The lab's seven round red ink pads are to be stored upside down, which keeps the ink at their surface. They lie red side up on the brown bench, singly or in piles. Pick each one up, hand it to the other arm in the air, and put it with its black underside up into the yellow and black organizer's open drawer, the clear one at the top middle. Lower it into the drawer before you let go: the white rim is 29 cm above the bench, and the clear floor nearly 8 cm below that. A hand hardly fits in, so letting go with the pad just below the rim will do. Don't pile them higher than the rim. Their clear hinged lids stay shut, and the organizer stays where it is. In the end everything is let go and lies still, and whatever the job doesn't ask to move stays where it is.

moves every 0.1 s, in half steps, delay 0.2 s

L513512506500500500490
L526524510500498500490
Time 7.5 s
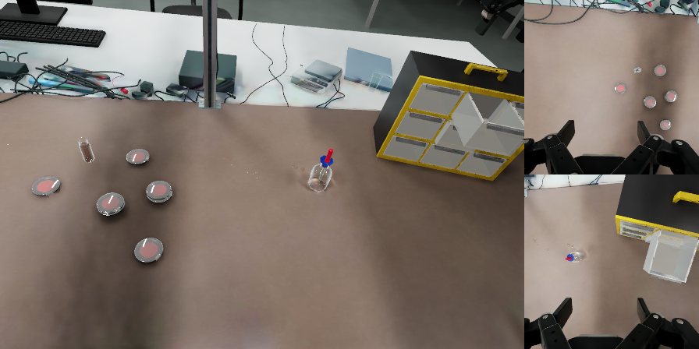C546 R618556405494600505599505509089e635506285 L370560384500600505598499518088e372509263

L551550515500490500491
L564564515500484500500
L578580514500474500500
L584588513500464500500
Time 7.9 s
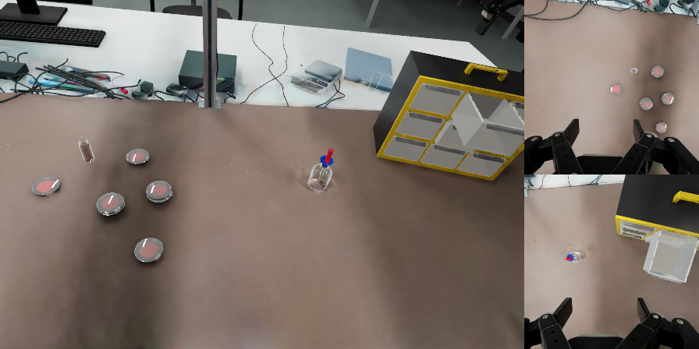C546 R618556405494600505599505509089e635506285 L378567386500600504597499523078e373509265

L587592511500460500500
L587592509500458500500
L585592507500458500500
L584592505500458500500
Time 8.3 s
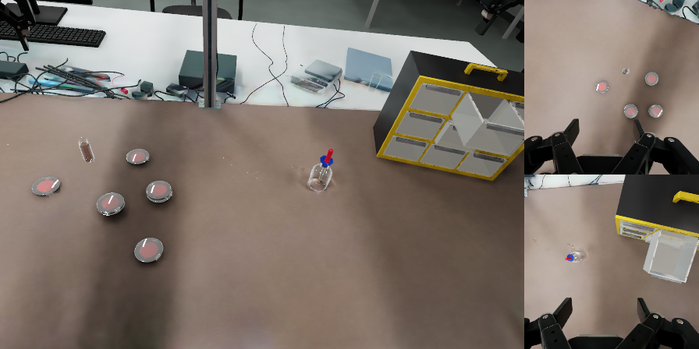C546 R618556405494600505599505509089e635506285 L396586388500600503588499547078e377510268

L586594505500458500500
L584594505500460500500
L582594505500460500500
L582596505500458500500
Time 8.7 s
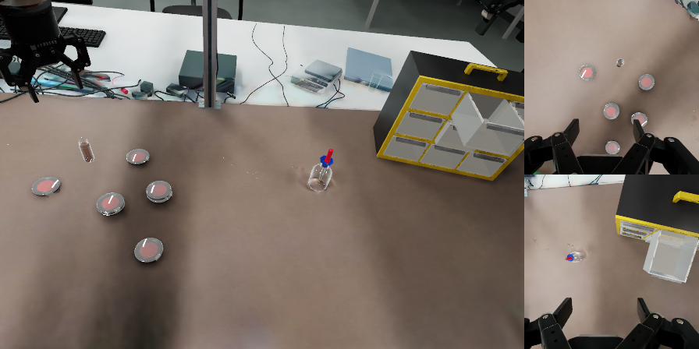C546 R618556405494600505599505509089e635506285 L414605389500600502569499572078e381514275

L582594504500458500500
L580596504500458500500
L576598505498460500500
L576600505498460500500
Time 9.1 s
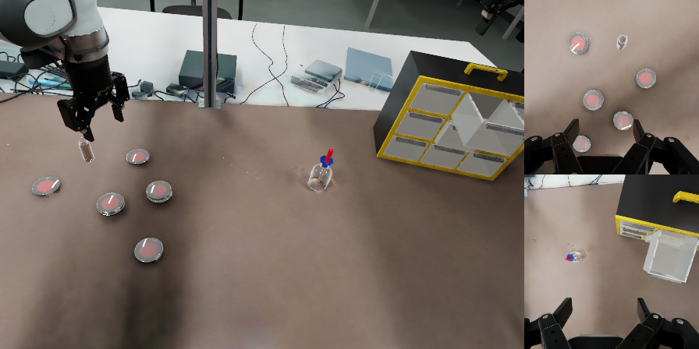C546 R618556405494600505599505509089e635506285 L432626389500600501543499590078e387520283

L570596506500466500500
L566594504502472502500
L547582504502484502500
L533572504500494500500
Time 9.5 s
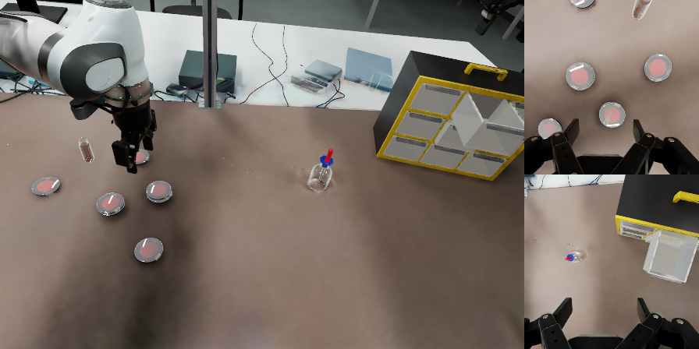C546 R618556405494600505599505509089e635506285 L448647388500600499518501598078e395530292

L513548506
L501536506
L500516502
L500504502
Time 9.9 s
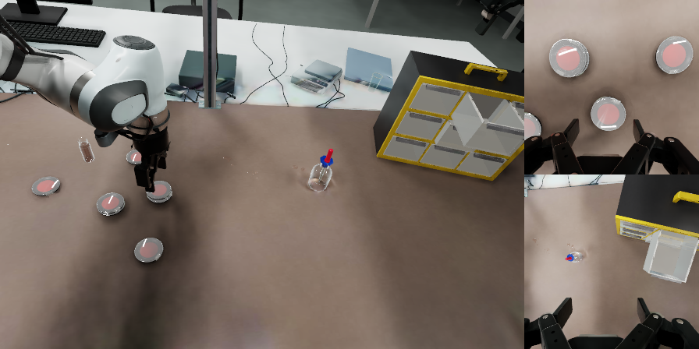C546 R618556405494600505599505509089e635506285 L454660389500600499513501599078e400538297

hold
hold
hold
hold
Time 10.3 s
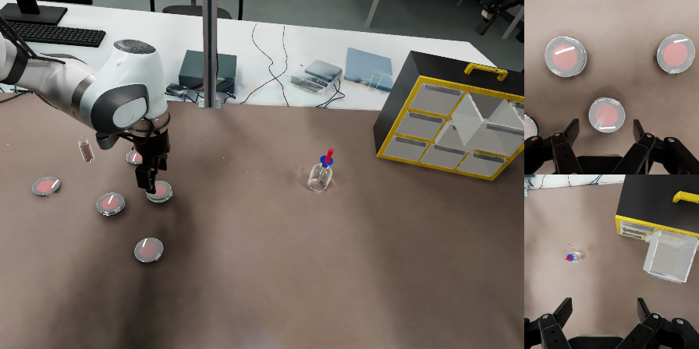C546 R618556405494600505599505509089e635506285 L454662389500600499513501599078e400539298

L500514498
L500528498
L500538500
L500534502
L501524504
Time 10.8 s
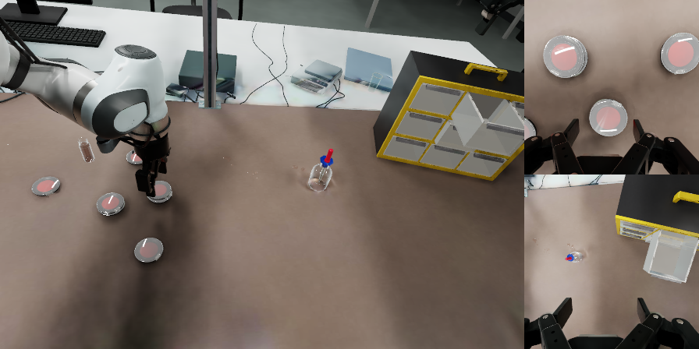C546 R618556405494600505599505509089e635506285 L454665388500600499513501599078e400540299

L501518504
L501514504
L500510502
L502502502502500500460
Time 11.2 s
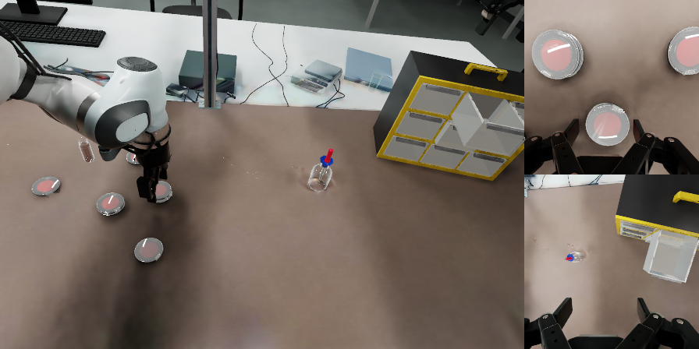C546 R618556405494600505599505509089e635506285 L454670388500600499513501599078e401542300

L500500502502500502460
L500500502502498502460
L500498502500498500460
L500500500500500500460
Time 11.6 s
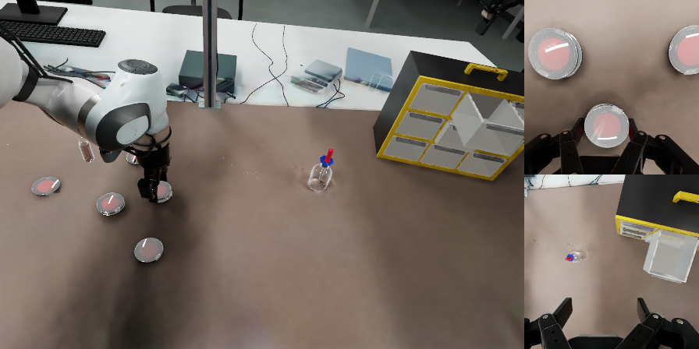C546 R618556405494600505599505509089e635506285 L454671388500600500513500599064e401543300

L500500502500500500460
L502500500500500500460
hold
hold
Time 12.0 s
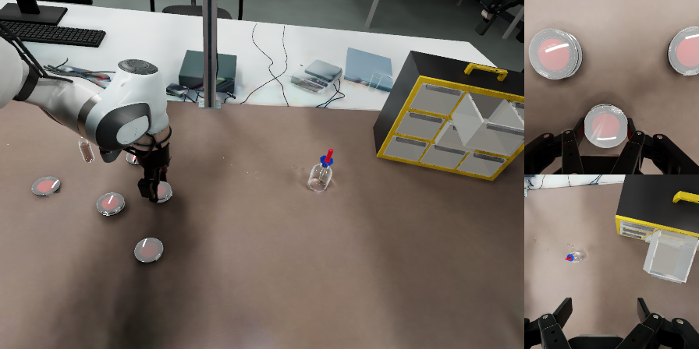C546 R618556405494600505599505509089e635506285 L454671389500600500512500599062e401542300

hold
R485504495500500502492 L500480500
R472506491498502502492 L500460500
R447512485496506511494 L501422496497496492490
R432512484491510518500 L504400491494492487490
R428512483487516529500 L510392488487486474490
R426510487484520533500 L518396487483480464490
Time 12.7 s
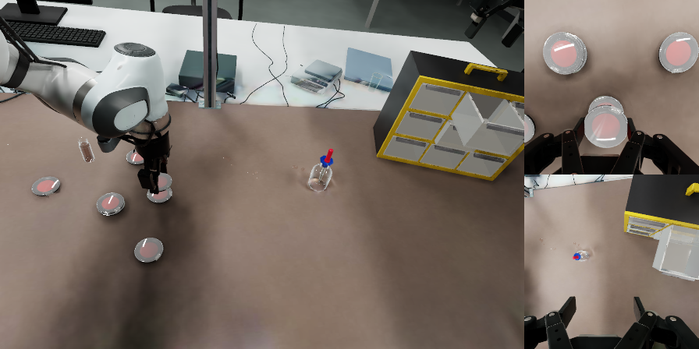C546 R611557403489599502599511506081e635506285 L455660389503600499510500599061e399538298

R425510489484522535500 L528402489482478457490
R425510491484520535500 L531404490482478457490
R423510491484520535500 L541402491482478457490
R426510493482522536500 L544402494482476458490
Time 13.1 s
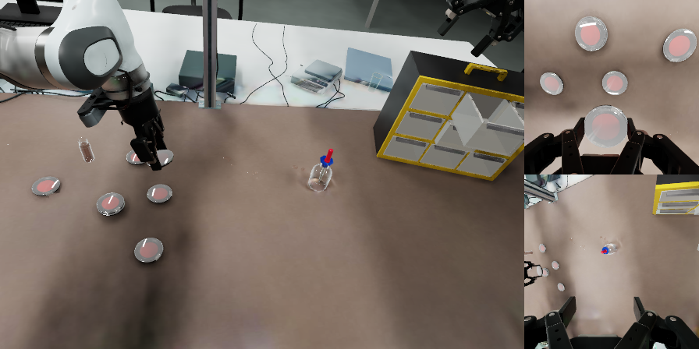C546 R595560400466594495594533489081e634506287 L459638387529595491496511599061e390529293

R426510495482522536500 L546406498482476458490
R424508495484522535500 L549406499482476457490
R422506496484522535500 L554410505484476456490
R422508494484522537500 L556410506484476456490
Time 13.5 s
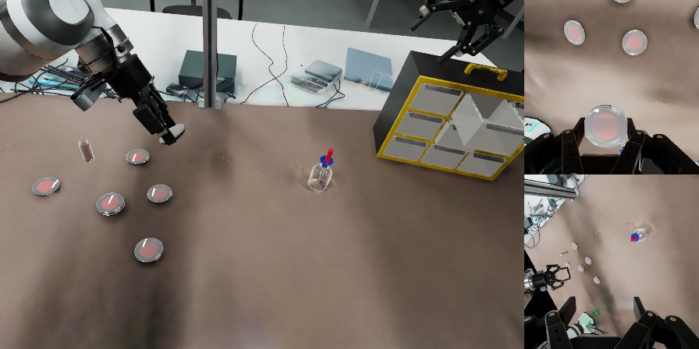C546 R579562399442581490579553469081e634507287 L469617387558580487483527595061e384525291

R422508494484522537500 L562414507484476456490
R424508495484522535500 L565416511484476458490
R422506496484522535500 L566420515484476458490
R422504498486522535500 L570422516482474458490
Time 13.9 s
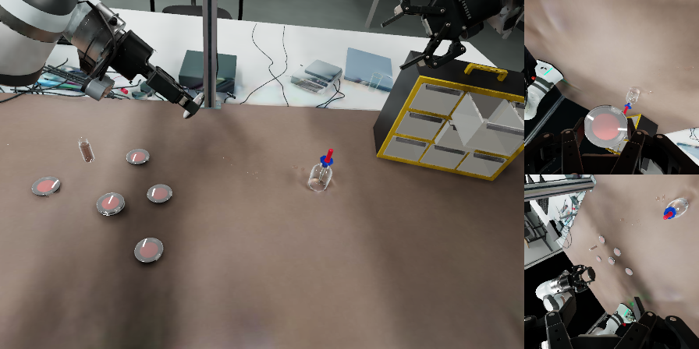C546 R563563398421561492556566451081e634506286 L481598389582556492478545587061e381524290

R427506499486522535500 L573428519482474457490
R425506499484522535500 L577432521484474458490
R423506500486520533500 L582434524487476460490
R423510502487518531500 L584438527487476462490
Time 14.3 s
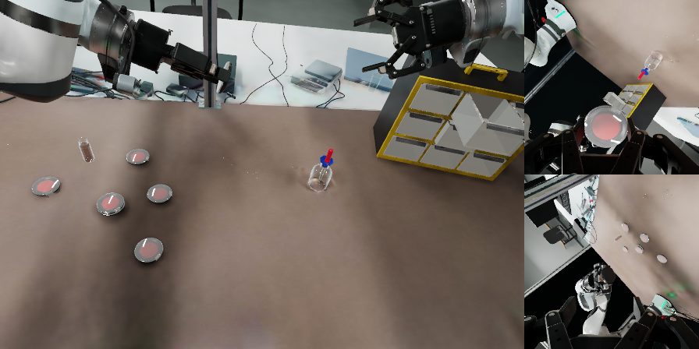C546 R547564397408539500530570435081e633506285 L496582392596528502480563575061e381525290

R430508505491512520500 L582454526491484473490
R438510505496508511500 L578468525495490485490
R454504506499504504500 L556480520497496494490
R464502504 L541490515
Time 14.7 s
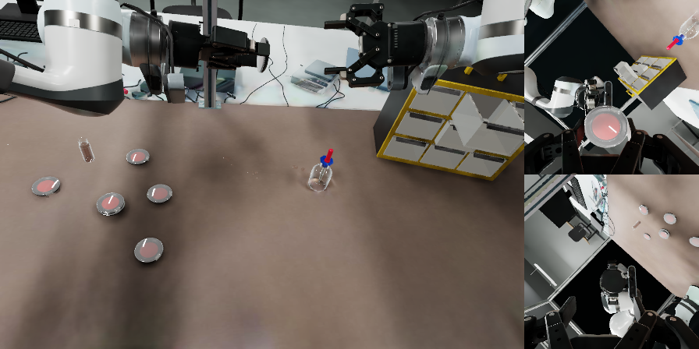C546 R532566397403522507510568427081e630507287 L513571396599507514486573567061e385529294

R485502505 L517502505
R497500505 L505500505
L496502503
hold
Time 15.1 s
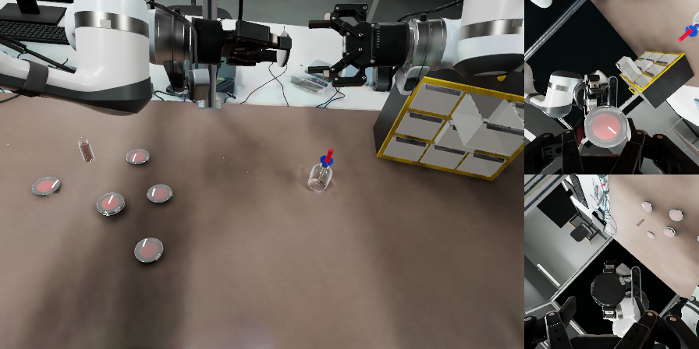C546 R526567398402520508508568427081e628508289 L521568399599505515486574566061e390533297

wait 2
R486504501
R472508501
R458512504
R456512506
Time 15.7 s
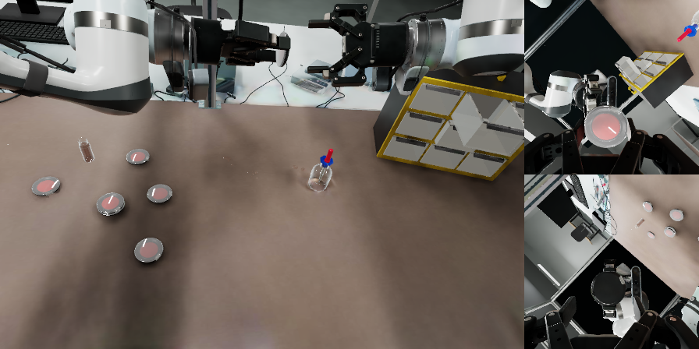C546 R525567398402520508508568427081e628508290 L520569399599505515486574566061e390533297

R463508507
R467508506
R472506505
R478504504
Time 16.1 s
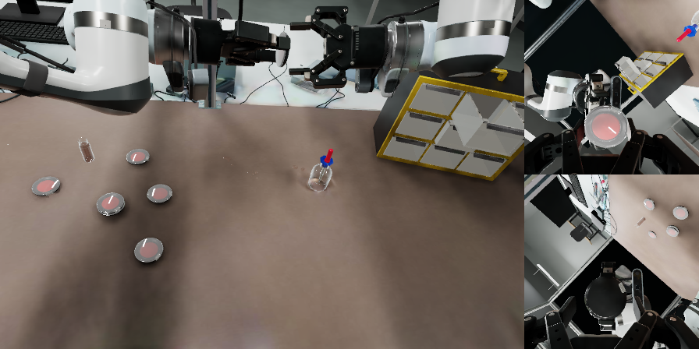C546 R517569398402520508508568427081e625509293 L520569399599505515486574566061e390533297

R486502502
R490502502
R494502501500500500460
R498500502500500500460
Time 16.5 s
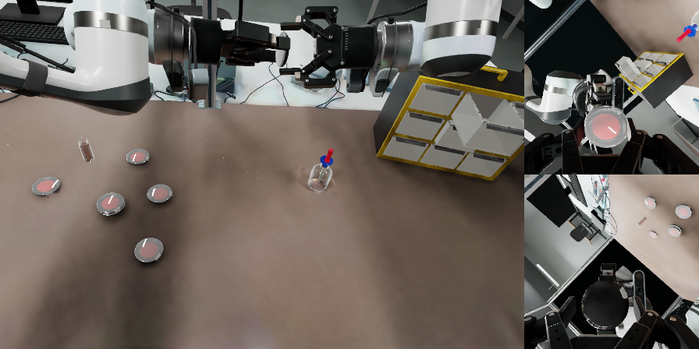C546 R513570399402520508508568427081e624510295 L520569399599505515486574566061e390533297

R500500502500500500460
R500500502500500500460
R500500502500500500460
R500500502500500500460
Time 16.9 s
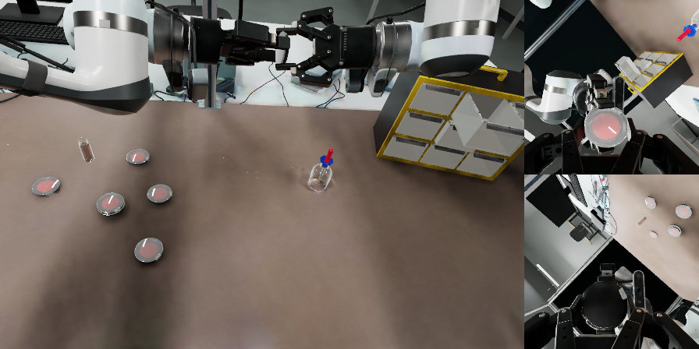C546 R513570399402520508508568427062e624510295 L520569399599505515486574566061e390533297

R500502502500500500460 L502502498500500500517
R500504502 L502504500500500500517
R521506504 L483506495500500502517
R540506507 L462504495502500502511
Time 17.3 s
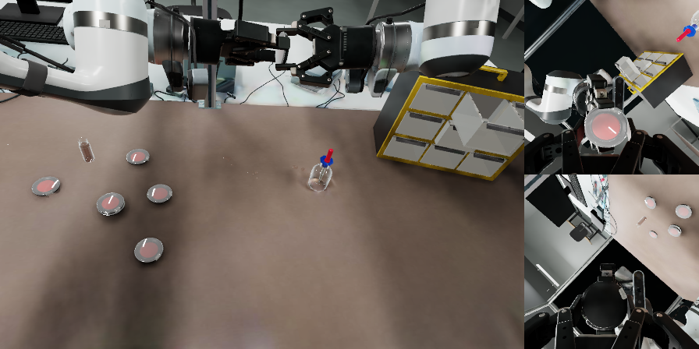C546 R513570399402520508508568427062e624510295 L520569399599505515486574566065e389533297

R576512507503498493490 L436528493506504509500
R599516509506496487490 L427554491507510515500
R620520511511492472490 L435580489511518528500
R626524514516488463490 L444580492515522538500
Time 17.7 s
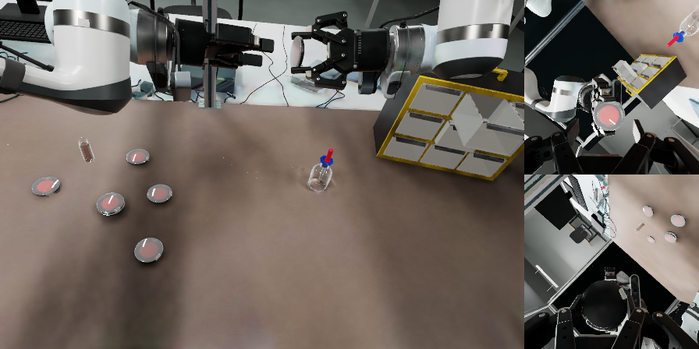C546 R524573402403523509510569428062e626510295 L512573397599510513484571568078e386530295

R629526517517488456490 L450580495516524544500
R629524517517488456490 L455580496518524542500
R631524517518486454490 L453584496518524542500
R631520517518486454490 L455586498516524542500
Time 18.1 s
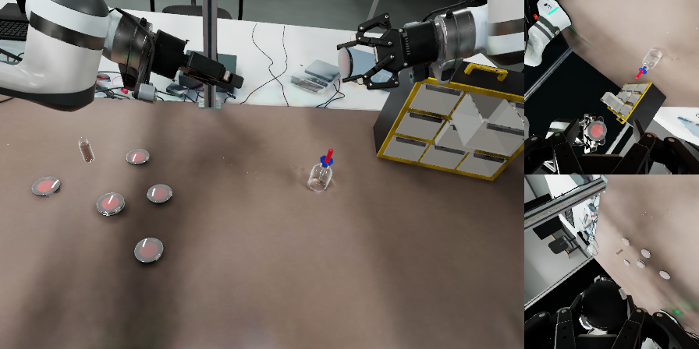C546 R551578406412547506534571439062e631508291 L500590394594535500479557579078e385530295

R631516517518488454490 L457584498516524542500
R631518519518488454490 L455584500518524542500
R629512519518488454490 L451586501518524542500
R632512521518488454490 L453582500518524542500
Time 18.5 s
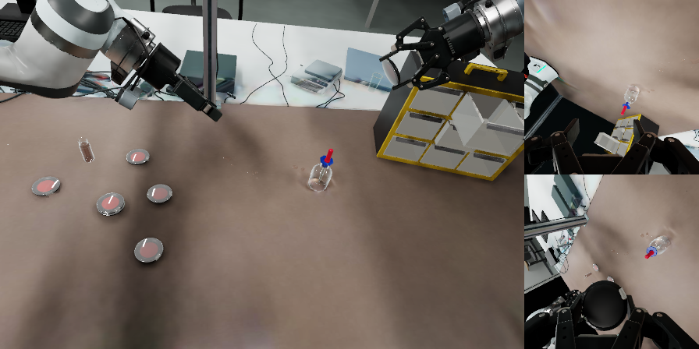C546 R579583411432573508562563453062e634507290 L490609393578562490480540589078e388532296

R634510521518488454490 L453582500518524543500
R634508521518488454490 L451582501518524543500
R632506521518488454490 L449580499518524542500
R632506521518488456490 L447578499518524542500
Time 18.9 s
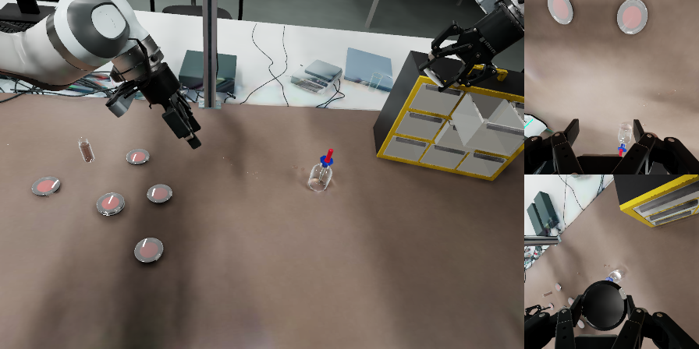C546 R607585417459590515584544467062e636507288 L479627391552584487487523597078e393534297

R632506521518488456490 L443578498518524542500
R634506523520488456490 L443576498520522541500
R628508522517490460490 L441576498519520537500
R623514518515492469490 L437576499517520536500
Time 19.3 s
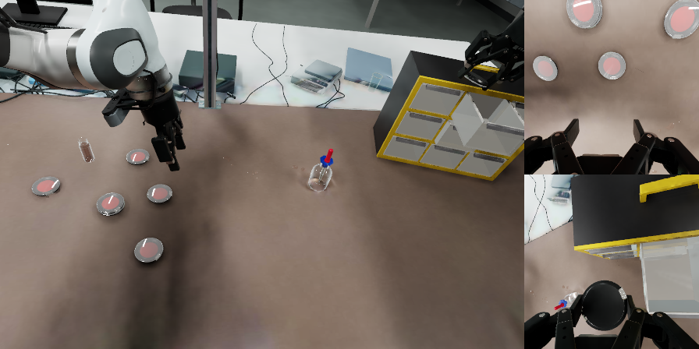C546 R636586422488596525596518480062e638507287 L467643390522597491501509600078e399536296

R600526514507496482490 L449574499512514522500
R578536514504498491490 L462572503508506511500
R536540510 L482558503
R511536504 L495542507
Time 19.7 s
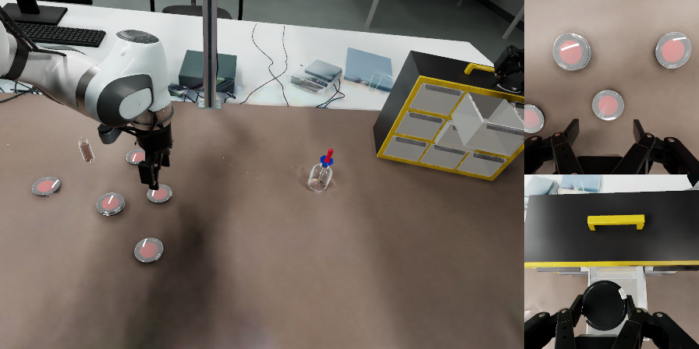C546 R660589426505594533599501485062e640507288 L455659388501600498512501599078e403538296

R495520497 L507516507
R496504499 L505502505
L503498506
L503498506
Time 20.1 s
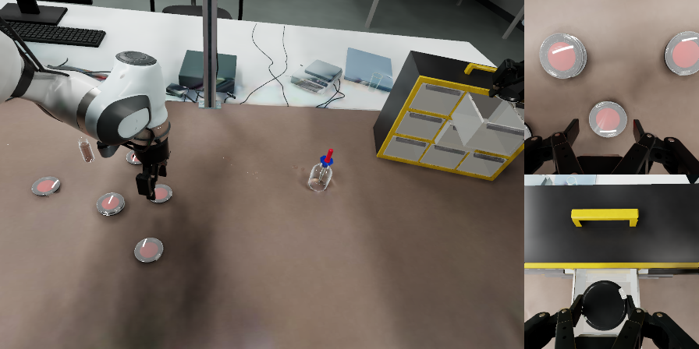C546 R663595427505594534599500485062e640508290 L453667388500600499512501599078e404540297

R497500496 L503500504
L503500504
L503500504
hold
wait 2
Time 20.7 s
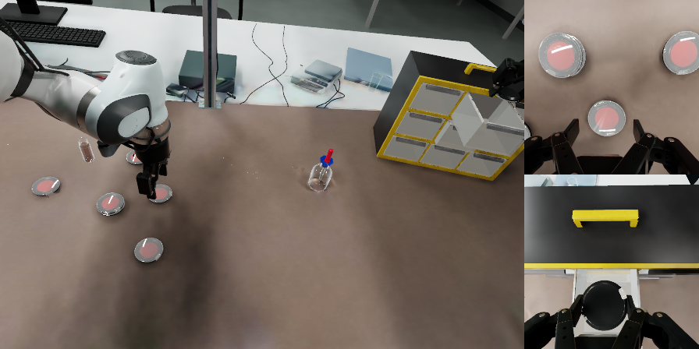C546 R663595427505594534599500485062e640508291 L454666389500600500512500599078e404540297

hold
R501514506 L500506500
R502528512 L502510500
R503540518 L502516500
R504542520 L504516501
R505540515 L502516502
R504542511 L502516500
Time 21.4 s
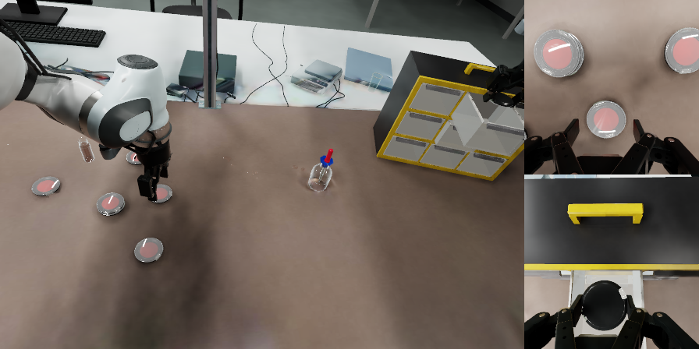C546 R663601429505594534599500485062e640509294 L454669388500600500512500599078e404541298

R505538515 L500516500
R504532520 L500514500
R504520522 L500510500
R504516520 L500506500
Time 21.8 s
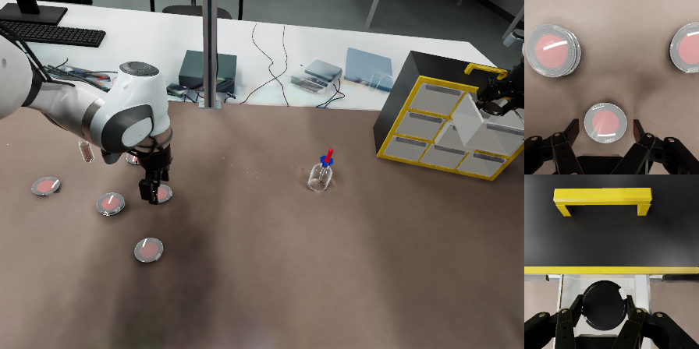C546 R663609431505594534599500485062e640510298 L454672388500600500513500599078e405543299

R504508513 L500504500
R504506509 L500506500
R503502506500500500514 L500504500500500500460
R501500504500500500508 L500500502500500500460
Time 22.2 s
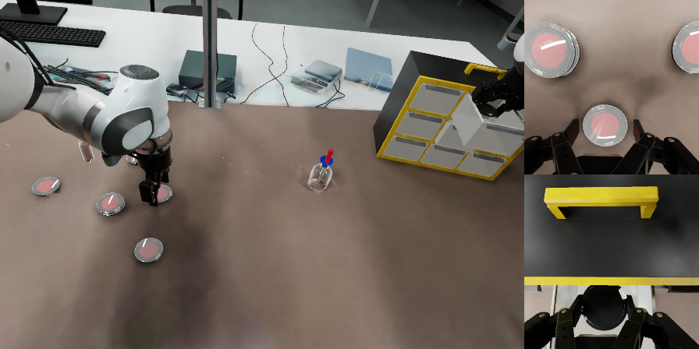C546 R664612434505594534599500485062e640512302 L454673388500600500513500599078e405544299

R500500502500500500508 L500498502500500500460
L500498500500500500460
L500500498498500500460
L500500498500500500460
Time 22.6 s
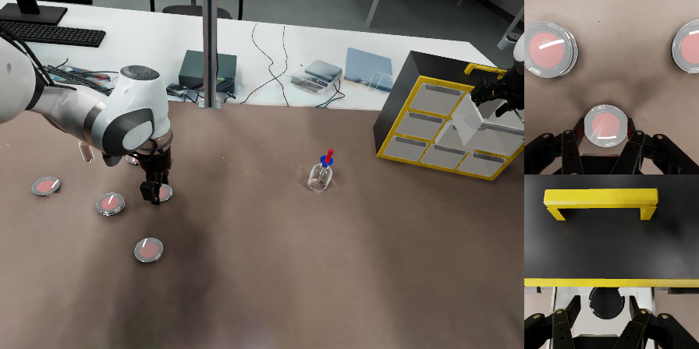C546 R664612434505594534599500485070e640512302 L454674389500600500513500599062e405544300

L500500498500500500460
hold
hold
hold
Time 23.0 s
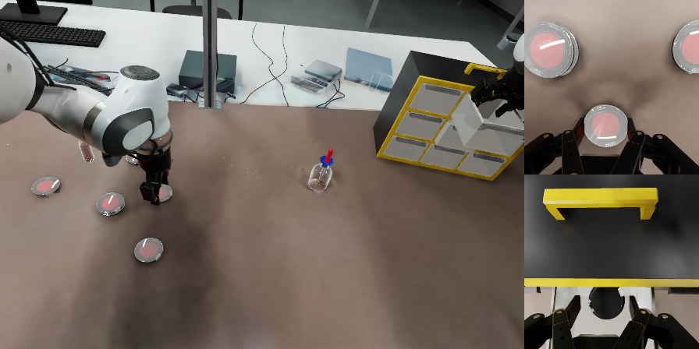C546 R664612434505594534599500485070e640512302 L454674389500600500513500599062e405544299

R499482496 L500482500
R499464492 L500464500
R490432479 L504428497497496496490
R483414471498502502500 L505408493494494491490
R436426461494504511511 L510398490490488477490
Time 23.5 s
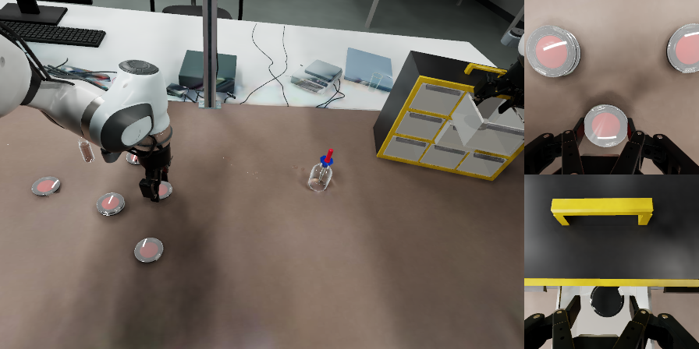C546 R664607434505594534599500485070e640511300 L455669389501600500512500599062e404542298

R398448455489506520511 L514400489486482468490
R373474458486508533508 L521404490483480462490
R379478461483510540500 L529404491483480460490
R384480464482510544500 L537404493483478460490
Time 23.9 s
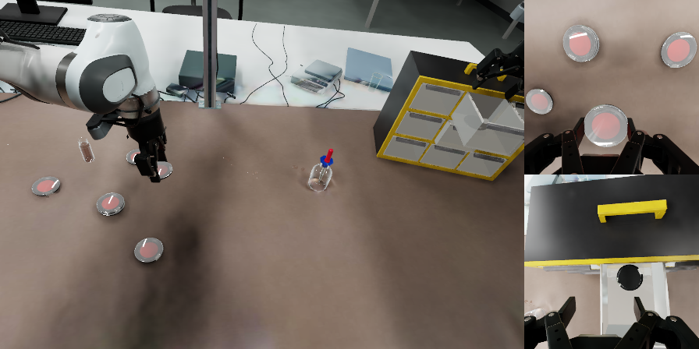C546 R648594426496596529598510481081e639508291 L457648387518598494501506600062e397532294

R376478467482510544500 L536406498483478460490
R372480466482512544500 L540406499484478458490
R378480465482512544500 L545406500484478458490
R378478467482510544500 L549410501485478460490
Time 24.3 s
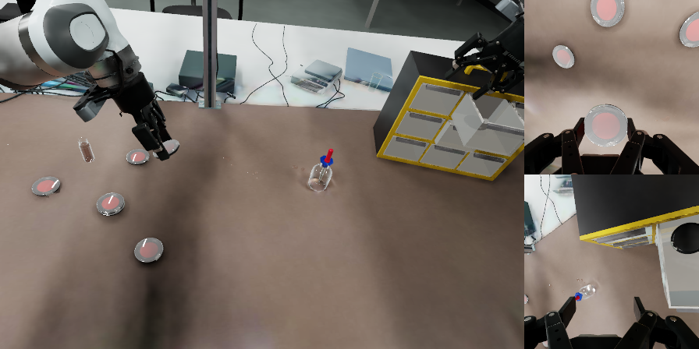C546 R622589418467593517588537471081e638507289 L464628387546588488488519597062e390527291

R376478465482510544500 L553410503483478460490
R377476469481512542500 L556410508482478458490
R377476469481512542500 L555412510484478458490
R377472469482512544500 L557414514484478458490
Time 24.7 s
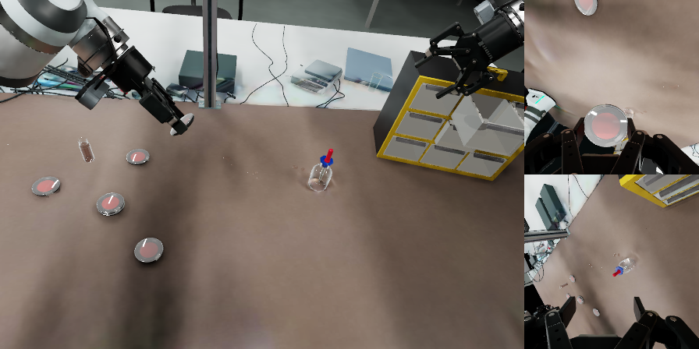C546 R596585412440580509570557457081e636507289 L475610387571570489480536591062e385524289

R377472469482512544500 L561416513485476460490
R379470471483512544500 L566420517485476460490
R377468471483512542500 L568422516485476460490
R380468475481514542500 L571426520487476460490
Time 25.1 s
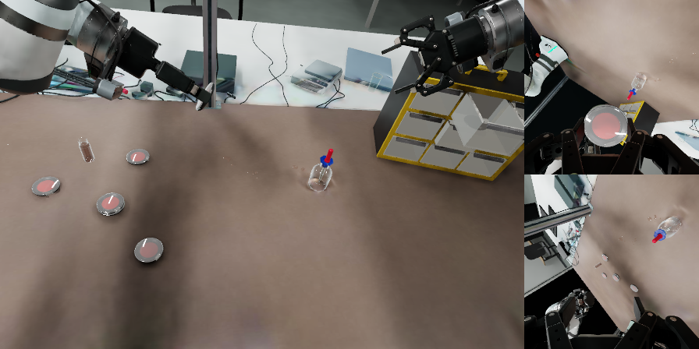C546 R570579406418558504545569443081e634507288 L487592390589545495478553582062e383524289

R378470475481514542500 L571430524487476460490
R383472481484512537500 L578434527487478462490
R387476484489510528500 L582436528488480466490
R405482493493506518500 L578452527492486479490
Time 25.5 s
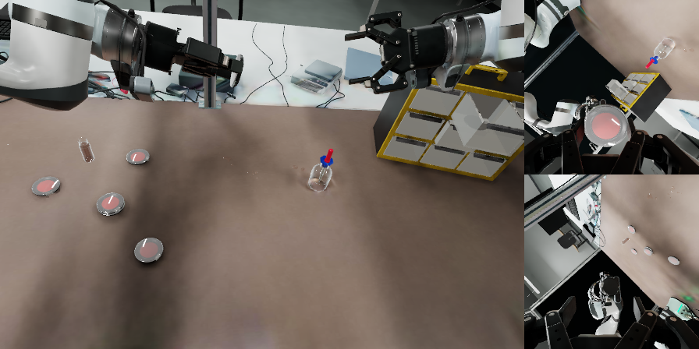C546 R544572400405531506518570431081e632507288 L502578394598519508482567571062e385525290

R420488496497504509500 L571464522498492488490
R445498502 L550478519
R462502503 L535488516
R484502501 L516496509
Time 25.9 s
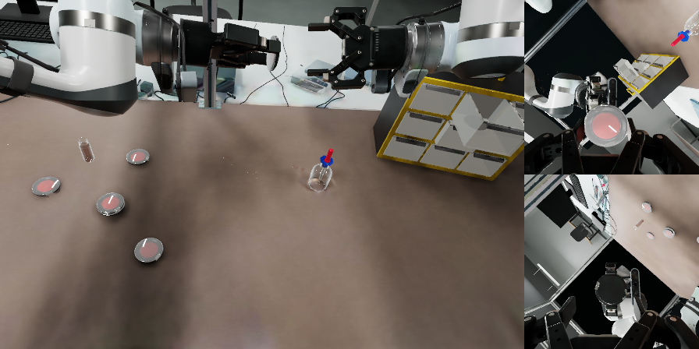C546 R525568398402520508508568427081e628508290 L517569397599506515485573567062e390529293

R496500503 L505494505
L499494504
L498496502
L500494502
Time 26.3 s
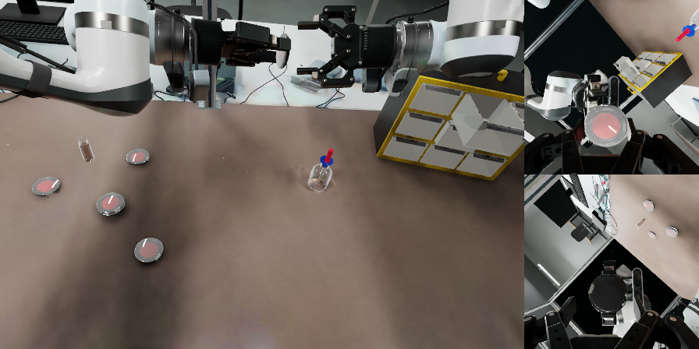C546 R521568398402520508508568427081e627508291 L520569399599506516485573567062e392532295

L500496502
L500496502
hold
hold
hold
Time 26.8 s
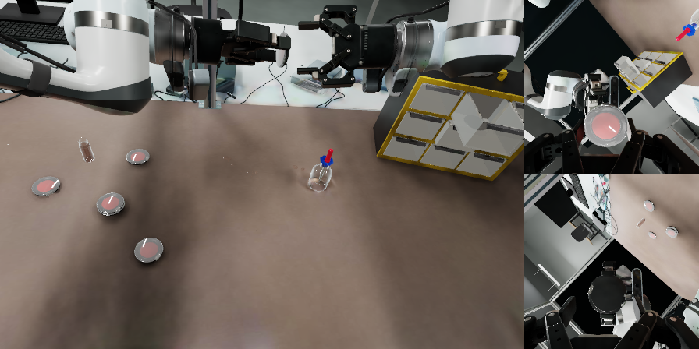C546 R522568398402520509508568427081e627508291 L520569399599505516485573567062e392532295

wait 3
R486504501
R474508501
R464510504
R467508508
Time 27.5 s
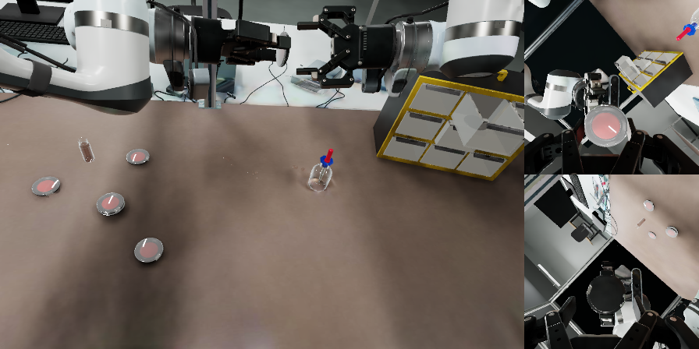C546 R520569398402520509508568427081e626508292 L520568399599505516486573567062e392532295

R477504506
R480504504
R486502502
R489502504
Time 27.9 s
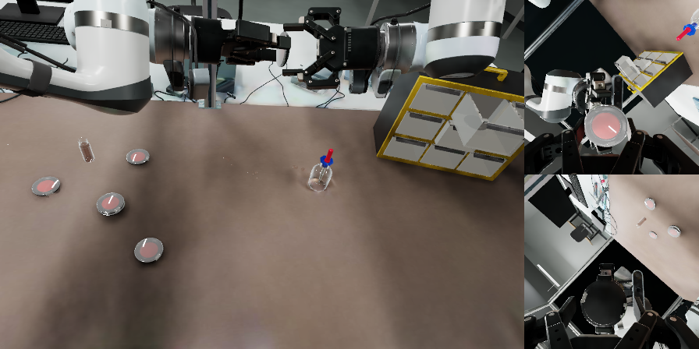C546 R515570398402520509508568427081e624510294 L520568399599505516486573567062e392532295

R497502505500500500460
R501500504500500500460
R500500502500500500460
R500500502500500500460
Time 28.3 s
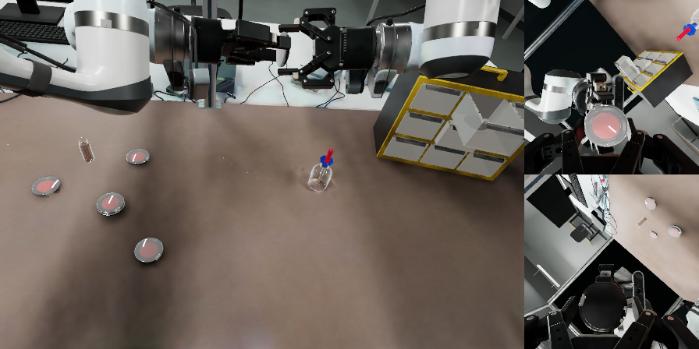C546 R513571399402520509508568427072e624510295 L520568399599505516486573567062e392532295

R498500500500498500460
R498500500500498500460
R498504500500498500460 L500502500500500500517
R500506500 L500506498500500500517
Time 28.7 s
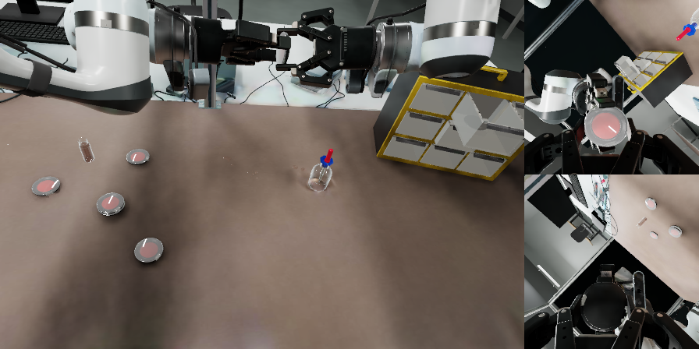C546 R513570399402520509508568427062e624510295 L520569399599505516486573567062e392532295

R519508503 L481506495500500500517
R540506507 L460504493500500500511
R580510514503498493490 L428528486503506508500
R600516514506496487490 L417554480507510517500
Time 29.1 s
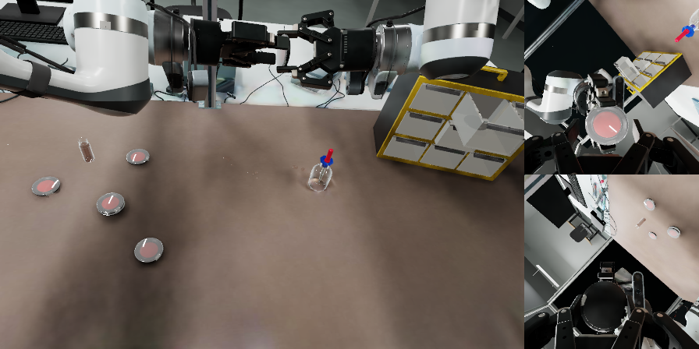C546 R515572400402520508508568427062e624510295 L519569399599506516485573566078e391531295

R621522517511492474490 L416580476511518528500
R628526520516490463490 L425582477515524538500
R632526523518488456490 L429584478516526542500
R628524524518488456490 L430586482516524544500
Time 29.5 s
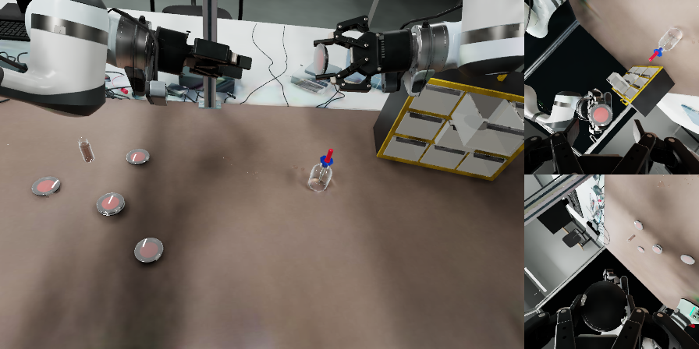C546 R537576404406533507520571432062e629509293 L503582396598520507481566573079e386527292

R630526523516488454490 L431588480516524542500
R633524525516488454490 L431588478516526544500
R632518523518488454490 L429586478518526543500
R633518525518488456490 L427586481518524543500
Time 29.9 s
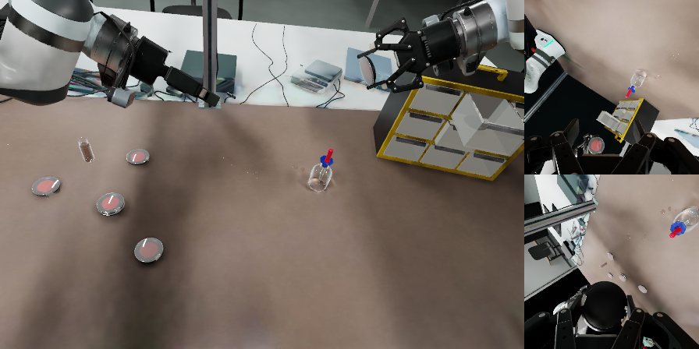C546 R565582409421561506549568445062e633508291 L488600392587549494478549584079e385527292

R633516525518488454490 L429582478518524542500
R633514527518488454490 L425582477516526542500
R633510527518488454490 L421580478516526544500
R633510527518488456490 L419578478518524543500
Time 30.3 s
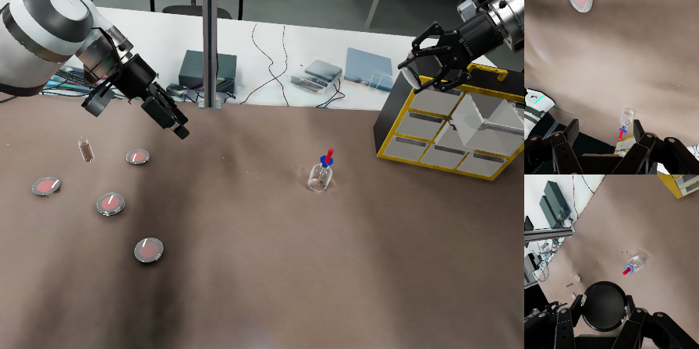C546 R593586414445583510574554460062e635507290 L473618387566574488482531593079e387526291

R635510528520488456490 L419574478520524541500
R635508526520488456490 L416574476520524541500
R633508525520490454490 L413570477518524543500
R635506526520490454490 L412566475518524543500
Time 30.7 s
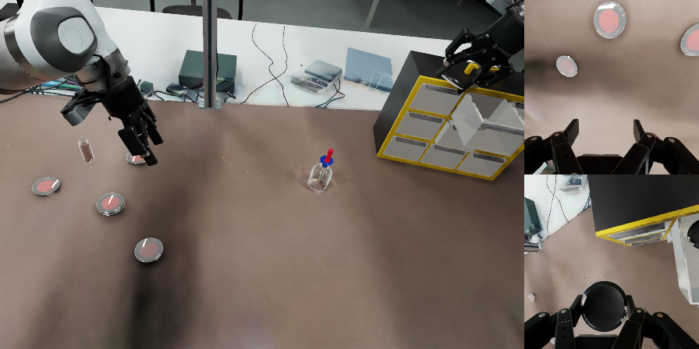C546 R622588421473594520591532474062e637507289 L456634383538592489493515599079e389525289

R631512527518490462490 L410562474517522540500
R626516524513492469490 L404562473516520534500
R605528520507496481490 L419564478510512521500
R579536518504498491490 L440564482506506509500
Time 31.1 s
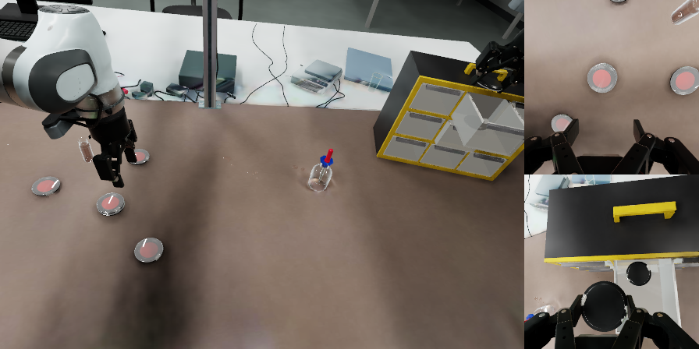C546 R649590426499595531598506483062e639507289 L438648378507600496508503600079e392523285

R537540512 L472554493
R516536507 L491544497
R496520501 L502520502
R498504502 L502506502
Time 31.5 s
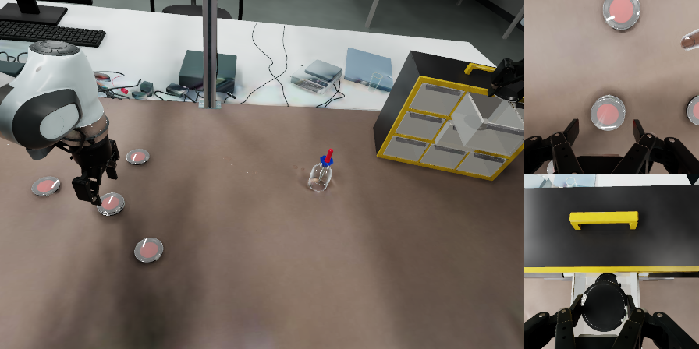C546 R663597429505594534599500485062e640508292 L427660375500600500512500599079e392523286

R502496502
hold
hold
hold
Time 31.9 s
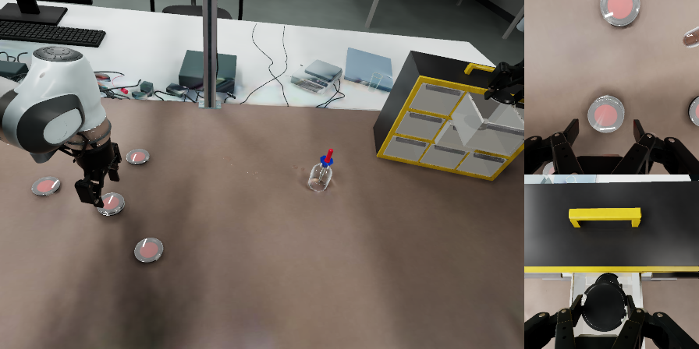C546 R663599429505594534599500485062e640508293 L428662376500600500513500599079e392524287

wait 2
R501514504 L500510498
R501530508 L500518498
R502546512 L500528500
R502548514 L500530502
R501538514 L500526502
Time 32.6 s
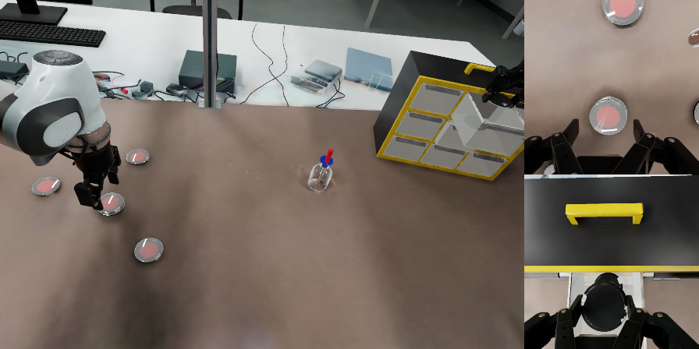C546 R663602430505594533599500485062e640509295 L427664375500600500513500599079e393525288

R501530518 L500522502
R504522520 L500518502
R504518520 L501516504
R502510514 L501510504
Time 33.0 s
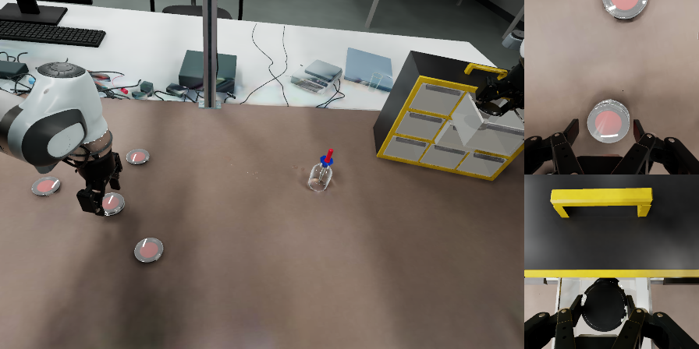C546 R664610432505594534599500485062e640511299 L427669374500600500513500599079e393527290

R500506510 L501508504
R499502506500500500514 L500504502500500500460
R500500502500500500508 L501502504500500500460
R500500500500500500508 L501500504500500500460
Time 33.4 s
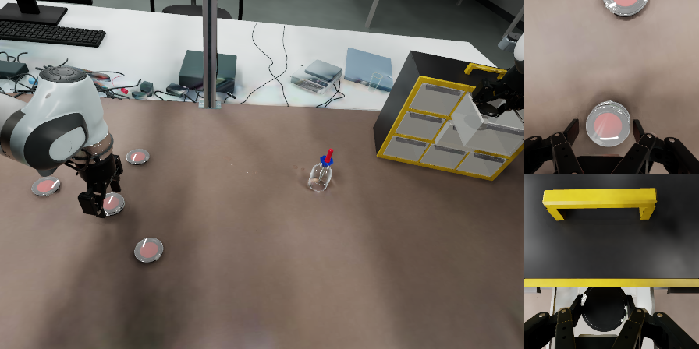C546 R664612434505594534599500485062e640512302 L427670374500600500513500599078e394528291

L500500502500500500460
L500502500500500502460
L500502502500500500460
L500502502500498500460
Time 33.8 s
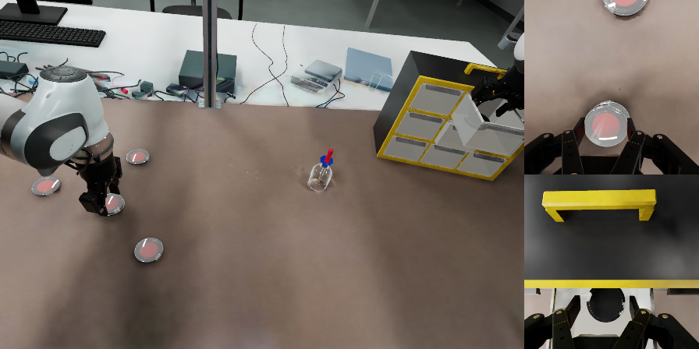C546 R664612435505594534599500485070e640512302 L427670375500600500513500599062e394528291

hold
hold
hold
hold
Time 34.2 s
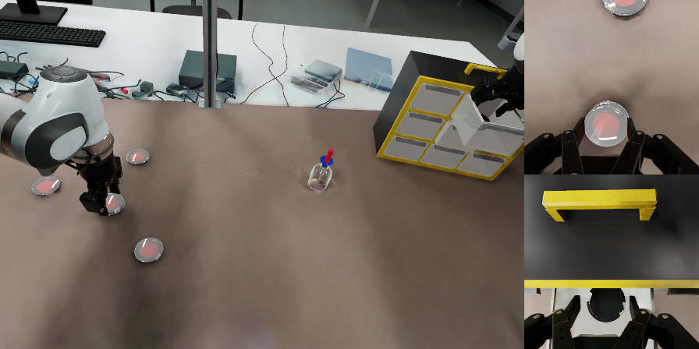C546 R664612434505594534599500485070e640512302 L427670375500600500512500599062e394528291

R499482496 L500484500
R499464492 L500464500
R490432479 L514428501497498496490
R481416473 L529406503497496492490
R437428465494504511510 L553402511490490479490
R399450459490506522510 L566410515486482468490
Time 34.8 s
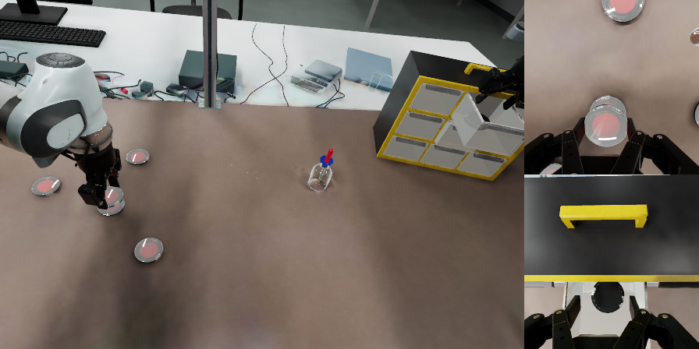C546 R663602432505594534599500485070e640510297 L429662376502600499511501599062e392525288

R376474463484508533507 L571414520483480460490
R380478465483510540500 L574416517485478460490
R380480467480510544500 L580416516485478460490
R378480467482512544500 L578416516485478460490
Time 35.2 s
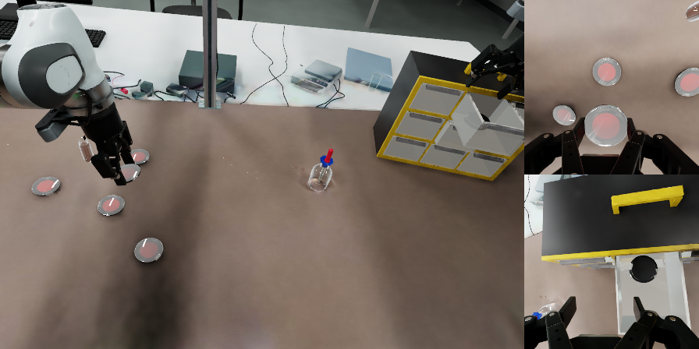C546 R642592424489596526596517479080e638507289 L443644379525597492498509600062e389522286

R372480468482512544500 L577414519482478458490
R375480470482510544500 L575416521482478458490
R377480469482510544500 L575418519484478458490
R379478471481512542500 L577416519485478460490
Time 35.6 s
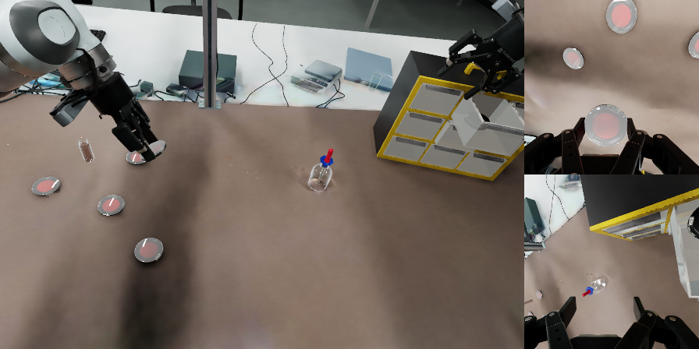C546 R616588416460591515584542467080e637507289 L459627383553584488485524596062e386523287

R375478472481512542500 L576414517485478460490
R375474470482512544500 L577414519485478460490
R377472471482512544500 L575414519484478458490
R377472471482512544500 L573414519485476460490
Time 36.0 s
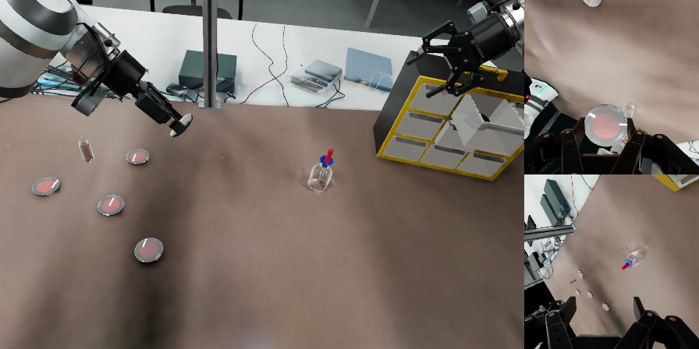C546 R589583410435575507565560453080e636507288 L475610387577563490479540589062e384524289

R375470474482512544500 L573414521485476460490
R378470475483512544500 L575414519485476460490
R380470479483512544500 L577416519485476460490
R376468480483512544500 L575416519487476460490
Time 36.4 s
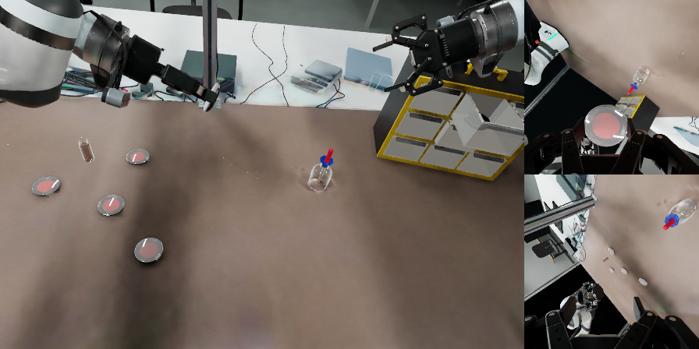C546 R563577404414552505539570440080e634507288 L490593392593538498478557579062e384525290

R381472485484512537500 L579418518489480463490
R386474488487510529500 L579422520490482469490
R403480493493506518500 L573438519493488481490
R418486496497504509500 L568450516498492490490
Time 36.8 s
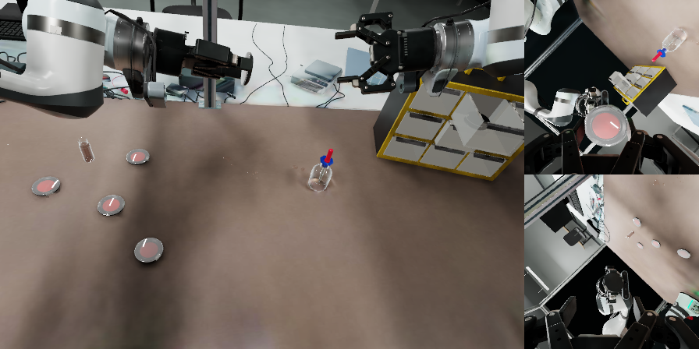C546 R538571399404526507513569429080e631507288 L506577395599512511484571569062e387527292

R444496504 L551470511
R458500505 L537482512
R483502507 L517492503
R495502507 L504492501
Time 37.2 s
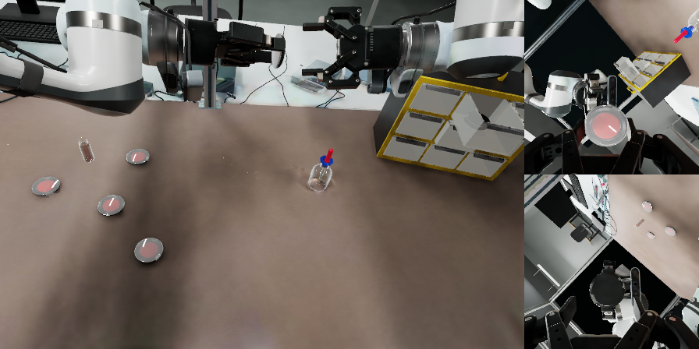C546 R523568397402520508508568427080e627508290 L519569398599505516485573567062e392530294

L498492498
L500492498
L499492496
L499492496
L500494498
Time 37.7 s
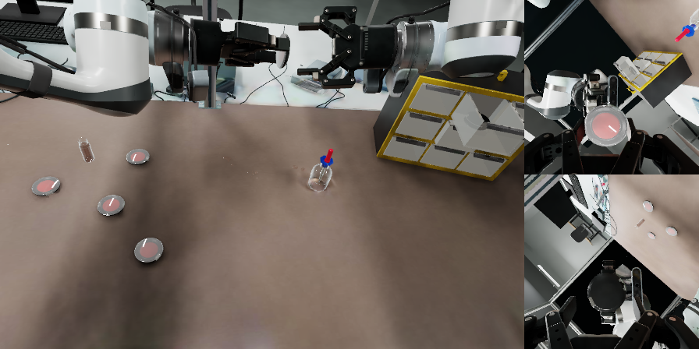C546 R522569398403520509508568427080e627508291 L520569399599505516485573567062e393532295

hold
hold
hold
hold
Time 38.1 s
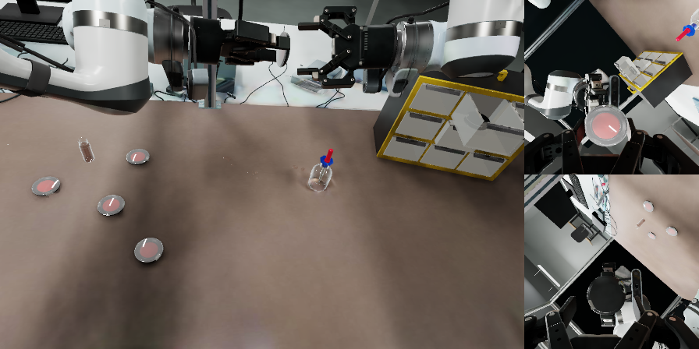C546 R522569398402520509508568427080e627508291 L520568399599505516485573567062e393531294

R486502501
R474504501
R466506502
R470506503
R478504504
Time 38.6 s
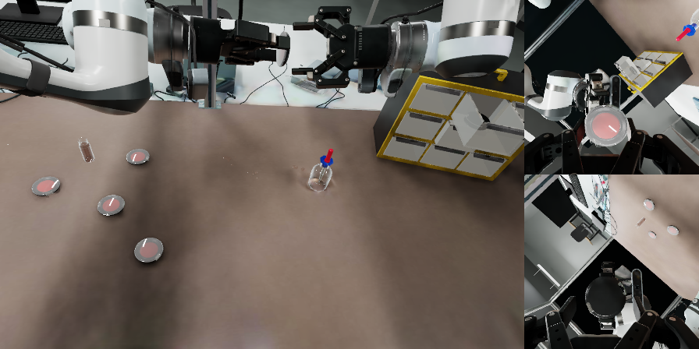C546 R518569398402520508508568427080e626509292 L520568399599505516485573567062e393531295

R480504504
R486502502
R490500502
R498500500500500500460
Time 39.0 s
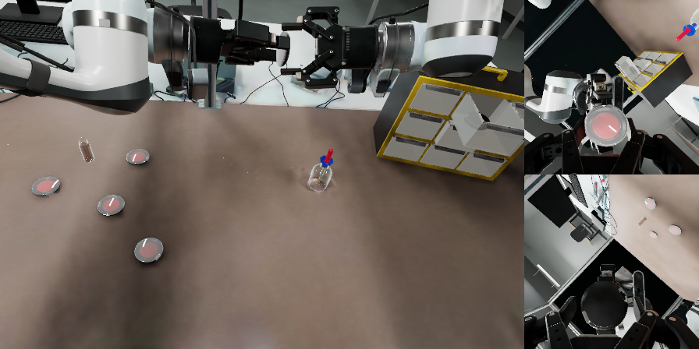C546 R514570399402520509508568427080e624510294 L520568399599505516485573567062e393531295

R502500500500500500460
R502500500500500500460
R502500500500500500460
R502500500500500500460
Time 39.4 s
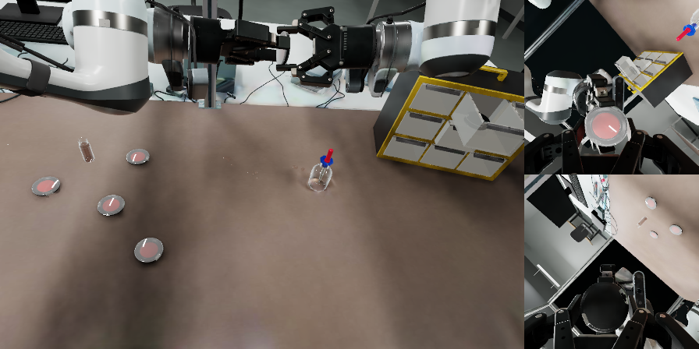C546 R513570399402520509508568427064e624510295 L520568399599505516485573567062e393531295

R502500500500500500460
R502502500500500500460 L500504500500500500518
R500504500 L500506500500500500518
R521506504 L481506495500500500518
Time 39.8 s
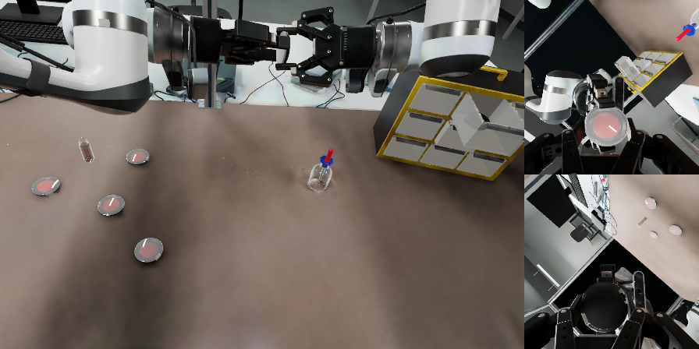C546 R513570399402520509508568427062e624510295 L520568399599505516485573567062e392531294

R540506507 L460504493500500500511
R577512510503496493490 L432528486501504508500
R598516513506494487490 L420552482505508515500
R619522517511492472490 L419580478509516529500
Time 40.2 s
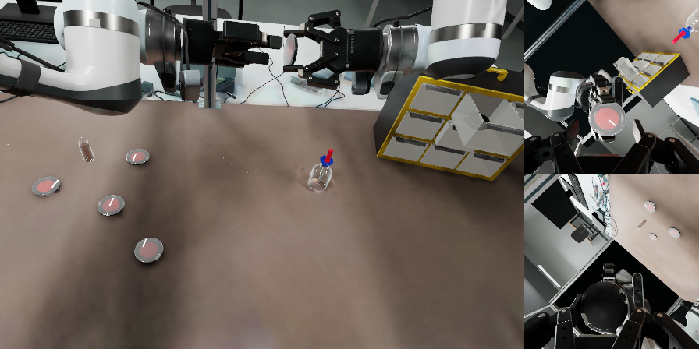C546 R519572400403521509508568427062e625510294 L515570398599506515485573567079e390530294

R626530520516490463490 L423586477513522536500
R628528520517488456490 L429588478514524542500
R628526522517488456490 L429590480514522544500
R632526523518488454490 L429592480514522544500
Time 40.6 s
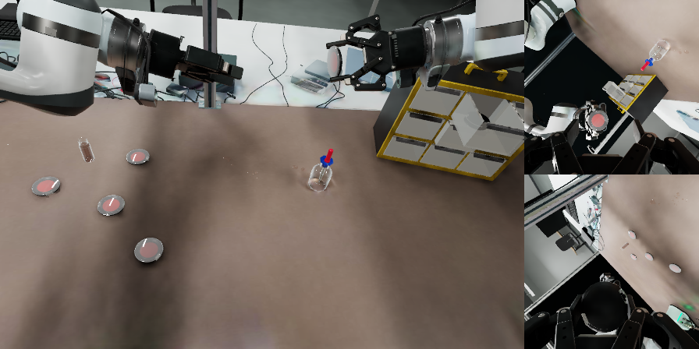C546 R544577405409540507527572436062e630508292 L499586394596527505479563575079e386526291

R630524523518488454490 L431590478514522544500
R630520523518488454490 L429590478512522545500
R631520525518488454490 L425590481512522545500
R633516525518488454490 L425588479514522544500
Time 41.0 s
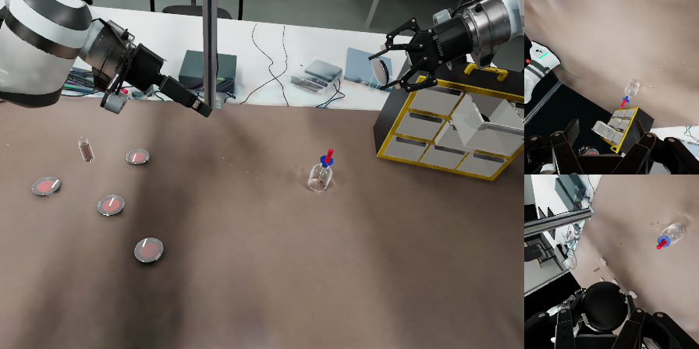C546 R572583410426567507555566449062e634507290 L484606390583556495474546585079e386526291

R633514525518488454490 L423588479514522544500
R633512527518488454490 L421586478514522544500
R631512527518488454490 L419582480516522544500
R631508529520490454490 L415580479516520546500
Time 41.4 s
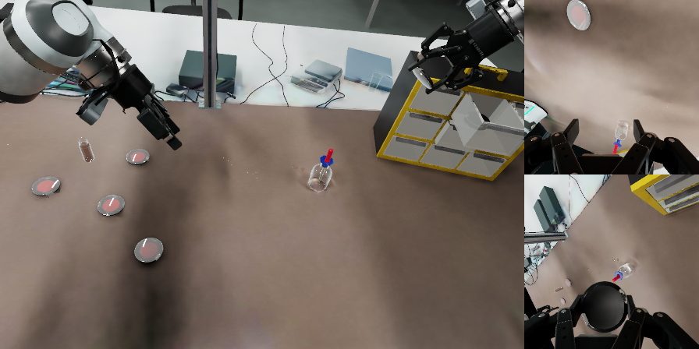C546 R600586416451586512579550464062e636507290 L469625386559580489477529593079e388525290

R633506529520490454490 L415578477516520546500
R633508525520488456490 L412572475514520544500
R635510526518488456490 L409570478514522544500
R629512528518492462490 L404568477513518540500
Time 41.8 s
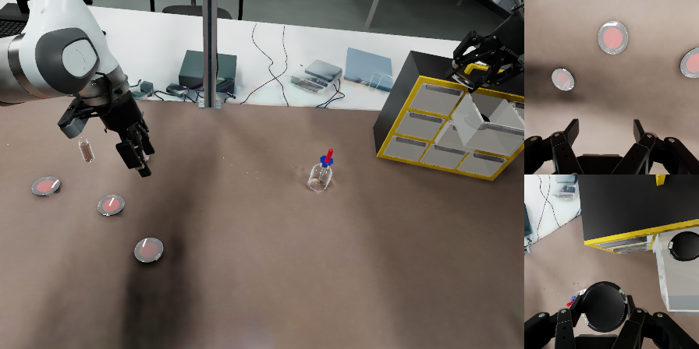C546 R629588422481595523594525477062e637507289 L452642381529595492487512598079e391524288

R625514526515494469490 L406566476514516534500
R600526523509494480490 L423566479510510521500
R579538518504498489490 L443562486504502509500
R535540514 L473550495
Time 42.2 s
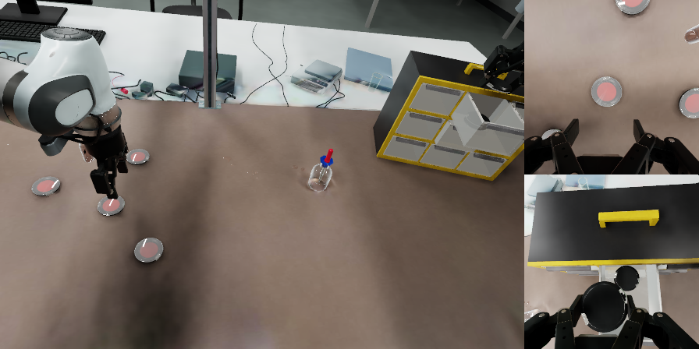C546 R656591427503595533599502484062e639507289 L433656377503600499499502600079e394524286

R512536508 L488540502
R496518501 L498518502
R498502502 L498504500
R498496502 L498496500
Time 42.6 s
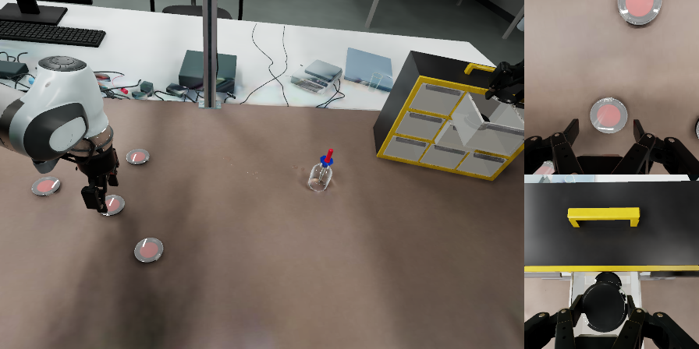C546 R663599429506594533599499484062e640508293 L428666375500600499499501600079e394526289

hold
hold
hold
hold
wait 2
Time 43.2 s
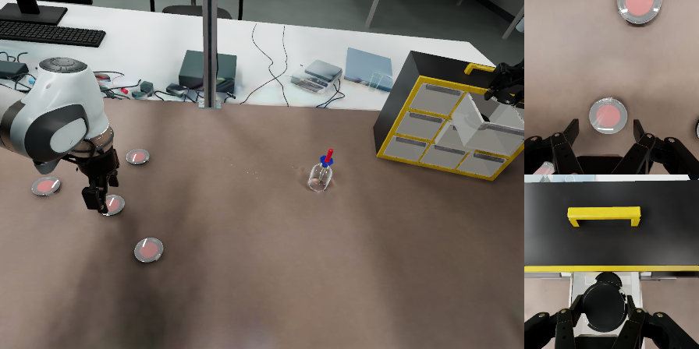C546 R663599429506594534599499485062e640508293 L428666375500600499499501600079e395526289

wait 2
R501514504 L498508500
R502528510 L498514502
R502544514 L497522505
R502546514 L499524506
R502536514 L501522504
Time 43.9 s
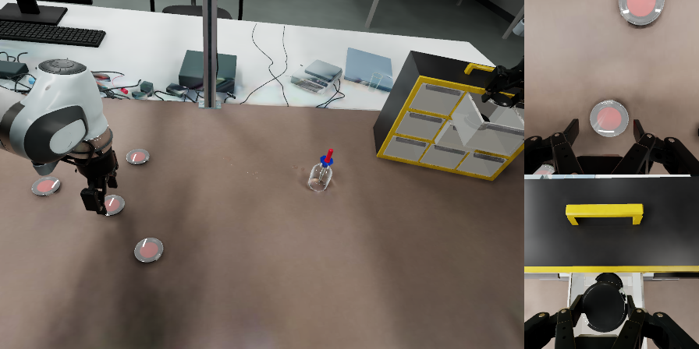C546 R663602430506594534599500485062e640509295 L427668375500600499499501600079e395527289

R503530518 L501520504
R504522520 L503516504
R503518518 L503512504
R502508512 L503508504
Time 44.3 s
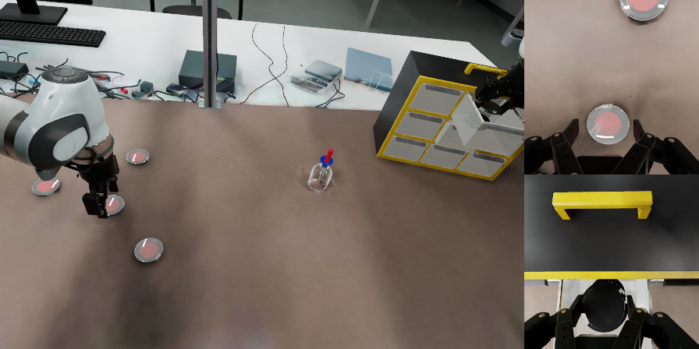C546 R663610433506594534599499485062e640511300 L427672375500600499499501600079e395529291

R503506508 L503508504
R503502504500500500514 L503506504502502500460
R502502502500500500508 L503502504502502500460
R500500500500500500508 L500500502502500500460
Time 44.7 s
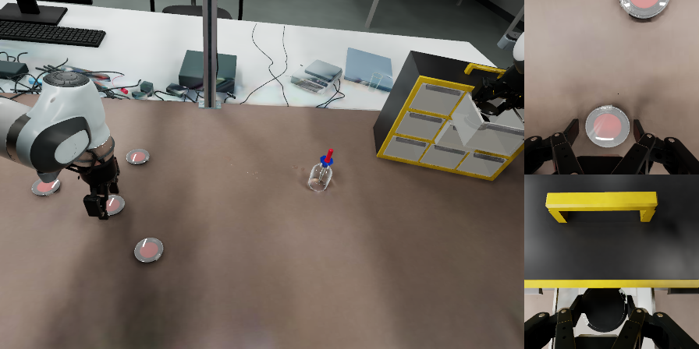C546 R664611435506594534599499485062e640512302 L427673375500600499499501600078e396530292

L500500500500500500460
L500500500500500500460
L500500502500500500460
L500500502500500500460
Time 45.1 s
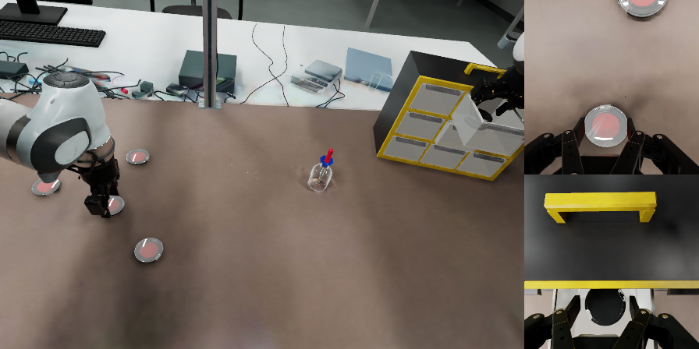C546 R664611435506594534599499485070e640512302 L427673375500600500500500600061e396530292

R499482496 L500482502
R499464492 L500466500
R490432479498500502500 L517436503497498496490
R481416473 L534422506497496492490
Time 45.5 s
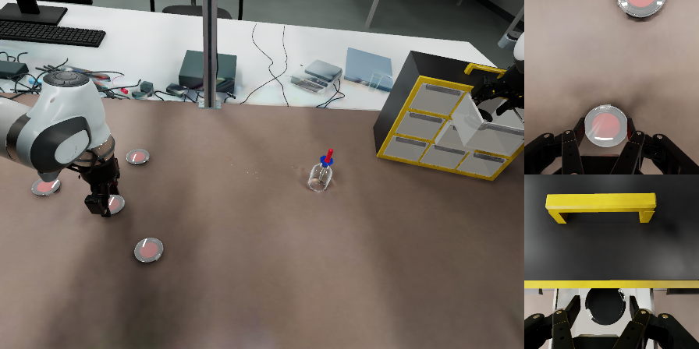C546 R664610434506594534599500485070e640512301 L427672376500600500500500600061e395529291

R438426462494502511510 L566422515492490479490
R399450459489506520510 L582428518488484470490
R375474460486508533507 L589434522485482462490
R379480463483510540500 L587432523485480460490
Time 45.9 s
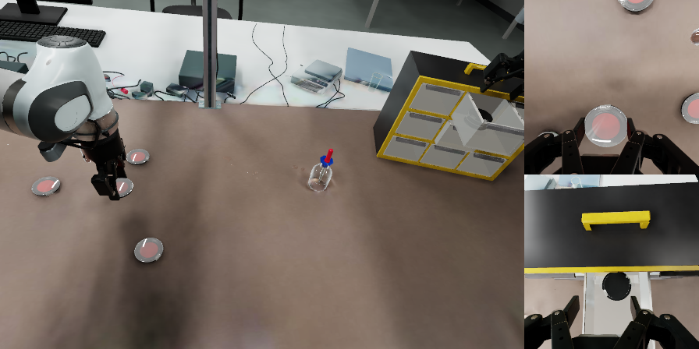C546 R655594428500595531598505483077e640508292 L437656378510599497494503600061e393525287

R382480464480510544500 L587430521486480458490
R378478467482512544500 L585428519486480458490
R373480470482512544500 L583422520486480458490
R376482467482510544500 L581420520486482458490
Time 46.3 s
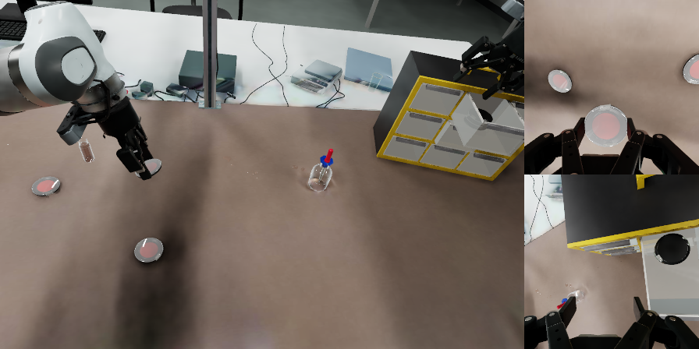C546 R629590420475595520592530474080e638507289 L455641383538592491481517597061e390525289

R376480467482510544500 L577418521486480456490
R377478469481512542500 L577418519486480456490
R375478470481512542500 L575414519486480458490
R377474469482512544500 L574412517486480458490
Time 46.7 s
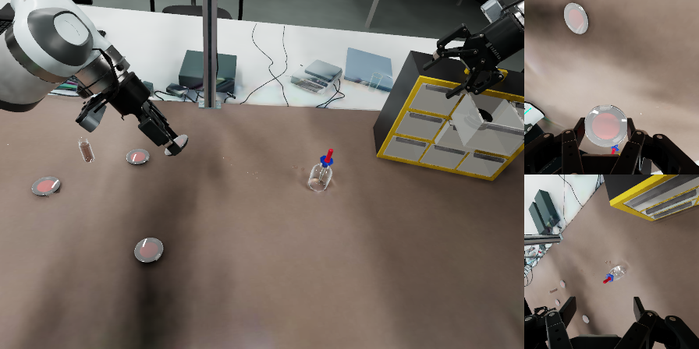C546 R603586413447584511575553461080e637507289 L471624387566575491474534591061e387526291

R379472471482512544500 L572412517486480458490
R379472471482512544500 L568412518486480458490
R375470474483512544500 L569410520486480458490
R377470473483512544500 L569410520489478459490
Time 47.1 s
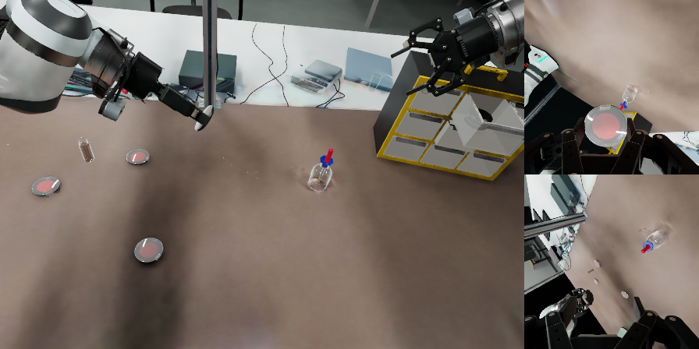C546 R577580407424564505552566446080e635507288 L486606390586551496474551582061e385526292

R380470475481512542500 L568412518489478459490
R378468477482512544500 L570412518487478460490
R381472485486512537500 L571414520489480463490
R386476488489510528500 L569418522492484469490
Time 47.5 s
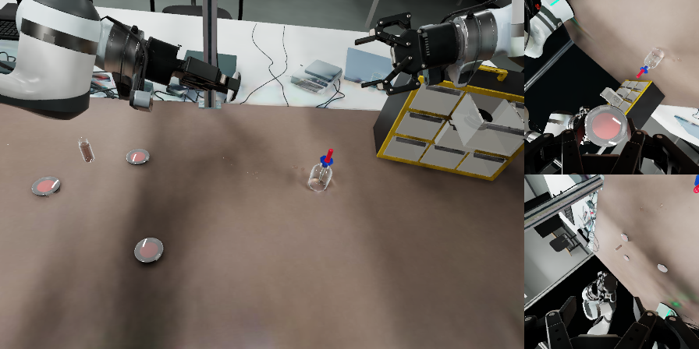C546 R551573401407538505525570433080e632507288 L500587394597524506479566572061e385527292

R403482491493506516500 L566436517494490481490
R420486496496504509500 L560452516496494491490
R446496504 L545474514
R460500505 L537484512
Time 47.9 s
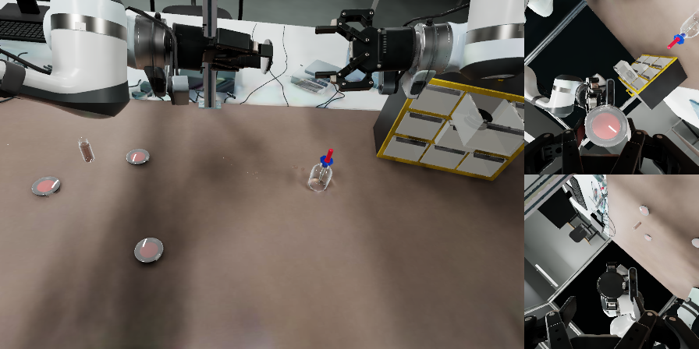C546 R528569398403521508509568427080e629507289 L514571397599506514486573567061e388529294

R481502506 L518500507
R494500503 L505502503
hold
hold
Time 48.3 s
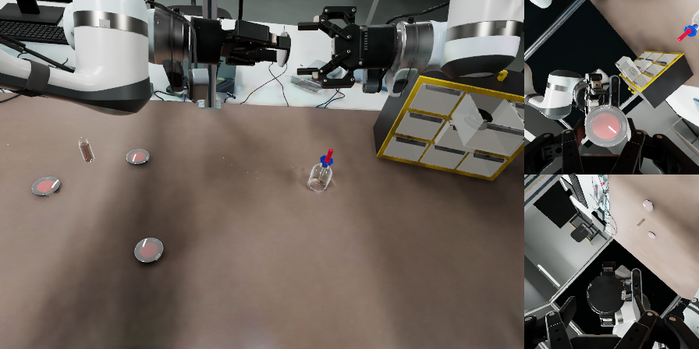C546 R522569398402520508508568427080e627508291 L520569399599505515486574566061e392532295

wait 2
R488502502
R474506505
R467508506
R467508506
R477504506
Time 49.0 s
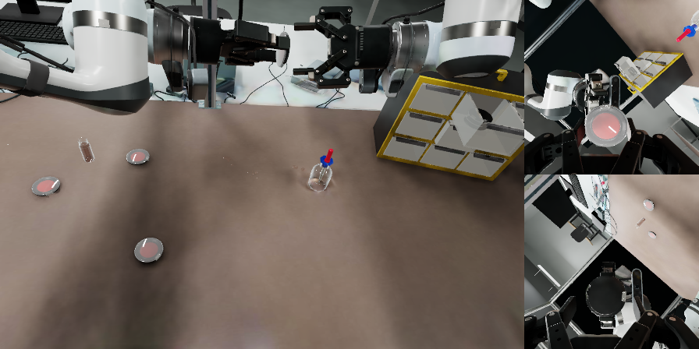C546 R519569398402520509508568427080e626509292 L520569399599505515486573566061e392532295

R480502504
R486502502
R490502502
R494500503502500500460
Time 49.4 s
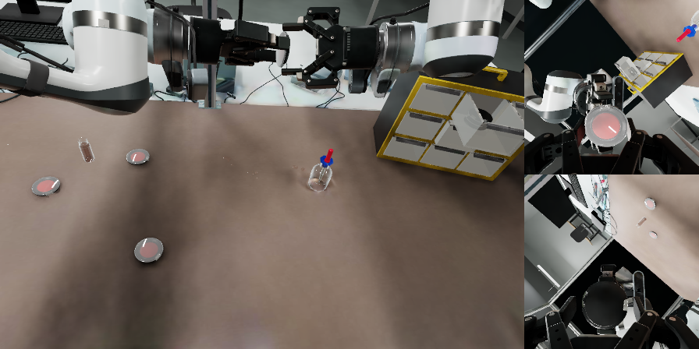C546 R514570399402520509508568427080e624510294 L520569399599505515486574566061e392532295

R498500502502500500460
R498500502500500500460
R500500500500500500460
R498500500500500500460
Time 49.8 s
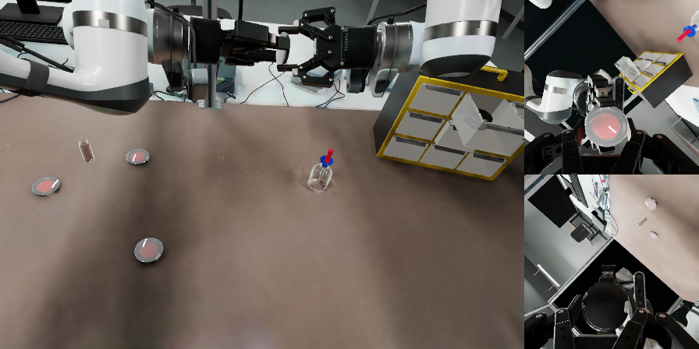C546 R514570399402520509508568427064e624510295 L520569399599505515486574566061e392532295

R498500500500500500460
R498502500500500500460 L502502500500500500518
R498504500 L502504500500500500518
R517506503 L481506497500500500518
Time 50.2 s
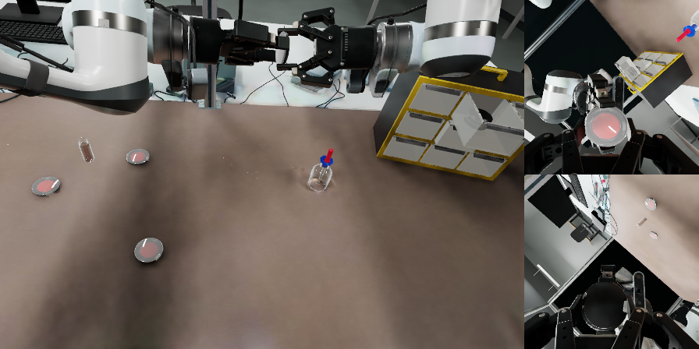C546 R514570399402520509508568427062e624510295 L520569399599505515486574566061e392532295

R536506508 L460506495502500500512
R571510512501498496490 L426524493503502506500
R589514510504496491490 L411546490502504510500
R610520513510492478490 L402574487504508524500
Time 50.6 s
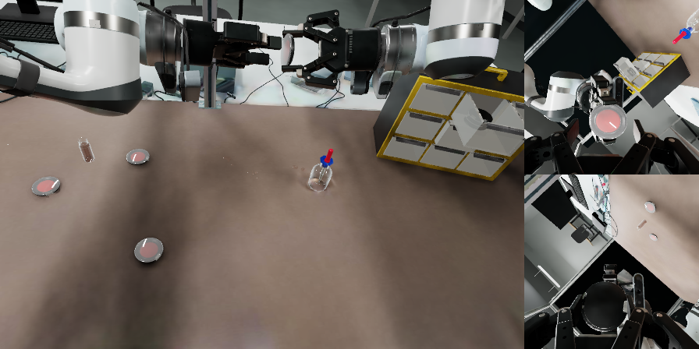C546 R518572401403521509508568427062e625510295 L515570398599506515485573567079e389530294

R618526513512490467490 L398584486508514531500
R623526518515488459490 L396586488507516539500
R621524519517488458490 L399588490505516542500
R621526519517488458490 L399592490506516544500
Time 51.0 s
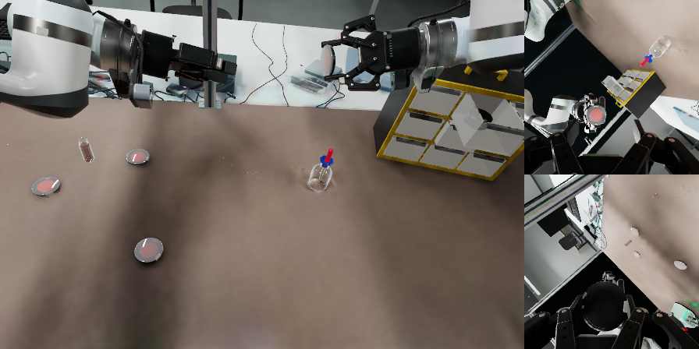C546 R541577405408537507524571434062e630508293 L495585396597523509477567571079e383525291

R623524518515488459490 L400590488508516543500
R623520518515488459490 L397588490508516543500
R624518520517488456490 L397586490508516543500
R623518518517488456490 L395584493508516543500
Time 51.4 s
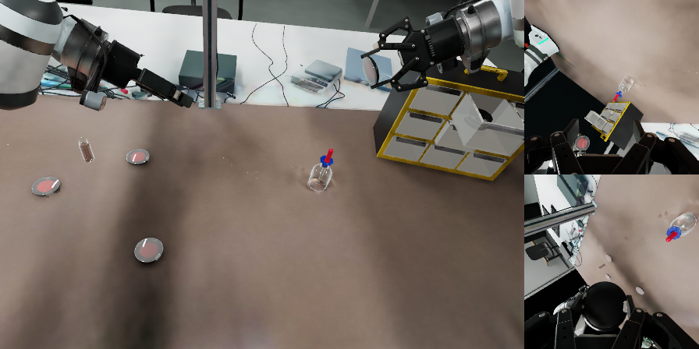C546 R567582410422563507550568446062e633508291 L473604393586551501467554578079e380523289

R626516520517488456490 L391582491508514543500
R626514522517490458490 L391578491507514541500
R626512522517490458490 L389576492508514543500
R626512520517490458490 L385576494510516543500
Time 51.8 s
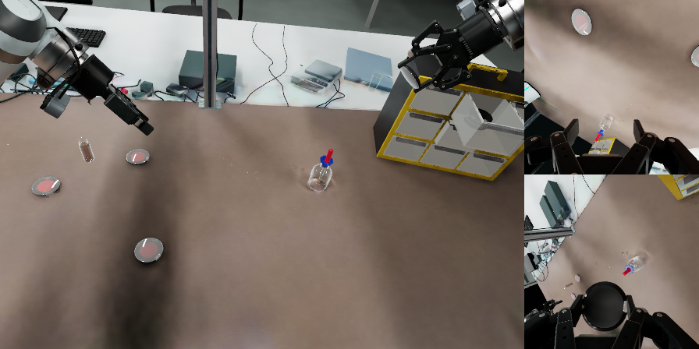C546 R593585415445583510574554460062e635507290 L451622391566575496463538585079e380523288

R626510522517490458490 L385572494510516543500
R626510522517488458490 L383568493510514543500
R628508522517488456490 L379566491510514543500
R628508520519490458490 L379560491510514543500
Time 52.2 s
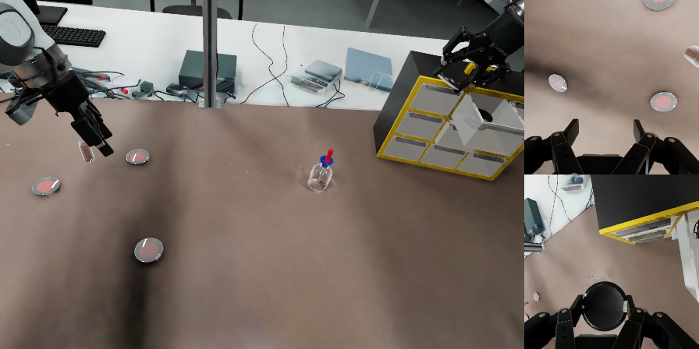C546 R619588420471594519590534472062e637507289 L427637390539592495464521591079e380522288

R626508520519490458490 L377556494508514543500
R621516517514492467490 L381554495506512535500
R613518520510494476490 L385554494507510527500
R590528516506496487490 L408558496505506515500
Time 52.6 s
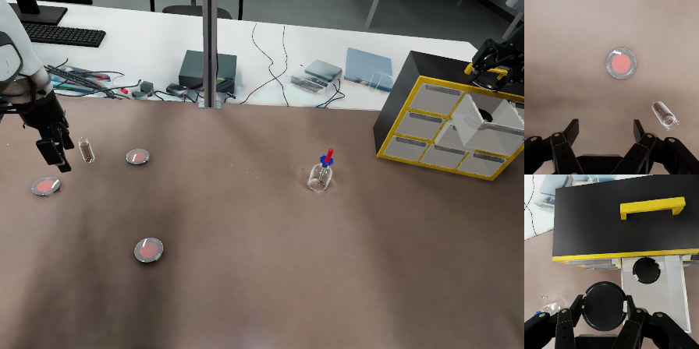C546 R645589426497595530598509483062e638507289 L402650388510599497470506595079e381522288

R568538514503500493490 L433556498503502508500
R529540505 L472548503
R513536502 L489542504
R502518498 L501522504
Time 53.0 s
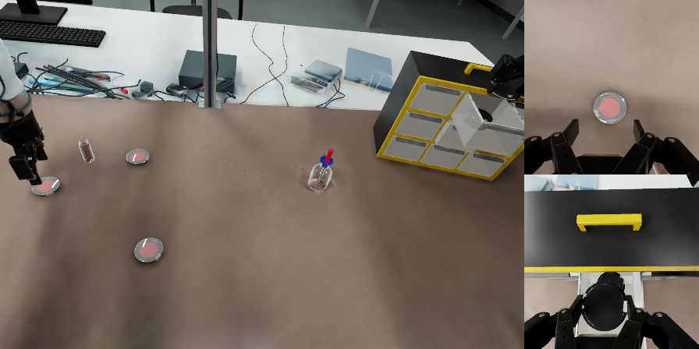C546 R662595429505594534599500484062e640508292 L385661386500600499473501596079e380524290

R500504498 L501506504
L499498504
hold
R501502496
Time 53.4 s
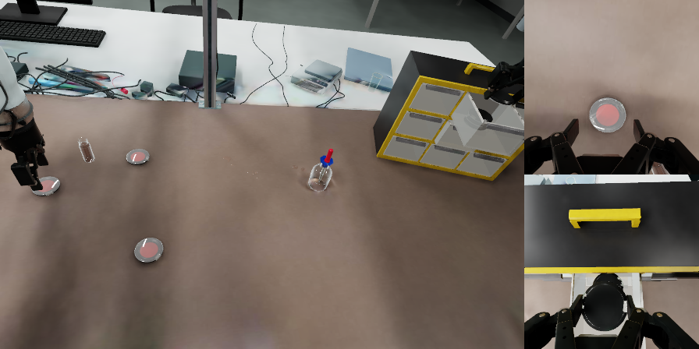C546 R663598429505594534599500484062e640508293 L384665387500600500473500596079e380526292

R501502496
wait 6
R501514506 L500508500
R502528512 L500518500
R503544516 L500526500
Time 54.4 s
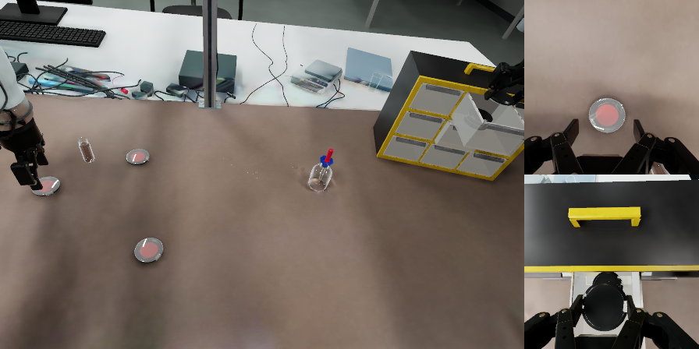C546 R663599429505594534599500484062e640509293 L384665387500600500473500596079e379527293

R504546513 L500528502
R502538514 L500524502
R503530518 L500522502
R502522520 L500516500
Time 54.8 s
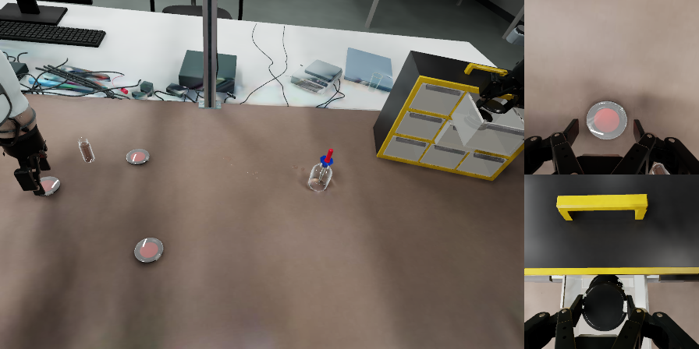C546 R663607431505594534599500484062e640510298 L384670387500600500473500596079e380529295

R502516520 L500512500
R502508514 L500508500
R502506510 L500506502
R501504506500498500514 L502502502500500500460
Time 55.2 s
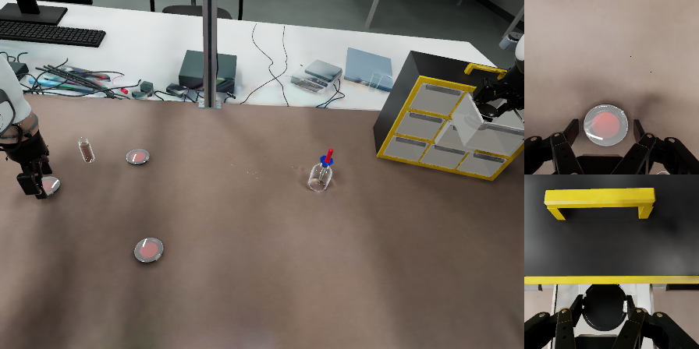C546 R664611434505594534599500484062e640512301 L384673387500600500473500596079e380531297

R499500504500498500509 L502498500500500500460
R498498502500500500509 L500498498500500500460
L500498498500500500460
L500498498500500500460
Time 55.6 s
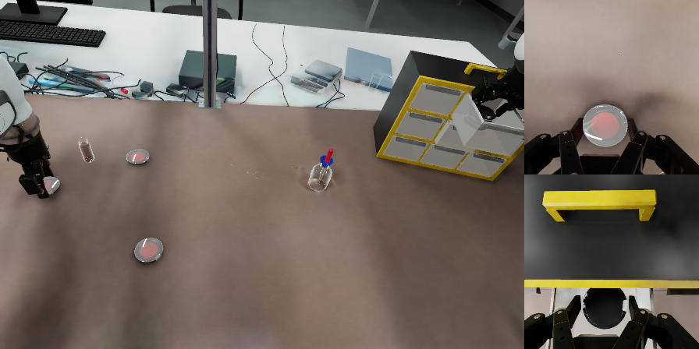C546 R664612435505594534599500485070e640512302 L384674387500600500473500596064e380531297

L500498498500500500460
L500498500500500500460
hold
hold
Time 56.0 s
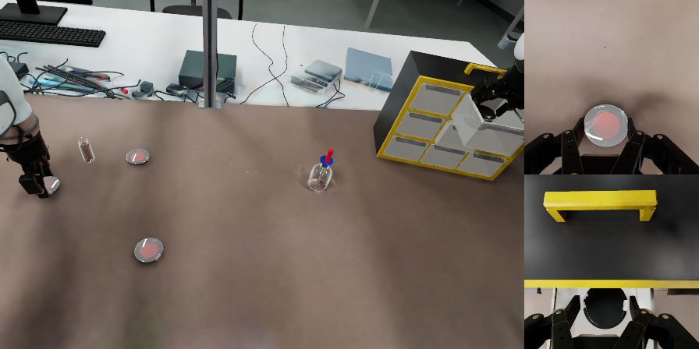C546 R664612435505594534599500485071e640512302 L384674387500600500473500596062e380531296

hold
R500484498 L500482500
R499468494 L500462500
R493438483 L520432498499500496490
R489422474 L538418499497498494490
R449428465496502509510 L574416503495494483490
R413446459493504516510 L594418505493490475490
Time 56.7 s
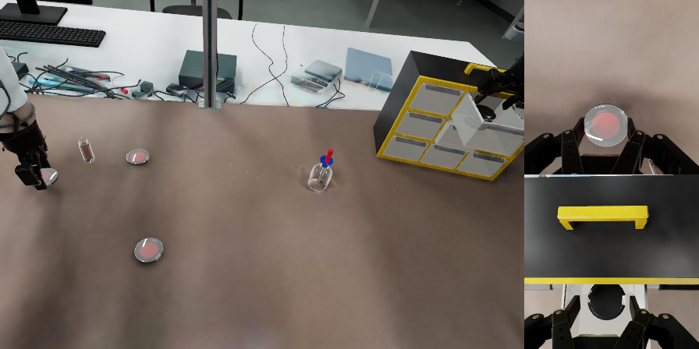C546 R663603433505594534599500485071e640510298 L386664387501600500473500596062e380527293

R385468462487506529507 L605424507494488467490
R386478464484510535500 L603426506491486463490
R390482465483510540500 L605428507491486459490
R384482468483510540500 L603428510491488459490
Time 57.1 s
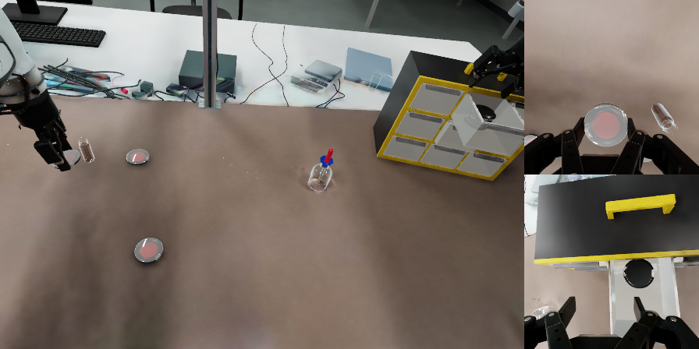C546 R645593425492596527597513480081e639507290 L406647388521598497467510594062e380522287

R380482467483510542500 L605428509493486461490
R384482468483510542500 L607426507493486461490
R385480470483510542500 L607426507493486461490
R381480469483510542500 L605426509491486461490
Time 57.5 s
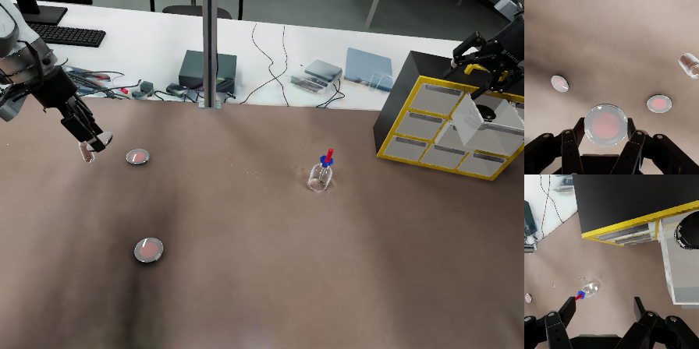C546 R621589418466593516587537469081e637507289 L429631390549587495462526589062e378521287

R383478470485510541500 L604426512491486461490
R385478470485510541500 L604426512491486461490
R385476470483512542500 L603426510493486461490
R383474472483512542500 L601424510493486461490
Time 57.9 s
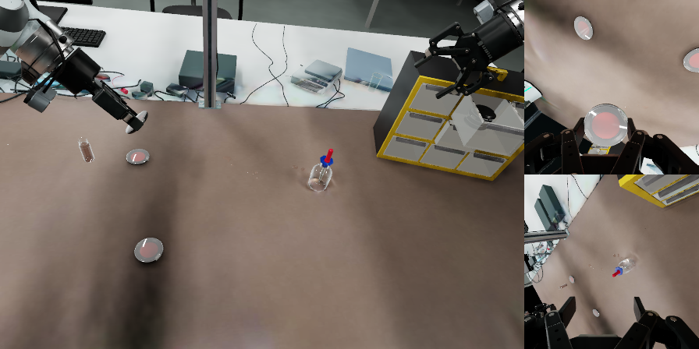C546 R596585412441580509570557457081e636507289 L451615392572570496463542583062e379521286

R384474474485510541500 L602424512493484461490
R386472474485510541500 L602426514491484461490
R386470474483512542500 L604426512493484463490
R386470476483512542500 L602424514493486463490
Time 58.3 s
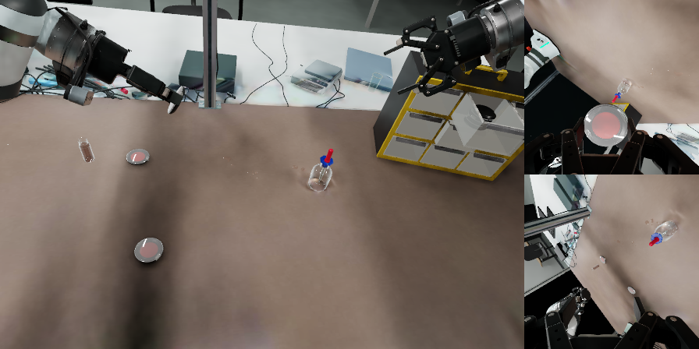C546 R572579406420560505548568444081e635507288 L473599394589546502469557576062e380522287

R386470478485512539500 L602424514493484463490
R387470480485512539500 L602426516493486461490
R394476485487510531500 L601432516494488469490
R399480490490508524500 L599436517496490476490
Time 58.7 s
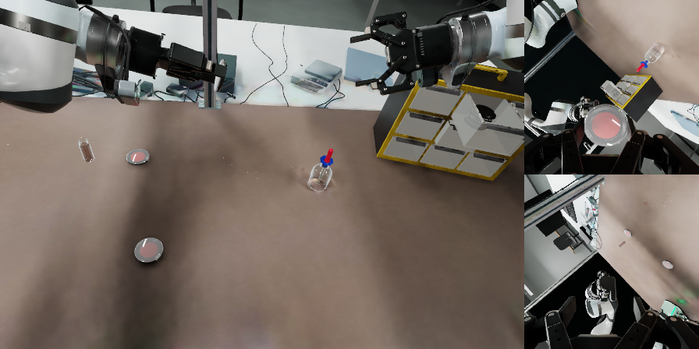C546 R548573401406535505522570432081e632507288 L495582396597520509479568570062e384524289

R416484497496506513500 L584450517498492486490
R429488499499504506500 L574464513497496492490
R454498502 L551482513
R464502504 L537490514
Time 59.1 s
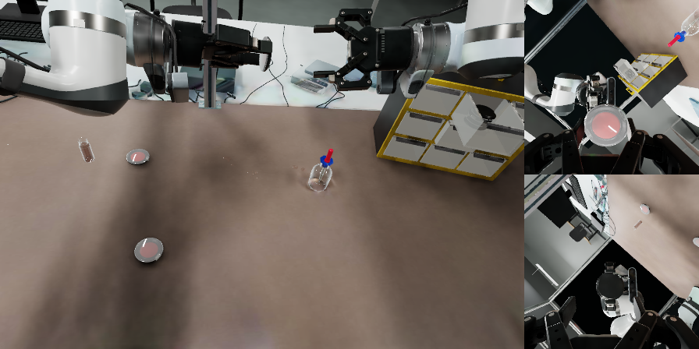C546 R528569398402521508509568427081e628508290 L514570397599506515486573567062e389529293

R485504505 L518500507
R494500503 L505502503
L496502503
L496500503
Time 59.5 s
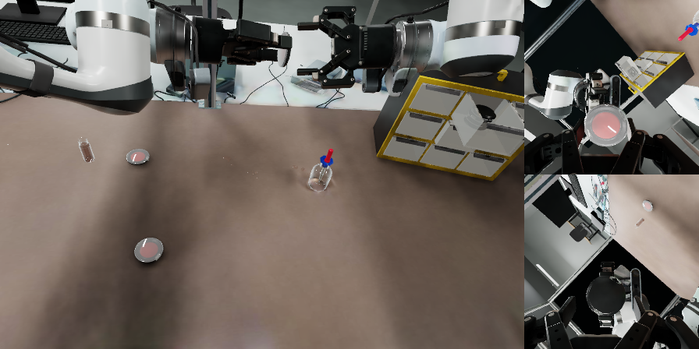C546 R521569398402521508509568427081e627508291 L521568399599505515486573566062e393532295

hold
hold
hold
hold
hold
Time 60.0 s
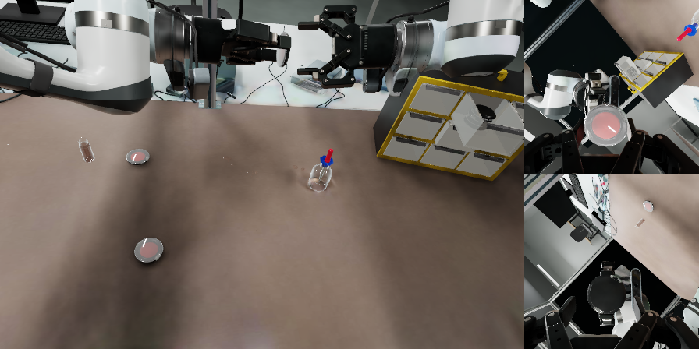C546 R522569398402521508508568427081e627508291 L521568399599505515486574566062e393532295

hold
R488504502
R476508504
R469510506
R471508507
R479504506
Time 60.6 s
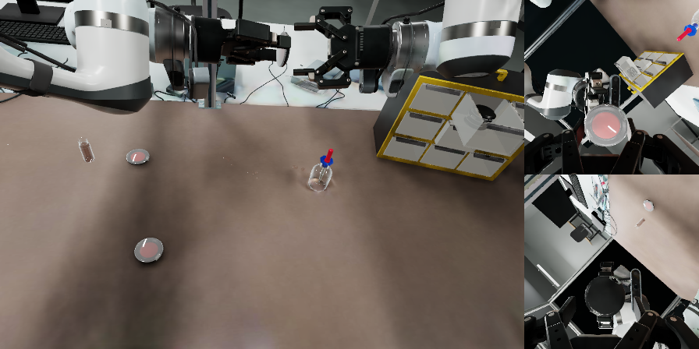C546 R519569398403521508508568427081e626509292 L520568399599505515486574566062e393532295

R480504504
R484504503
R489502504
R497500505500500500460
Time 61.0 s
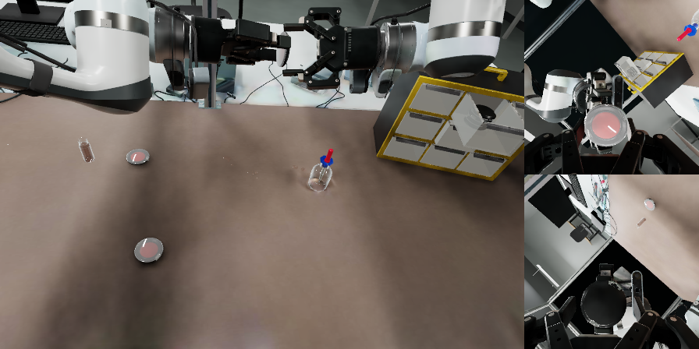C546 R515571399403521508508568427081e624510294 L520568399599505515486574566062e393532295

R501500504500500500460
R500500502500500500460
R500500502498500500460
R500500500500500500460
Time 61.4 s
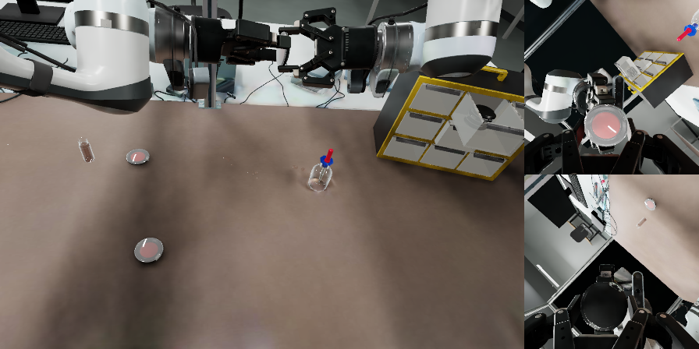C546 R514571399403521509508568427065e624510294 L520568399599505515486574566062e393532295

R500500500500500500460
R500504500500500500460 L500502500502500500517
R500506500 L500504500502500500517
R519508505 L481506495502500502517
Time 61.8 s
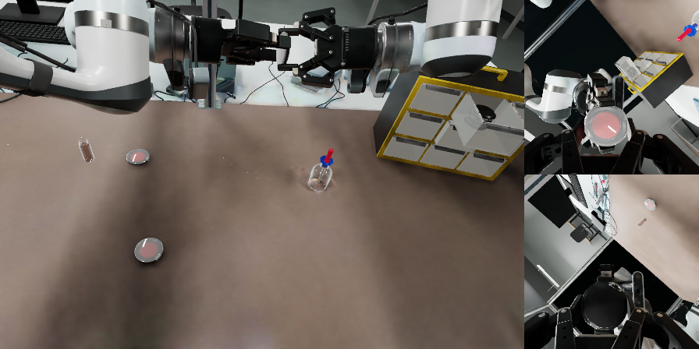C546 R514571399403521509508568427062e624510295 L520568399599505515486574566062e393532295

R538504507 L462504493500500502511
R575508509503496495490 L437530479501504508500
R597516507506494489490 L430558470505510515500
R619524509511492474490 L434586461512518530500
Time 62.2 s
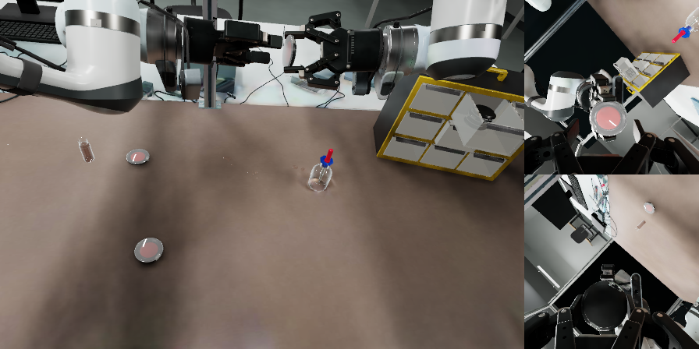C546 R519572401403521509508568427062e625510295 L516570398599507515485572567079e391530294

R626528512516490463490 L441584464515522538500
R628526511516488454490 L449582463516524542500
R628524511517488456490 L452586460516524542500
R628526513518488454490 L452590460516524544500
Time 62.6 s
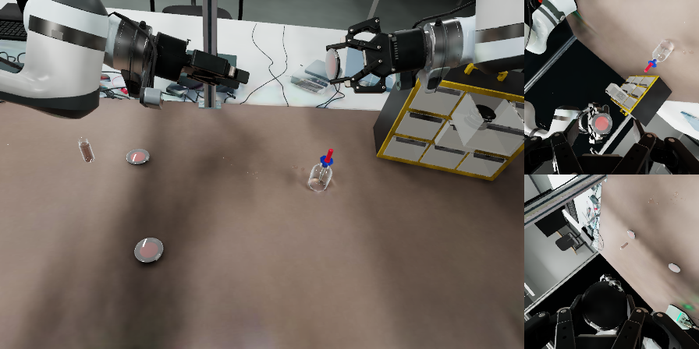C546 R544578404409541506527571435062e630508291 L502586391596527503480562576079e387526291

R630524511518488454490 L452588460516524544500
R630520511518488454490 L454586460516524544500
R630518513518488456490 L452586458516524544500
R633516515518488456490 L451586456516524544500
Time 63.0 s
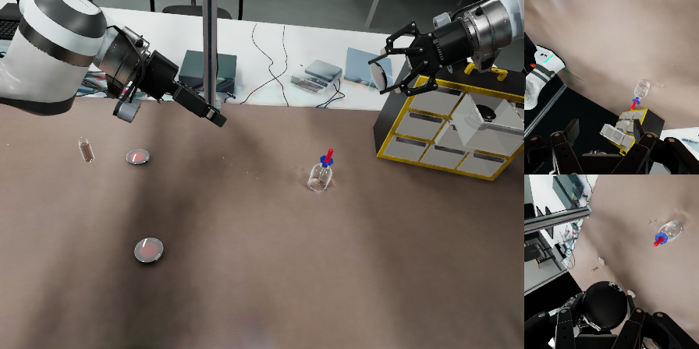C546 R572584407427568507556566449062e634507288 L493605383583556492479544587079e388524289

R633514515518488454490 L451584456518522543500
R630512513518488454490 L449582456518522543500
R630512513520488454490 L449582454518522543500
R633510515520488456490 L447576453518522543500
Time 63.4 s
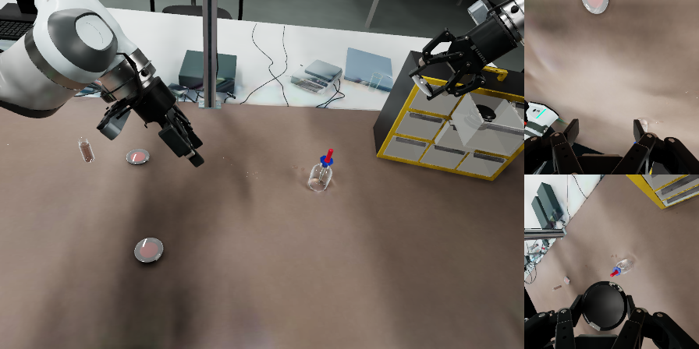C546 R600587410452587512579549463062e636506285 L483623373559579487485527595079e391523285

R634510512520490456490 L446576451520522543500
R635510514518490454490 L444572447520522543500
R632510513520490454490 L443568445518522542500
R626512514516490463490 L439566444517520538500
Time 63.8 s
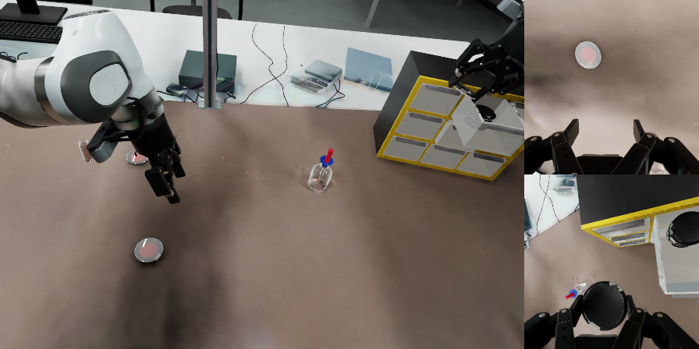C546 R628589414481595523594525477062e638505281 L472640362530595490498512599079e395520281

R624516512513492469490 L439566442517518536500
R601528510507496482490 L450566450512512522500
R573538511504498491490 L465564464508504511500
R534542506 L478552490
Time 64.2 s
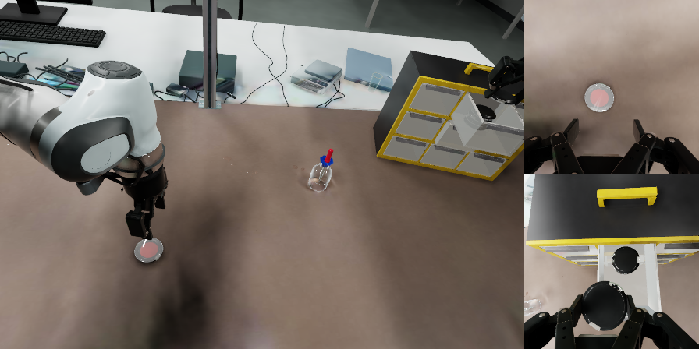C546 R654592417503595532599502484062e639505280 L461654350503600497511502599079e399519276

R513534506 L490542500
R496518501 L505518503
R498504500 L501504504
L499496504
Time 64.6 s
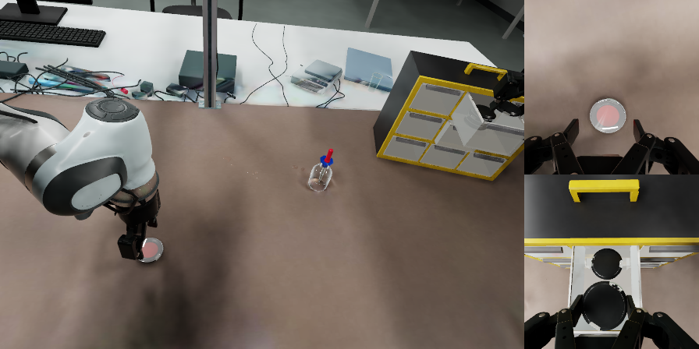C546 R662600418506594533599499485062e640506283 L457665346500600500513500599079e401520277

L498496502
hold
hold
hold
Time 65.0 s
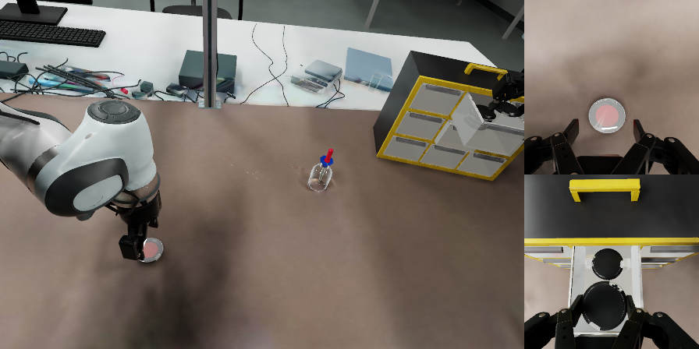C546 R661600418506594533599500485062e640506283 L457665347500600500512500599079e402521278

hold
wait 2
R500512498 L500510500
R500524498 L500520500
R500536500 L502528500
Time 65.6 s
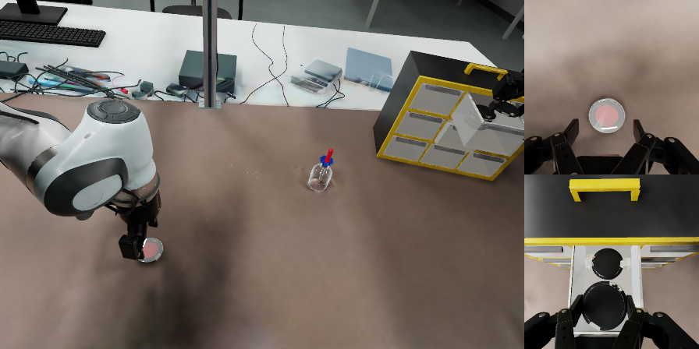C546 R661600418505594533599500485062e640506284 L457665347500600500512500599079e402521278

R501538504 L502530502
R501534506 L502526502
R501528504 L501524504
R501522504 L501518504
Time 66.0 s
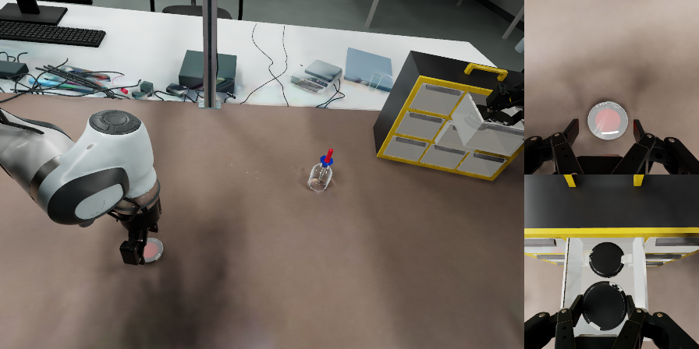C546 R661607417505594533599500485062e640506285 L457670346500600500512500599079e403523280

R500520502 L503514504
R501514504 L502510502
R500508502 L502510502
R501502504502500500514 L501506504500500500460
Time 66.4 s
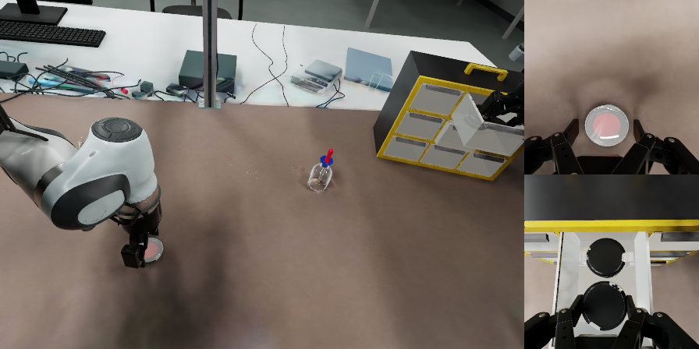C546 R661611417505594533599500485062e640507287 L457673346500600500512500599079e404524281

R500500502502500500508 L501500504500500500460
R500500502500500500508 L502498502500500500460
L500500500500500500460
L500500500500500500460
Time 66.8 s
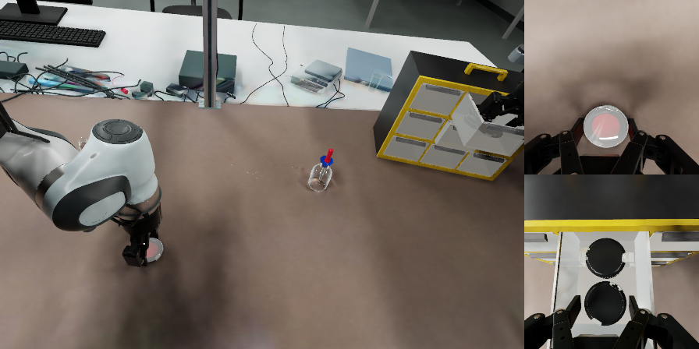C546 R661611418505594534599500485070e640507288 L457674347500600500512500599064e405525282

L500500500500500500460
L500500500500500500460
hold
hold
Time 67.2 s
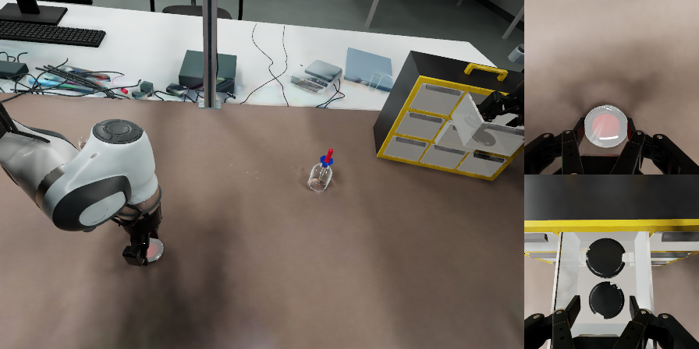C546 R661611418505594533599500485070e640507287 L457674347500600500512500599062e405524281

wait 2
R500482500 L500482500
R500464500 L500464500
R493430495 L507432507497498496490
R484412493498500502500 L517414515494496491490
R438424485494504511510 L530408529488490478490
R399446480490506522510 L539412538484482468490
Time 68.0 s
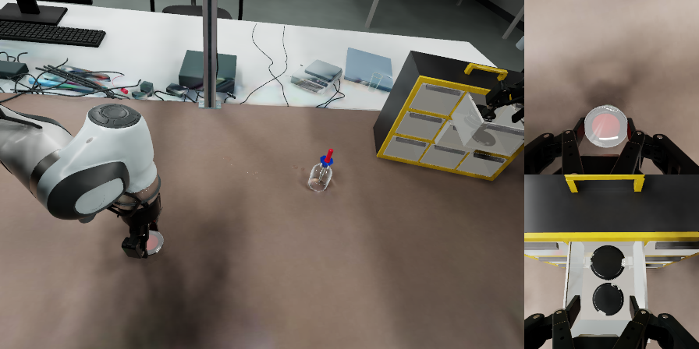C546 R661602418505594534599500485070e640506284 L458664348502600500511500599061e402521278

R374472478486508533507 L546420542483480462490
R380476479483510540500 L548420542483480460490
R384480478481512542500 L552418541482478458490
R379482481481512542500 L549418546482478458490
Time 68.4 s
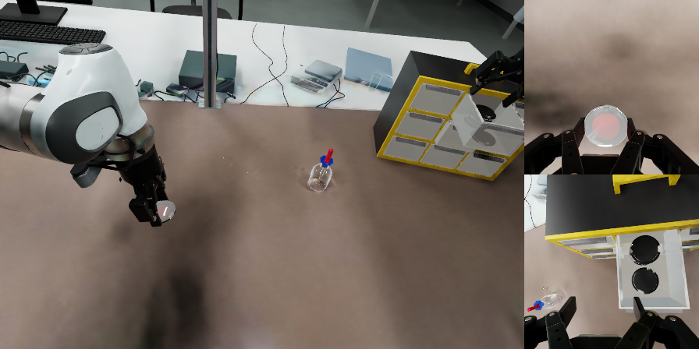C546 R640591414489596526596517479080e639505280 L466646356524597492498508600061e395518277

R376484480481510542500 L551420546482480458490
R380482479482510544500 L555420545482480458490
R381478481482512544500 L553420545484478458490
R379478481482512544500 L553418545484478458490
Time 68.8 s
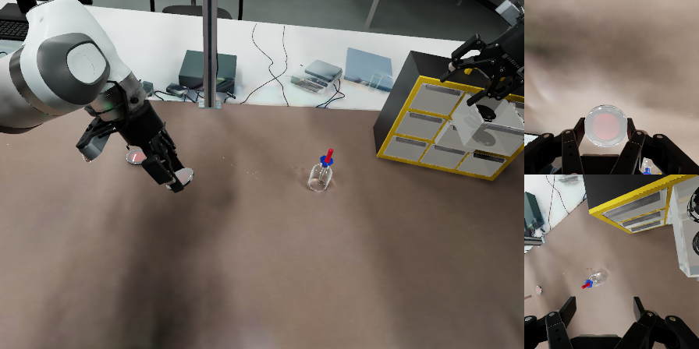C546 R614588409460591515585542467080e638505282 L476628366552584488485523596061e390518280

R379478481481510542500 L553418543484478458490
R379478481481510542500 L551418546484478458490
R381476483481512542500 L551418546484478458490
R381474483482512544500 L553416545484478458490
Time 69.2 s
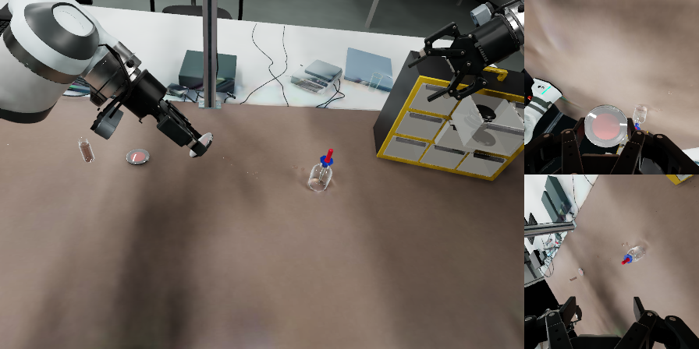C546 R588583405434575508564561454080e636506284 L486611375576564490478540589061e388520284

R381474481482512544500 L553416545484478458490
R381472483481512542500 L553416543484476458490
R381472485481512542500 L554416543486476458490
R382470487481512542500 L555418545487476460490
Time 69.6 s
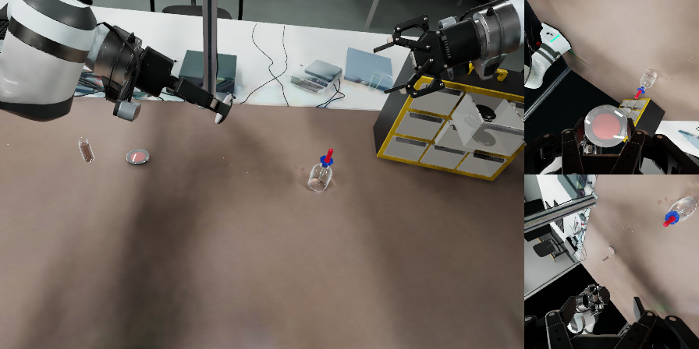C546 R563577402414551505538570440080e634506285 L496594385592538498478557579061e386523287

R386476488484510535500 L561422544487478464490
R391478491489510528500 L563422544488480468490
R406482495493506518500 L562436538492486479490
R422490498496504509500 L559452532498492488490
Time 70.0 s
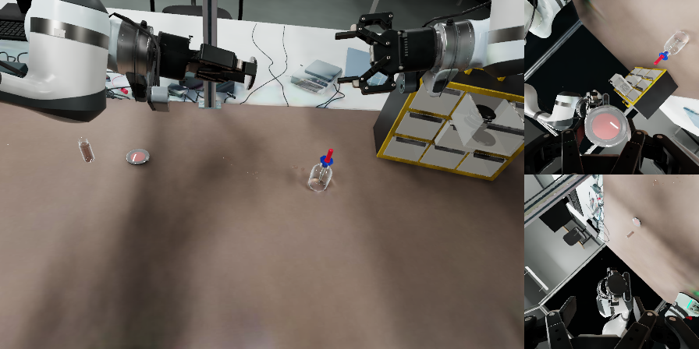C546 R538571399404526507514569429080e631507288 L508577393599513511483570569061e388526290

R448496503 L547476524
R460500503 L538488518
R482502501 L518500509
R494502501 L505496505
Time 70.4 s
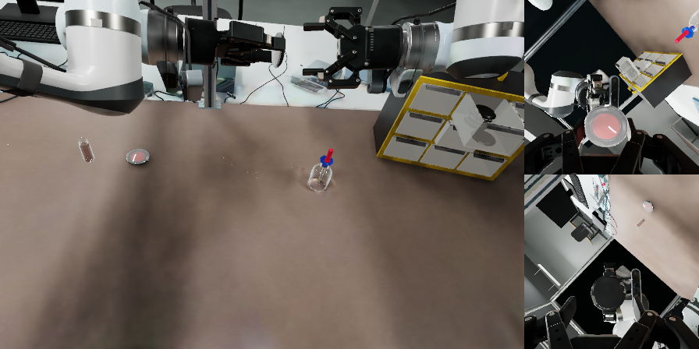C546 R523568398402520508508568427080e627508291 L519569398599505515486573567061e392530293

L496498503
hold
hold
hold
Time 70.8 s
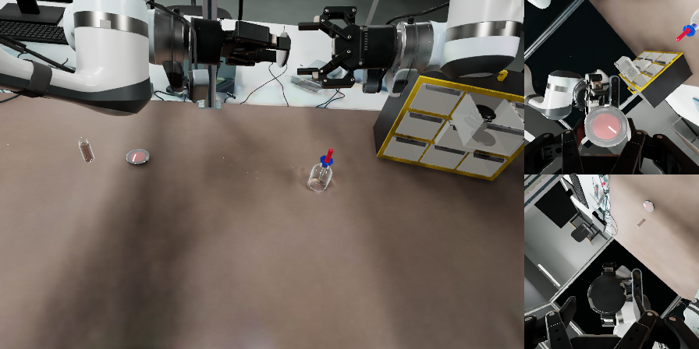C546 R522569398402520509507568427080e626508291 L520569399599505516485573567061e393531294

hold
R490502500
R476504500
R468506504
R467508506
R477506506
R481504506
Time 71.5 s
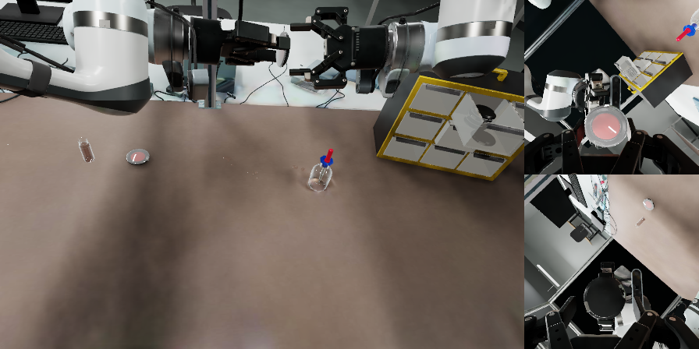C546 R517570398402520508508568427080e625509292 L520569399599505516486573567061e393531294

R487502504
R489502504
R494502503502500500460
R498500502502500500460
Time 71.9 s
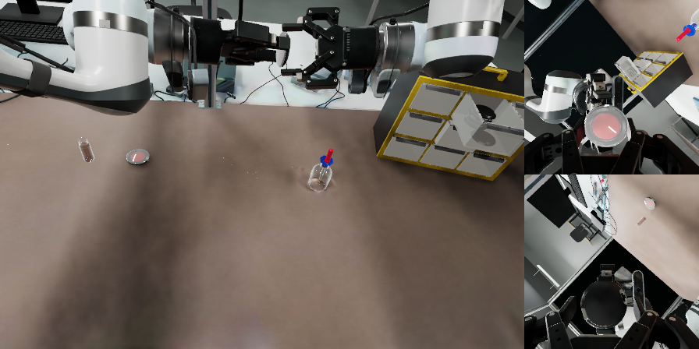C546 R514570398402520508508568427080e624510294 L520569399599505516486573567061e393531294

R498500502500500500460
R498500502500500500460
R498500500500500500460
R498500500500500500460
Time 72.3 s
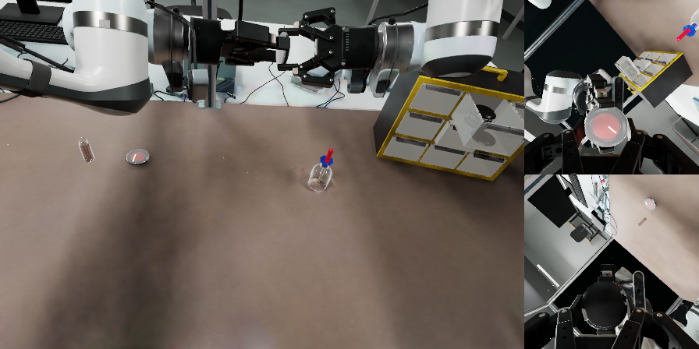C546 R514570399402520509508568427062e624510294 L520569399599505516486573567061e393531294

R498504500500500500460 L502504500500500500517
R498506500 L502506500500500500517
R519506503 L483506497500500500517
R540504507 L465504496500500500511
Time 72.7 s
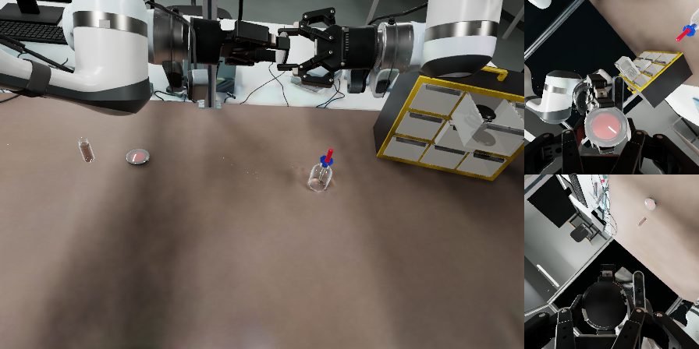C546 R514571399402520508508568427062e624510294 L520569399599505516486573567064e393531294

R579510510503498493490 L436528497501504508500
R599516511506496489490 L424550497502506514500
R620522511511492474490 L423578504505512528500
R626526510516488465490 L428586507507514537500
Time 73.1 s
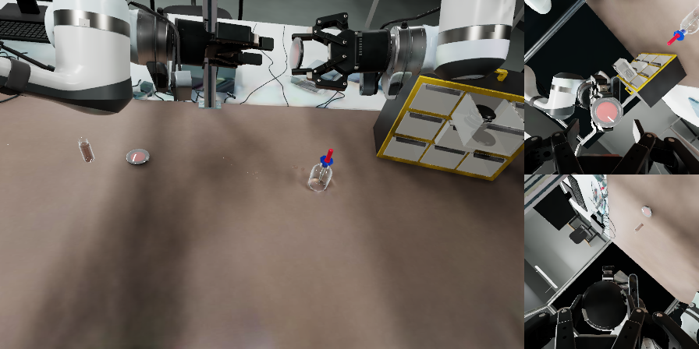C546 R524573401403524509510569428062e626509294 L511572398599508515484572567078e389529293

R630526511517488456490 L433590512506516546500
R630526513517488456490 L437592511509518547500
R632528513518488454490 L436594516509518547500
R632522513518488454490 L434596520508518545500
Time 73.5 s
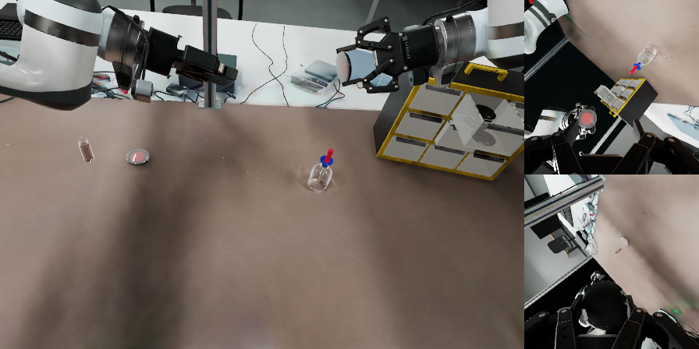C546 R551579404412547506534571438062e631507290 L496590400594534506473562574078e387529294

R632518511518488454490 L435594522509516547500
R630518511518488454490 L435592522507516548500
R632518513518486456490 L433588524509516547500
R635516514518488456490 L429590525509518547500
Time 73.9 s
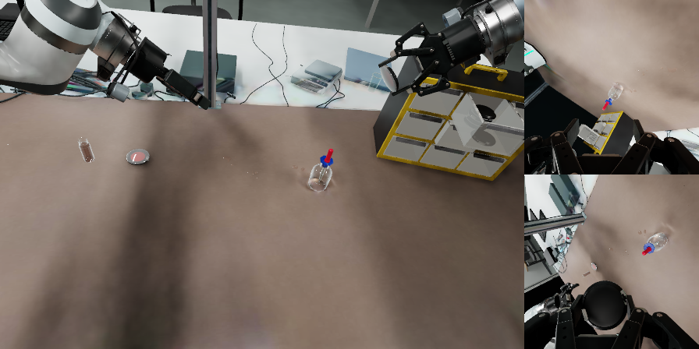C546 R578584408432573508562562452062e634506287 L481610403578563498464546581078e389533297

R635512514518488454490 L426588530509516547500
R632510513520488454490 L428584529509516547500
R632510513520488456490 L424580532509516547500
R636512512520490456490 L420580531509516547500
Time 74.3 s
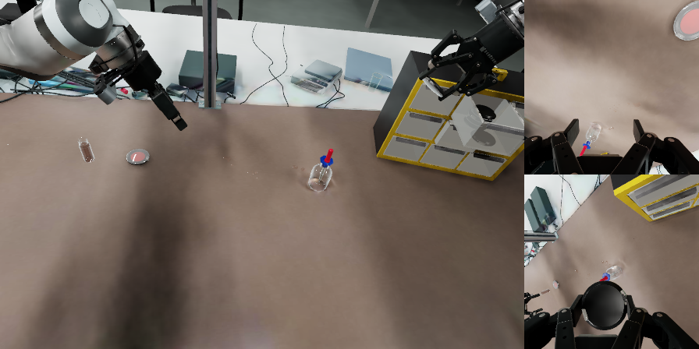C546 R606587411459590514584544467062e637506284 L466629408552585495463528588078e394540301

R636512512518490454490 L417574535510516547500
R632508513518488454490 L415570536510516545500
R630512513516490463490 L415566536509514539500
R628518511515494471490 L417566535506512533500
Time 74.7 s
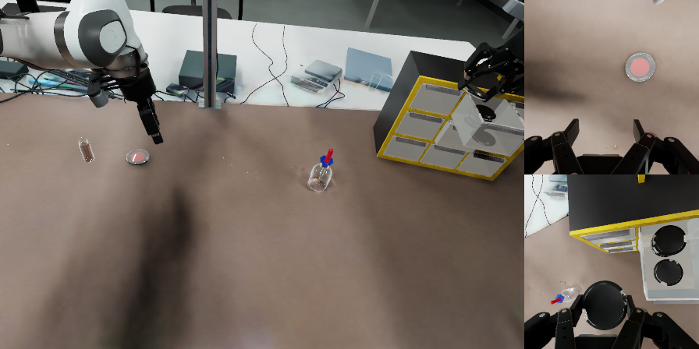C546 R635589415488596526596517480062e638505280 L449645414520598496468510594078e399549305

R601530508509496482490 L436564530504506520500
R574538507504498491490 L457562522504504509500
R536540506 L482548511
R517536503 L493538507
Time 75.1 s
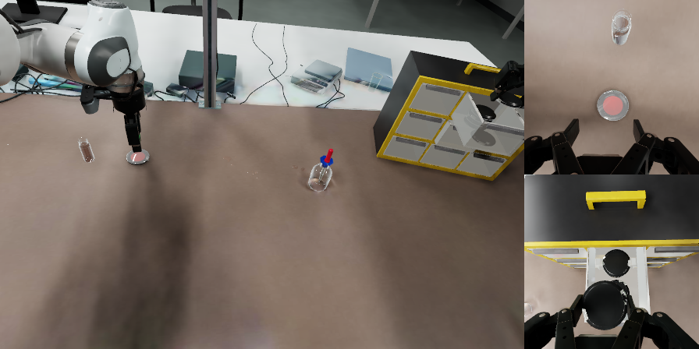C546 R658594417505594534599501484062e640505280 L434659419501600499473502596078e401558308

R498520498 L505516503
R500506498 L503504504
L501498504
hold
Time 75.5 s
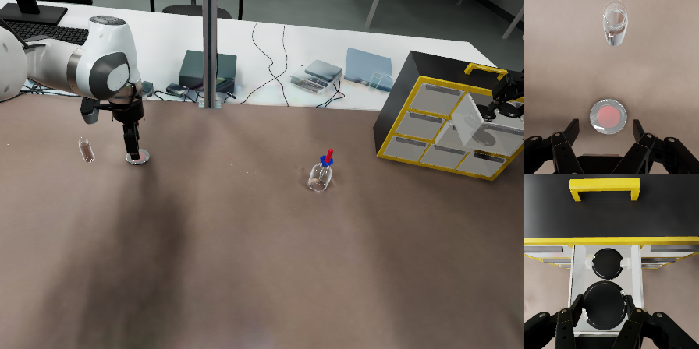C546 R661600418505594534599500485062e640506283 L432665420500600499474501597078e400561310

hold
hold
hold
hold
hold
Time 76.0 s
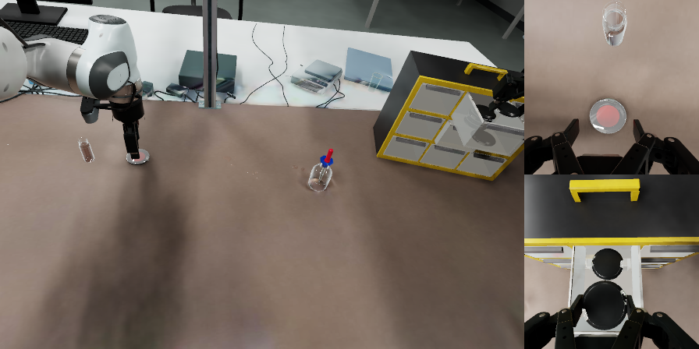C546 R661600418505594534599500485062e640506283 L432665420500600500474500597078e401561310

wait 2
R500512500 L500508500
R500524498 L500518502
R500534500 L500526502
R501536504 L500526502
R501532504 L500522502
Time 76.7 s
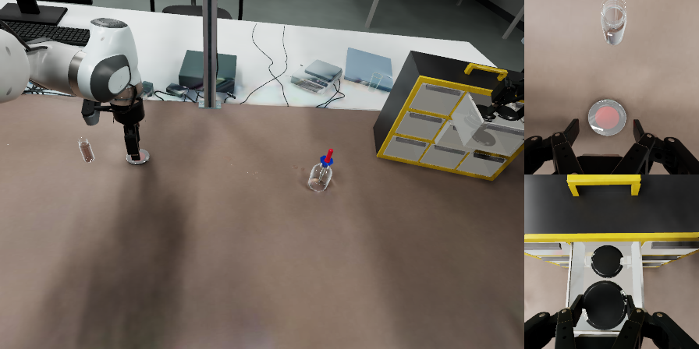C546 R661603417505594534599500485062e640506283 L432668420500600500474500597078e401562310

R501530504 L500518502
R500524502 L500516502
R501520504 L500512500
R500512502 L500508500
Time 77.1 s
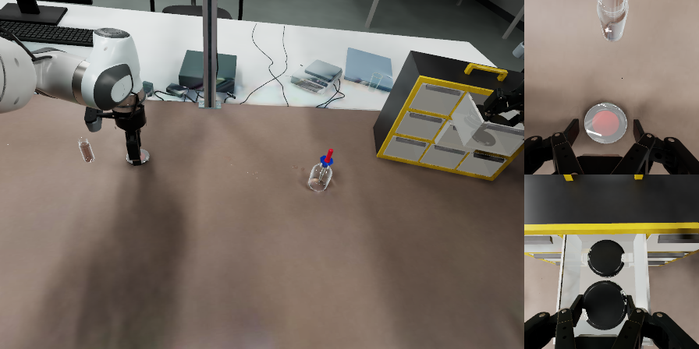C546 R661609417505594534599500485062e640506286 L432672421500600500474500597078e401565311

R500510502 L502506500
R500504502500500500514 L502502500500498498460
R501500504500500500508 L502500500500498498460
R501498504500500500508 L502498500500500500460
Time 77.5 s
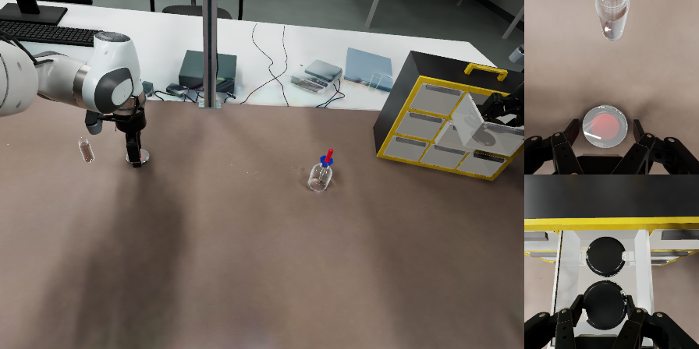C546 R661611417505594534599500485062e640507287 L432674421500600500474500596077e401566311

L500498500500500500460
L500498500500500500460
L500498500498500500460
L500498500498500500460
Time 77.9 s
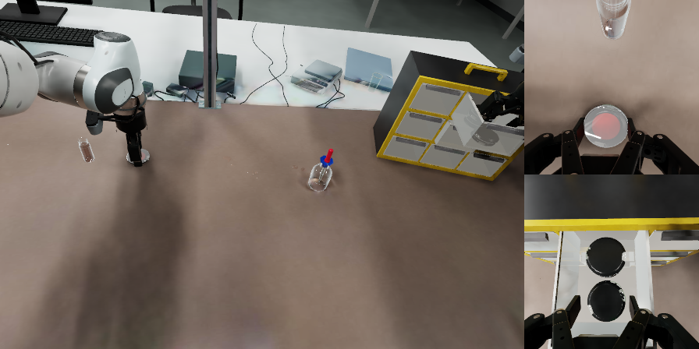C546 R661611417505594534599500485070e640507287 L432674421500600500473500596062e401567311

hold
hold
hold
hold
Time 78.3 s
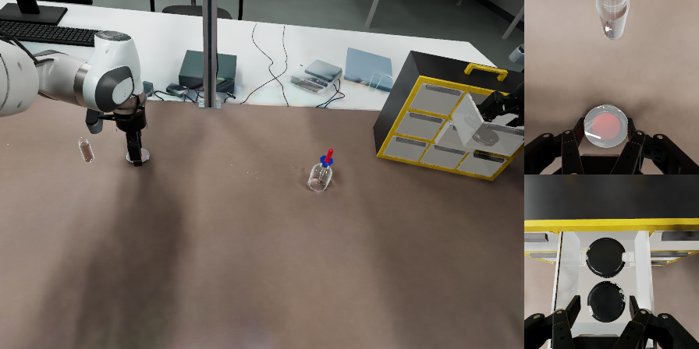C546 R661611417505594534599500485070e640507287 L432674421500600499473500596062e401567311

hold
R500482500 L500484500
R500464500 L500468500
R493430497 L509438494499500496490
R486412492 L518420487499498494490
R439424487494504511511 L543410478494494481490
R397448480490506522511 L558410473493490471490
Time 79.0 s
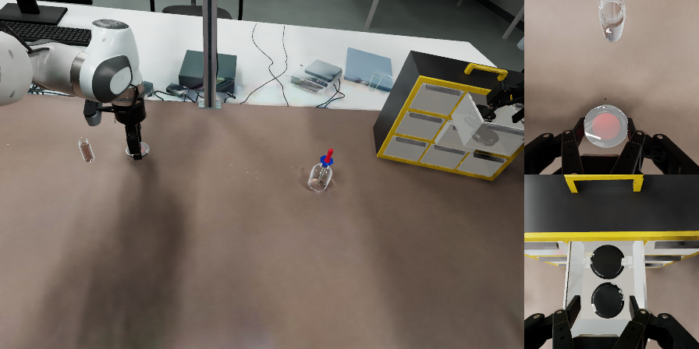C546 R661602418505594534599501485070e640506284 L433665421501600500473500596062e400562310

R372472480484508533507 L566416472491486461490
R380476479483510540500 L566418472491486459490
R384480476482510544500 L572420471490486457490
R379482481481510542500 L574418470490486457490
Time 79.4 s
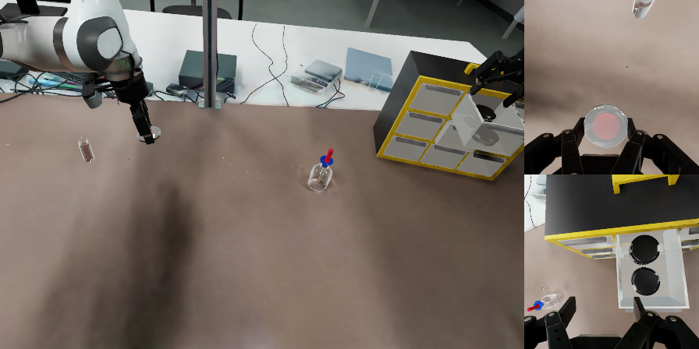C546 R640591414489596526596517479080e639505280 L446646416524597496466512593062e397551307

R376484480481512542500 L574418470492484457490
R377480484481512542500 L572418473492484457490
R381480481482512544500 L572418473492486457490
R379480481482510544500 L572418473492486457490
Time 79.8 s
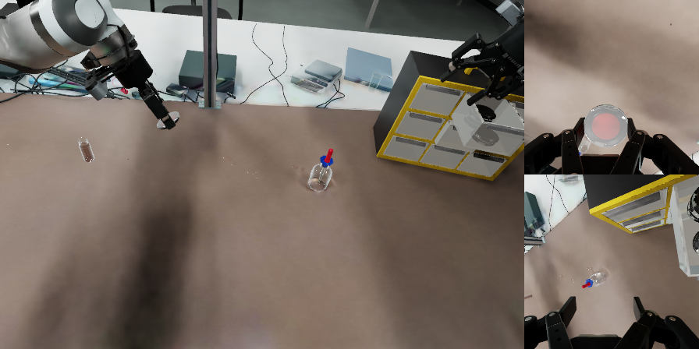C546 R614587409460591515584542467080e638505282 L462628411553585495462529588062e392542303

R379480483481510542500 L571416475492484457490
R381478481481512542500 L571416475492484457490
R379474481481512542500 L571416477492484457490
R381474481482512544500 L571416477492484457490
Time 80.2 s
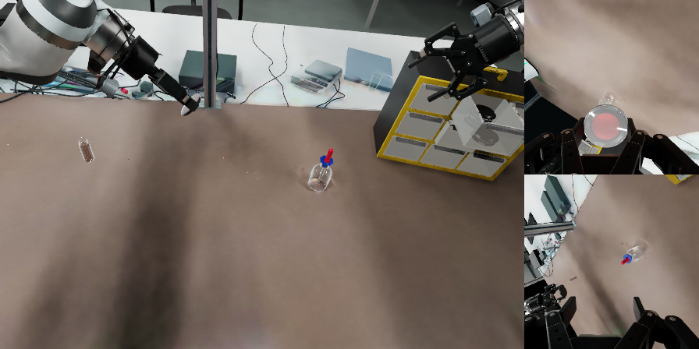C546 R588583405434575507564561454080e636506284 L477610406577564498464547581062e388535299

R379474483482512544500 L571416477493484459490
R381474485481512542500 L571414479495484458490
R381474485481512542500 L572416483494484456490
R382470487481512542500 L574418485492484457490
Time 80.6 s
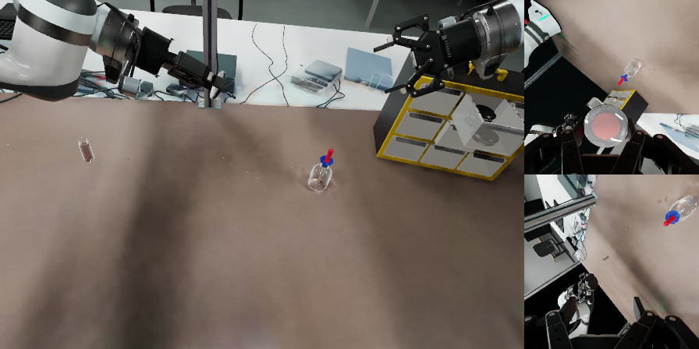C546 R563576402414551505538570440080e634506285 L492592402593538504472562573062e386530295

R386476488484512535500 L573426487494486465490
R388478490489510528500 L574428491495488472490
R403482493493506518500 L566446496497494484490
R422492498496502509500 L561462501501496492490
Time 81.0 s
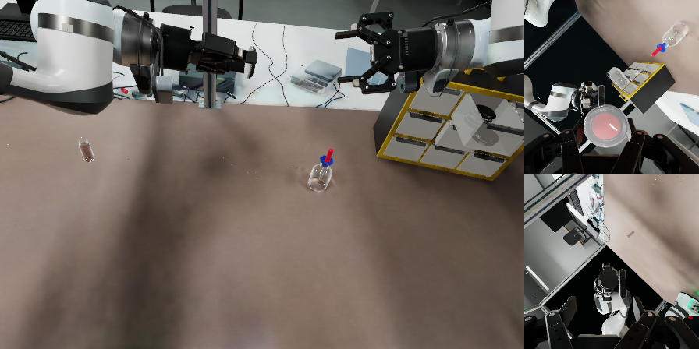C546 R538570399404526507513569429080e631507288 L508576399599511513483572567062e387529294

R450498505 L546482506
R462502503 L536490506
R482504501 L517498503
R494502501 L505498503
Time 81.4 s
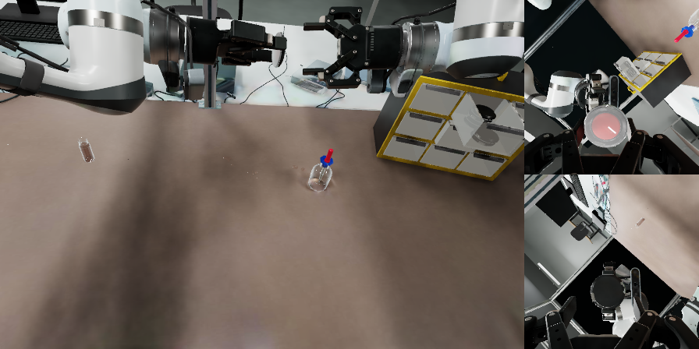C546 R523568398402519508508568427080e627508291 L519569398599506516485573567062e391531295

hold
hold
hold
hold
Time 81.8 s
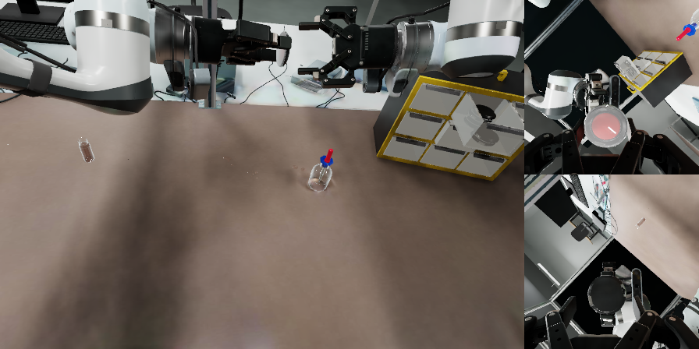C546 R522569398402520508508568427080e626508292 L521568399599506516485573567062e392532295

R487504498
R473506499
R466508502
R469506506
R479504506
R483502505
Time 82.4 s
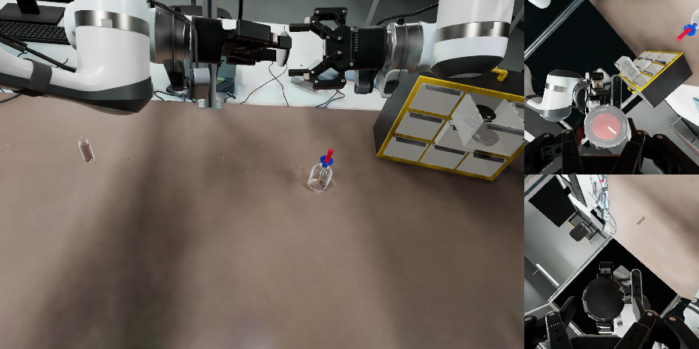C546 R517570398402520508508568427080e625509293 L521568399599505516485573567062e392532295

R486502502
R490502502
R496500503502502500460
R500498502502502500460
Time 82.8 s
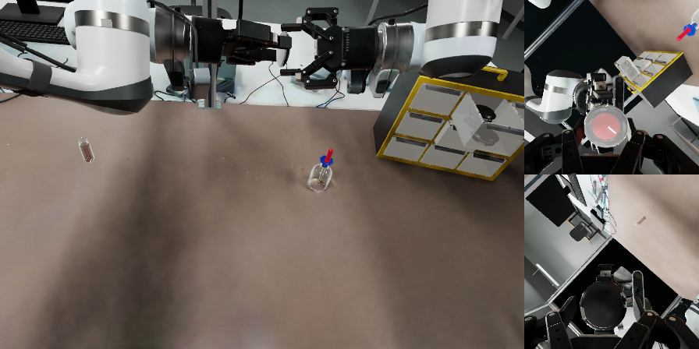C546 R514570398402520508508568427080e624510294 L521568399599506516485573567062e392532295

R500498502500502500460
R500498500500500500460
R500500498500500500460
R500500498500500500460
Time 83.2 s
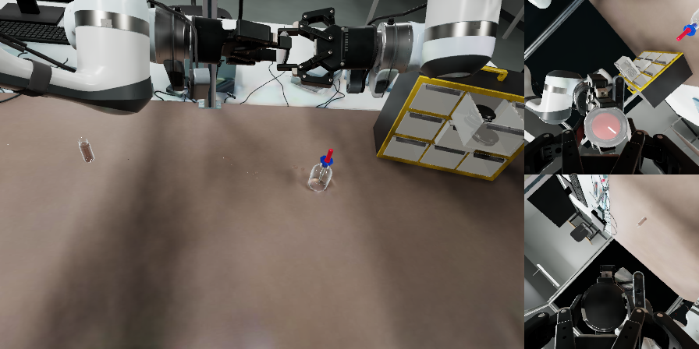C546 R514570399402520508508568427062e624510295 L521568399599506516485573567062e392532295

R500502498500500500460 L500504500500500500517
R500504500 L500506500500500500517
R519506503 L492504499500500500517
R540506507 L484502499500500500511
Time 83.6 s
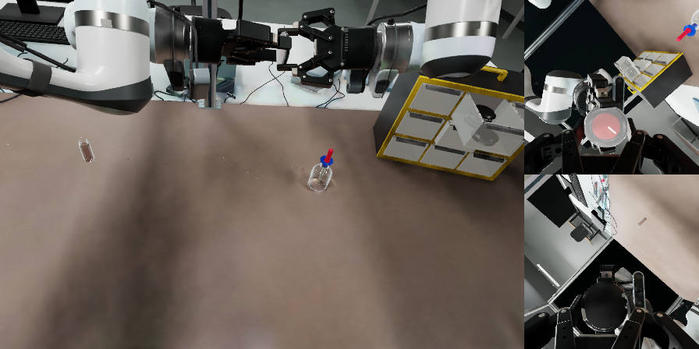C546 R514571399402520508508568427062e624510294 L521569399599506516485573567065e392532295

R577512510503498493490 L466500494
R599516511506496487490 L454498492
R618522513511492474490 L447496489
R626528514516488463490 L447496489
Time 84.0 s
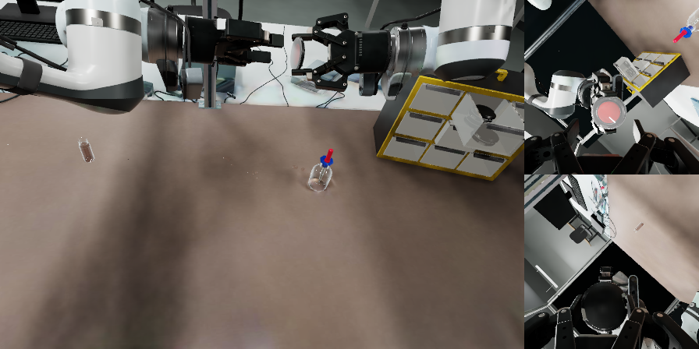C546 R524573401403523509510569428062e626509293 L516569399599506516485573566079e390530294

R633530515517488456490 L455498490
R631526515517488456490 L464498490
R630526513518488454490 L477496494
R631524515518488454490 L483498495
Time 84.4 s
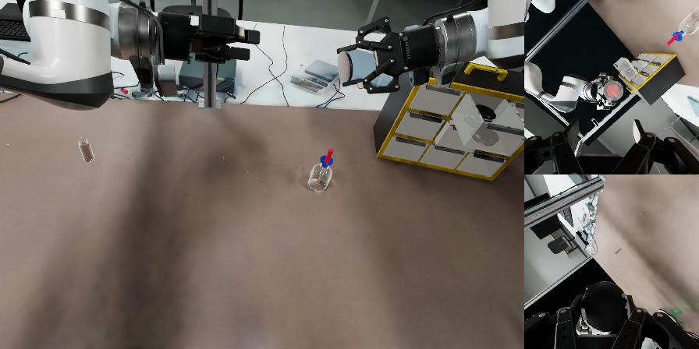C546 R551579404412547506534571439062e631507290 L506568397599506515485573566079e386525290

R631522515518488454490 L491500497
R633522515518488454490 L495502497
R635518516518488454490
R635516516518488454490
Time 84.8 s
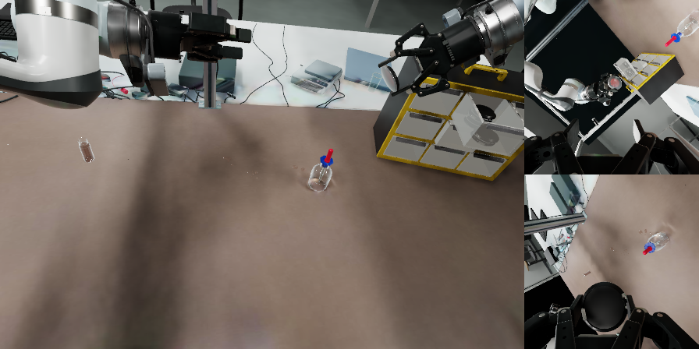C546 R578584407432573508562563453062e635506286 L503567396599506515485573566079e384524289

R635514516518488454490
R635514516518488454490
R635510516518490454490
R637510514518490454490
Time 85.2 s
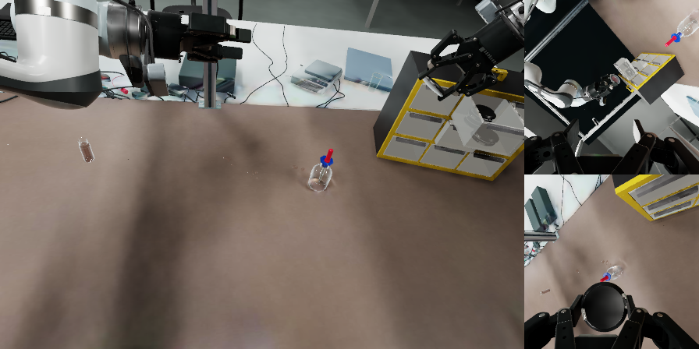C546 R606587411458590515584544467062e637506283 L503567396599506515485573566079e384524289

R637510514520488454490
R637512514520488454490
R633514515518492462490
R626518514513494469490
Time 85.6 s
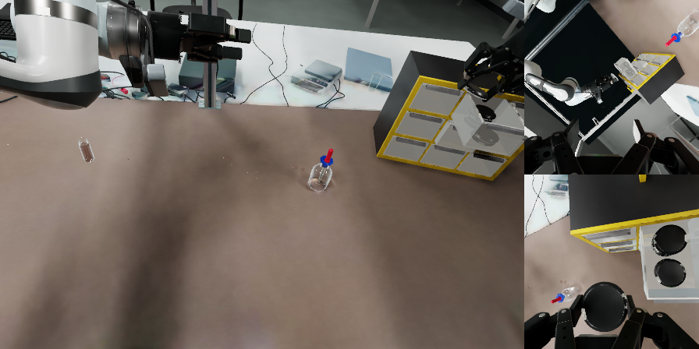C546 R634589415488596526596517480062e638505280 L503567396599506516485573567079e384523289

R604528512507496482490
R579538512504498491490
R538542509
R517538505
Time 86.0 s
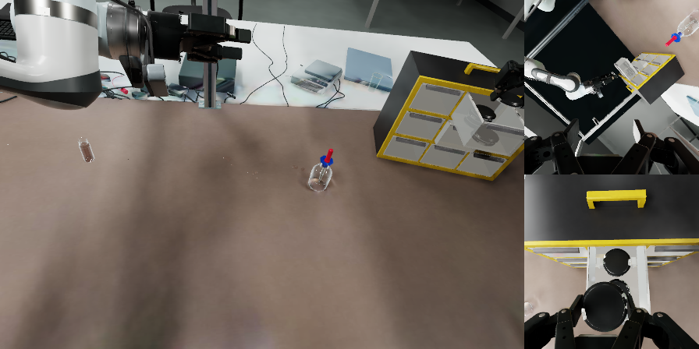C546 R658594417505594533599501484062e640505280 L503567396599506516485573567079e384523289

R498520500
R500506500
R502498502
hold
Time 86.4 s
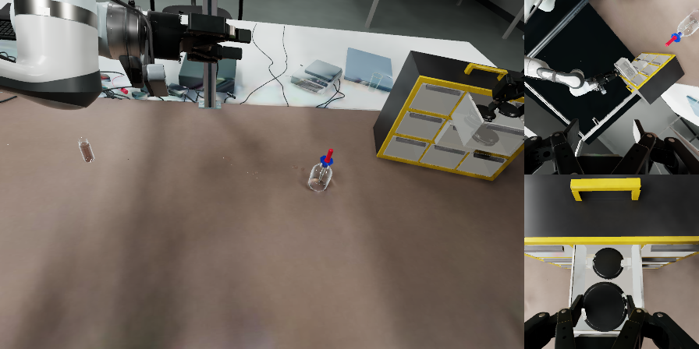C546 R661600418505594534599500485062e640506283 L503567396599506516485573567079e384523289

R504510501
R506524501
R507536503
R505538503
R502532502
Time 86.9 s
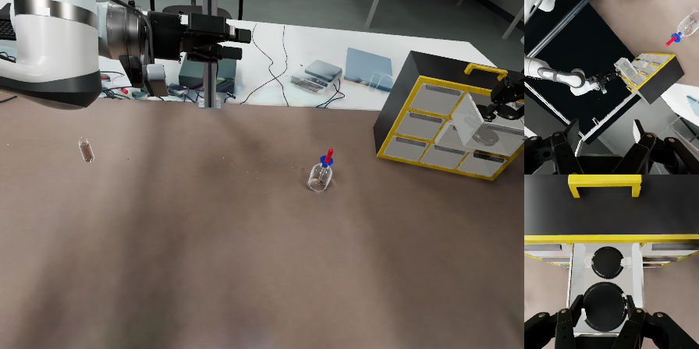C546 R661603418505594534599500485062e640506284 L503567396599506516485573567079e384523289

R502530502
R502524502
R502520502
R502510502
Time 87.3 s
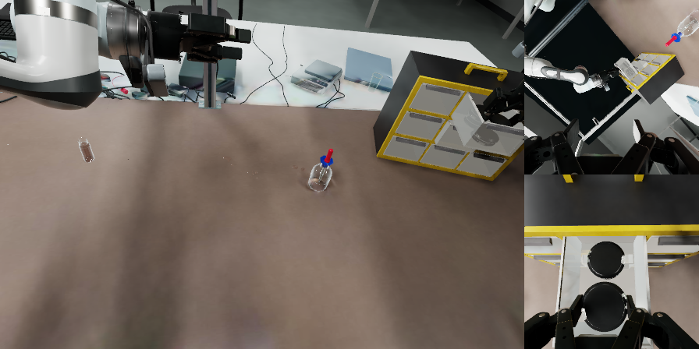C546 R662609418505594534599500485062e640506286 L503567396599506516485573567079e384523289

R502508502
R502504502500500500514
R502502502500500500508
R502498502500500500508
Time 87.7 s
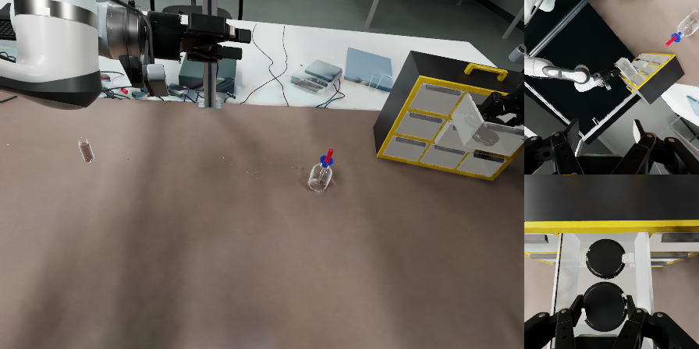C546 R662611418505594534599500485062e640507288 L503567396599506516485573567079e384523289

hold
hold
hold
hold
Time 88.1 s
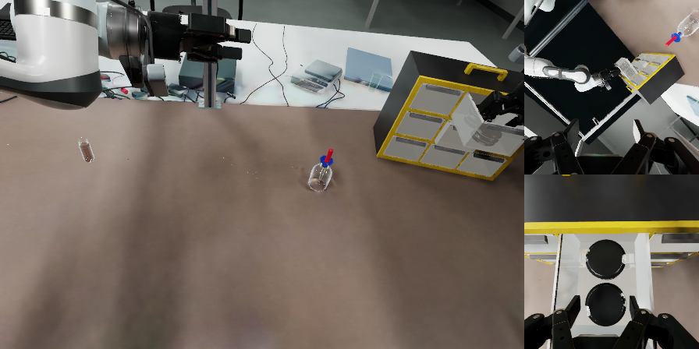C546 R662611418505594534599500485070e640507288 L503567396599506516485573567079e384523289

R502484500
R502466500
R501434496
R501414492
R493436450
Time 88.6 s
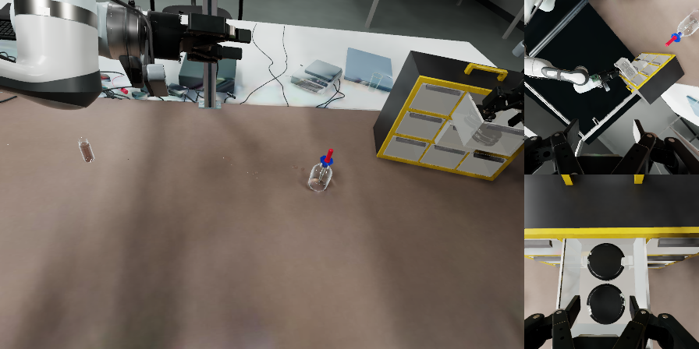C546 R662607418505594534599500485070e640506285 L503567396599506516485573567079e384523289

R486470411
R484480411
R491456441
R497454474
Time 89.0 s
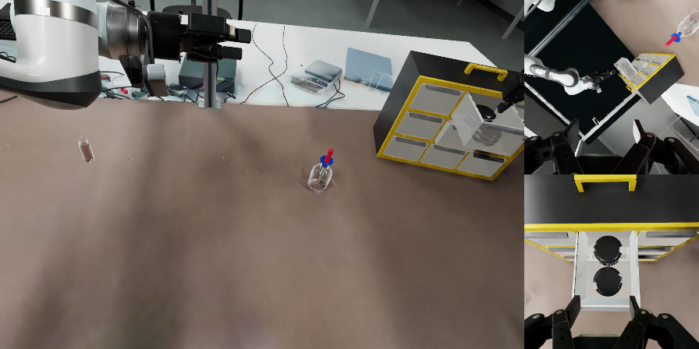C546 R660595407505594534599501485070e640504273 L503567396599506516485573567079e384523289

R499472482
R501492494
R502498498
hold
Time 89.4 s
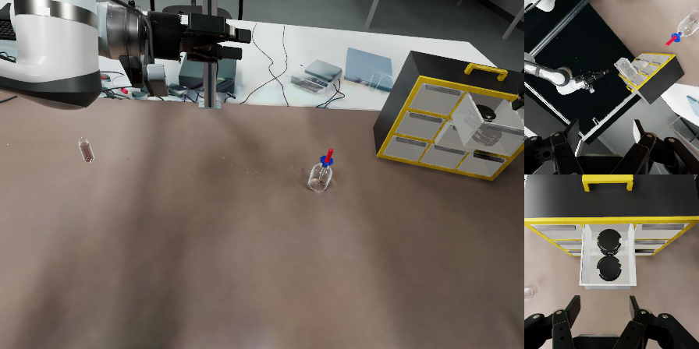C546 R659588401505594534599501485070e640504263 L503567396599506516485573567079e384523289

hold
hold
hold
hold
hold
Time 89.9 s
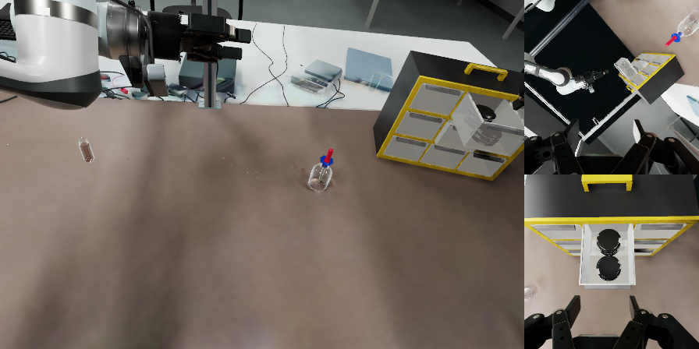C546 R659588401505594534599500485070e640504262 L503567396599506516485573567079e384523289

hold
hold
hold
hold
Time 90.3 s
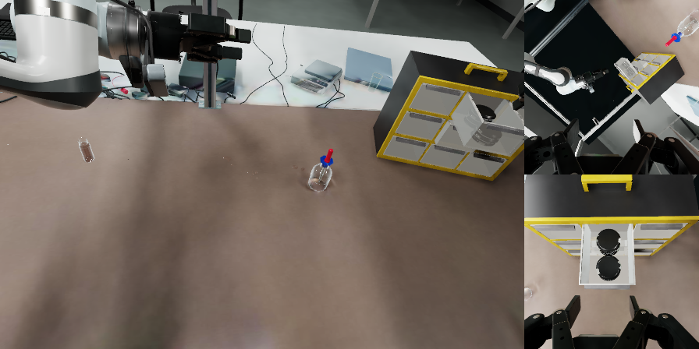C546 R659588401505594534599500485070e640504262 L503567396599506516485573567079e384523289

hold
hold
hold
hold
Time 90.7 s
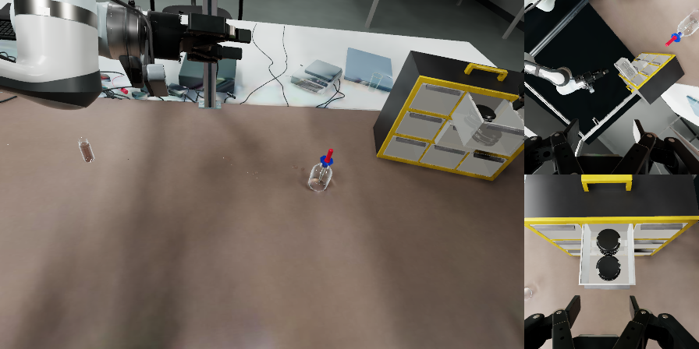C546 R659588401505594534599500485070e640504262 L503567396599506516485573567079e384523289

hold
hold
hold
hold
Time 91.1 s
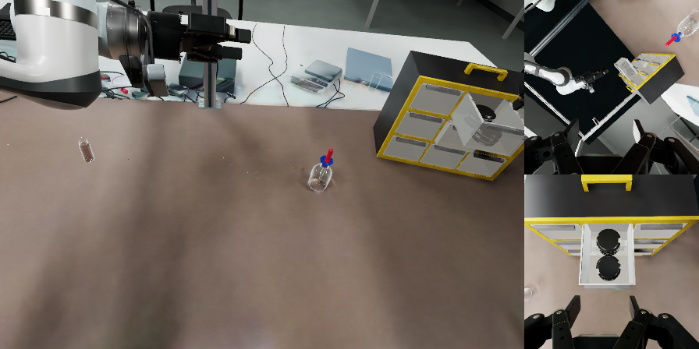C546 R659588401505594534599500485070e640504262 L503567396599506516485573567079e384523289

done
